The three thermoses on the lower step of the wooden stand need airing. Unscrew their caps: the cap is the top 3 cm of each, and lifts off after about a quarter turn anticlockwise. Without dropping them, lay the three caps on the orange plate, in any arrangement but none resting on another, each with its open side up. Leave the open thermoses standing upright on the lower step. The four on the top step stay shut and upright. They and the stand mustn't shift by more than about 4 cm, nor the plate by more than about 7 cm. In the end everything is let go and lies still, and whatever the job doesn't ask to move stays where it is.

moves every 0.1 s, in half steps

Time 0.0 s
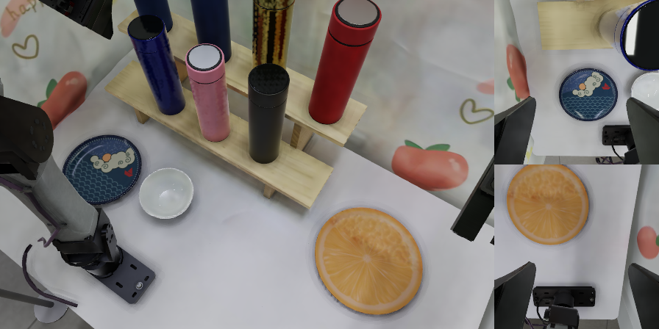C563 R573609277527588538584498446087 L434607373528587540582500443087

R481512519507498493500 L517492489502506496500
R460524539514494489500 L535484476507510493500
R454522543519494486500 L540480470506512491500
R455506549530498479500 L555474464512516488500
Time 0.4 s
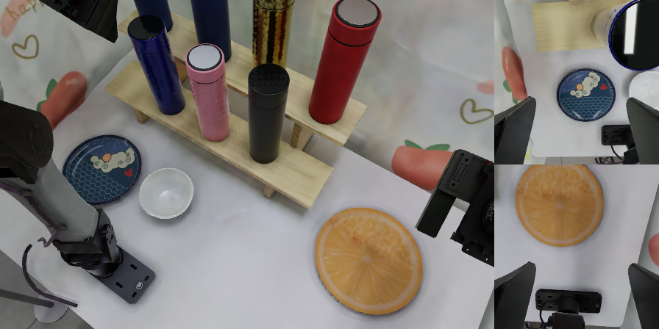C563 R565616282525588541587499451087 L436607372530587539580500440087

R462502552536502475500 L560466460514518484500
R467502549533502477500 L557472463512516485500
R466504556537502477500 L562472467511516484500
R468504562542502476500 L565476469510518482500
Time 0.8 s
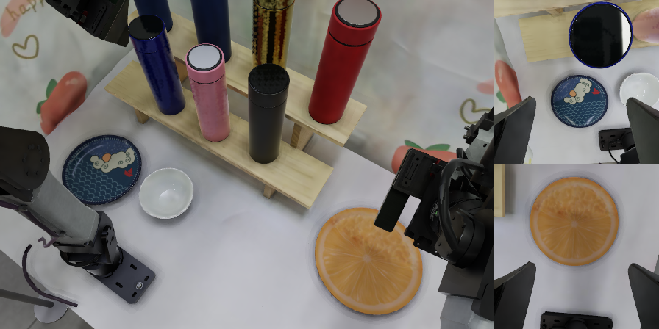C563 R557622288529580552589497455087 L444604367536584541575500433087

R470502554537502480500 L559480473508516483500
R469496557541502479500 L562478471510516482500
R468496562546504479500 L565476469512516481500
R470496554541504482500 L559478470510514482500
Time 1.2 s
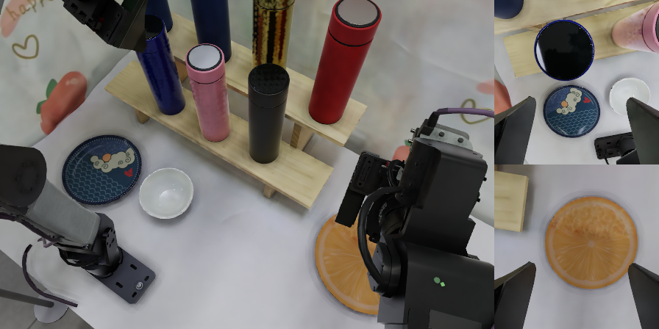C563 R548629295532571563591495460087 L452603364544581540568499427087

R468494555544504484500 L562476471509516480500
R468490562549504484500 L563476473511516479500
R469490552544504484500 L560480475510514482500
R465486554545504486500 L562480471509516480500
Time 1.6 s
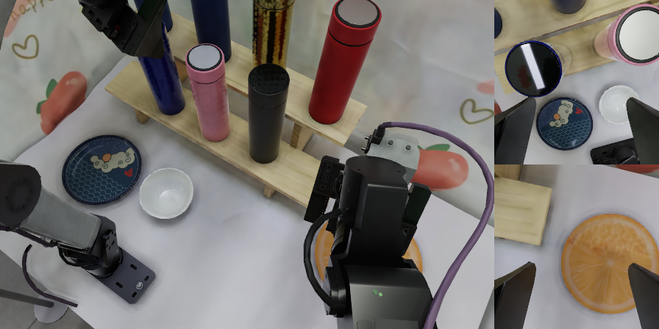C563 R541635301533560572593493463087 L460602360551577539562498422087

R463482558550504486500 L565476472511516479500
R468480551546504490500 L557478474509514480500
R463480551547504492500 L561480474509516480500
R459476556551506492500 L566478473511518479500
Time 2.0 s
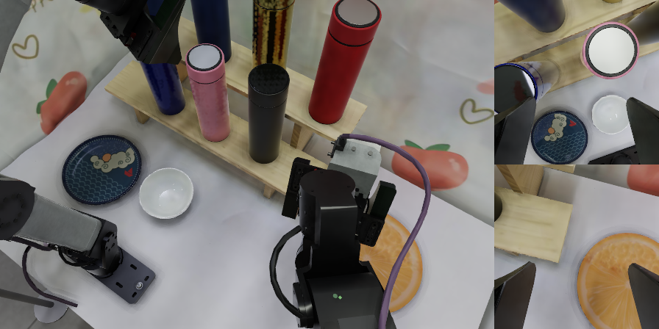C563 R533639307534548581594492466087 L468602357557573537556498417087

R463478546543506494500 L557480474508516483500
R458484547541506494500 L561478474509518480500
R455486549542506495500 L563478473511518479500
R461486540536506497500 L554482474507516481500
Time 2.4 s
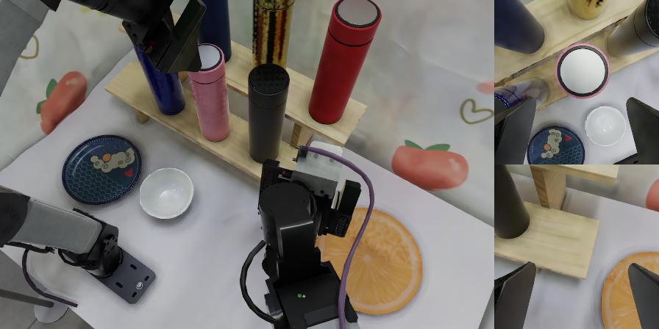C563 R524643313533535588594492468087 L477602354564569533548498412087

R459490540536506497500 L559480473509518480500
R455482542540506496500 L566478473510520478500
R462484533534504498500 L554480476509518480500
R462488533531506497500 L559480473508520479500
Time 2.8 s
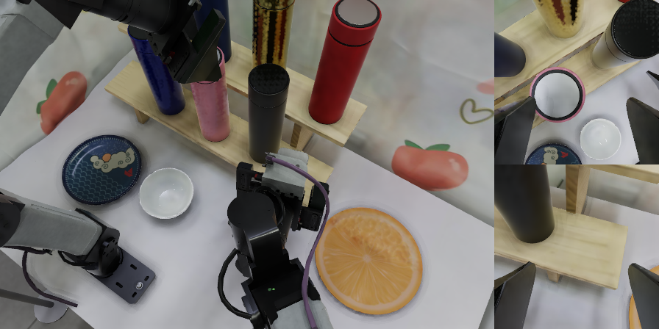C563 R516648318532526591595493469087 L485603351570565529540498408087

R459480537535508500500 L561482474510520478500
R463482532529506498500 L553482472506518480500
R467488530527506498500 L554482474506518480500
R476482529528508499500 L550482478506518480500
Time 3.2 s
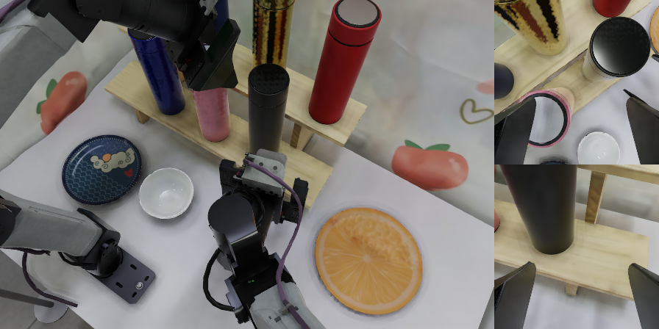C563 R510650323533517593594494468087 L492604349575561524533498405087

R470486531526506500500 L552486475506520480500
R478482521522504501500 L540484478506516482500
R482474520523506502500 L535482481506514482500
R483470522523506502500 L532482480505512485500
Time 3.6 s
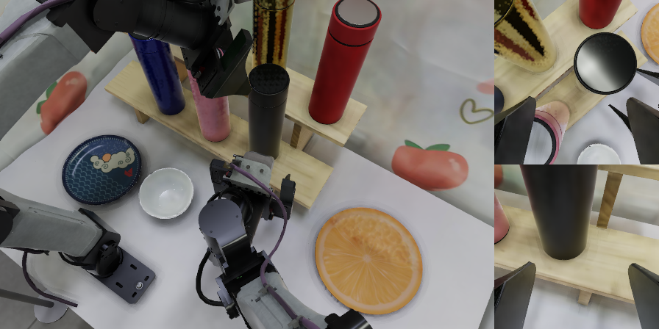C563 R507652326534510594594494467087 L497606347578559520526498404087

R483480522520506502500 L531484478505512485500
R483478522518504503500 L528484480503512486500
R483470525519504505500 L524484483503510486500
R483470525519504505500 L524484483503510486500
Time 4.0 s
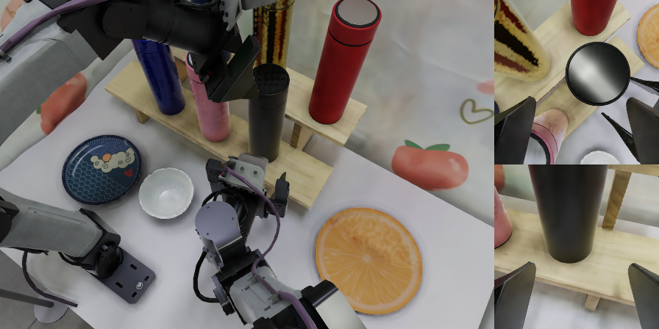C563 R505653328535506594594495466087 L501607346580557518523498403087

R481474523517504504500 L526486481503512486500
R484478519513504502500 L523486481502512487500
R486476516513504502500 L518482484502508487500
R490476511511502503500 L514480484503508489500
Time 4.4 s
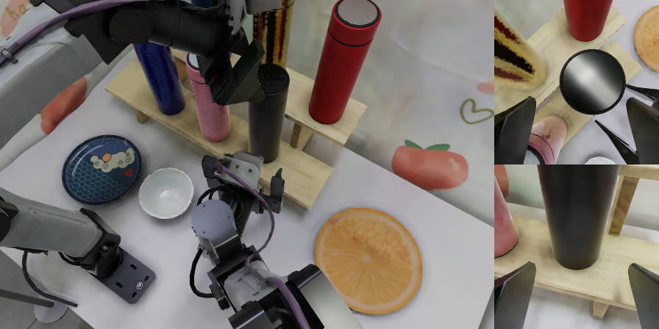C563 R504653330536504593593496465087 L503607346582555516520499402087

R491478508508502502500 L510482486501506490500
R493480507508502502500 L509482485501506490500
R493480507508502502500 L508482486501506490500
R493482507507502503500 L508484486499506491500
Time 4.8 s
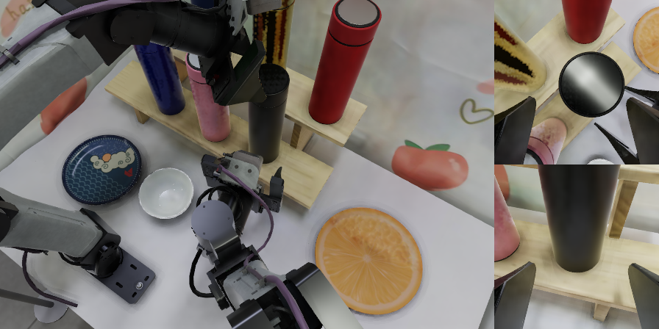C563 R503652330536502593593497464087 L503607345583554515519499402087

R494486506 L506482487500504493500
R496490505 L503484489501502494500
L502490492
L501494497
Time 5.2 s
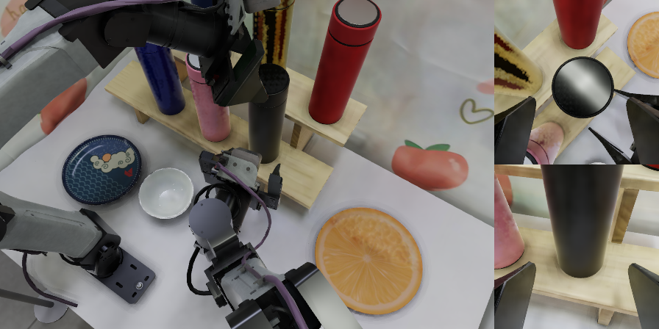C563 R503650331537500593593499463087 L504604344585551514518499402087

hold
L499506503
L499506503
L499506503
L499506503
L499504503
L499504503
L499504503
L499504503
L499504503
L499504503
L499504503
L499504503
L499504503
L499504503
R497500518503496501500 L508508509502500499500
R494496536506492501500 L517512516505498497500
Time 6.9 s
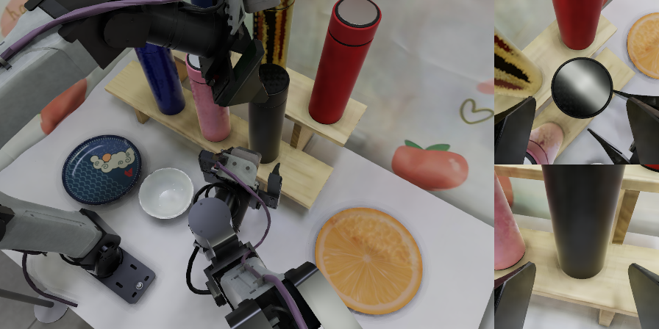C563 R502650332536500593593499464087 L504605344585551514518498402087

R505506561506494501500 L523524514
R517512574506494501500 L528530511503498498500
R535518572503498501500 L526526505
R538520561503500501500 L523520502502498499500
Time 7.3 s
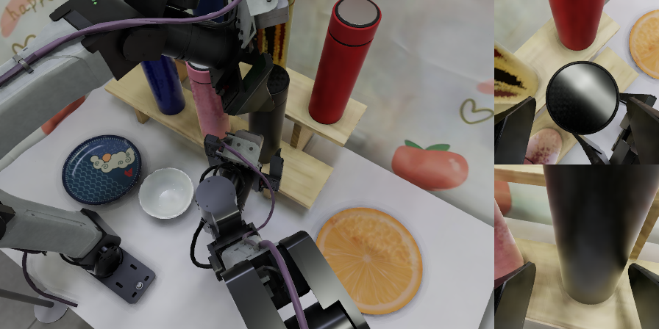C563 R505654341536501593593498464087 L507611344584552514517498401087

R530516540503500501500 L518510503
R523516526502500499500 L514502503501498497500
R516506514503498501492 L509498504501498497492
R512496512506498501492 L508498505501498497492
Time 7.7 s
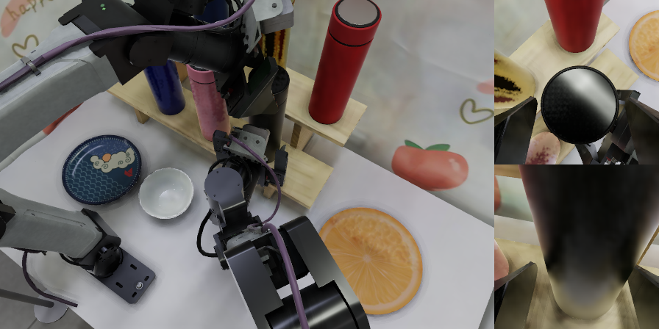C563 R507658345537503593593497463082 L509612344584552514517498401082

R511492510506498501491 L507500503502498499491
R511492510506500501500 L507500503
R511492510506500501494 L507500503502498499494
R512492509 L504500502
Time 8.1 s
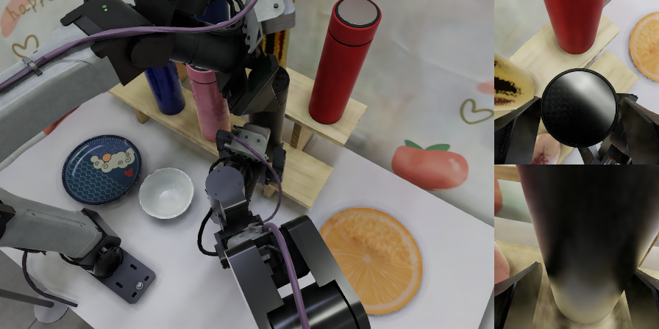C563 R507657345537502593593497464073 L509612344584552514517498402074

R510496505
R505498504
hold
hold
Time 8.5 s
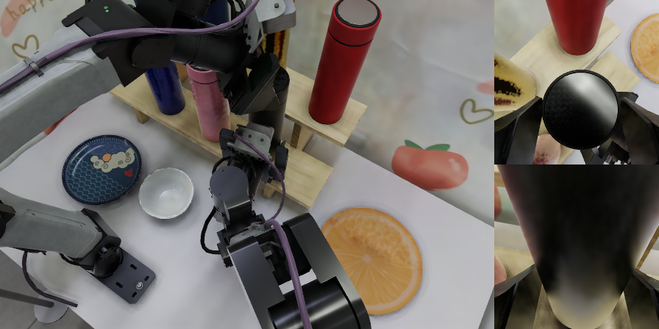C563 R508657346536501593593498464072 L509613344584552515518499402073

R500500500500500500460 L500498500500502500460
R502500499500500500460 L500498500500502500460
R500500500500500500460 L500498500500502500460
R499500498500500500460 L499498498500502500460
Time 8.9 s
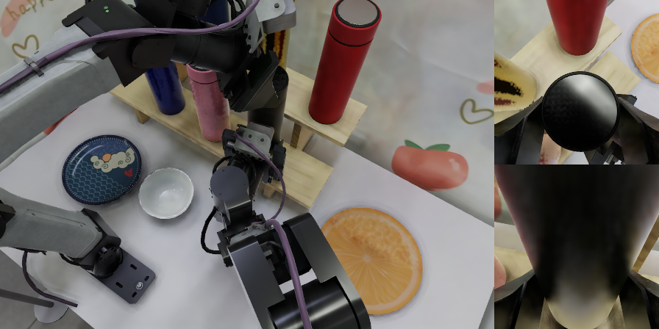C563 R508657346536500593593498464063 L509613344584552515518499402064

R499500498500500500460 L499498498500502500460
R503500498500504500490 L497498511500488500490
R505500497500506500490 L495500522503476501490
R506500499500510500490 L492502526503460501490
R506500499500514500490 L487504529501446502490
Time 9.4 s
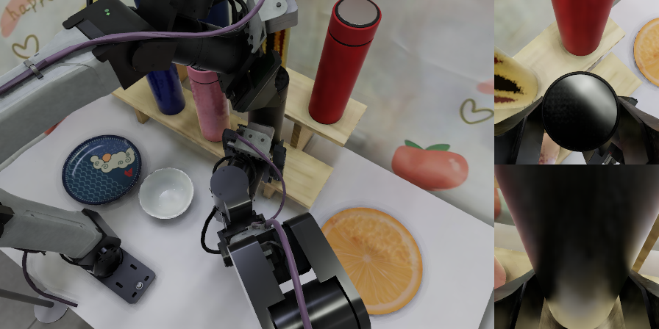C563 R509657346537500593593499463063 L510613345583552520525499403064

R505500497500516500490 L484502527501436502490
R507500496497518499490 L478502525501432502490
R509500495497520499490 L473502521501430502490
R507500493497520499490 L468500520501430502490
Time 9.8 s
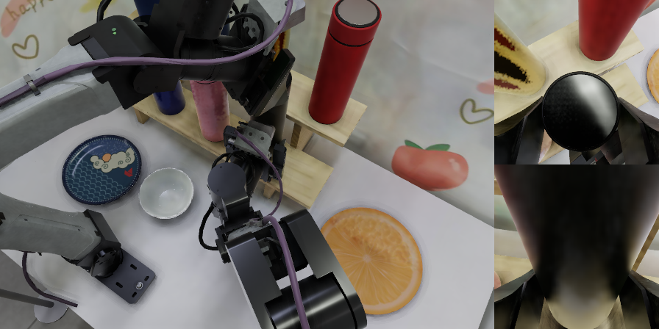C563 R510657347542500591591499458063 L510613346575552541549499413064

R505500492497522499490 L466500517501432502490
R505500492497522499490 L465500515501432502490
R505500492497522499490 L461500513501432502490
R506500491497520499490 L461500510500432504490
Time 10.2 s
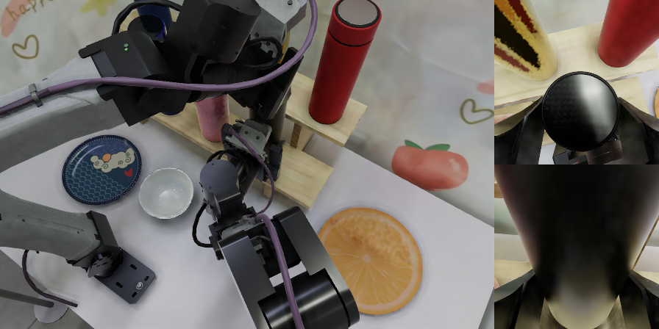C563 R510656347548500588588499452063 L508612346561551561570500429064

R508500490497520499490 L460500508500434504490
R507500493497522499490 L459498506500434507490
R505500492497522499490 L455498504501436509490
R505500492497520499490 L452498502500436512490
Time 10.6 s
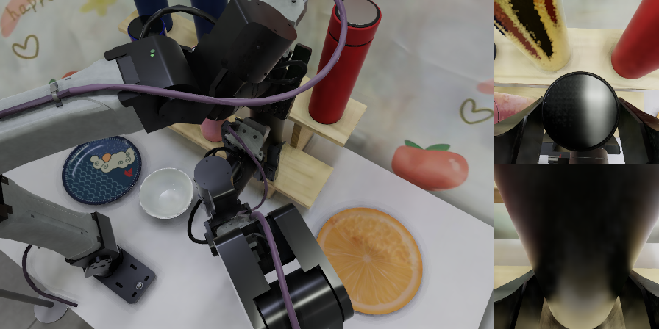C563 R510656346555500584584499445063 L508612346543551574587499451064

R505500492497520499490 L447498498501438513490
R502500492497518499490 L440496495501440516490
R500500493497518499490 L442492494501440513490
R500500493497518499490 L445486494503442512490
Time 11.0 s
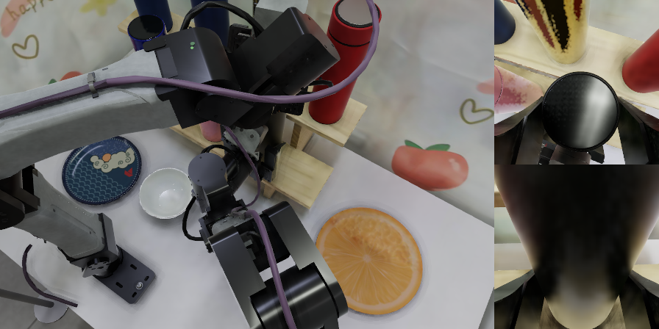C563 R511656346561500580580499439063 L507612346521553582597499476064

R501502494497516499490 L456486494504446507490
R497506495497514499490 L466486495505452504490
R495502496497510499490 L467484492504466510490
R493502497496506498490 L464480492503478517490
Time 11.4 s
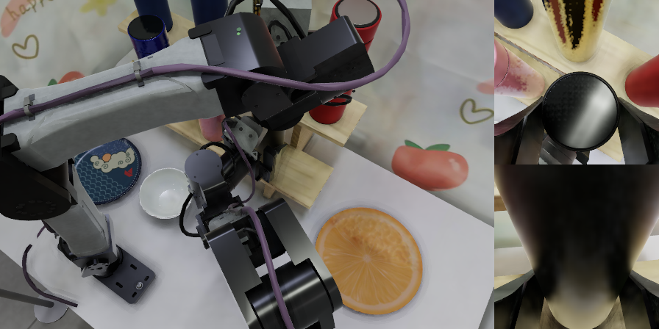C563 R511656346565499576576500435063 L507611346505553585600498495064

R492502495 L471470495504486514490
R491502496 L476464496504492510490
R492502498 L479464497505494509490
R492502498 L480468498507496507490
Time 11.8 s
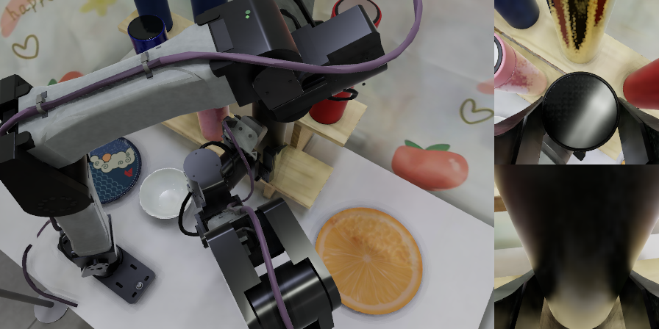C563 R512656346567499574574499433063 L506607346502554584600498498064

R492502498 L483472499507496507490
R492502498 L486474500506498506490
R494502499 L491472501506498506490
R496502500 L494472501507498503490
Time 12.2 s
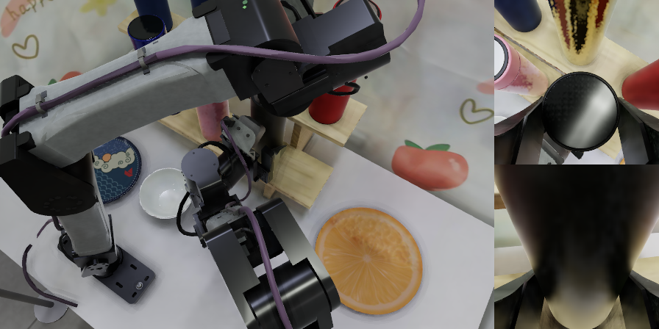C563 R511656345567500574574498433063 L507604346503553585600497498064

R496502500 L493478500505498504490
L484486501505496509490
L481488500505496509490
L481490500505496509490
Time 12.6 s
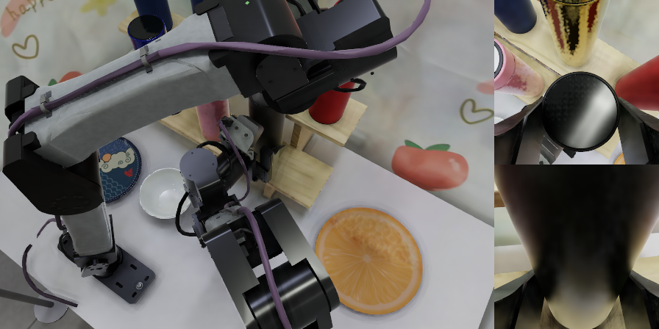C563 R511656345567500574574497433063 L508603346504553585600496498064

L479490501505496509490
L480488503505496509490
L483490503506496506490
L486490504506498506490
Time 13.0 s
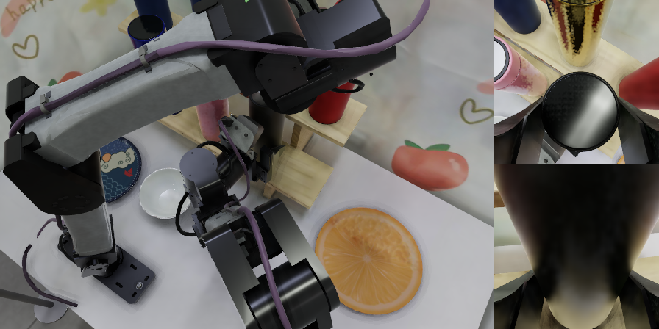C563 R511656345567500574574497433063 L507602345502552585600498499064

L490494504505498504490
L494496501
L497496502
hold
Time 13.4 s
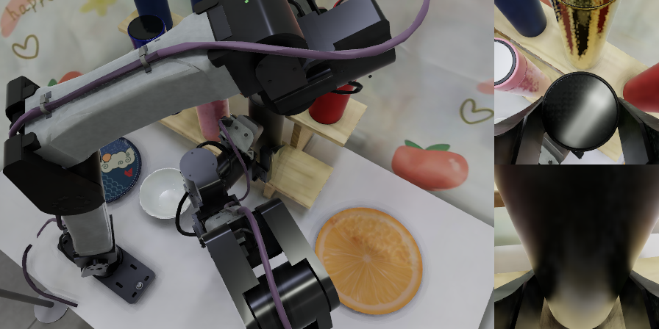C563 R510656345566500575575497434063 L506602346500551586600500500064

hold
hold
hold
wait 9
R502500499500502500524 L495490491490504487490
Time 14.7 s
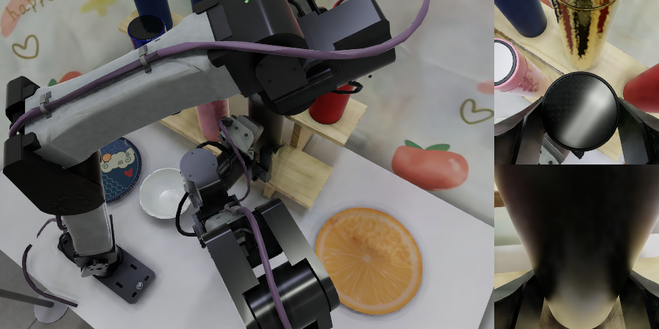C563 R510656346566500575575498434064 L506602346500551586600500500064

R502500499500502500524 L491482485479508473490
R502500499500502500522 L490476476470510462490
L487468471466512453490
R487488482498500501500 L490472469464514449490
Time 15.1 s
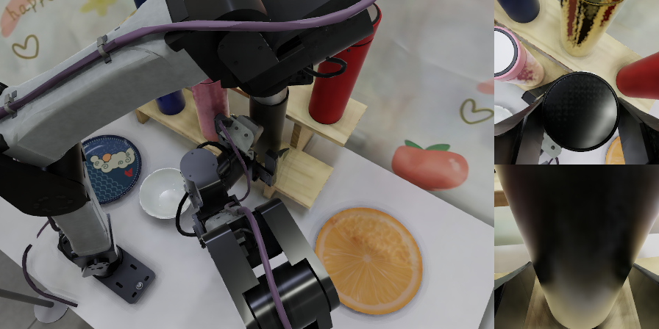C563 R510657345566500575575498434086 L503599343510560579599486498064

R473476465497500502500 L500482465461516449490
R458462451496500505500 L507498463458518451490
R451438443500502507500 L518506461456518452490
R461420437506500513500 L523508457456518452490
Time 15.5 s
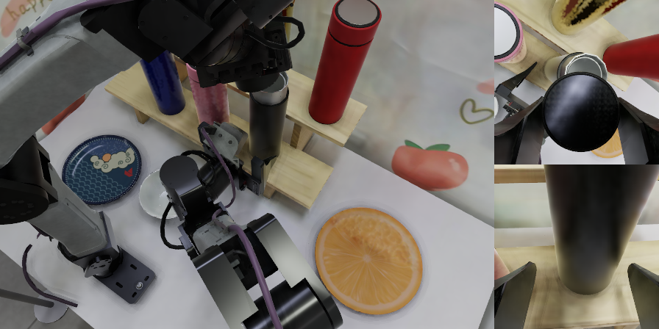C563 R502654339563503578578496437086 L499598340526570567594466499064

R475424429504494514500 L526502455458518451490
R491442440503496512500 L528498462466514457490
R496442441504490514500 L528494462468512456490
R495442439505484516500 L530494460468512456490
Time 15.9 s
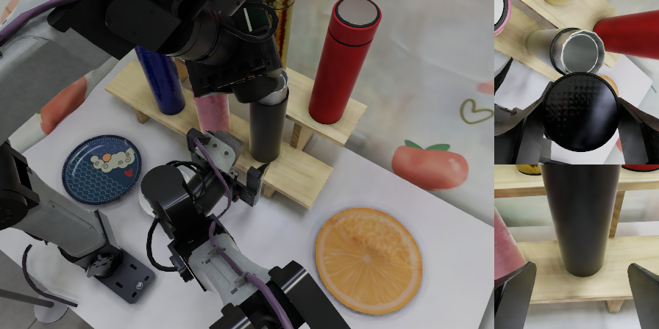C563 R499646330558506581581502442086 L499600336539575554588453502064

R495444439505482516500 L527496464469512458490
R491432440508476521500 L527492464469510458490
R491430440509472523500 L530492460468512456490
R494438440505470520500 L530492460469512458490
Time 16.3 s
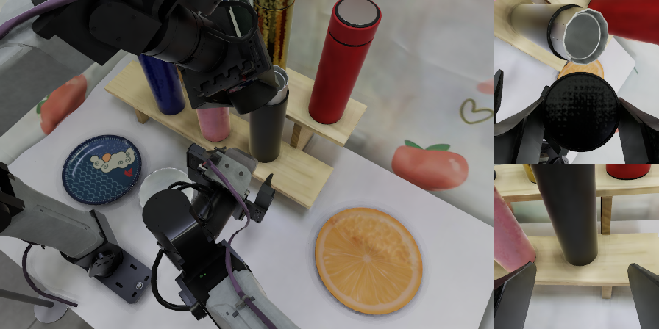C563 R499636320548507588587512452086 L499603332548576543582443508064

R494436440506468522500 L528492457466512457490
R495438439506466522500 L528488454467512454490
R495450442504468518500 L526486455468510456490
R496446441505466520500 L525484449467512454490
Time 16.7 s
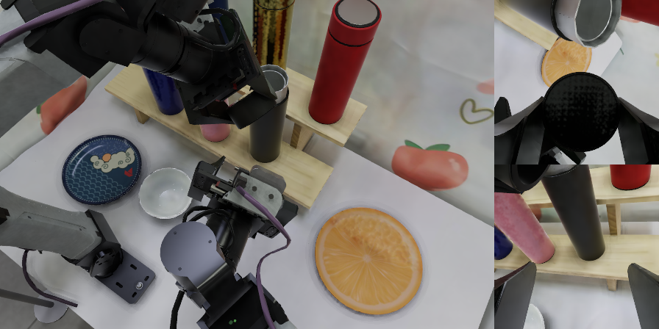C563 R500626311534507594590525466086 L499606327558575531575436516064

R497448438505462520500 L527480445464512454490
R499458444503466517500 L525482449468512456490
R498454443504464518500 L524478440465512456490
R495454439504460521500 L523476434462514453490
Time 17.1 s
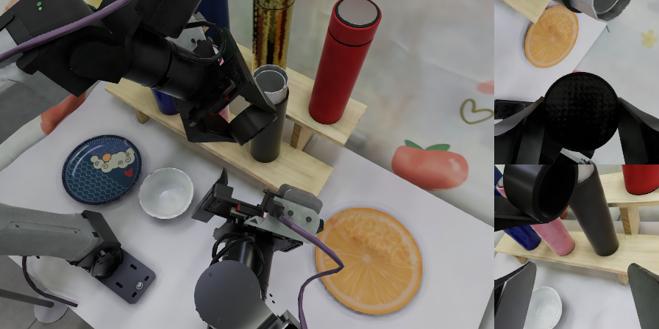C563 R501617302517505598592536482086 L500607320568571519566430526064

R496468451502466515500 L521474442468512459490
R500460446505464520500 L518470435465514456490
R499460444504462521500 L518468423462516453490
R503454440506460525500 L514470412457518454490
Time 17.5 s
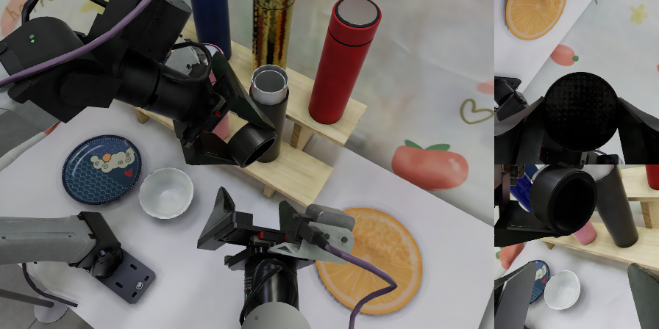C563 R501612294500503600589545499086 L500608312577563507557427537064

R503448440507462526500 L511464411458520455490
R497448446508466524500 L512460420463520459490
R492448453506470522500 L512462429468520463490
R489454460506474517500 L510464440473520467490
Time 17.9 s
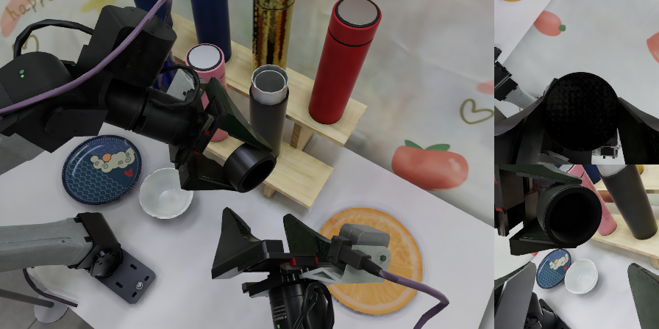C563 R502608288486502599584553511086 L500607303584553495549426547064

R494452464508480516500 L507466446478518471490
R496448467511484517500 L506468452481518474490
R500446469512488516500 L505470455484518477490
R504444472512490516500 L504474457485516479490
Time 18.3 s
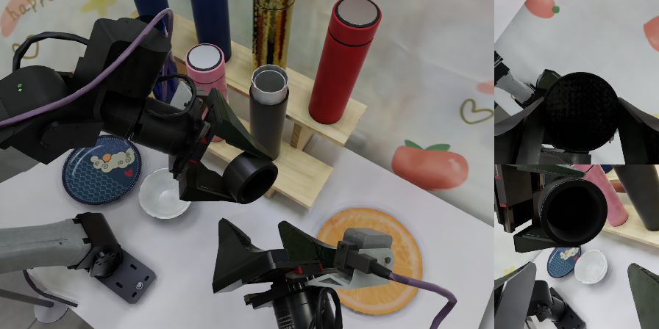C563 R500608285479502598581557516086 L500606299587548490546427551064

R506442472514492515500 L503476458485516479490
R508440471514492515500 L500478458486516478490
R506444472515492512500 L501478464487516480490
R507446477515494512500 L503476470491516482490
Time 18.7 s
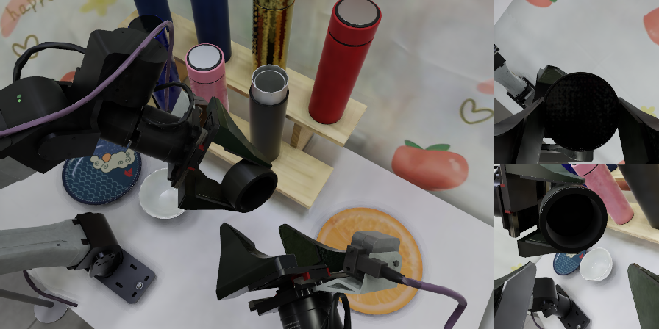C563 R501607284476501597579559518086 L500605296588545486545428553064

R503448479514496510500 L503478475494514483490
R505450481514498510500 L502480477495514484490
R506448482514498508500 L502482477496514486490
R508448483514500508500 L500482477496514486490
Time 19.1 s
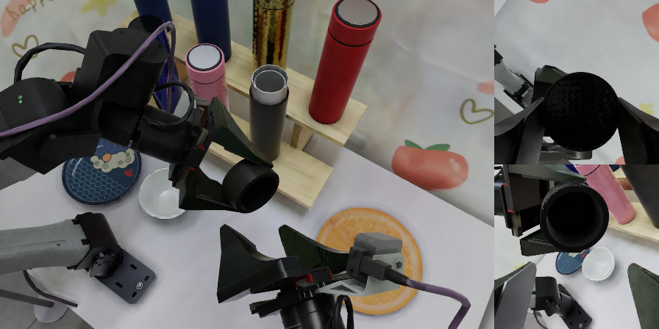C563 R501605283475500597578560520086 L500605295589543485544428554064

R505454485514498508500 L499484479497512488490
R502472492508498505500 L499486484496510490490
R501490497 L501488490499506494490
R500492500 L501494494
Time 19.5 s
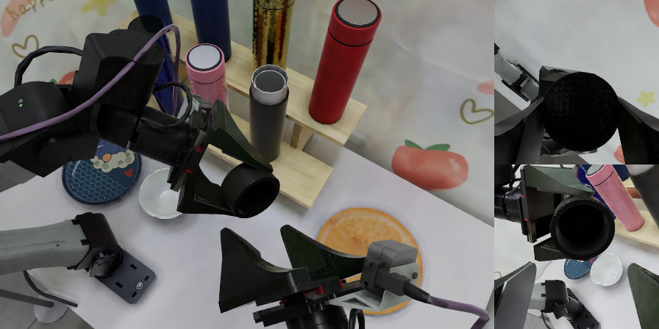C563 R501601281474495597576561523086 L500603293590538480543426553064

R501496502
hold
hold
hold
hold
L499504503
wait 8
R489482516508498505500
R478462533516494507500
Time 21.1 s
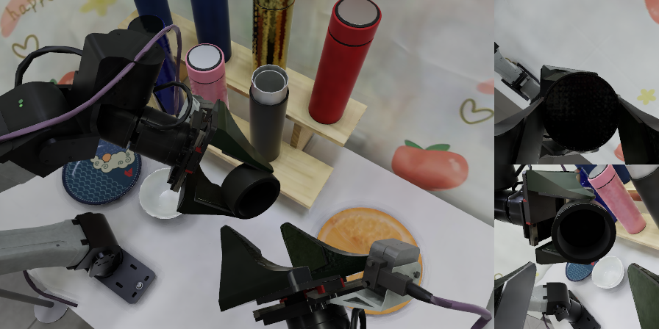C563 R501599282474493596575561524086 L501602293590538480543426552064

R478474551509496504500
R484496562503500501500
R491510550497500499500
R493512535496500498500
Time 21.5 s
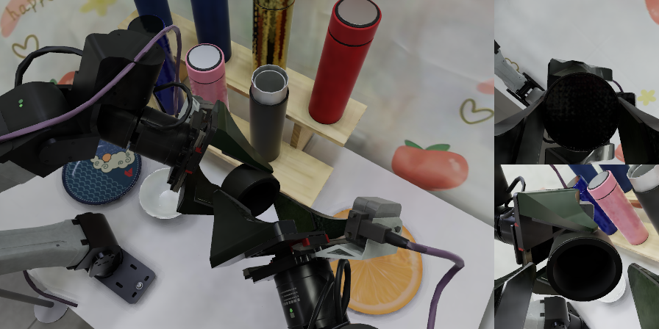C563 R499599292476494597576561523086 L500603293590538480543427553064

R496506517497498499492
R494502506500498500492
R497500502501498502492
hold
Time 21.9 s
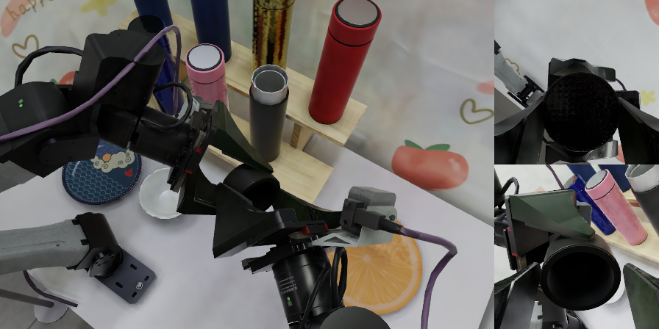C563 R499600293475495597576561523077 L500603293590538480543427553064

R497500499500498500495
hold
hold
hold
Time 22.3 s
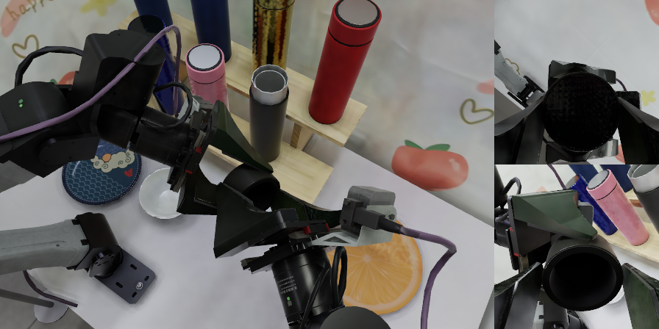C563 R498600293475495597576561523073 L500603293590538480543427553064

hold
hold
R500502500500500500460
R500502500500500500460
R499502498500500500460
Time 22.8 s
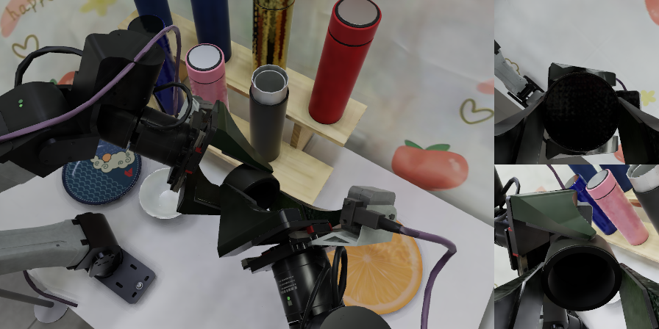C563 R498600293475495597576561523064 L500603293590538480543427553064

R499500498500500500460
R499502498500500500460
L500500500500500500524
L500500500500502500524
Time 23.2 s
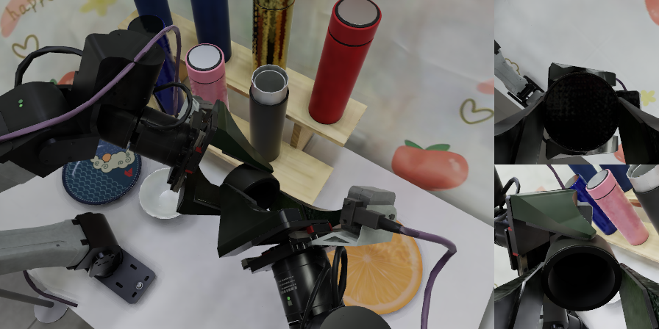C563 R498600293475495597576561523065 L500603293590538480543427553075

L500500500500502500522
hold
hold
hold
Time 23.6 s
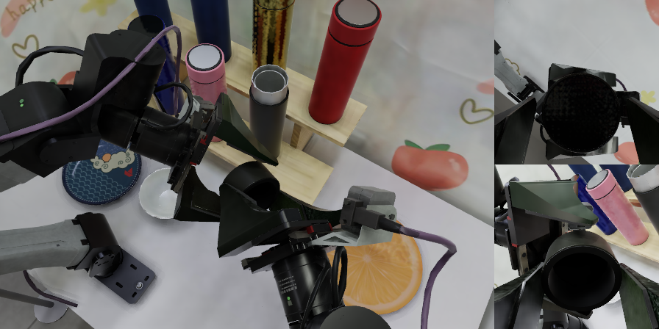C563 R498600293475495597576561523065 L501603293590539480543427553086

hold
R508498490 L473486502
R513494480 L449476508
R519504477496502498490 L438466515511504495500
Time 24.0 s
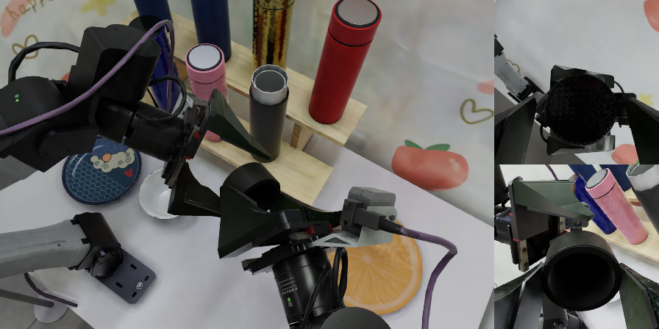C563 R499600293475495597576561523065 L497603296590540482543428554086

R524512478491504496490 L439456507527510490500
R529526487484506493490 L450462503540518489500
R530534491479506489490 L460472504548522489500
R528544497474506488490 L470480512551524492500
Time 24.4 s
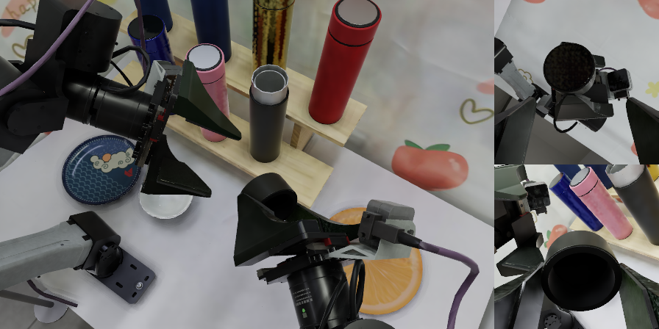C563 R504603291480501598578561515065 L490598300591539487541417537086

R528546497473506486490 L478488521553526495500
R529552501470506486490 L482490528555526494500
R531558504466506483490 L483490529557526493500
R533564508463506483490 L483492529557526493500
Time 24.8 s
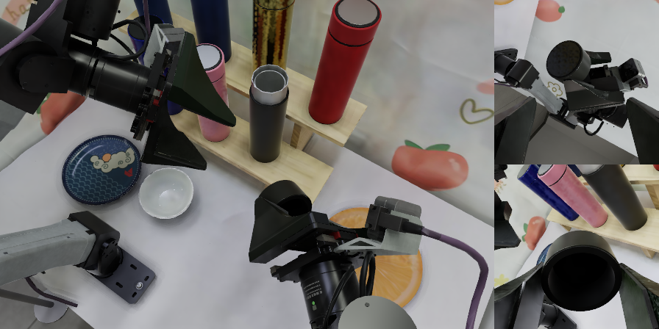C563 R510610292487515598582558502065 L489597308590542488543410512086

R533566508463506483490 L484488531558526495500
R535566507464506484490 L486488534558528495500
R534566505464504484490 L488490538558528495500
R536564506464504484490 L488494541555528494500
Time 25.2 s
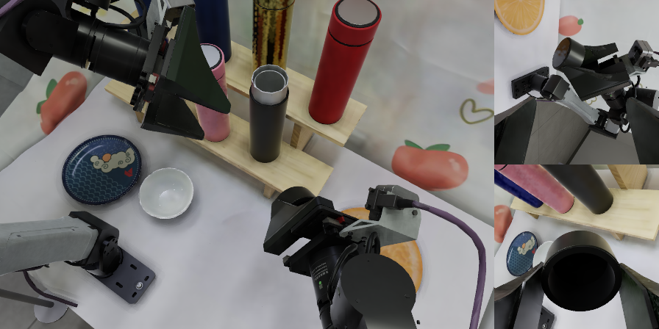C563 R516621294495533594585551487065 L488596317589544490541411481086

R536562506464504484490 L488494541555526494500
R539560506464504484490 L489492542555526494500
R539560506464504484490 L490492544555528494500
R541560505466502486490 L491492546553528495500
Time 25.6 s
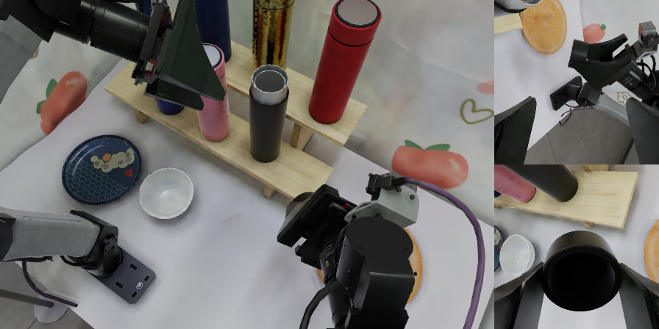C563 R523631296502550587587542474065 L487596326589545492537420453086

R543560504464502487490 L490494549553528495500
R545560505464502487490 L489496547553526495500
R545558505464502487490 L488496545553526495500
R546558502465502489490 L486498546553528495500
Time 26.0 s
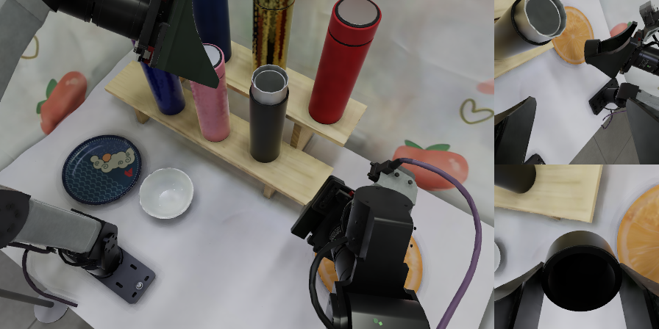C563 R530643298508566575587532463065 L486596335588546494529435430086

R548558501465502489490 L487498548553528498500
R550556502465502489490 L487502551553528498500
R550560502464502487490 L487506548552528496500
R554562500462502488490 L485510547550530497500
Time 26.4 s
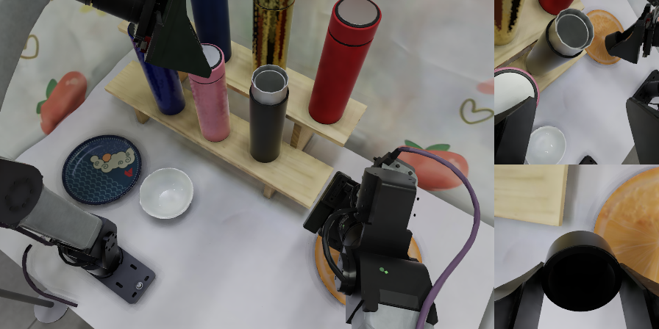C563 R536653299511577563587522457065 L484598344588548496520457412086

R557562498461502486490 L483514546550530497500
R557558498464502487490 L484518543548530498500
R551550495467502488490 L485522533542528500500
R544542492472502489490 L488518526535526500500
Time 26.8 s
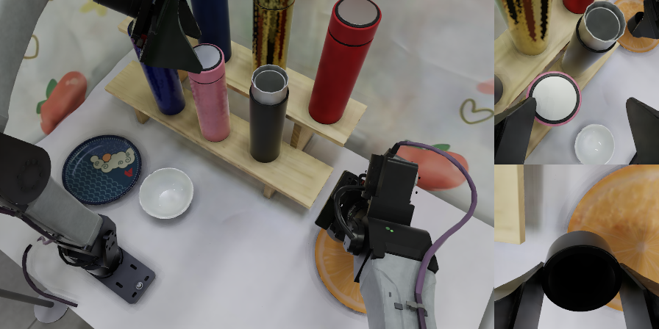C563 R543662301516585550587512453065 L482601352587550497508480402086

R531524490480500491490 L494510513522518498500
R529522489481500493490 L494512509515516498500
R527520490482500494490 L494510506513514499500
R528522492482500494490 L494514506509512499500
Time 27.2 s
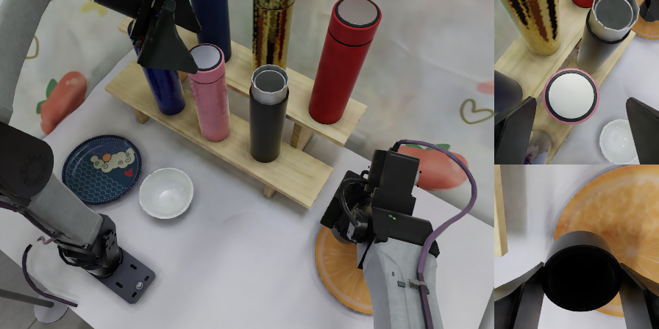C563 R546665301518587545587507452065 L481603355586551496500492400086

R524522490482502494490 L494516506506510499500
R523520491482500494490 L495518503504510500500
R524518492485500495490 L494520501502510499500
R524518492483500496490 L494524501500510500500
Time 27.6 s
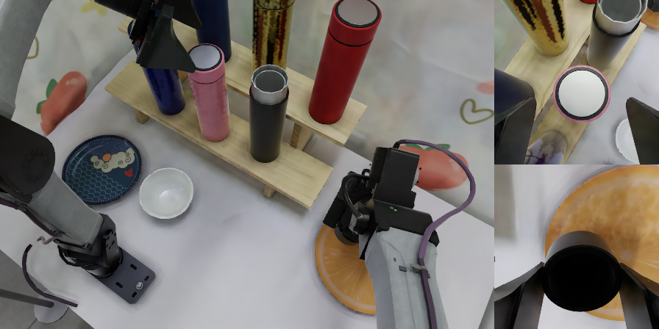C563 R548667301519589541587504451065 L480604357586551496495501400086

R523516491485502495490 L494524499496508500500
R518512491488500496490 L496520493493504500500
R514508489488500496490 L496514490490502499500
R513506490489500497490 L497510488490500499500
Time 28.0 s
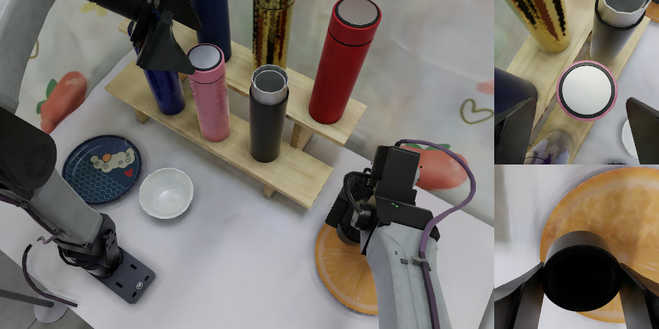C563 R549668301520590540587503451065 L480606358585552495492503400086

R513506490489500497490 L498506489490500499500
R512506488489500497490 L498506489490500499500
R510508486489500497490 L498504489490500499500
R508508486490500499490 L499504491492500498500
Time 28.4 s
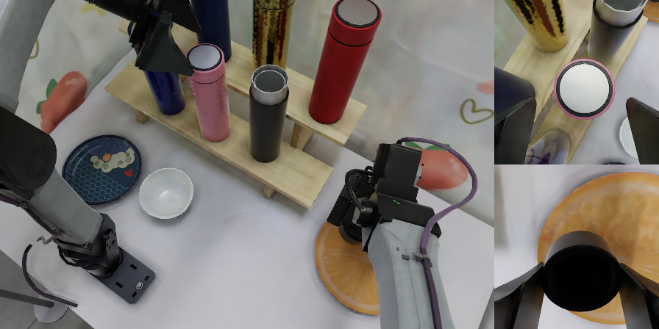C563 R550669302521590539587501451065 L479607357585552494493501400086

R502506485491500501490 L500504493492500498500
R500504488494500501490 L501502497
R497502492
R498502497
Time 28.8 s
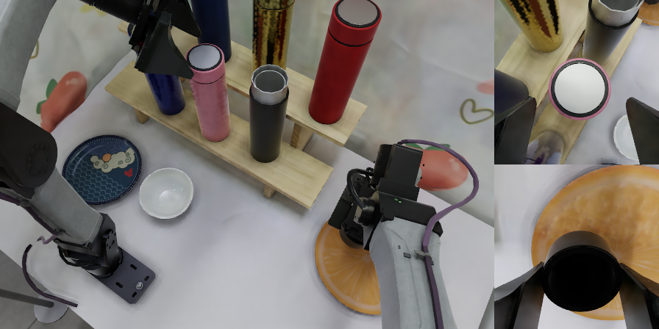C563 R551669300521591536587500451065 L479608356585551492492497400086

hold
L501496502
L501496502
L501496502
L501496502
L501496502
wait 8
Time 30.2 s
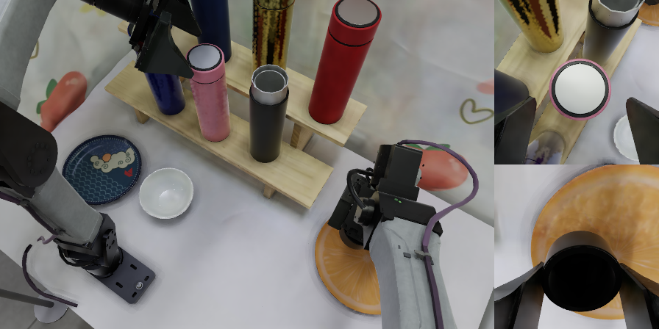C563 R551669300521591536587500451065 L479607357586551492492497400086

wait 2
R503514508505500497490
R506528517510500496490
R503546512506500499490
R500558500
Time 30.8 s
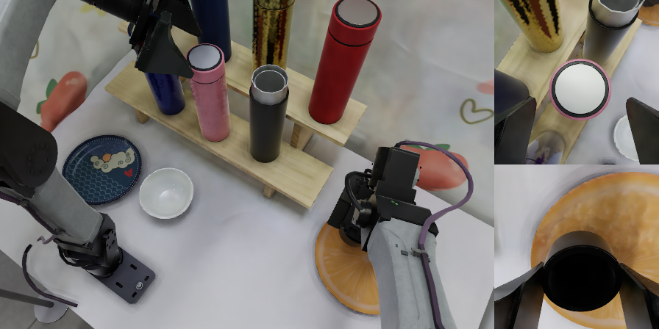C563 R551673301521590537587500451065 L479607357586551492492497400086

R499552494498500501490
R499540494
R499526498500500500490
R498520497
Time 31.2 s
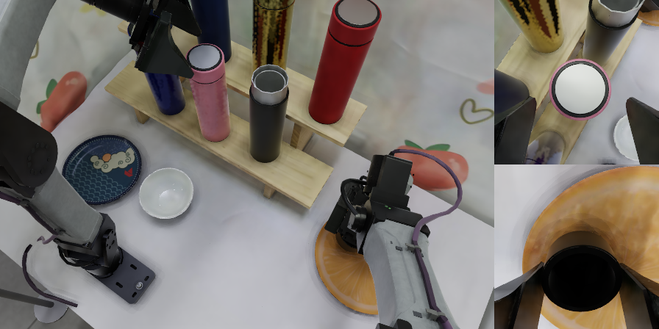C563 R551678301521591536587500451065 L479607357586551492492497400086

R498514497
R497512495
R497512492500500500514
R497512492498500501514
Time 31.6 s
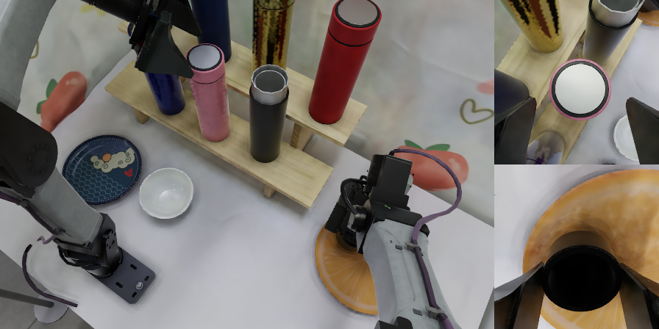C563 R551678301521591537587500451071 L479607357586551492492497400087

R497512492498500501513
R497510492
R499508494
R498506497
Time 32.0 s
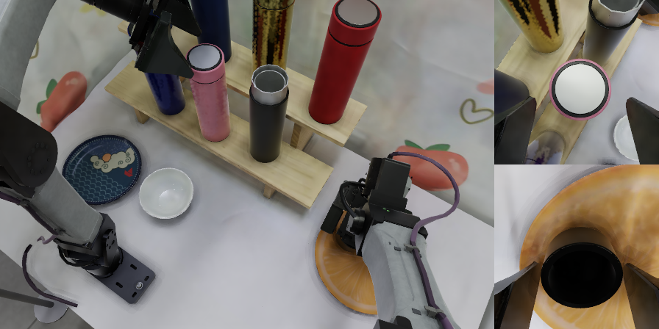C563 R551679300521591536587500451078 L479607357586551492492497400087

hold
R499478498
R498456497
R496416493500500500509
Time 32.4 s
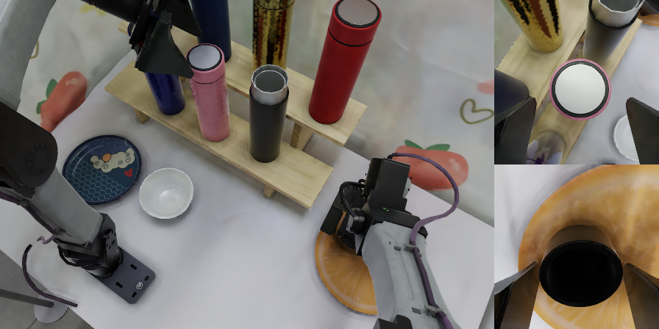C563 R550679299520592534587499451079 L479607357586551492492497400087

R497376495502500499509
R480362505513496494506
R459374506516494492500
R435410505520490490500
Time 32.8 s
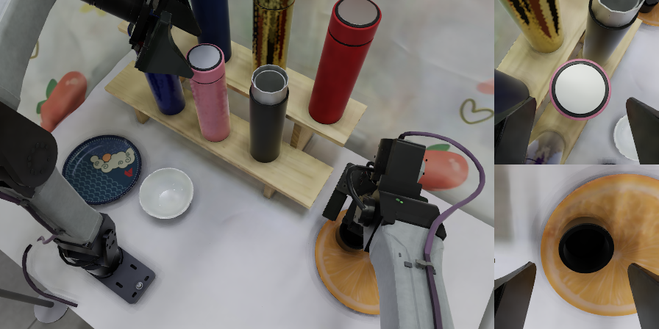C563 R549662302522588542588501452086 L479607357586551492492497400087

R420430514523488488500
R441446515521492489500
R443458519526494489500
R441466527533496489500
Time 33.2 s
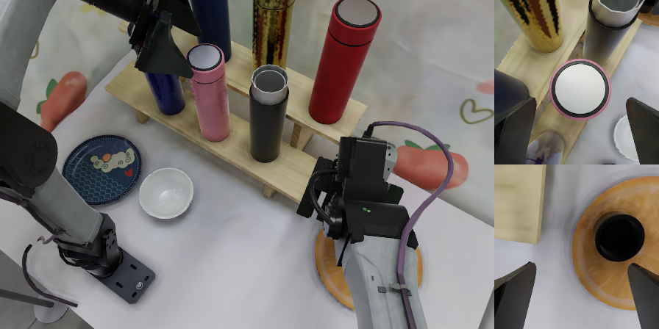C563 R538658304522584550591500460086 L479607357586551492492497400087

R440468532535494488500
R435460543542494488500
R436456552549496488500
R434458550548496489500
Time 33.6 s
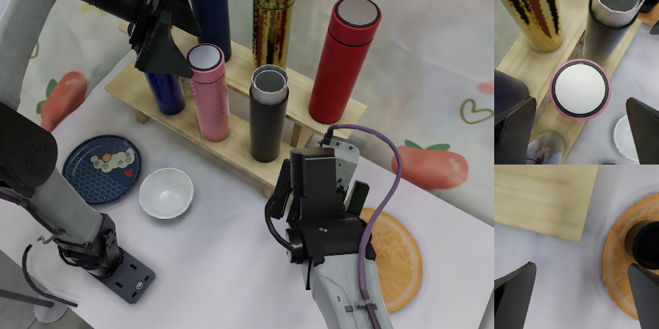C563 R526658308522575562594500467086 L479607357586551492492497400087

R431456552550496490500
R430452558553496491500
R430452555551496492500
R428452554552496493500
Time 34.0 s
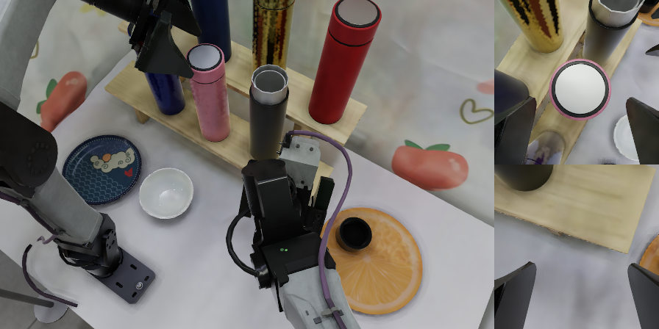C563 R514657313520562576597500474086 L479607357586551492493497400087

R426456555551498495500
R428464551546498495500
R424464552546498495500
R422460553549498496500
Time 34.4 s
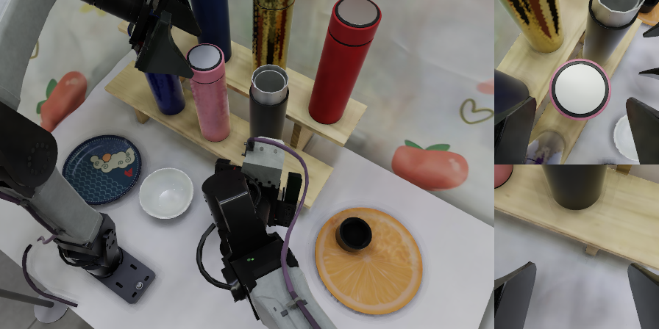C563 R502657319518547586598500479086 L479607357586551492493497400087

R429458549545498496500
R430456550545500496500
R428450554546500495500
R435452547542500495500
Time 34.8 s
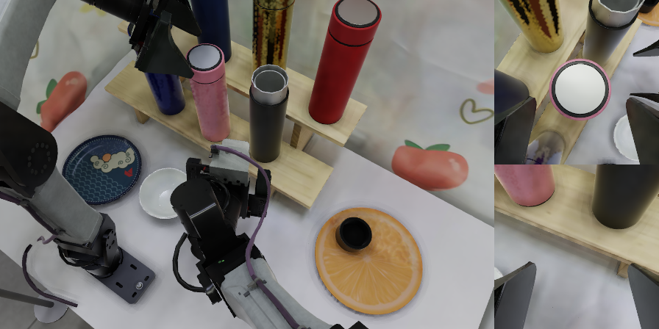C563 R492659325517533593598498483086 L479607357586551492493497400087

R439446554543500497500
R445434560542500500500
R445432562543500501500
R454436547534500502500
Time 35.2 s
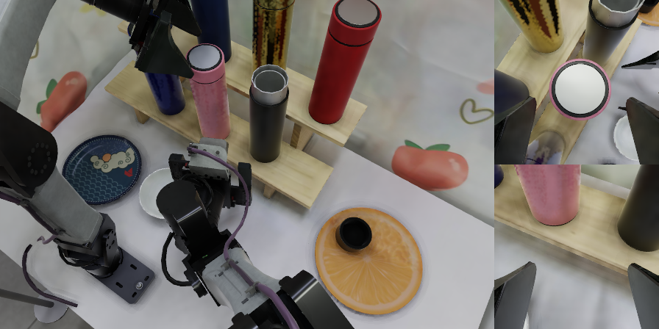C563 R486659332517521596599496484086 L479607357586551492493497400087

R462440542533500503500
R468442539528500504500
R470450540527500502500
R472454534523500502500
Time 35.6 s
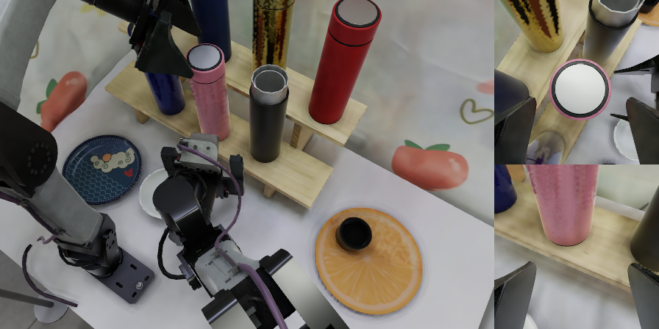C563 R483657337517512598599496484086 L479607357586551492493497400087

R477456531523500502500
R478456530521500503500
R480458529521500503500
R477462528518498503500
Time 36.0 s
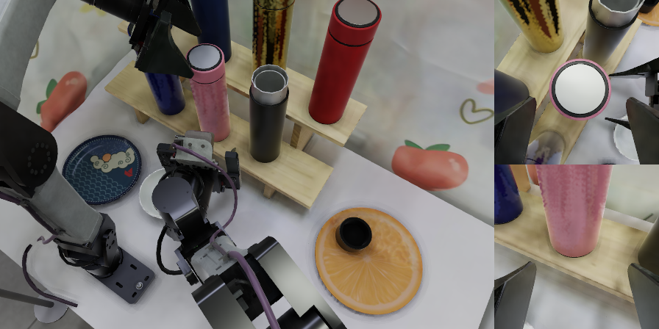C563 R481656340516507598599496484086 L479607357586551492493497400087

R479462523517498504500
R480464517514498503500
R482464513512498504500
R482466513512498504500
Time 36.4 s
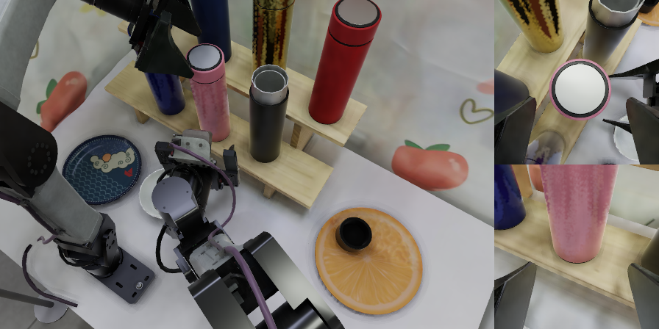C563 R481655341516505599599496484086 L479607357586551492493497400087

R482468513509498504500
R484470512509498504500
R486474508509498504500
R490486504
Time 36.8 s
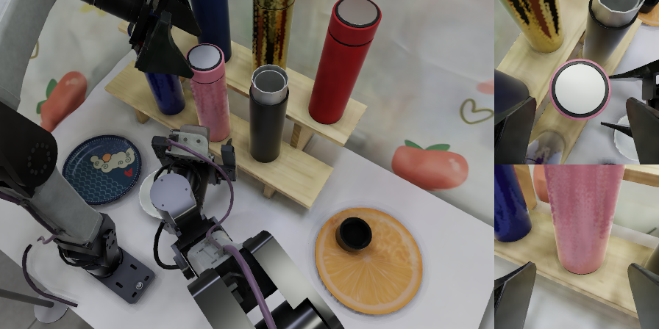C563 R479652343516501599599498484086 L479607357586551492493497400087

R494496501
hold
hold
hold
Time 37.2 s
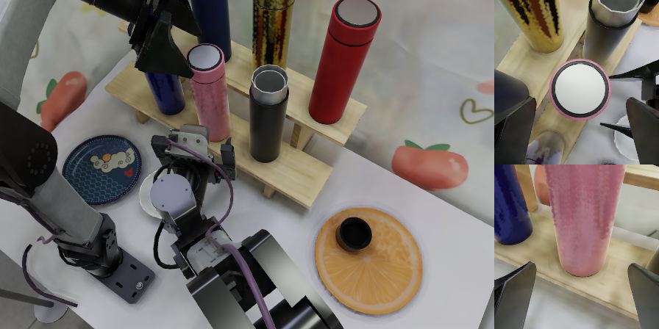C563 R479651343516500599599499484086 L479607357586551492493497400087

hold
R494498520501498502500 L505510511506500499500
R489496540501494502500 L512518523511498498500
R496504561 L518532517506498499500
R508518573500496500500 L519544505498498501500
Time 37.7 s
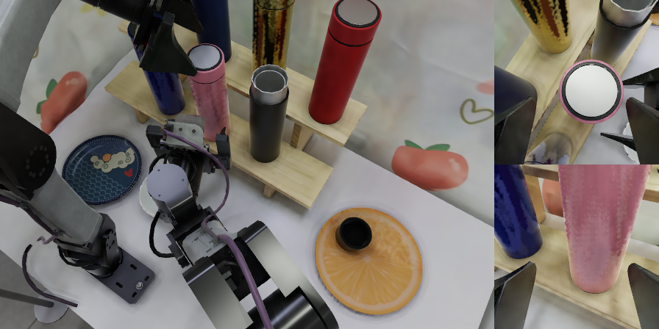C563 R477649349515497599599501485086 L481609359586550495494500400087

R524536570496500498500 L521542492
R527546559492500495500 L519534486495500503500
R519540535492498495500 L513522487
R515530521492498495500 L508514490
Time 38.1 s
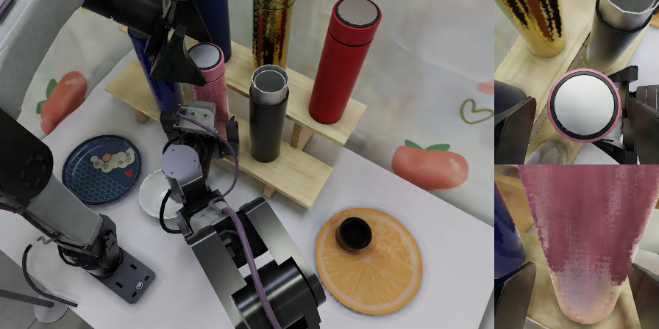C563 R481654358517498599599500483086 L483613357586550493493498400087

R509522511493498497492 L505512492499500503493
R507516507493498497492 L503514493499500503493
R506514506494498499491 L501516494498502504491
R508514505493498497500 L500516493498502504495
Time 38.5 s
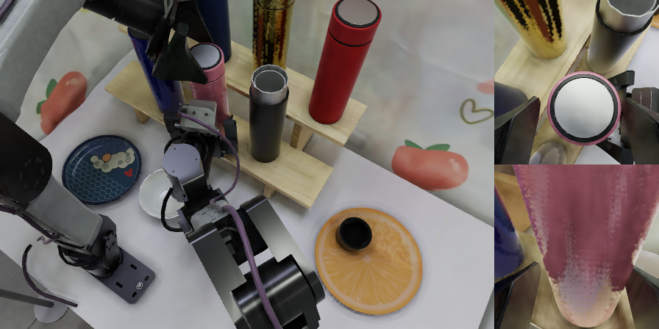C563 R481655359516498599599500484076 L484613357586550494493499400078

R508516505493500497495 L500514493497500502494
R508516505493500497500 L500514493
R507514503 L500514493
R503512501 L501506497
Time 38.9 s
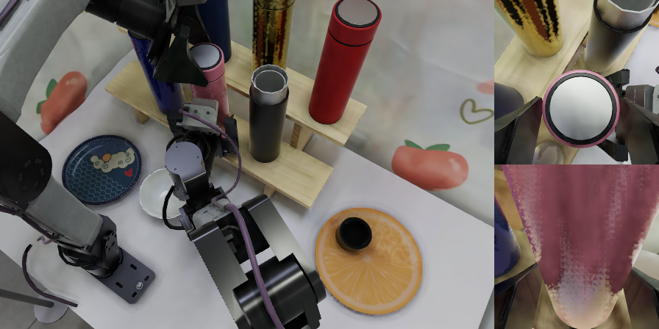C563 R482656359517500599599499483073 L484615357586551493493497400074

R502508499
R500504500
R500502500500500500460 L500500500500500500460
R500502500501500502460 L499500498500500500460
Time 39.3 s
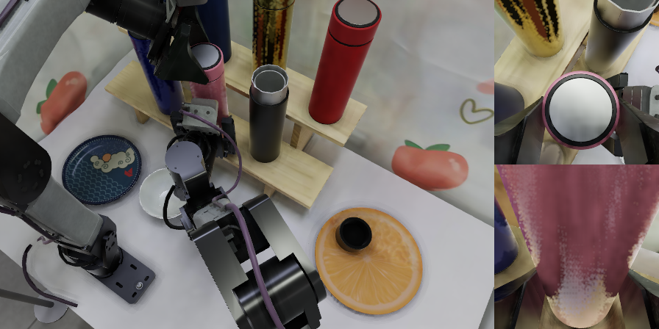C563 R482657359516501599599498484063 L484615357586551493493498400064

R500500500501500502460 L499500498500500500460
R500500500501500502460 L499500498500500500460
R500500500501500502460 L499500498500500500460
R504500500501504502490 L504502521507492500490
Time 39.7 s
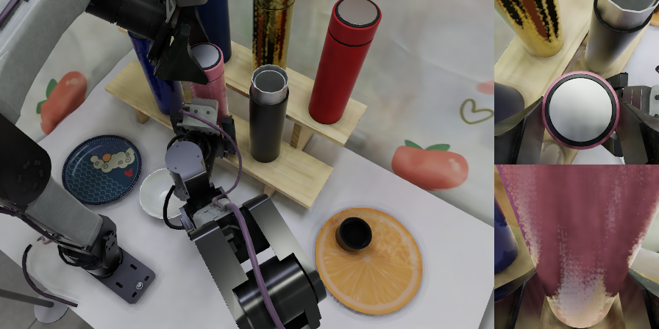C563 R482657359516501599599498484063 L484615357586551494494498400064

R509500499500510500490 L506502543515482498490
R511500498500516500490 L503506543512466500490
R511498498501520502490 L501508544508454502490
R510498496500524500490 L496508540505446504490
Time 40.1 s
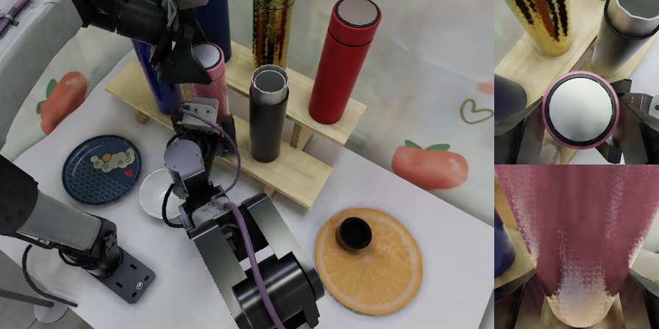C563 R483657360519500598598498481063 L484614357587550506507500400064

R511500495500528500490 L493508537500440504490
R515500493498530501490 L487506536499436506490
R513500490497530499490 L483506534496432505490
R513500490497530499490 L481506530493430504490
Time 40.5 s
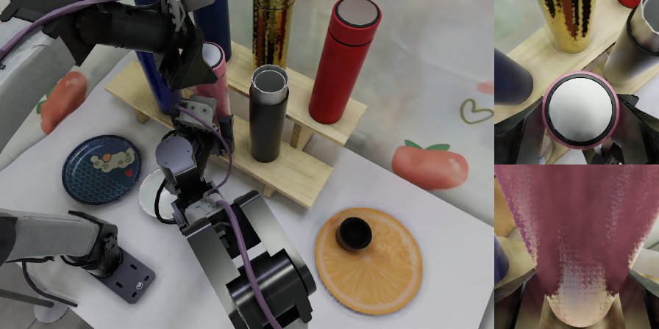C563 R483657361529500596596499471063 L484614358582550528531501405064

R512500488499530498490 L478506530493428504490
R512500488499530498490 L476506529495428503490
R513500487499530498490 L472506527495428503490
R512500485496530498490 L469506526494428501490
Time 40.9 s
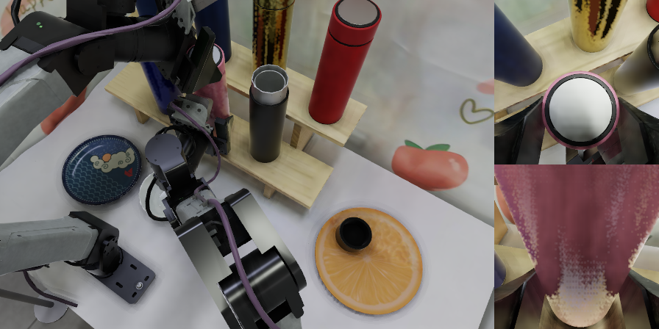C563 R483657361539500592592499461063 L483614359571551549556501417064

R514500484496530498490 L468506524494428501490
R515500486496530498490 L469504522497428502490
R512498485496530498490 L468504517498428501490
R510498486498530497490 L467502516498430501490
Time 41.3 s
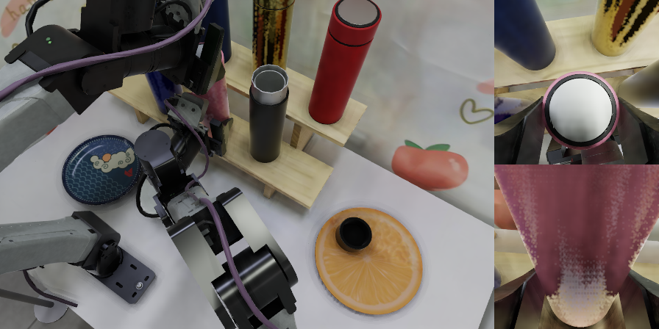C563 R484657360549500587587499451063 L482614359555551565576500435064

R508498486498528497490 L467500516500432500490
R504500488498524497490 L473502510498440501490
R502502487496522498490 L477506505497446502490
R500502488496516498490 L483496499494462506490
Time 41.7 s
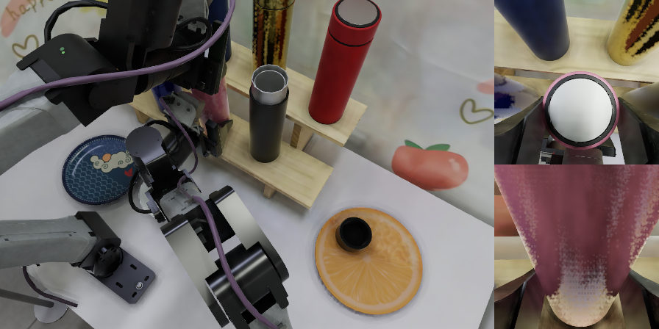C563 R484656360558499582582500442063 L481614358540550577589499455064

R501504490495510496490 L487488494492476510490
R499504491495506496490 L491474496494486509490
R497504492495504496490 L493472500494492506490
R496504493495502496490 L495474503498494504490
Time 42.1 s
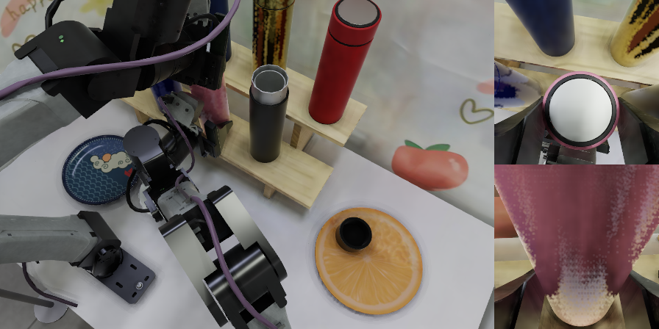C563 R484656359559499580580500441063 L480611357534553578592499460064

R497504492495502496490 L498472508499494503490
R497504495 L499466510
R500504496 L500460512504496500490
R501504497 L503454512508496497490
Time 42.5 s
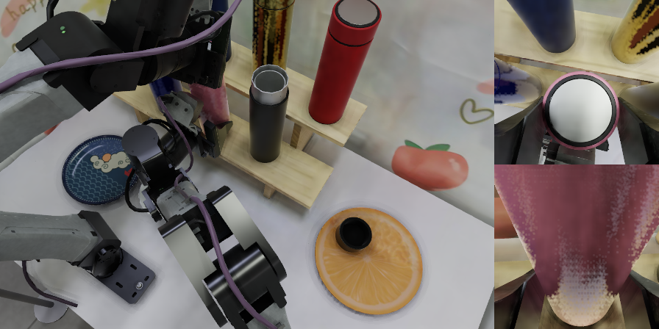C563 R484656359560499580580500440063 L480611357533556576592500461064

R501506497 L503450512510496496490
R501504497 L505446516511496495490
R501504497 L505446516510496494490
R502504499 L506448517512496493490
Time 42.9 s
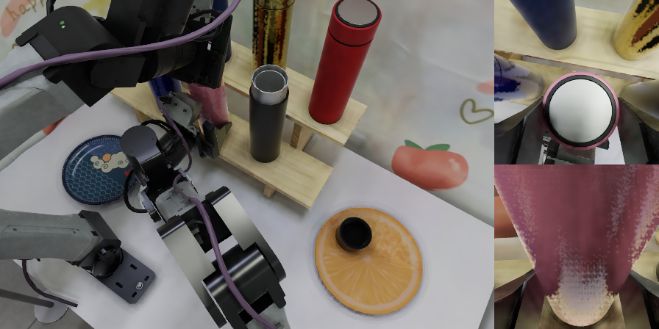C563 R484656359561499580580500439063 L480611357532558575592501461064

R502504499 L508448516514496492490
R502504499 L508448516514496492490
L508448516514496492490
L508454516514496492490
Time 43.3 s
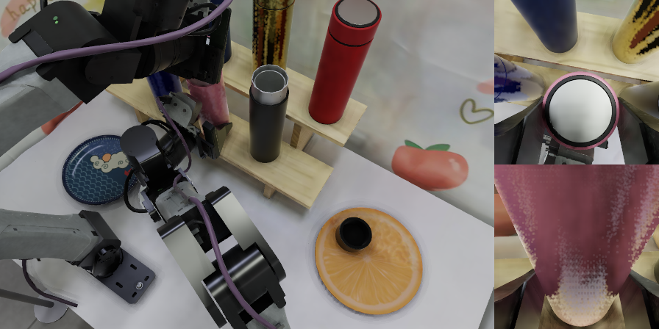C563 R484656358561500579579499439063 L480607357532555577592500461064

L508468516510498494490
L506482513507498496490
L503490512
L502496511
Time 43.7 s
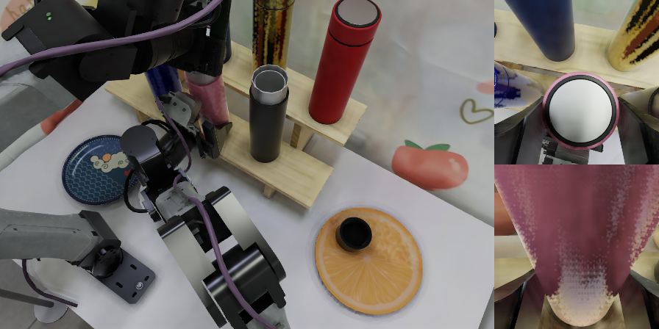C563 R484656358561500580580498439063 L481604358534552578592498461064

L501498509
L499502506
hold
hold
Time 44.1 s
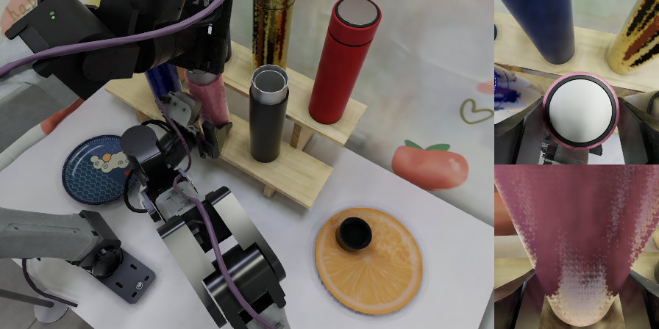C563 R484656358561500580580498439063 L481604359534551579592498462064

hold
hold
R500502500501500502524 L503490489492502491490
R500502500501500502524 L507480481486504481490
R500502500501500502522 L511476472478506471490
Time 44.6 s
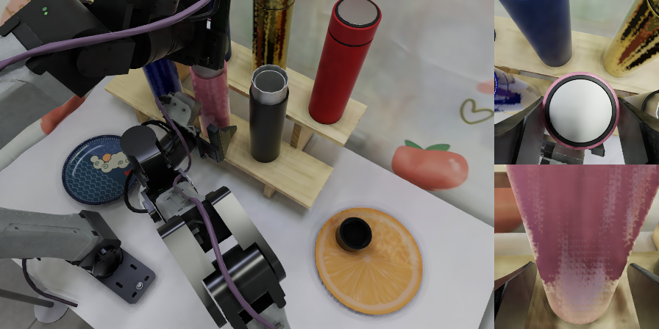C563 R484657358560500580580496440086 L482601359536550579592494461064

L510484463468506468490
R485482483503500505500 L514500454462508469490
R472470466501500506500 L516506450458510470490
R461456449500502507500 L518512446455510469490
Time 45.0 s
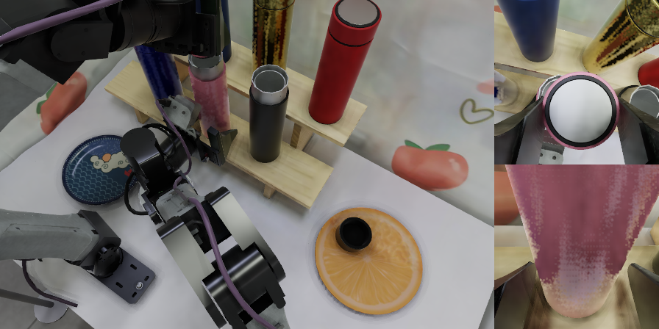C563 R483660356560503580580492441086 L483597356545552573589476462064

R450432439502502511500 L520514445454510467490
R458402428509498518500 L521516442452510468490
R475390421511494521500 L523514441451510467490
R498392417513490525500 L523510439451508467490
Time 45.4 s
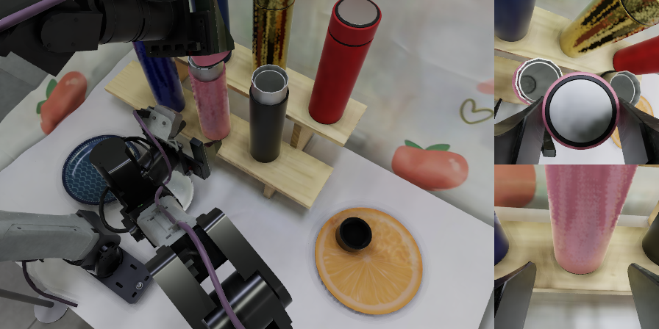C563 R476654346555507583584493446086 L485598351554556563584457466064

R506400419511488526500 L525508438451508469490
R504422441512488523500 L520508445459508476490
R501424445511484526500 L517508445459506476490
R503426440510480527500 L517512445457506477490
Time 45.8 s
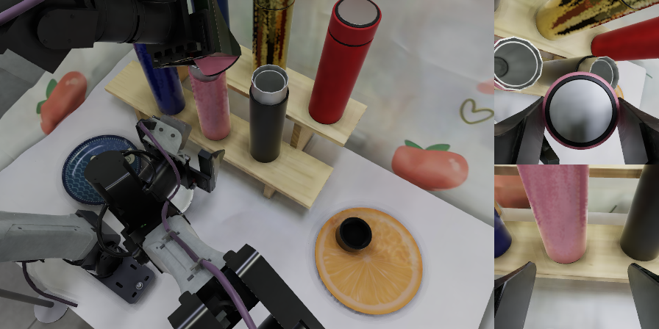C563 R478646336549510587587500451086 L488598346562557553577443472064

R505430443508482524500 L514512447461506479490
R504414441511478529500 L515516441457506480490
R507414439510476531500 L515518437454506479490
R511430442510478527500 L512522439456506482490
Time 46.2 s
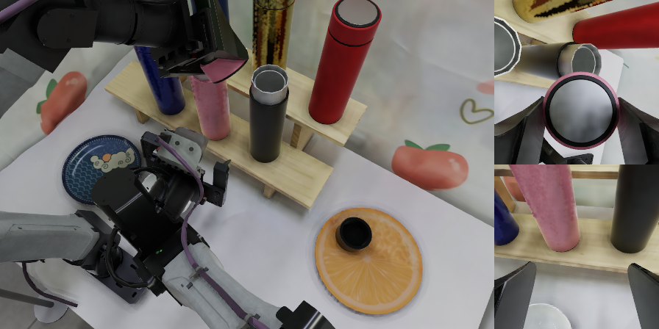C563 R481639327538514591592509461086 L491598342568557545571432479064

R511426442511476529500 L510524433453506482490
R512426439509474530500 L510524428451506481490
R511434442510476527500 L508520429456504482490
R513426440512474530500 L510520425453506482490
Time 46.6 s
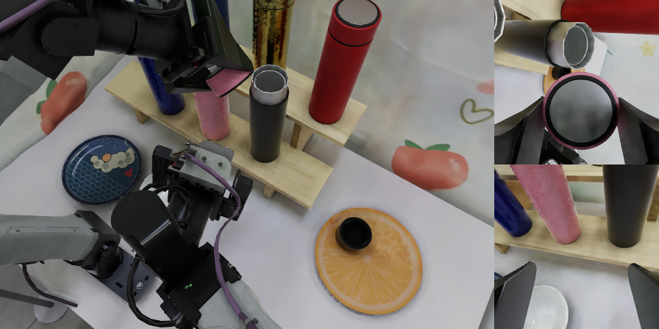C563 R485631318526516595594519472086 L492600337573558537565425489064

R515428437512472530500 L513518422451506481490
R512438443509474525500 L512516429453506482490
R518432442511474529500 L515514422451508481490
R521432440511472529500 L517512417450508479490
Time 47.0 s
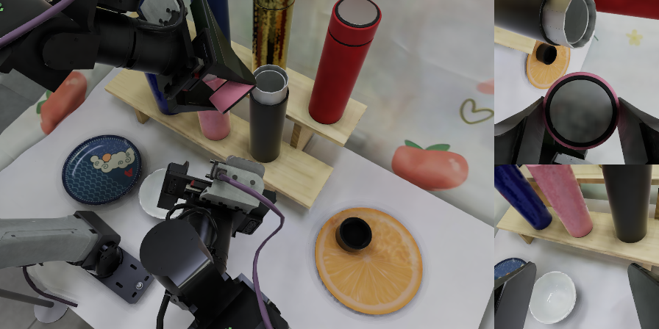C563 R487624309511515598594530485086 L494602330577558527559420503064

R518446446510476524500 L514510423455508481490
R525438445512476528500 L515504418454510479490
R529438444512474528500 L517502414450510477490
R525448454510480524500 L515502422455510481490
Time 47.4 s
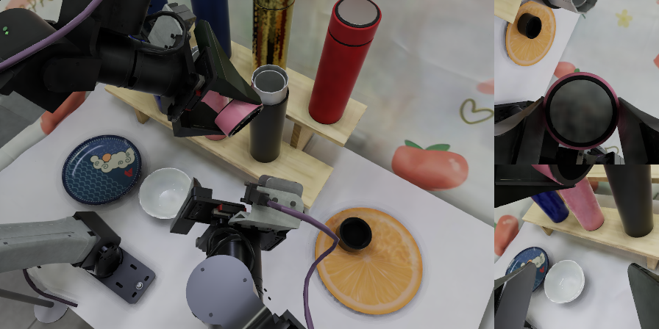C563 R492617301498512599592540497086 L496604321582555516553417516064

R526440446513478525500 L514500416451510481490
R523442441514476527500 L515498411447512479490
R520452452511480521500 L510500421454512483490
R521444450515482524500 L507498420453512485490
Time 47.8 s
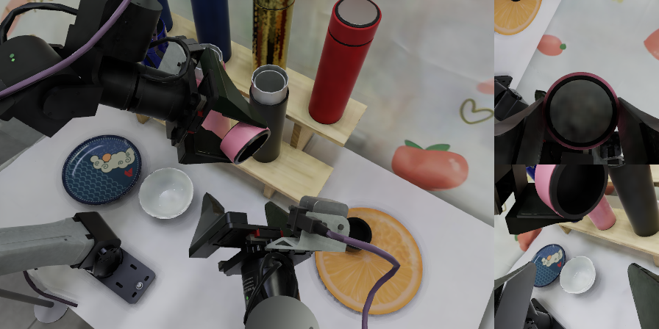C563 R496611293487507599587549508086 L499604312586550505547417529064

R515448453514482522500 L508492425454512486490
R519448451514482522500 L505498421454514486490
R515454463512488519500 L502498438461512491490
R511452465513488518500 L500498446464512492490
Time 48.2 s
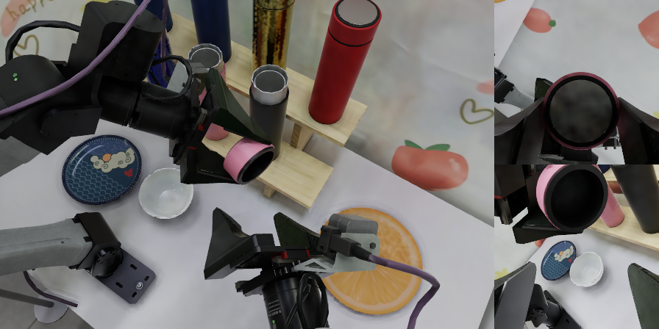C563 R499609288481505598583554514086 L500603304589546496543419539064

R506452468513490518500 L499498449467512492490
R511450468513492518500 L497502446470512493490
R511442468516494518500 L495500447471512495490
R513440471518496517500 L494498452474512495490
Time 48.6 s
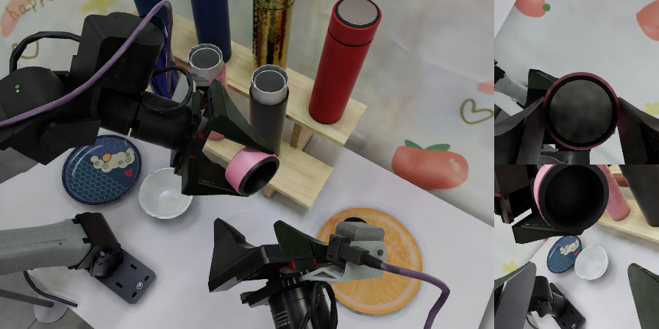C563 R499609285477505597581556516086 L501603300590542490541421545064

R514438473518496517500 L494502457475512497490
R515434472520496518500 L495506458476512499490
R517432471520496518500 L494506457476512499490
R511432472521496515500 L493506462480512498490
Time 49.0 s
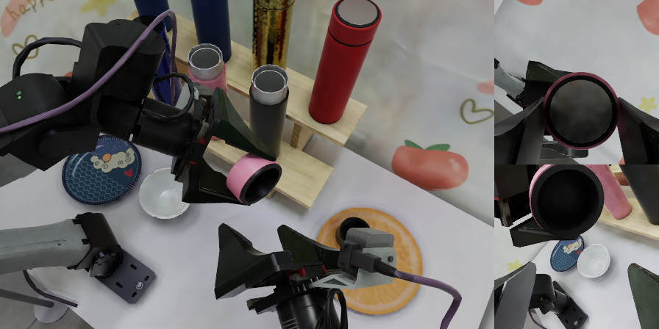C563 R501608284476504597580558517086 L502602297591540487541423549064

R507436477520496513500 L492506468483510499490
R505436478520498513500 L491506475486510500490
R506434480520498513500 L491508475486510500490
R509434480520500513500 L490510476487510501490
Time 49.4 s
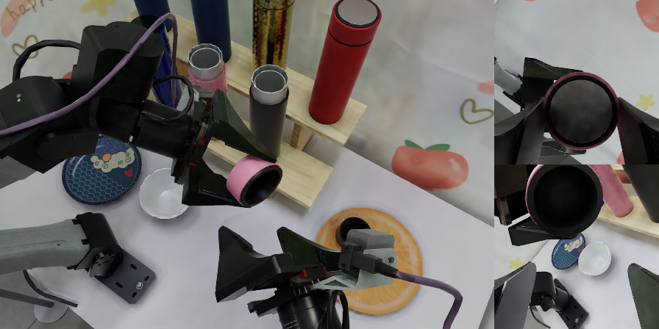C563 R500608283475504597579558518086 L502602296591539485541424550064

R510434482520500513500 L490510476487510501490
R509440485519500512500 L492508479489508502490
R505460492514500508500 L493504485491506501490
R502476499508500505500 L496504490496504500490
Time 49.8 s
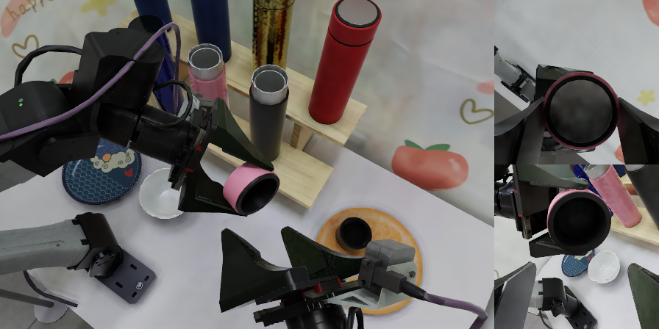C563 R501602281474497597577560522086 L501602293591538480542426552064

R500484500507500503500 L498504497
R500488500
R501494502
hold
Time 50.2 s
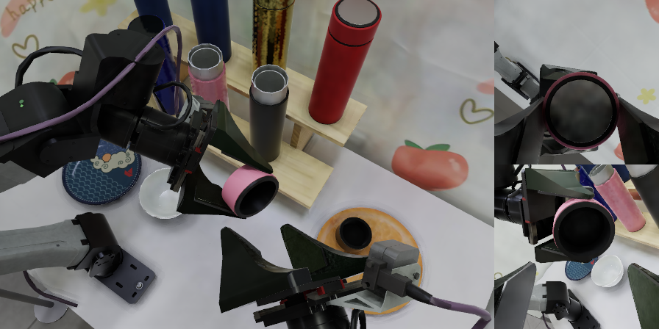C563 R501600281474494596576561524086 L500603293590538479543426552064

hold
R500504500
R500506500
R500506500
R500506500
R498506501
R498506501
R499506503
R501506502
R501506502
R499506503
R501506502
R498506501
R487486517507496503500
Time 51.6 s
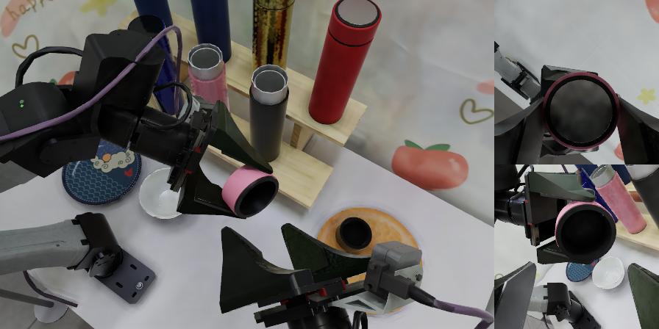C563 R501599281474493596575561524086 L500603293590538479543426553064

R476468534513492506500
R478480556508496505500
R481502573499498498500
R488518561493500497500
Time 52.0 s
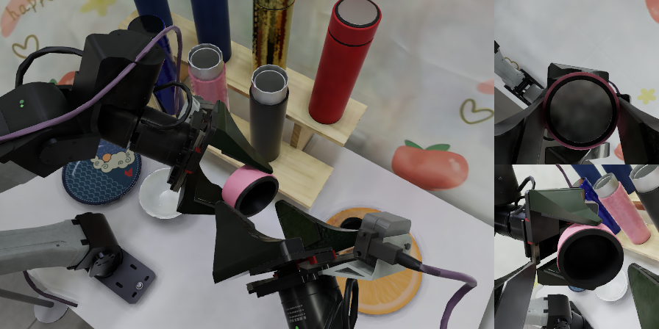C563 R500598289475492597576561524086 L500603293590538479543426553064

R491520546493500497500
R491508524497498499492
R495502515501498502492
R497500511501498502492
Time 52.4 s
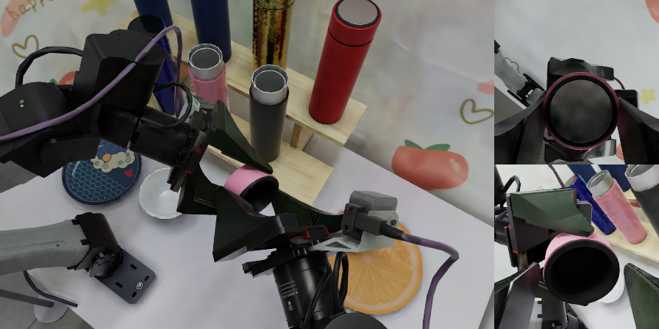C563 R499600293475494597576561523078 L500603293590538479543426552064

R496502509
R496506509498498501494
R495508508
R495508508
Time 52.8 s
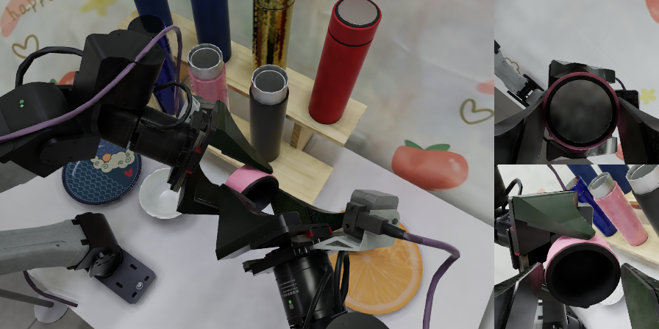C563 R499600293475494597576561523072 L500603293590538479543426552064

R497508507
R498504504
hold
R500498500500500500460
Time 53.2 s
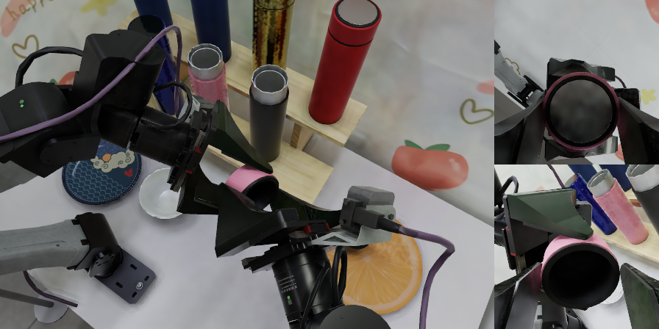C563 R498600294475495597576561523069 L501603293590538480543426552064

R500498500500500500460
R502500499500500500460
R500500500500500500460
R500500500500500500460
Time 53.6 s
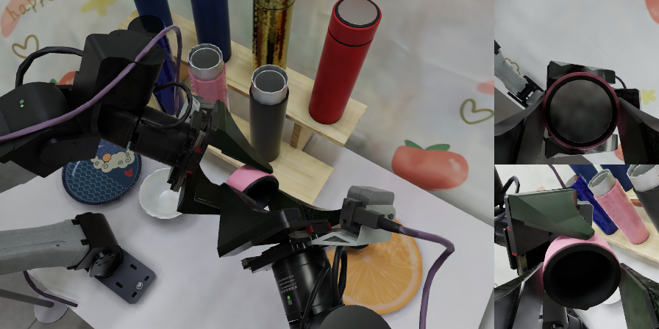C563 R498600294474495597576561523065 L501603293590538480543426552064

L499500498498500501524
L499500498498500501524
L499500498498500501522
hold
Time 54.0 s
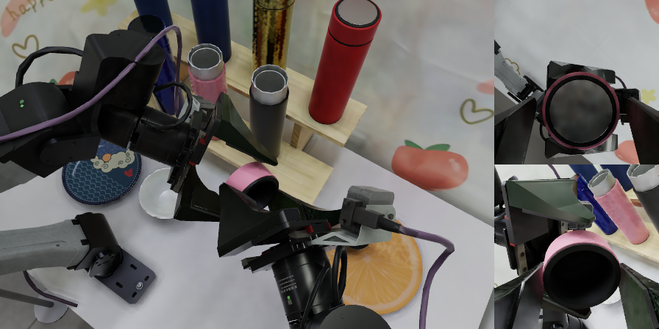C563 R498600294474495597576561523065 L501603293590538480543426552086

hold
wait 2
R507496489 L475488506
R513492480 L451478512
R522500475495502496490 L438468517515502498500
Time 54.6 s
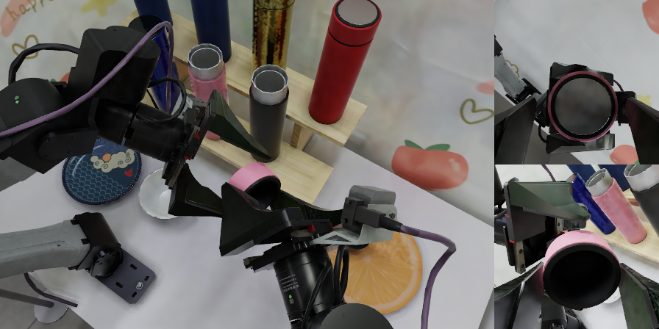C563 R499601294475496597576561522065 L497604296590540483543428555086

R526510474490502492490 L436458511534510493500
R532516476487504487490 L446462508548518494500
R534522479483504484490 L455476514553522498500
R536526482481504481490 L461486524555524501500
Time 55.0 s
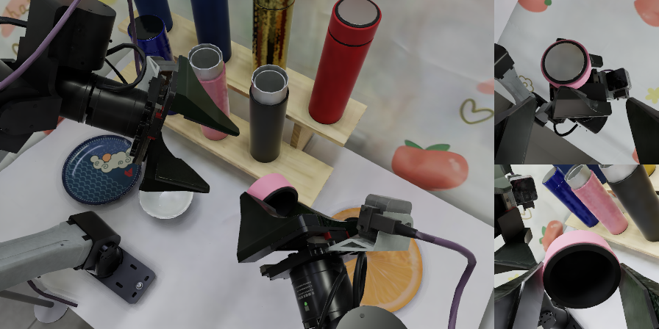C563 R505606292480504598579559514065 L489597302591541492541417537086

R539534483479504478490 L469496533554524504500
R541540486475502475490 L470498540554526504500
R540544489472500473490 L470494540558526502500
R541550491469500472490 L471492544559526504500
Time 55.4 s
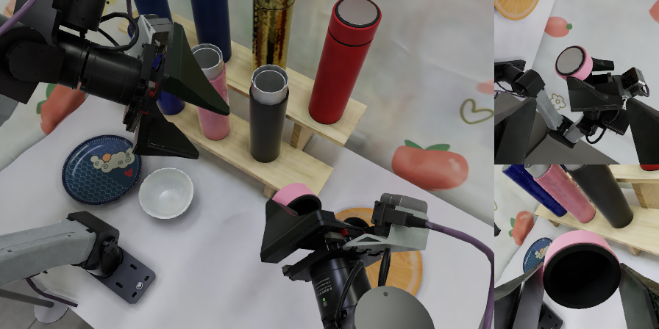C563 R514613292487519597585553501065 L486598313588548497548413512086

R540556492467498473490 L471490544560528503500
R544558492465496474490 L471490551559528504500
R547556492465496474490 L471492556557528505500
R549552491467494473490 L470494558557528505500
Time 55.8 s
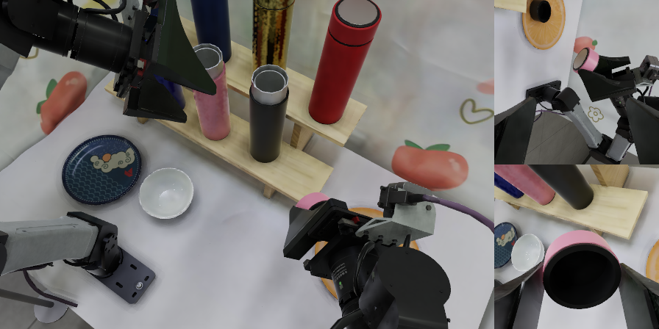C563 R523624292494539592590542488065 L482597325586551504551416483086

R548552489468492475490 L470492558557528505500
R550552490468490475490 L468492562557528505500
R553550491467490478490 L467492565557526505500
R532528492478488483490 L479494541539522502500
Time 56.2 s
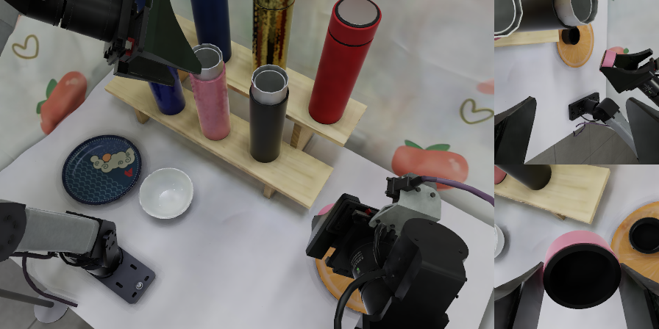C563 R533636292499556583593531480065 L476596337584554511553427457086

R534528491478488483490 L478494540539522502500
R540532492478486483490 L475492546542524503500
R534518493483488484490 L480488540535520500500
R540526492480488487490 L478492544536520501500
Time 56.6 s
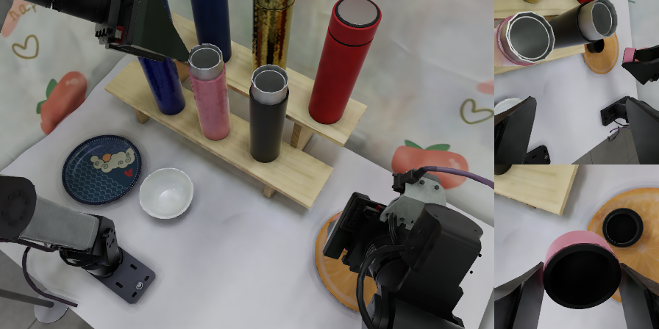C563 R540643292501566575595523478065 L472597345582554515552438441086

R542534493475486487490 L476494548539522502500
R538520493481490488490 L479490539532520499500
R540528492478488488490 L476496545535520500500
R546532490477486486490 L475500546538524500500
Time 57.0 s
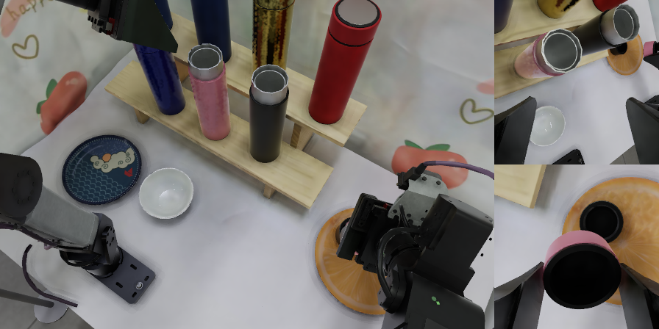C563 R547650292503574568596517478065 L468597353582554519549451428086

R541524491481488488490 L479496539533520501500
R548532489477488489490 L476500545536522501500
R552534489475486487490 L473504547539524502500
R546528490479488489490 L476502541533522501500
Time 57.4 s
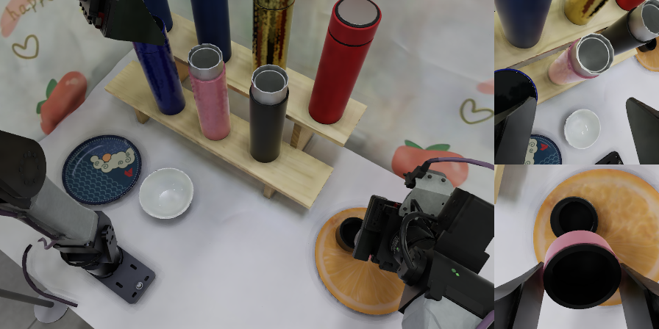C563 R555657291503581559597512479065 L463599361581554522545467417086

R548534487477488489490 L474510542533522501500
R549530488478488488490 L477514538533524501500
R553530491478490488490 L474514537533524501500
R549526491481490488490 L478520533528522499500
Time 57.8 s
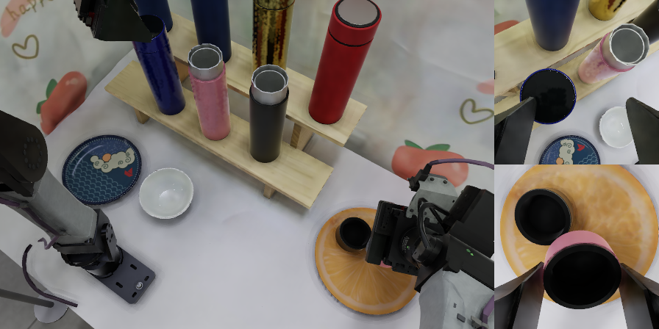C563 R561664290503586550598508481065 L457601368581554525539483409086

R541516494484490489490 L485520526522520498500
R536508497488490488490 L490518518518518498500
R531506497489492490490 L494520513512516497500
R526504496490494492490 L496520512509514495500
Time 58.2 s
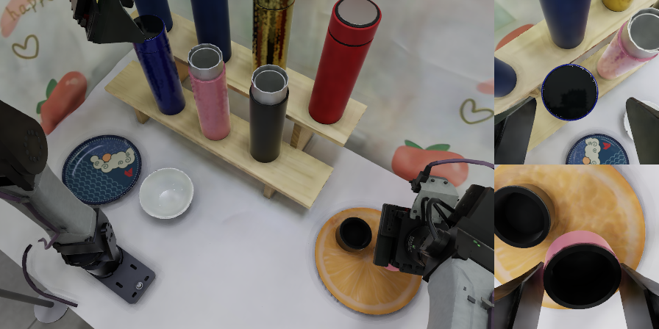C563 R566667289504589546599504484065 L455604371580554525533495406086

R524504497491494494490 L497522511505512492500
R524502497491494494490 L497520511503510493500
R522502498491494494490 L499518510503510493500
R521502496491494494490 L499516510503508493500
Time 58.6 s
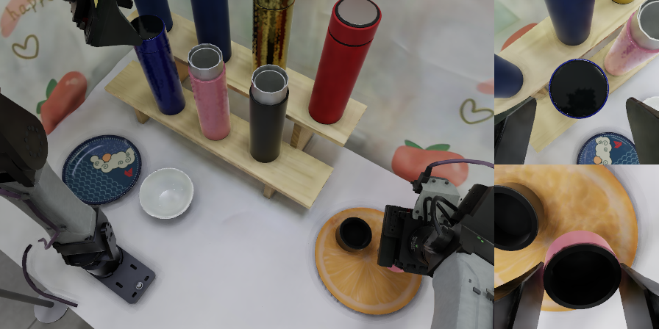C563 R568669289505590544599502485065 L453606373580554524529499404086

R517500497492496495490 L501514506500506493500
R514496496495496496490 L502510503499506491500
R511494498495496496490 L504506502498504489500
R511492498495496496490 L506504501496504490500
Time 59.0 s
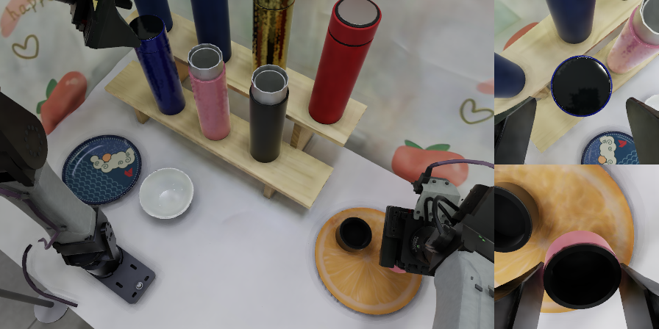C563 R569670289505590543599502485065 L453607373580554524528501404086

R508492497495496496490 L506506501495504491500
R508492497496496498490 L508504502495504491500
R504494495 L506502501495502491500
R497500492 L503498498499500494500
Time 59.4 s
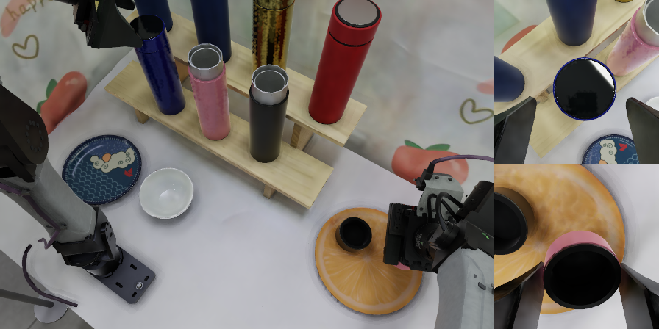C563 R571669290507590544599499487065 L453608374582552523527499404086

R494504490494500501490 L502496496
R494504490495500503490 L501498494
R494502494 L501498494
R495502496 L500498496
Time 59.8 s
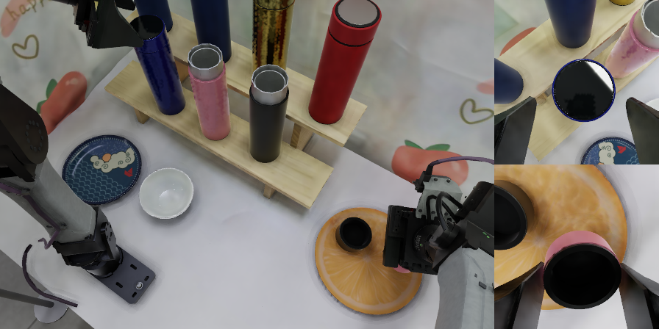C563 R570669289506591541599500487065 L453608374583551522527498404086

L501496497
L501496497
L501496497
L501496497
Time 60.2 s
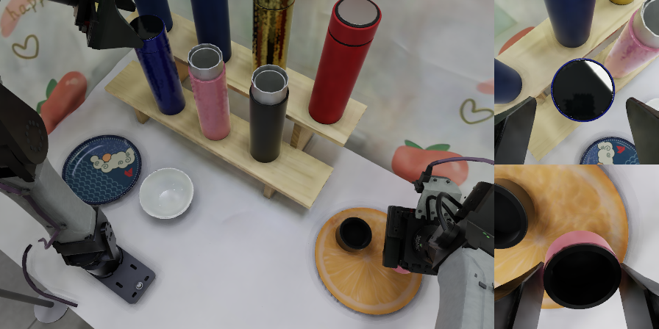C563 R570669288506591541599500487065 L453608374583551522527497404086

L501494497
L500494500
hold
hold
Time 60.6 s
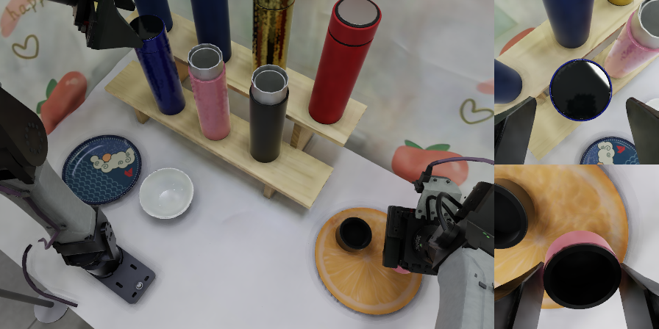C563 R570669288506591541599500487065 L453607373583551522527498404086

hold
R505514509505500497490
R509530515509500495490
R506546510507500496490
R498560501502500499490
R496554498498500501490
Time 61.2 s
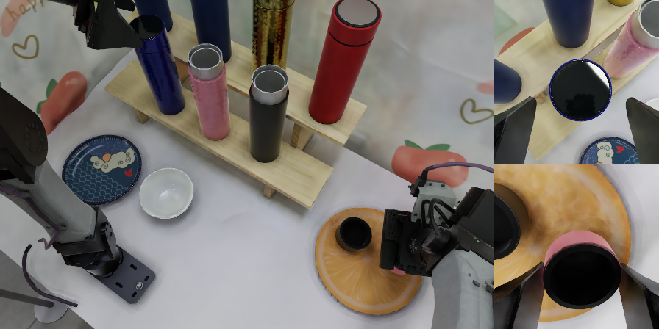C563 R570675289506591542599499487065 L453607373583551522527498404086

R497544499498500501490
R498530501
R497524499
R496518498
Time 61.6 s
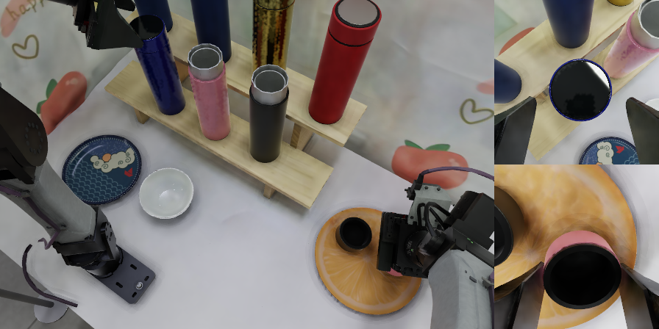C563 R570678289506591542599500487065 L453607373583551522527498404086

R496516498
R495516496498500501514
R495516496498500501513
R495516496498500501512
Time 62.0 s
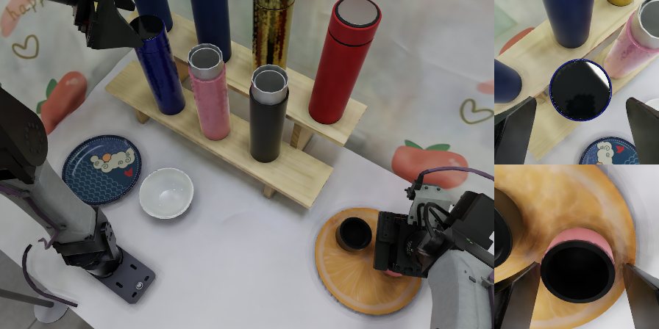C563 R570678289506591542599499487077 L453607373583551522527498404086

R495514496
R496510498
R497504499
R499480498
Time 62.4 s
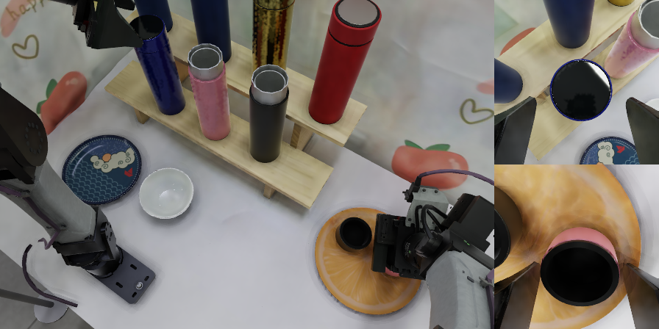C563 R570679288506591541599500487077 L453607373583551523527498404086

R499456498
R499418494500500500509
R500378493502500499509
R479364501508498497506
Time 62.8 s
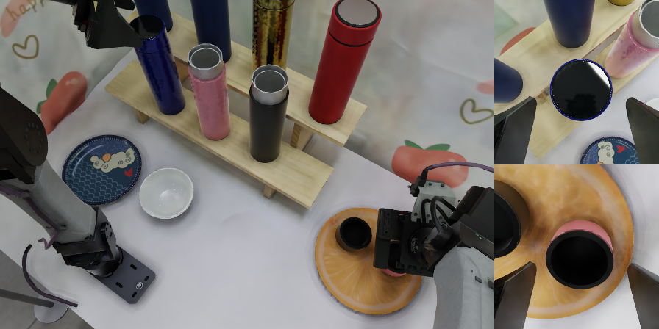C563 R570671289506591541599500487086 L453607373583551523527498404086

R454372505509498499500
R423406505507496503500
R407428513506496506500
R415442515508498505500
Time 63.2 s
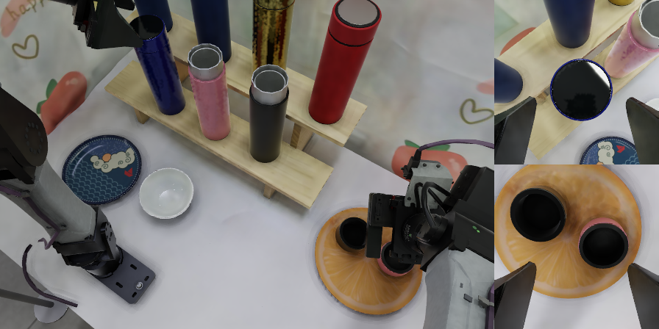C563 R561659292504589546600500492086 L453607373583551523527498404086

R422446518511500503500
R422450522515502502500
R417454525517502501500
R441466515513504502500
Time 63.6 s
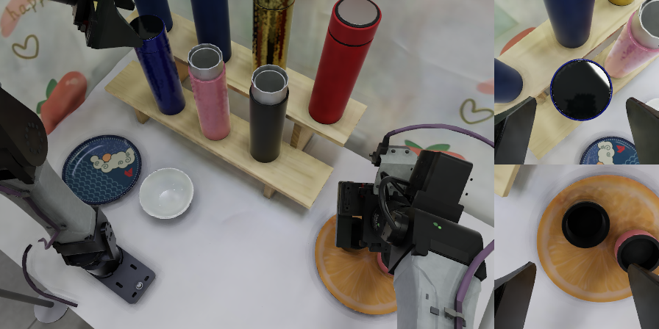C563 R548654296500586551600502497086 L453607373583551523527498404086

R443472519514506500500
R440474525519506500500
R422470534523502500500
R442466531523504500500
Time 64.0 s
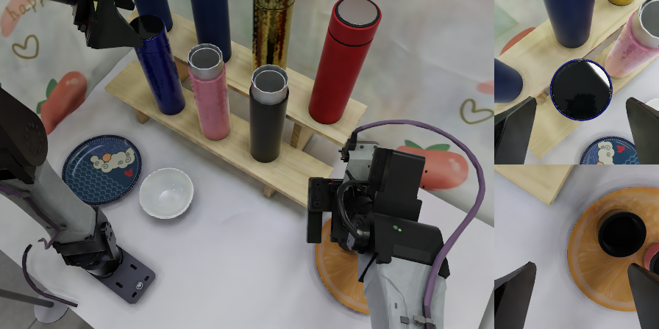C563 R536654299497584554600504500086 L453607373583551523527498404086

R447464535525506499500
R442466539526506500500
R425468542529504501500
R442466536527506502500
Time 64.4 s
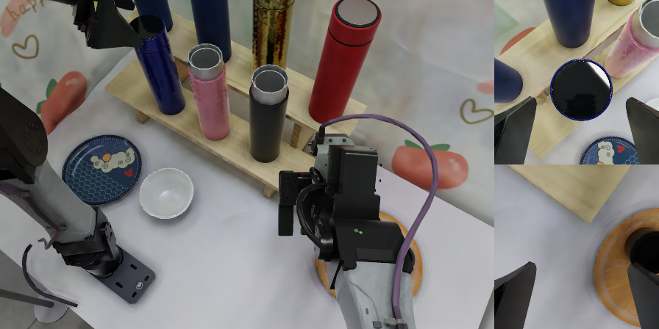C563 R525654303495580559600504503086 L453607373583551523527498404086

R446464538529508501500
R444462542532508502500
R425464546534504502500
R444464539530506503500
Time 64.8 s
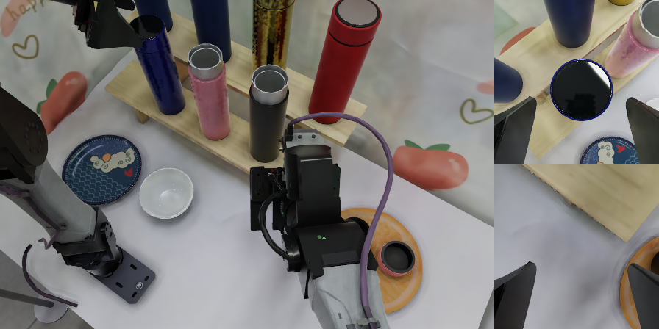C563 R514653308494575566600504505086 L453607373583551523527498404086

R445466544531508504500
R442468547531510504500
R425474549531508504500
R442478543526508505500
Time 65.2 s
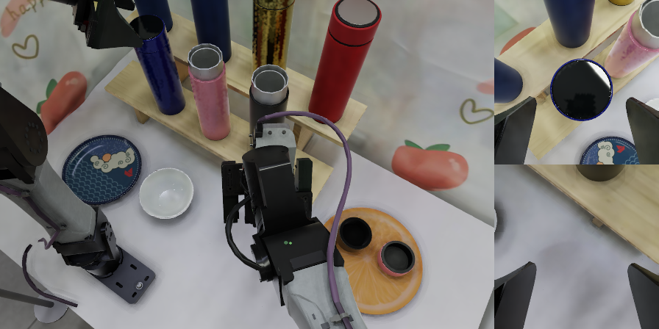C563 R503652312492568573600504507086 L453607373583551523527498404086

R444476546528510506500
R442474550530510507500
R423474555532508506500
R439474545529508505500
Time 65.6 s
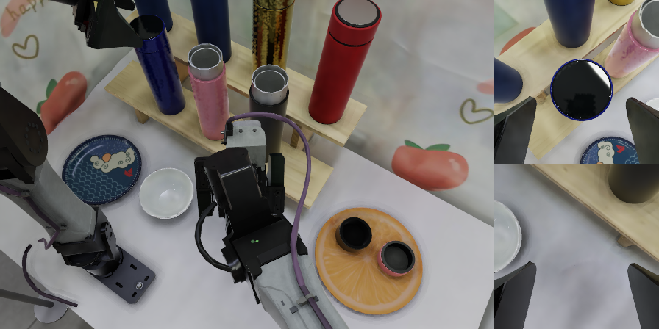C563 R493653317491562578600504508086 L453607373583551523527498404086

R442468550530510507500
R439462557534512509500
R425462561536510508500
R435458554531510509500
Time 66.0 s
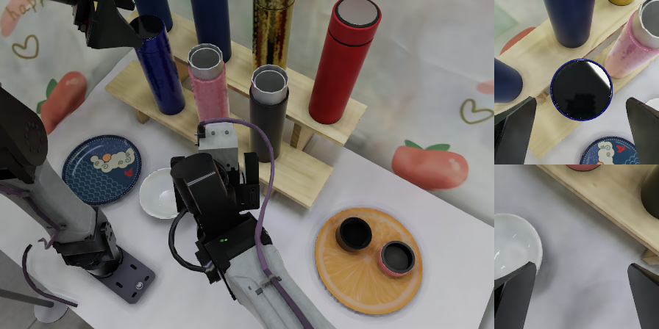C563 R483657321492556582600502509086 L453607373583551523527498404086

R435444562537512510500
R431436571541512512500
R418438577542512511500
R433444563535510511500
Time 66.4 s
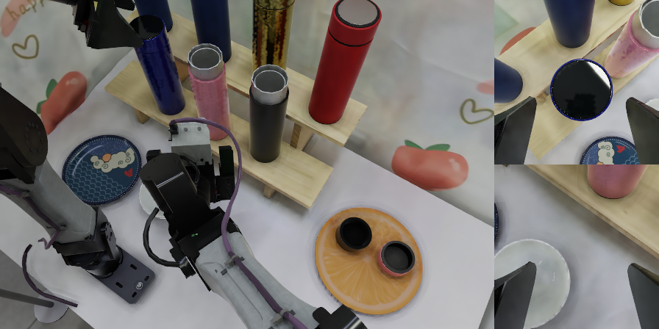C563 R473657328493547588600501508086 L453607373583551523527498404086

R438442567537512510500
R438440574540514511500
R427442583541516510500
R445448562533512508500
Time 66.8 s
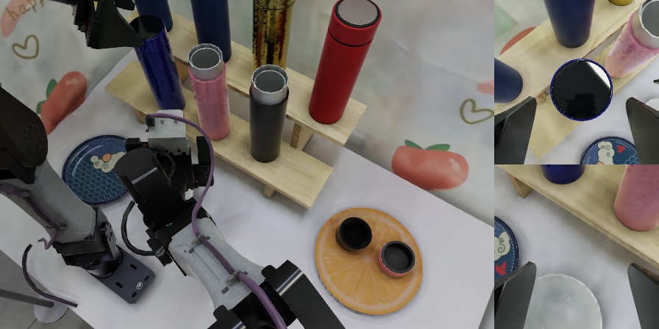C563 R464657337496537593600501504086 L453607373583551523527498404086

R456448565534516505500
R464444574535518504500
R457448583537518503500
R465456564532514502500
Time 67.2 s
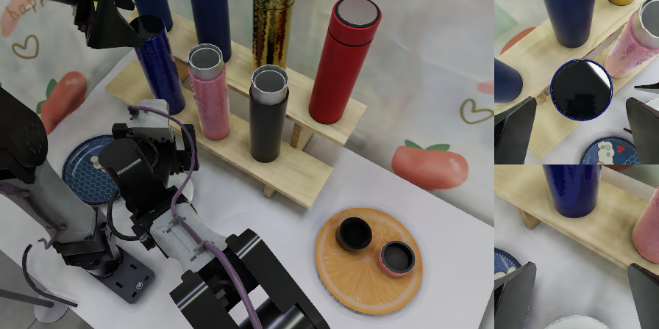C563 R458657347501526597600500498086 L453607373583551523527498404086

R476456552528516499500
R480450548526516500500
R480450548524516501500
R484458538522516501500
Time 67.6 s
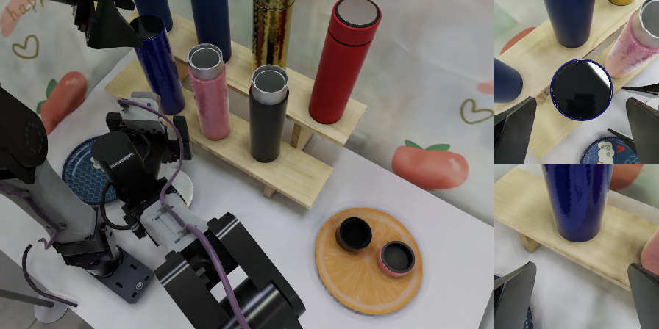C563 R456656354508518598600498493086 L453607373583551523527498404086

R486464530519514500500
R485468526517512501500
R484468524517510501500
R484466524515510502500
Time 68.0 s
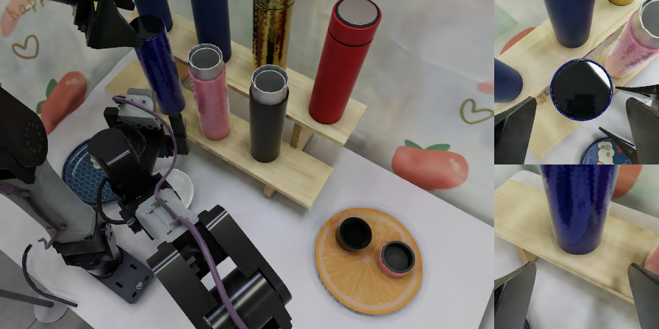C563 R455656357512514598599497488086 L453607373583551523527498404086

R484468524515510502500
R485468518513508502500
R488470512511506503500
R490470506509504504500
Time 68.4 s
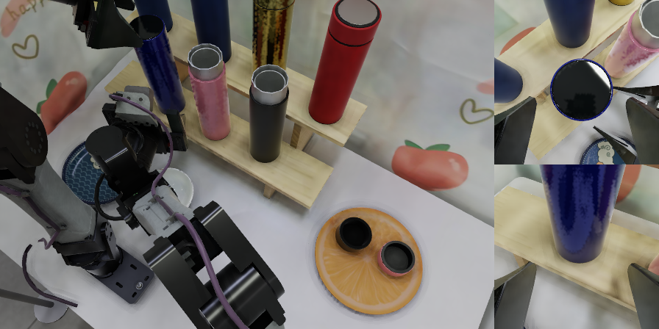C563 R455656359515511598599496486086 L453607373583551523527498404086

R487470506509504504500
R487470506509504504500
R487470506509504504500
R489476505508502505500
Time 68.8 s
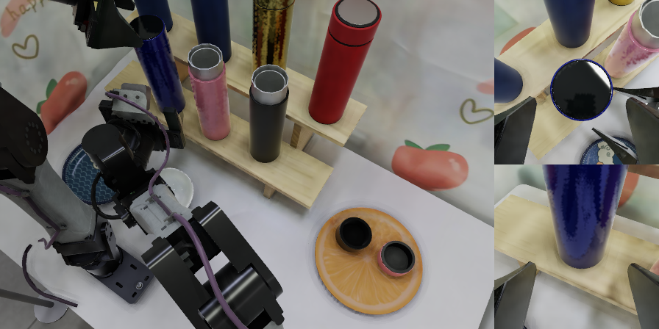C563 R454653360516509598599497485086 L453607373583551523527498404086

R494488501
hold
hold
hold
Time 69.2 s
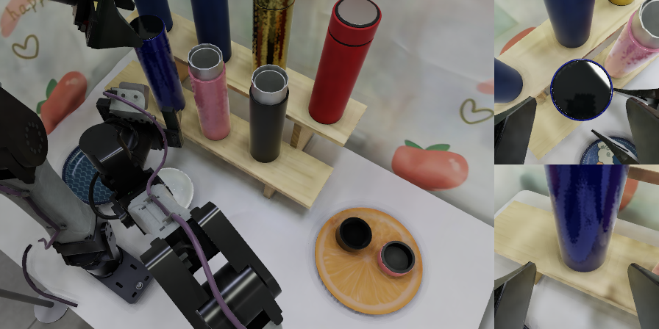C563 R454652360516507598599498484086 L453607373583551523527498404086

hold
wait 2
R495488522507498503500 L502510511503500501500
R491478543513494506500 L503520524508498502500
R499488567514496503500 L511534521504498500500
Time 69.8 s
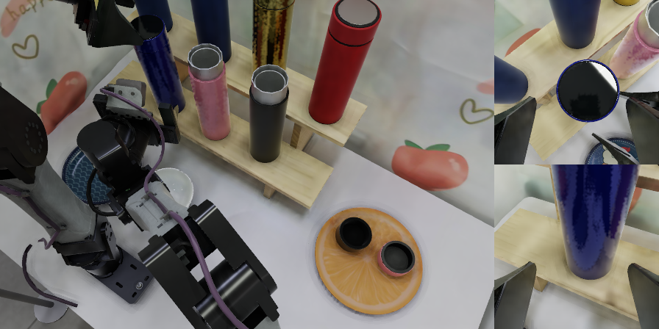C563 R451650363516504599599501484086 L453608375583551524528500404086

R511506578512496500500 L516544511497498499500
R530526578507498496500 L524534497
R540540572503500493500 L524522490498500501500
R533538550499498494500 L519506486
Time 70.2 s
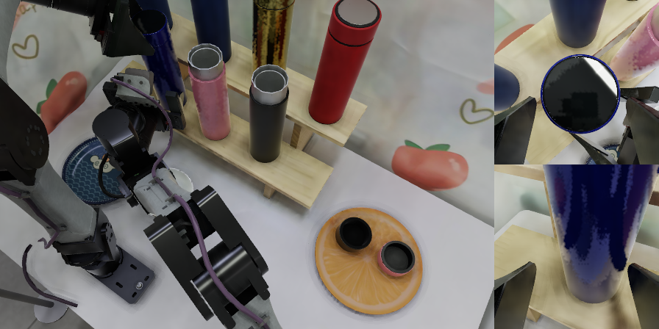C563 R454654374518500598598500482086 L456616377583551522527496404086

R523532533497498495500 L514494484
R512516516498496497492 L508492486504500500493
R506502513501496497492 L505494485503500501493
R506500513501496497492 L505496485503500501491
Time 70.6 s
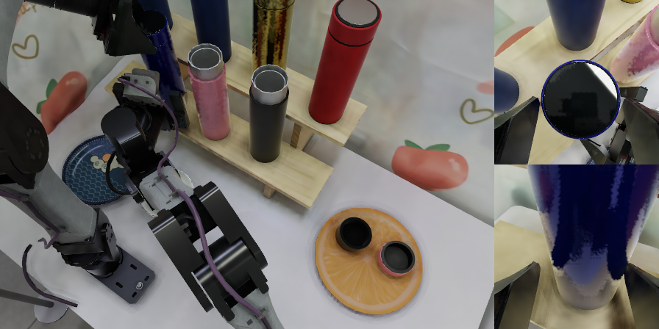C563 R456657375518501598598498482078 L457615377583551522528497404080

R507502512 L505498485500500500495
R507504512500496500494 L505498485500500500494
R507504512 L504496488
R506504510 L505496492
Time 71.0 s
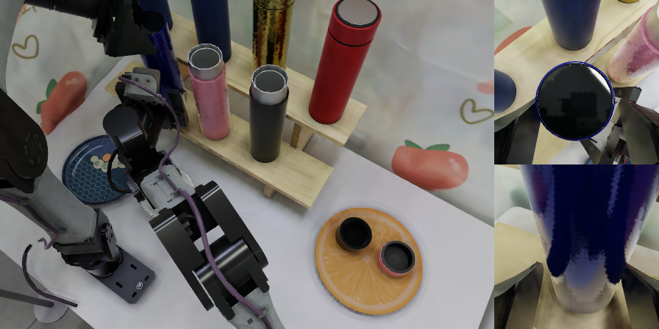C563 R456657376517501599598498483072 L457615375583551523528498404074

R503502508 L502498496
R501502502
R500500500
R500500500501500502460 L502500499500500500460
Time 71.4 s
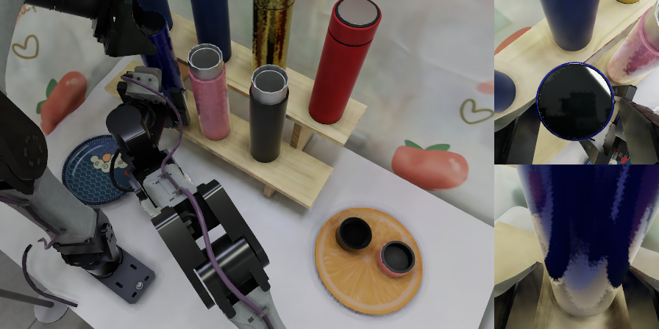C563 R456658377516501599599498484068 L457615375583551523528498404069

R502500499500500500460 L502500499500500500460
R499500498500500500460 L502502496499500498460
R499500498500500500460 L501502494499500498460
R499500498500500500460 L501502494497500499460
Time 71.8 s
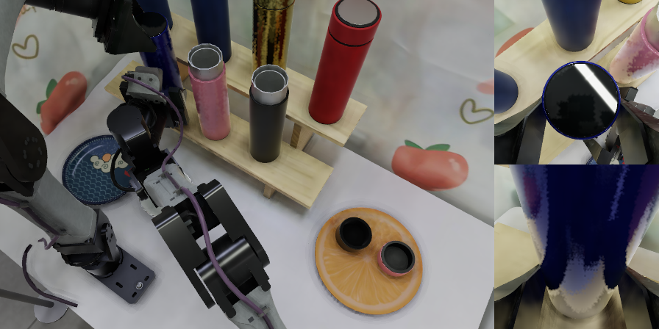C563 R457657377516501599599498484065 L457615375583551524528499404064

R502500499500504500490 L497502518506492501490
R506500499497508499490 L492504540513482502490
R506498499499512498490 L491506539508468502490
R506496499499516498490 L488510538505456504490
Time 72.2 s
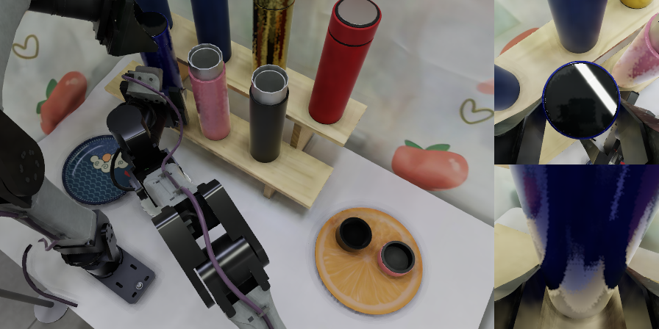C563 R457657377517500598598498483065 L457615376581550531535500406064

R508496497499520498490 L485508533500448504490
R510496496497522499490 L481508530498442504490
R511496495496522498490 L476506526495438503490
R510498494496524498490 L473506524492434503490
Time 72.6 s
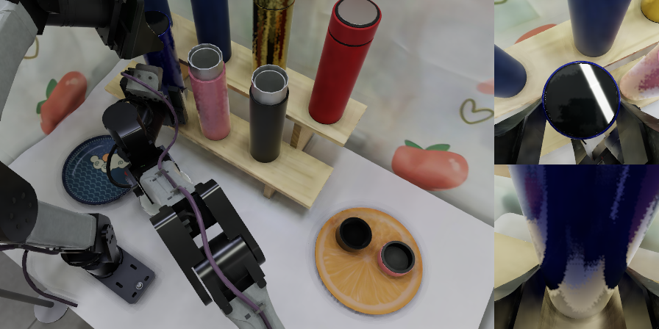C563 R457657378524500597597499476065 L458614376573549548554502416063

R511496491498524497490 L470506521492430503490
R511496491498524497490 L469506519491430501490
R512496488495524496490 L466506517491428501490
R512496488495526496490 L464506518493426500490
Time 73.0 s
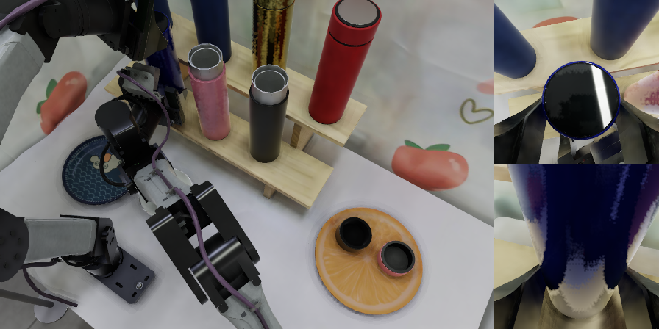C563 R457657378531500595595499469065 L457614376558550564573502432063

R513496490495526496490 L463506516493426500490
R513496490498526497490 L463504513494428499490
R513496490498524497490 L462504511496430500490
R513494490498524497490 L461504510497430499490
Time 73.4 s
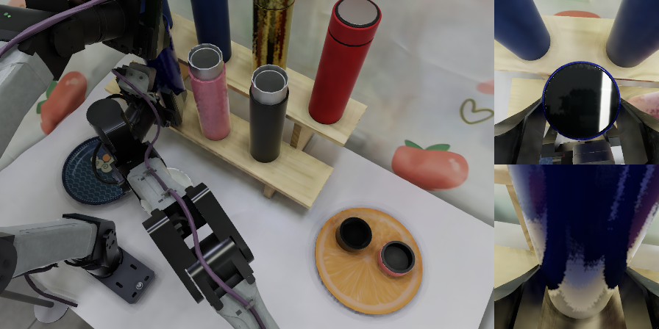C563 R458657378539500592592499461065 L456615376540552576589501454063

R513494490496524498490 L460502508498428501490
R513494490496524498490 L459502506500428500490
R510494489496522498490 L459500506500430500490
R510492489496522498490 L460498504501432502490
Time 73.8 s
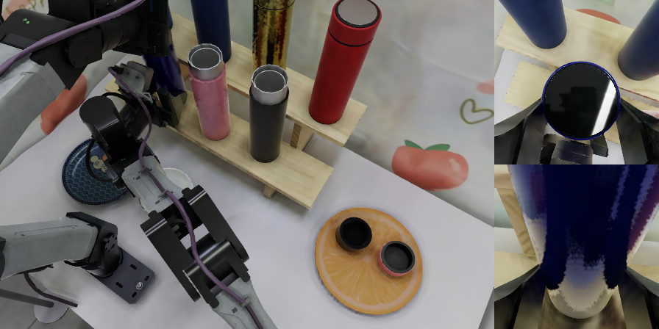C563 R458657378547500588588499453065 L455615375519552583598499478063

R506496491497520499490 L463500502499438503490
R504500491497518499490 L471502502498446504490
R502500492496512498490 L477492500494460506490
R502500492496508498490 L482484497491474508490
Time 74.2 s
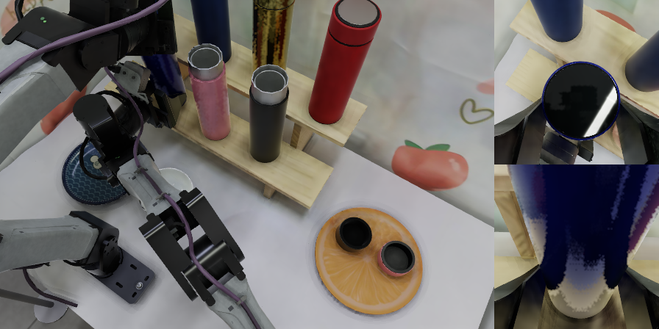C563 R458657377553500585585499447065 L455614374504552585600498497063

R503500493496506498490 L483470499495482508490
R501500494 L485466502497488507490
R499500494 L484466505500490507490
R499502494 L486466511503490505490
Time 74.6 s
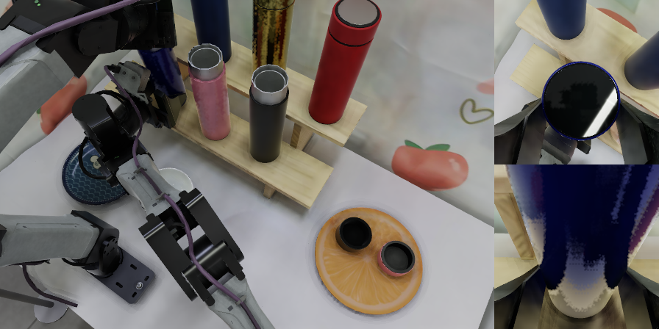C563 R458657377554500584584500446065 L455611373502555584600498499063

R501502494 L488466515505490504490
R502504496 L489460516508490505490
R501504497 L490454518509492504490
R501504497 L490448518512492504490
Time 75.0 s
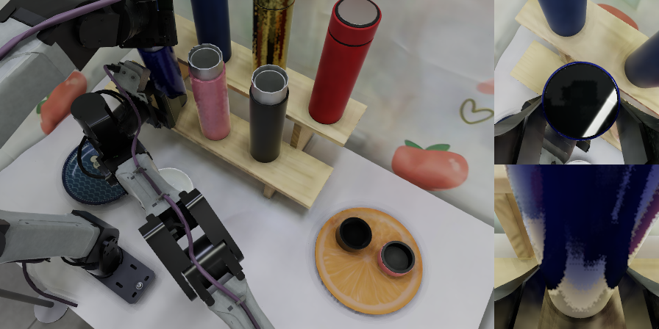C563 R459657377555500583583499445064 L455611373501557582600498500063

L489444521514492503490
R502506499 L489446521515492502490
R500506500 L489448521517492501490
R500506500 L489446521519492500490
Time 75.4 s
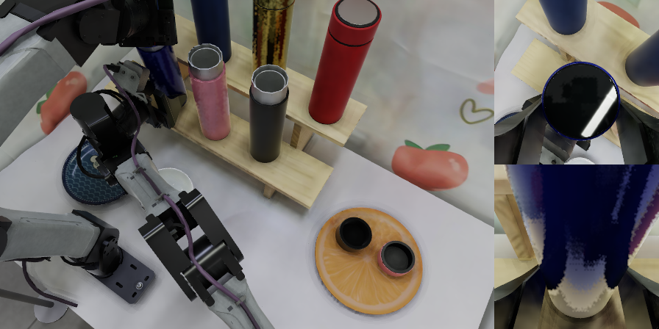C563 R459657376556500583583499444064 L455611373501558581600499500063

R500506500 L489446521517492501490
R500504500 L489448521517492501490
R500506500 L489448521519492500490
L492462517514494500490
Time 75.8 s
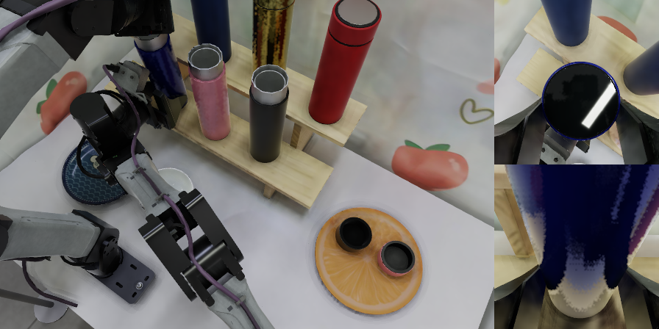C563 R459657376556501583583497445064 L454605375498553585600499503063

L496492512506498501490
L499502506
L501502506
L502504503
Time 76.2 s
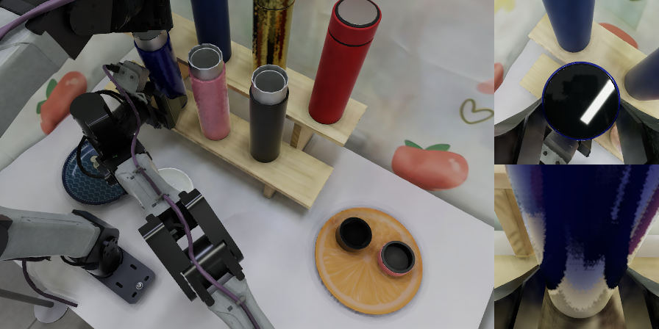C563 R459657376555501583583497445064 L453604375498552586600499503063

L502506503
L503506501
L503508501
L503508501
L503508501
L504508500
L504508500
L502508499
L502508499
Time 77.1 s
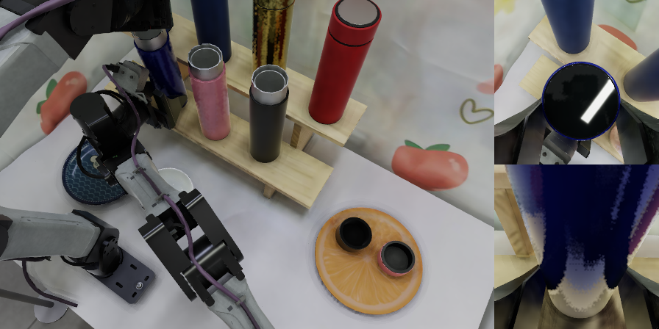C563 R459657376555501583583497445064 L454603376498551586600499503063

L502508499
L503508501
L502506499
L502506499
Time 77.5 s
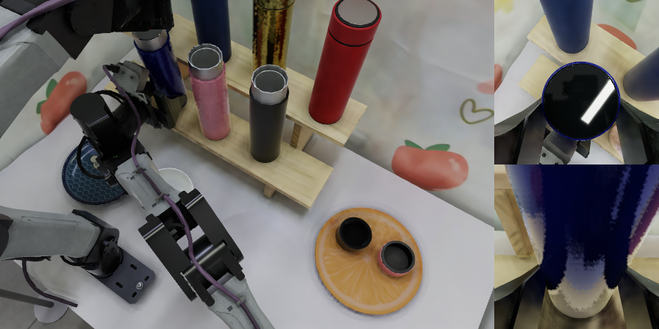C563 R459657376555501583583497445064 L454604376498551586600499503063

L502504499
L499504498
hold
hold
hold
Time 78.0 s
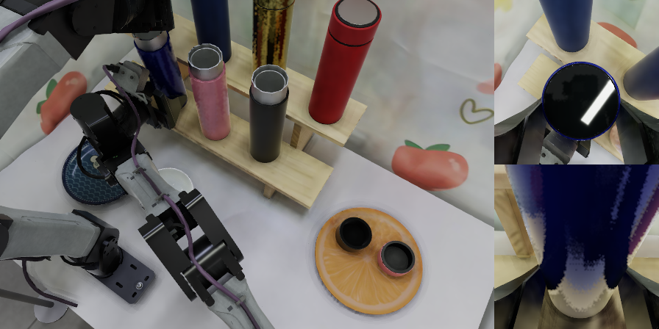C563 R459657376555501583583497445064 L454604376498552585600499502063

hold
R500500500501500502523 L519488486502504487490
R500500500500500500523 L540476473505510474490
R499500498500500500521 L553468460505512462490
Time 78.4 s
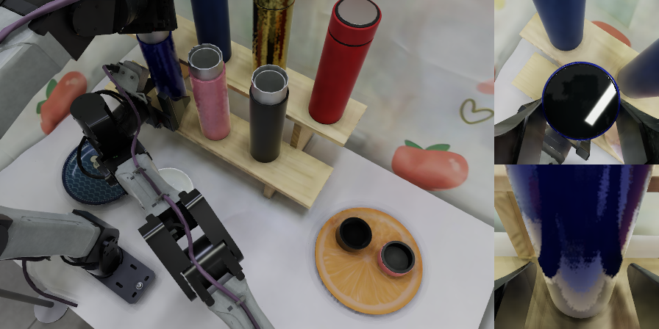C563 R458657377555500584584498445086 L457604375503552585600495500063

L561460450505516455490
R489490479 L563458447503516451490
R478478460496500500500 L563466447498516452490
R468462445494502501500 L567474449494516452490
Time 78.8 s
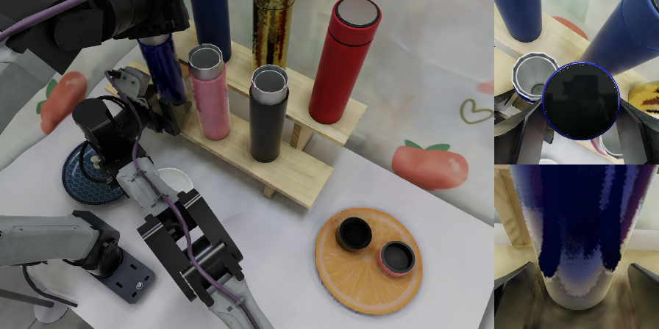C563 R458662375554502584584495446086 L466600368520549585596474492063

R455428434497500507500 L567478449492516453490
R462392427498496508500 L568476451489516452490
R476382423496494509500 L568472451489516452490
R501378426496490509500 L568468453488514454490
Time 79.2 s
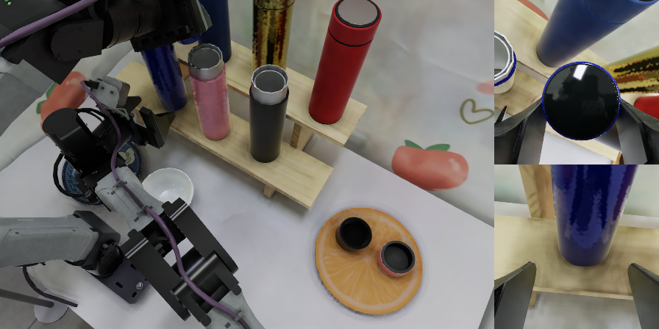C563 R451656364549507587587494451086 L476600362536549580589456487063

R515382429495486510500 L568468453488514454490
R524394429492480510500 L567466456484514456490
R525400426491476512500 L567464456482516455490
R513420445495480510500 L548466468488510465490
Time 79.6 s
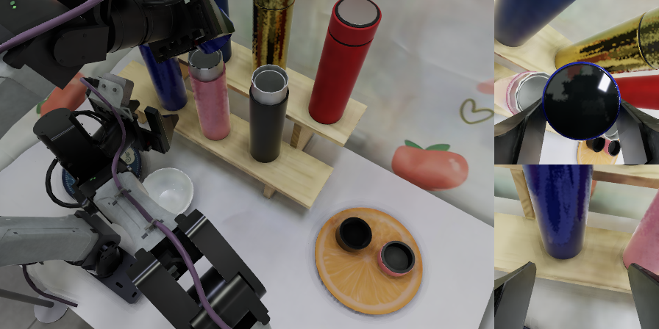C563 R455645355541513590591494459086 L485599357549549572579440487063

R513426440496480512500 L548464471486510469490
R516430434498480513500 L550464471483512468490
R518442437496482509500 L545464474486510473490
R517426433501484513500 L543464471483512473490
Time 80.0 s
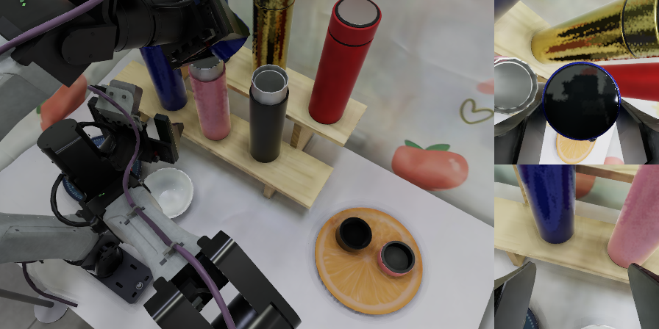C563 R458641346532518593595495468086 L491599354557550566572431490063

R520420429503482517500 L543460466480512472490
R522432430504486514500 L537462468483512476490
R525428426506484517500 L535468462478512476490
R526428425507484519500 L533474454475514478490
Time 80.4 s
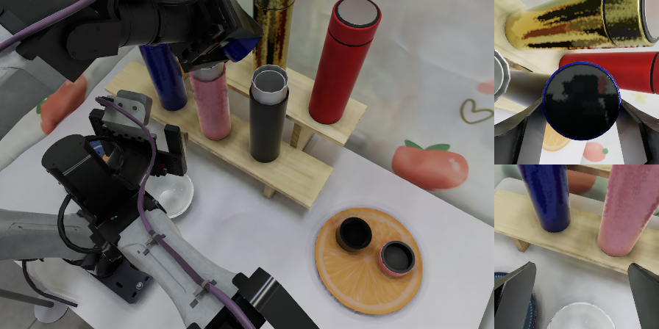C563 R462637336523520595597499476086 L496598351564550558565424493063

R526436432506486517500 L526474455476512480490
R527424434509486523500 L525476449474514481490
R532426431509484525500 L522478444471514480490
R533438435508486524500 L518480446474512481490
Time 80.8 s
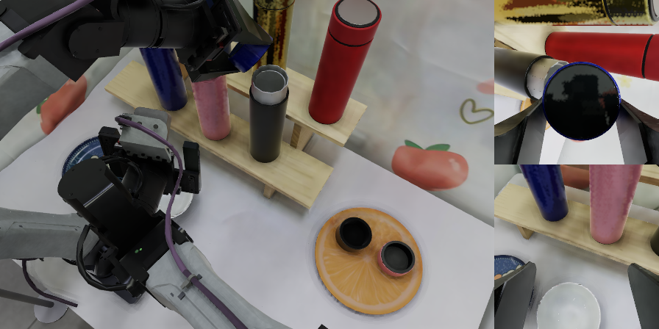C563 R467631326514520597598507484086 L499598345571551549559419500063

R535434436509486525500 L515482441471514480490
R539438434506484525500 L511484434470514481490
R537448437504486521500 L507488435471514483490
R543444436505484523500 L502494428467514485490
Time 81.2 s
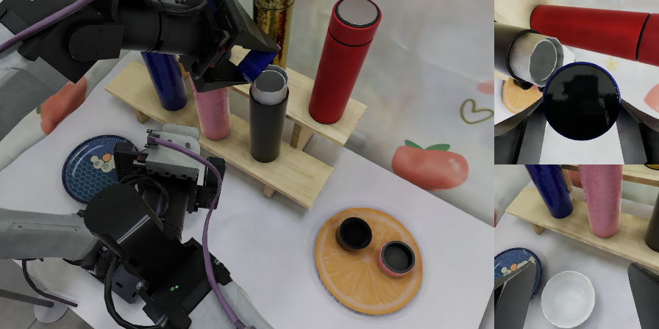C563 R472624317505519598598518492086 L502597340577551539553415507063

R547448436506484525500 L500496420464514484490
R546462441503486520500 L499496426468512487490
R548456440505486523500 L498498421467514485490
R555456440503486524500 L496498418464514484490
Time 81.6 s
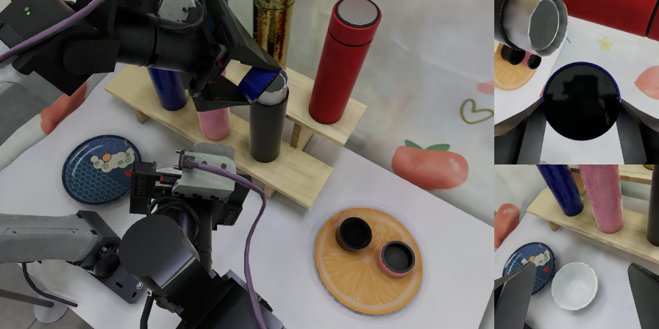C563 R477618308494516599596529501086 L502599331581551528548414517063

R552466447503488520500 L497496427468514487490
R554462443505488523500 L497492422467514485490
R552464440505486523500 L495492416464516484490
R547476447503488520500 L495494423468514487490
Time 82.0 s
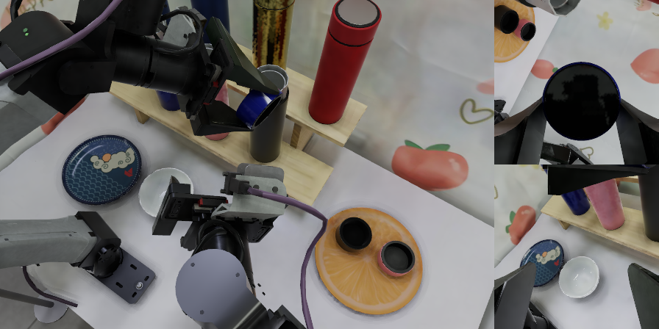C563 R485613301487512598592539508086 L502601322585551516546415527063

R550466443506488522500 L494490419466516483490
R549468439505486523500 L494490414463516483490
R541478449504488518500 L494490426469514484490
R538472448505490520500 L495484423469516484490
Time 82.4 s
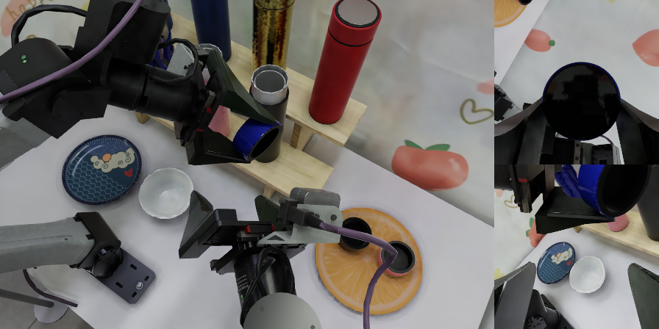C563 R493607293481505598586549514086 L501604311587549504544418538063

R532478449504490518500 L495482428472516485490
R533482451504490518500 L496486425470516486490
R525488464503492512500 L495484447477512489490
R519490467502494511500 L495480454479510489490
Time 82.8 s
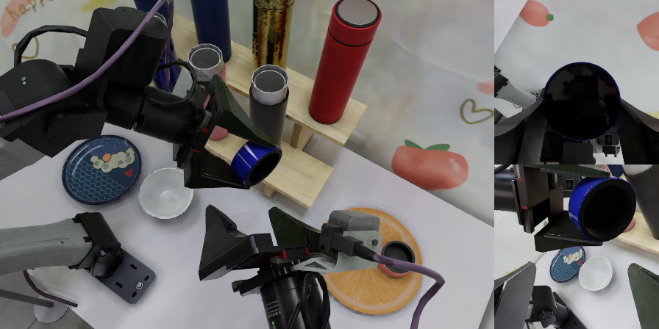C563 R497604288478501597582555519086 L501604303589545493543422545063

R515486467504494510500 L495480458482510490490
R518486468505496511500 L495486454482512490490
R520480469506498513500 L493484458485512491490
R518482472505498511500 L494484464486510490490
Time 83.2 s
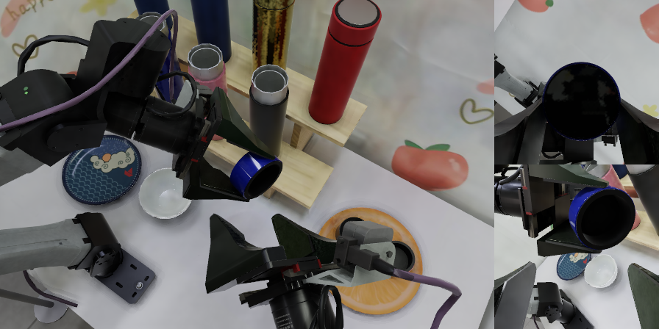C563 R498603285475499597579557521086 L501605299589543487543425549063

R517486475504498510500 L495482465488510491490
R517484475505498509500 L494484464488510491490
R518480472506498510500 L492484465488510491490
R515480474508498509500 L493484469490508492490
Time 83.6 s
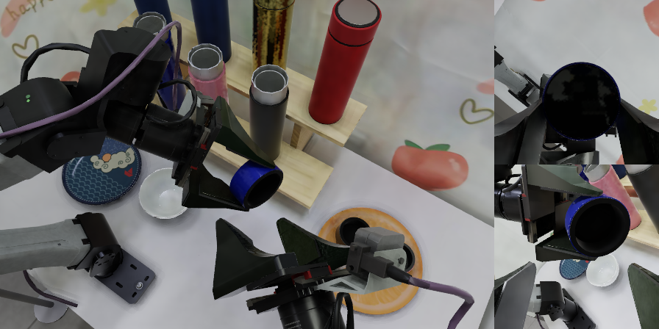C563 R500602284475498597578559522086 L501605295590541483544426552063

R512482478507498507500 L492482476493506493490
R509486480506500506500 L496482482496506493490
R508488483503500505500 L495484484497506495490
R508488483503500505500 L495484484497506495490
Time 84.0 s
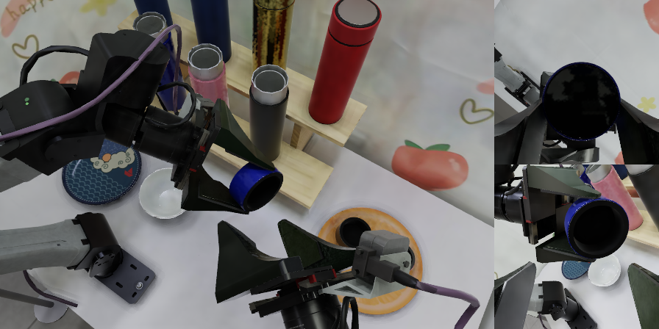C563 R500602283474497597577560522086 L501605295590540482543427552063

R509488485505502504500 L493486485497506495490
R506486487505500504500 L494486487497504495490
R505490492 L495488491
R505496497 L497494495
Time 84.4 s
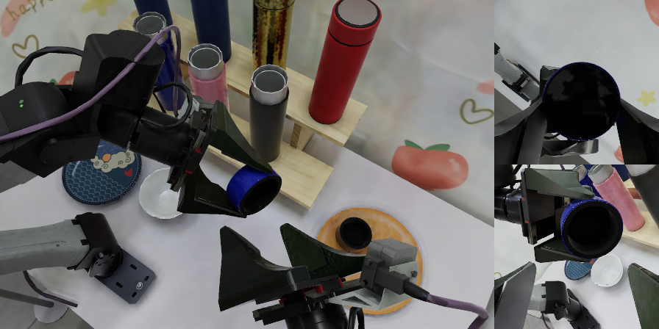C563 R501601281474495597576561523086 L500603293590538480543426553063

R502496499
R502494499
R502494499
R502494499
R502494499
R500494500
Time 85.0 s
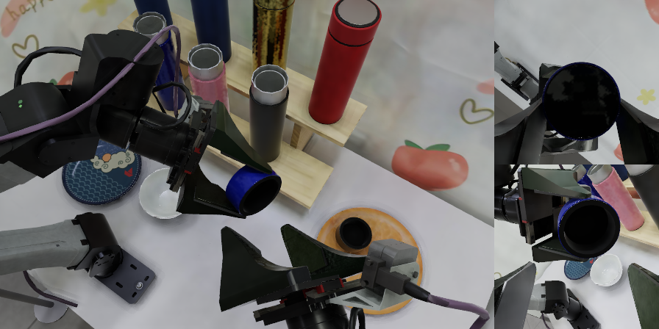C563 R501601281475495597576561523086 L500603293590538480543426553063

R499494498
R499494498
R500494500
R500494500
R500496500
R500496500
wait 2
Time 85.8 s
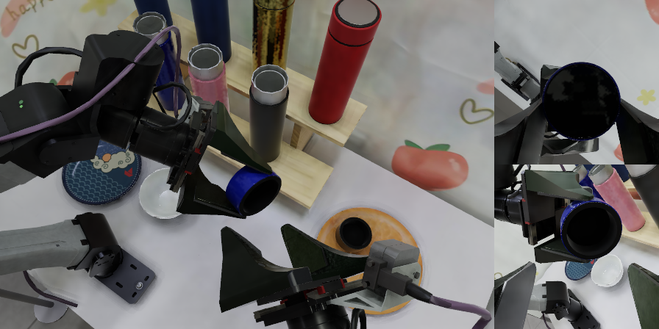C563 R501600281474495597576561523086 L500603293590538480543427553063

hold
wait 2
R487482517509496504500
R473464533518490506500
R479478558512494504500
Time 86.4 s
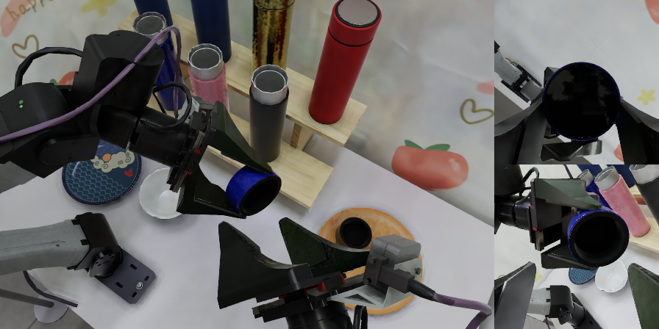C563 R500597283473491596575561527086 L500603293590538480543427553063

R486504577502500499500
R494524567494502499500
R494528551493500497500
R494520528497498499492 L500496496
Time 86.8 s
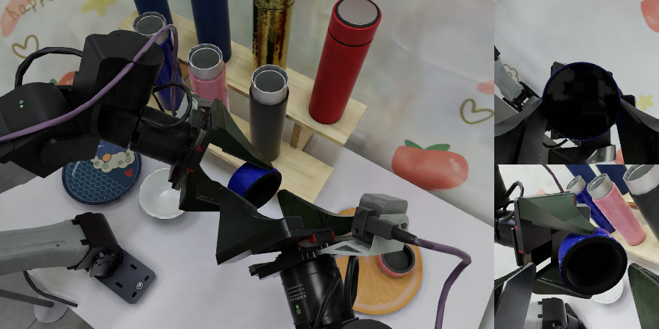C563 R501599292476494597576561523085 L501604295590539484542426553063

R492518521497498499492 L500494488499506498490
R490516518498498501491 L498494485496508498490
R486516516 L498494485496508498490
R485516514500494500494 L498494485496508498490
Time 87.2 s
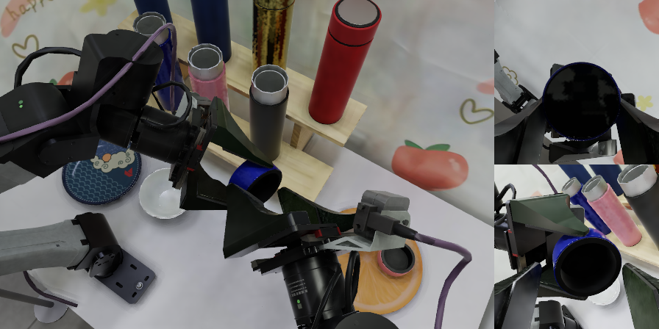C563 R502599293478495597577561521075 L501604295591539484541426553063

R484514512500494500500 L498496485494510499490
R484514512500494500500 L498496485494510499490
R481514512500492500500 L497496483496510500490
R484514512500494500500 L498496485496508500490
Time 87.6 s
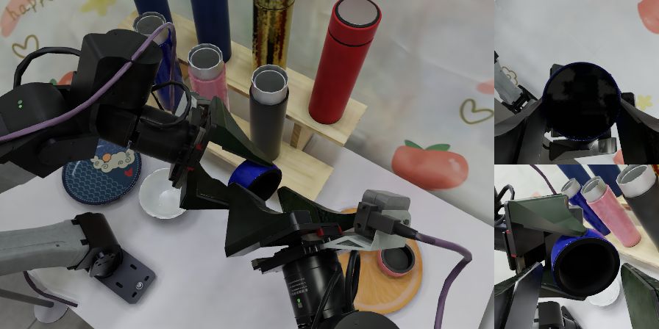C563 R502599293478495597577561521073 L501603295591539485541425553063

R486514511500494500500 L497496483496510500490
R485514509500494500460 L498496482496510500490
R485514509500494500460 L498496482496510500490
R481508507500490500460 L497496480494510499490
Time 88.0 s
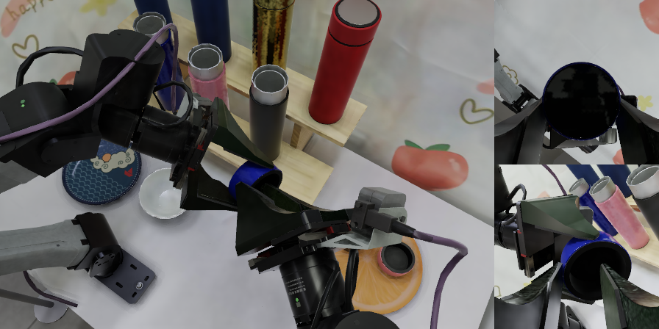C563 R500598293474491596575561526031 L501604295591539483542426553063

R497522511494500499465 L495494484496508498490
R504528510492504498472 L496496490
R513538513488510496491 L496494490
R516540514487512494495 L496494490
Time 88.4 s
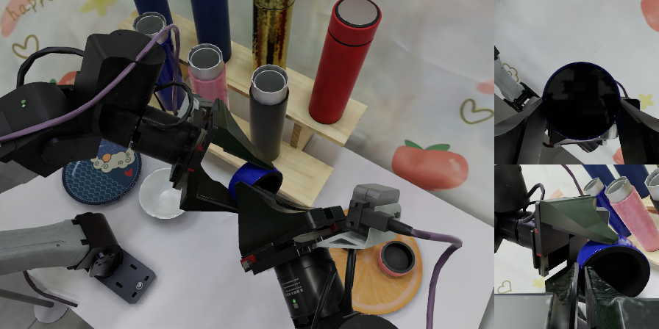C563 R497596293469488594572562532005 L501604294590539482542426553063

R516540514487512494495 L496494490
R516542514487512494495 L496494490
R518542515487512494495 L496494490499504498525
R518542515487512494495 L496494490499504498525
R517540513487512494496 L496496490497504499523
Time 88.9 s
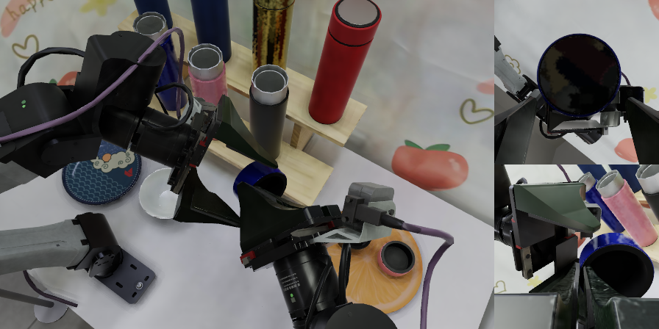C563 R498601295471494596574562526004 L500603291590537477544427552086

R514514503495508496500 L500500507
R510490496503504498500 L502504515504492502500
R506482494506502499500 L502504515504490502500
R503482493 L502504515504490502500
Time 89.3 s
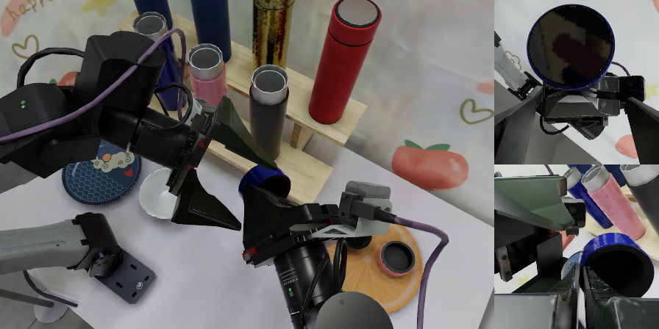C563 R499604296474497597576561522003 L500602291590536476544427552086

R507480484 L479494520504492502500
R510480475 L458486524502494503500
R521492473496502498497 L438474522
R525504473490502495497 L428468505
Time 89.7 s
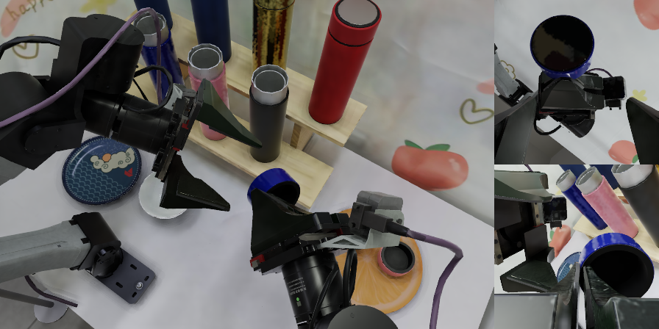C563 R503603293478498598577561519003 L495599297591538485540426554086

R531526478480504491497 L432476488500512500500
R530542479472504489497 L439484481497514502500
R532560480464504484497 L455492476494516501500
R532568480462504484497 L466494476494516501500
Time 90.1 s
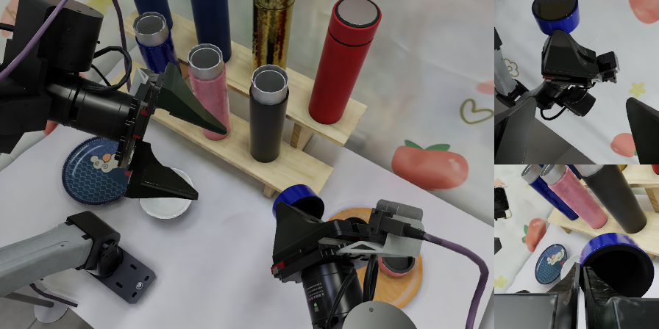C563 R511611291487513598582557503003 L486595298591538486539424552086

R518546484472498489497 L482500478493516500500
R517552485468498489497 L489502483493512500500
R520558487465500489497 L494502487493510500500
R518548491470500490497 L496498490494508499500
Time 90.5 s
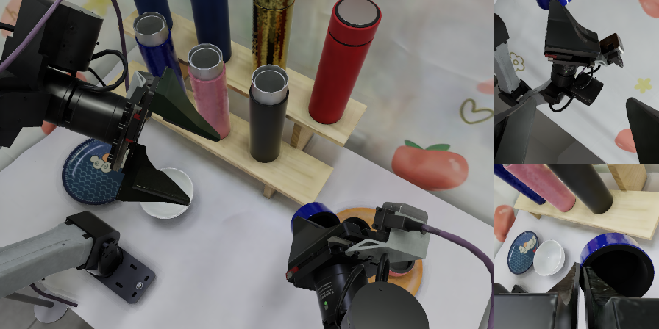C563 R517620289494529595585551489003 L485596297591539482542425551086

R524556490468500489497 L497498492494506499500
R529560489465500489497 L499496494494504499500
R525550491469500491497 L500496496494504499500
R525554491467498492497 L501498497
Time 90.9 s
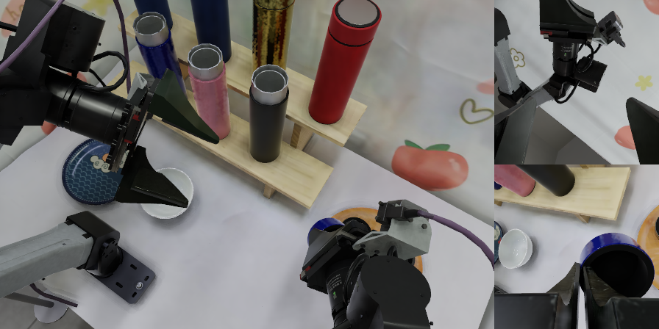C563 R524630288502546589587542476003 L485596296590538480543426551086

R529556489467498492497
R527546490470500493497
R529552489467498492497
R531556490465498493497
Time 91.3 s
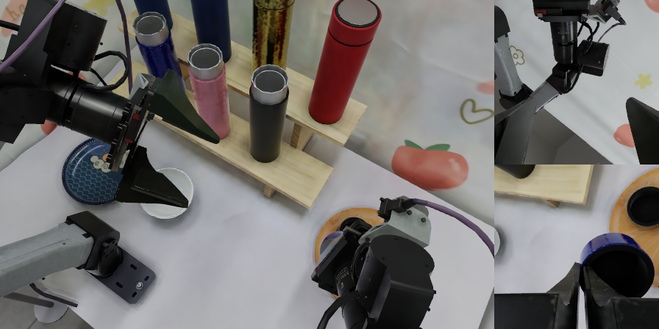C563 R530640286508561579588533466003 L485596296590537479543426552086

R534550491470500493497
R536554490468500494497
R538556489467500492497
R538556486467502492497
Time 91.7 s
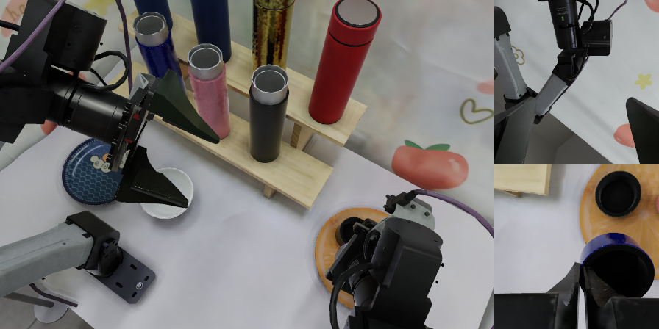C563 R537649285513573567588523459003 L485596296590537479543426552086

R540562485465502493497
R543564483464502494497
R545562482465502493497
R529544487475500494497
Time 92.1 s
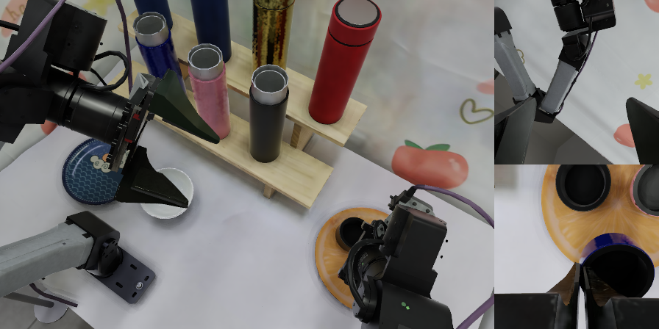C563 R544659283517584552587512453003 L485596296590537479543426552086

R524536490481500495497
R524530492483500496497
R525536491482500497497
R522532494485500498497
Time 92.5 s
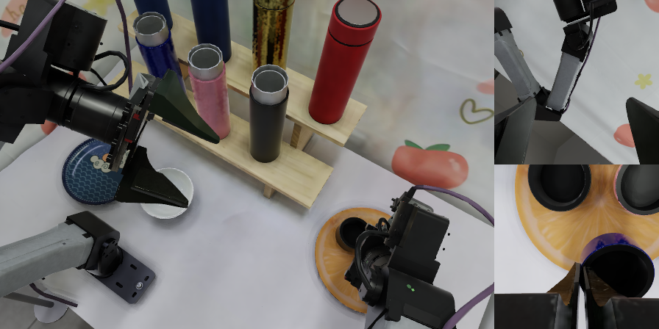C563 R548664281519588544587506452003 L485596296590537479543426552086

R517524497487500498497
R514522496489500497497
R512520497489500497497
R512520497490502499497
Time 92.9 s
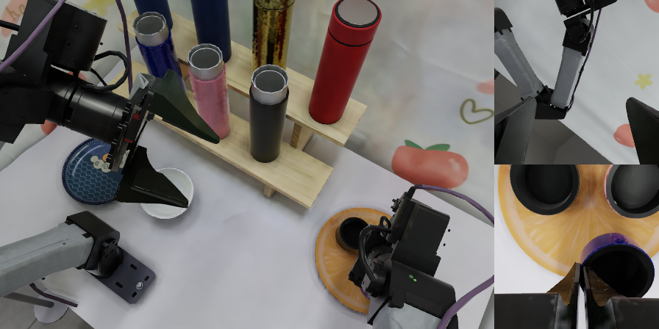C563 R550666281520589540587502451003 L485596296590537479543426552086

R512520497490502499497
R511518495491502501497
R508512497493500500497
R503508498
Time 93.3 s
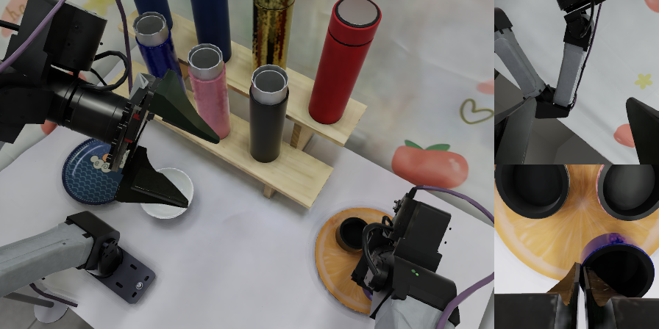C563 R552668280521590538587500451003 L485596296590537479543426552086

R500508500
R500506500
R498506501
R497506499
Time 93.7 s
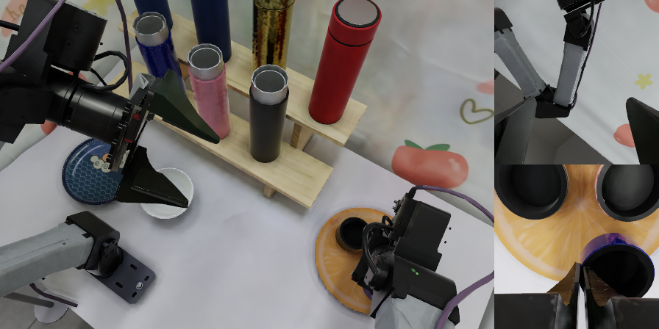C563 R552668280521591537587500451003 L485596296590537479543426552086

R497506499
hold
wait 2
R491500508503500501497
R483502515
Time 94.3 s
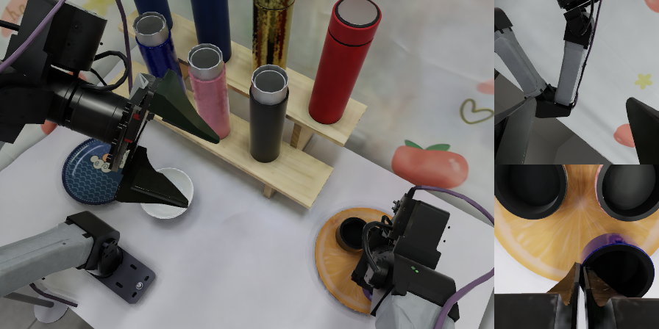C563 R552669280521591536587499451003 L485596296590537479543426552086

R476506522507502500497
R470512528510502501497
R473520524510504501497
R476532515506506501497
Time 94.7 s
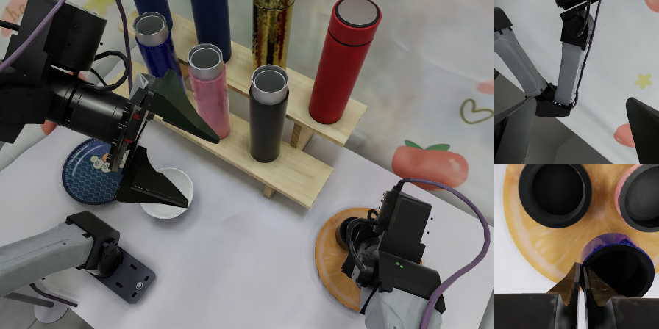C563 R548670285521589540588501453003 L485596296590537479543426552086

R483540506504506502497
R489540502502506503497
R493536500
R494528501
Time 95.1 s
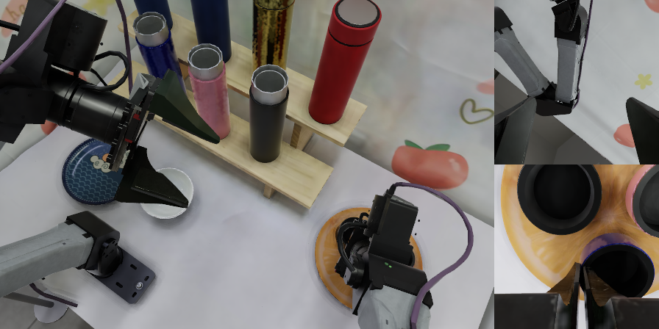C563 R547674285521589540587501451003 L485596296590537479543426552086

R494522499
R493518497
R492516495
R491516494
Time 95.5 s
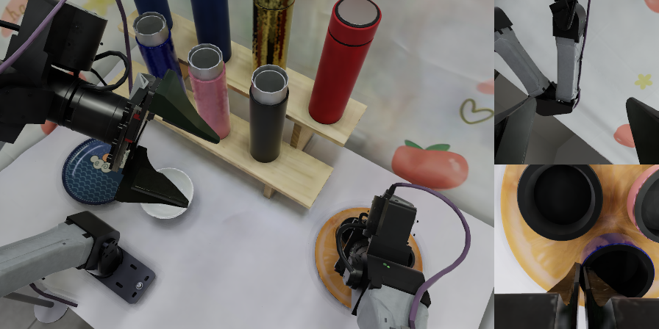C563 R548675286522588542587502451003 L485596296590537479543426552086

R492516491498502501520
R492514491498502501520
R491514489497502502516
R492510491
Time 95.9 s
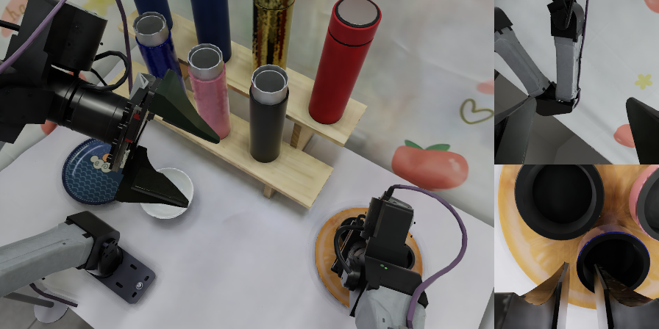C563 R547676286522589541587501451022 L485596296590537479543426552086

R494506494
R498504497
R498486497
R498466497
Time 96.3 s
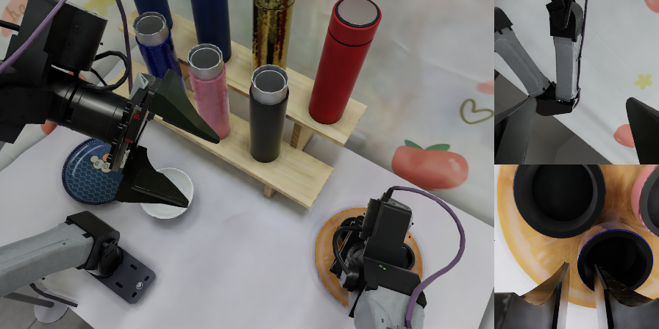C563 R547677285521589540587502450022 L485596296590537479543426552086

R497434495
R497402495
R496376493504500500523
R491374482502500499523
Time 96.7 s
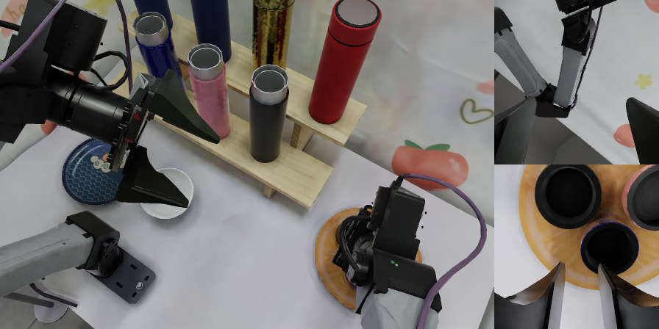C563 R547664287522588543587503450038 L485596296590537479543426552086

R486394466496500500540
R485414460492498503540
R486438462490500504532
R489452467492500503511
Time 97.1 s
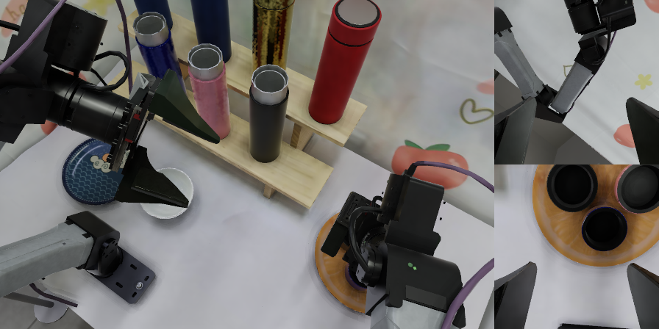C563 R546652284522588542587502450086 L485596296590537479543426552086

R491466475
R493472481
R494474487
R497474492
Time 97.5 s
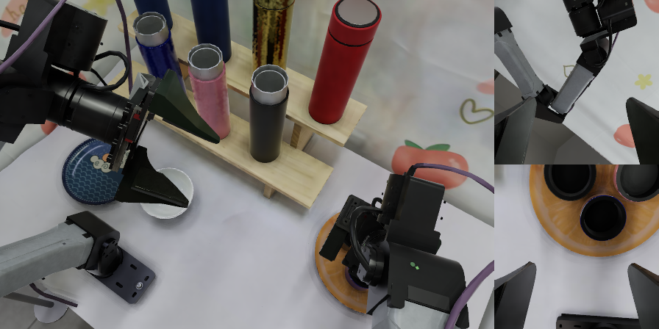C563 R545652282521590539587501450086 L485596296590537479543426552086

R499472494
R500472496
R501476497
R501486497
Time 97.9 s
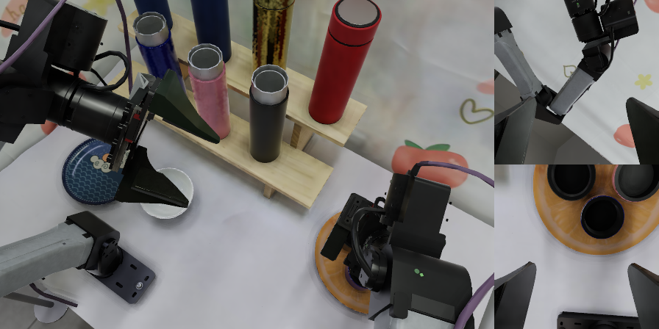C563 R545649282522589541587502450086 L485596296590537479543426552086

R500498496
hold
hold
hold
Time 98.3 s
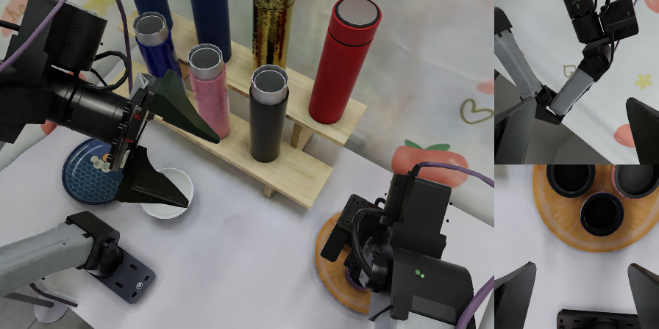C563 R544648281521589540587502450086 L485596296590537479543426552086

hold
hold
hold
hold
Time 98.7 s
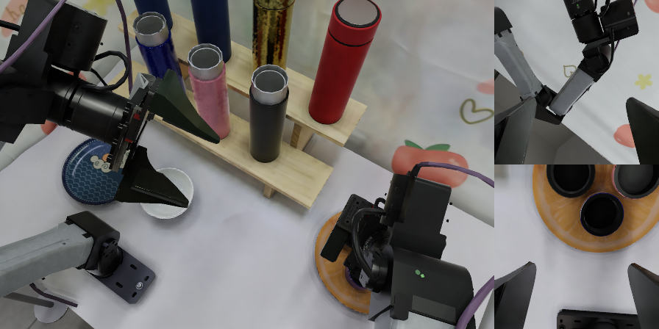C563 R544648281521589540587502450086 L485596296590537479543426552086

hold
hold
hold
hold
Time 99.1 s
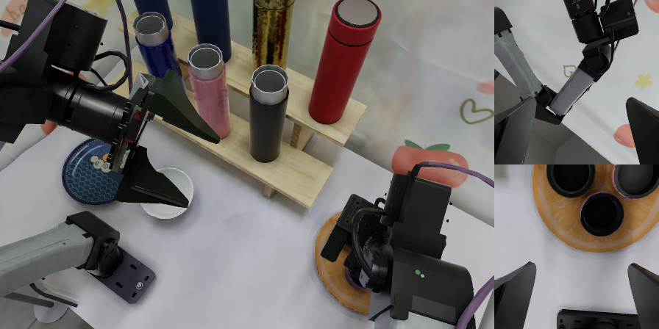C563 R544648281521589540587502450086 L485596296590537479543426552086

hold
hold
hold
hold
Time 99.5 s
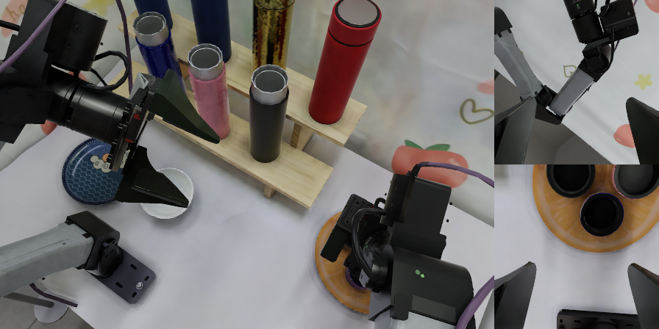C563 R544648281521589540587502450086 L485596296590537479543426552086

done
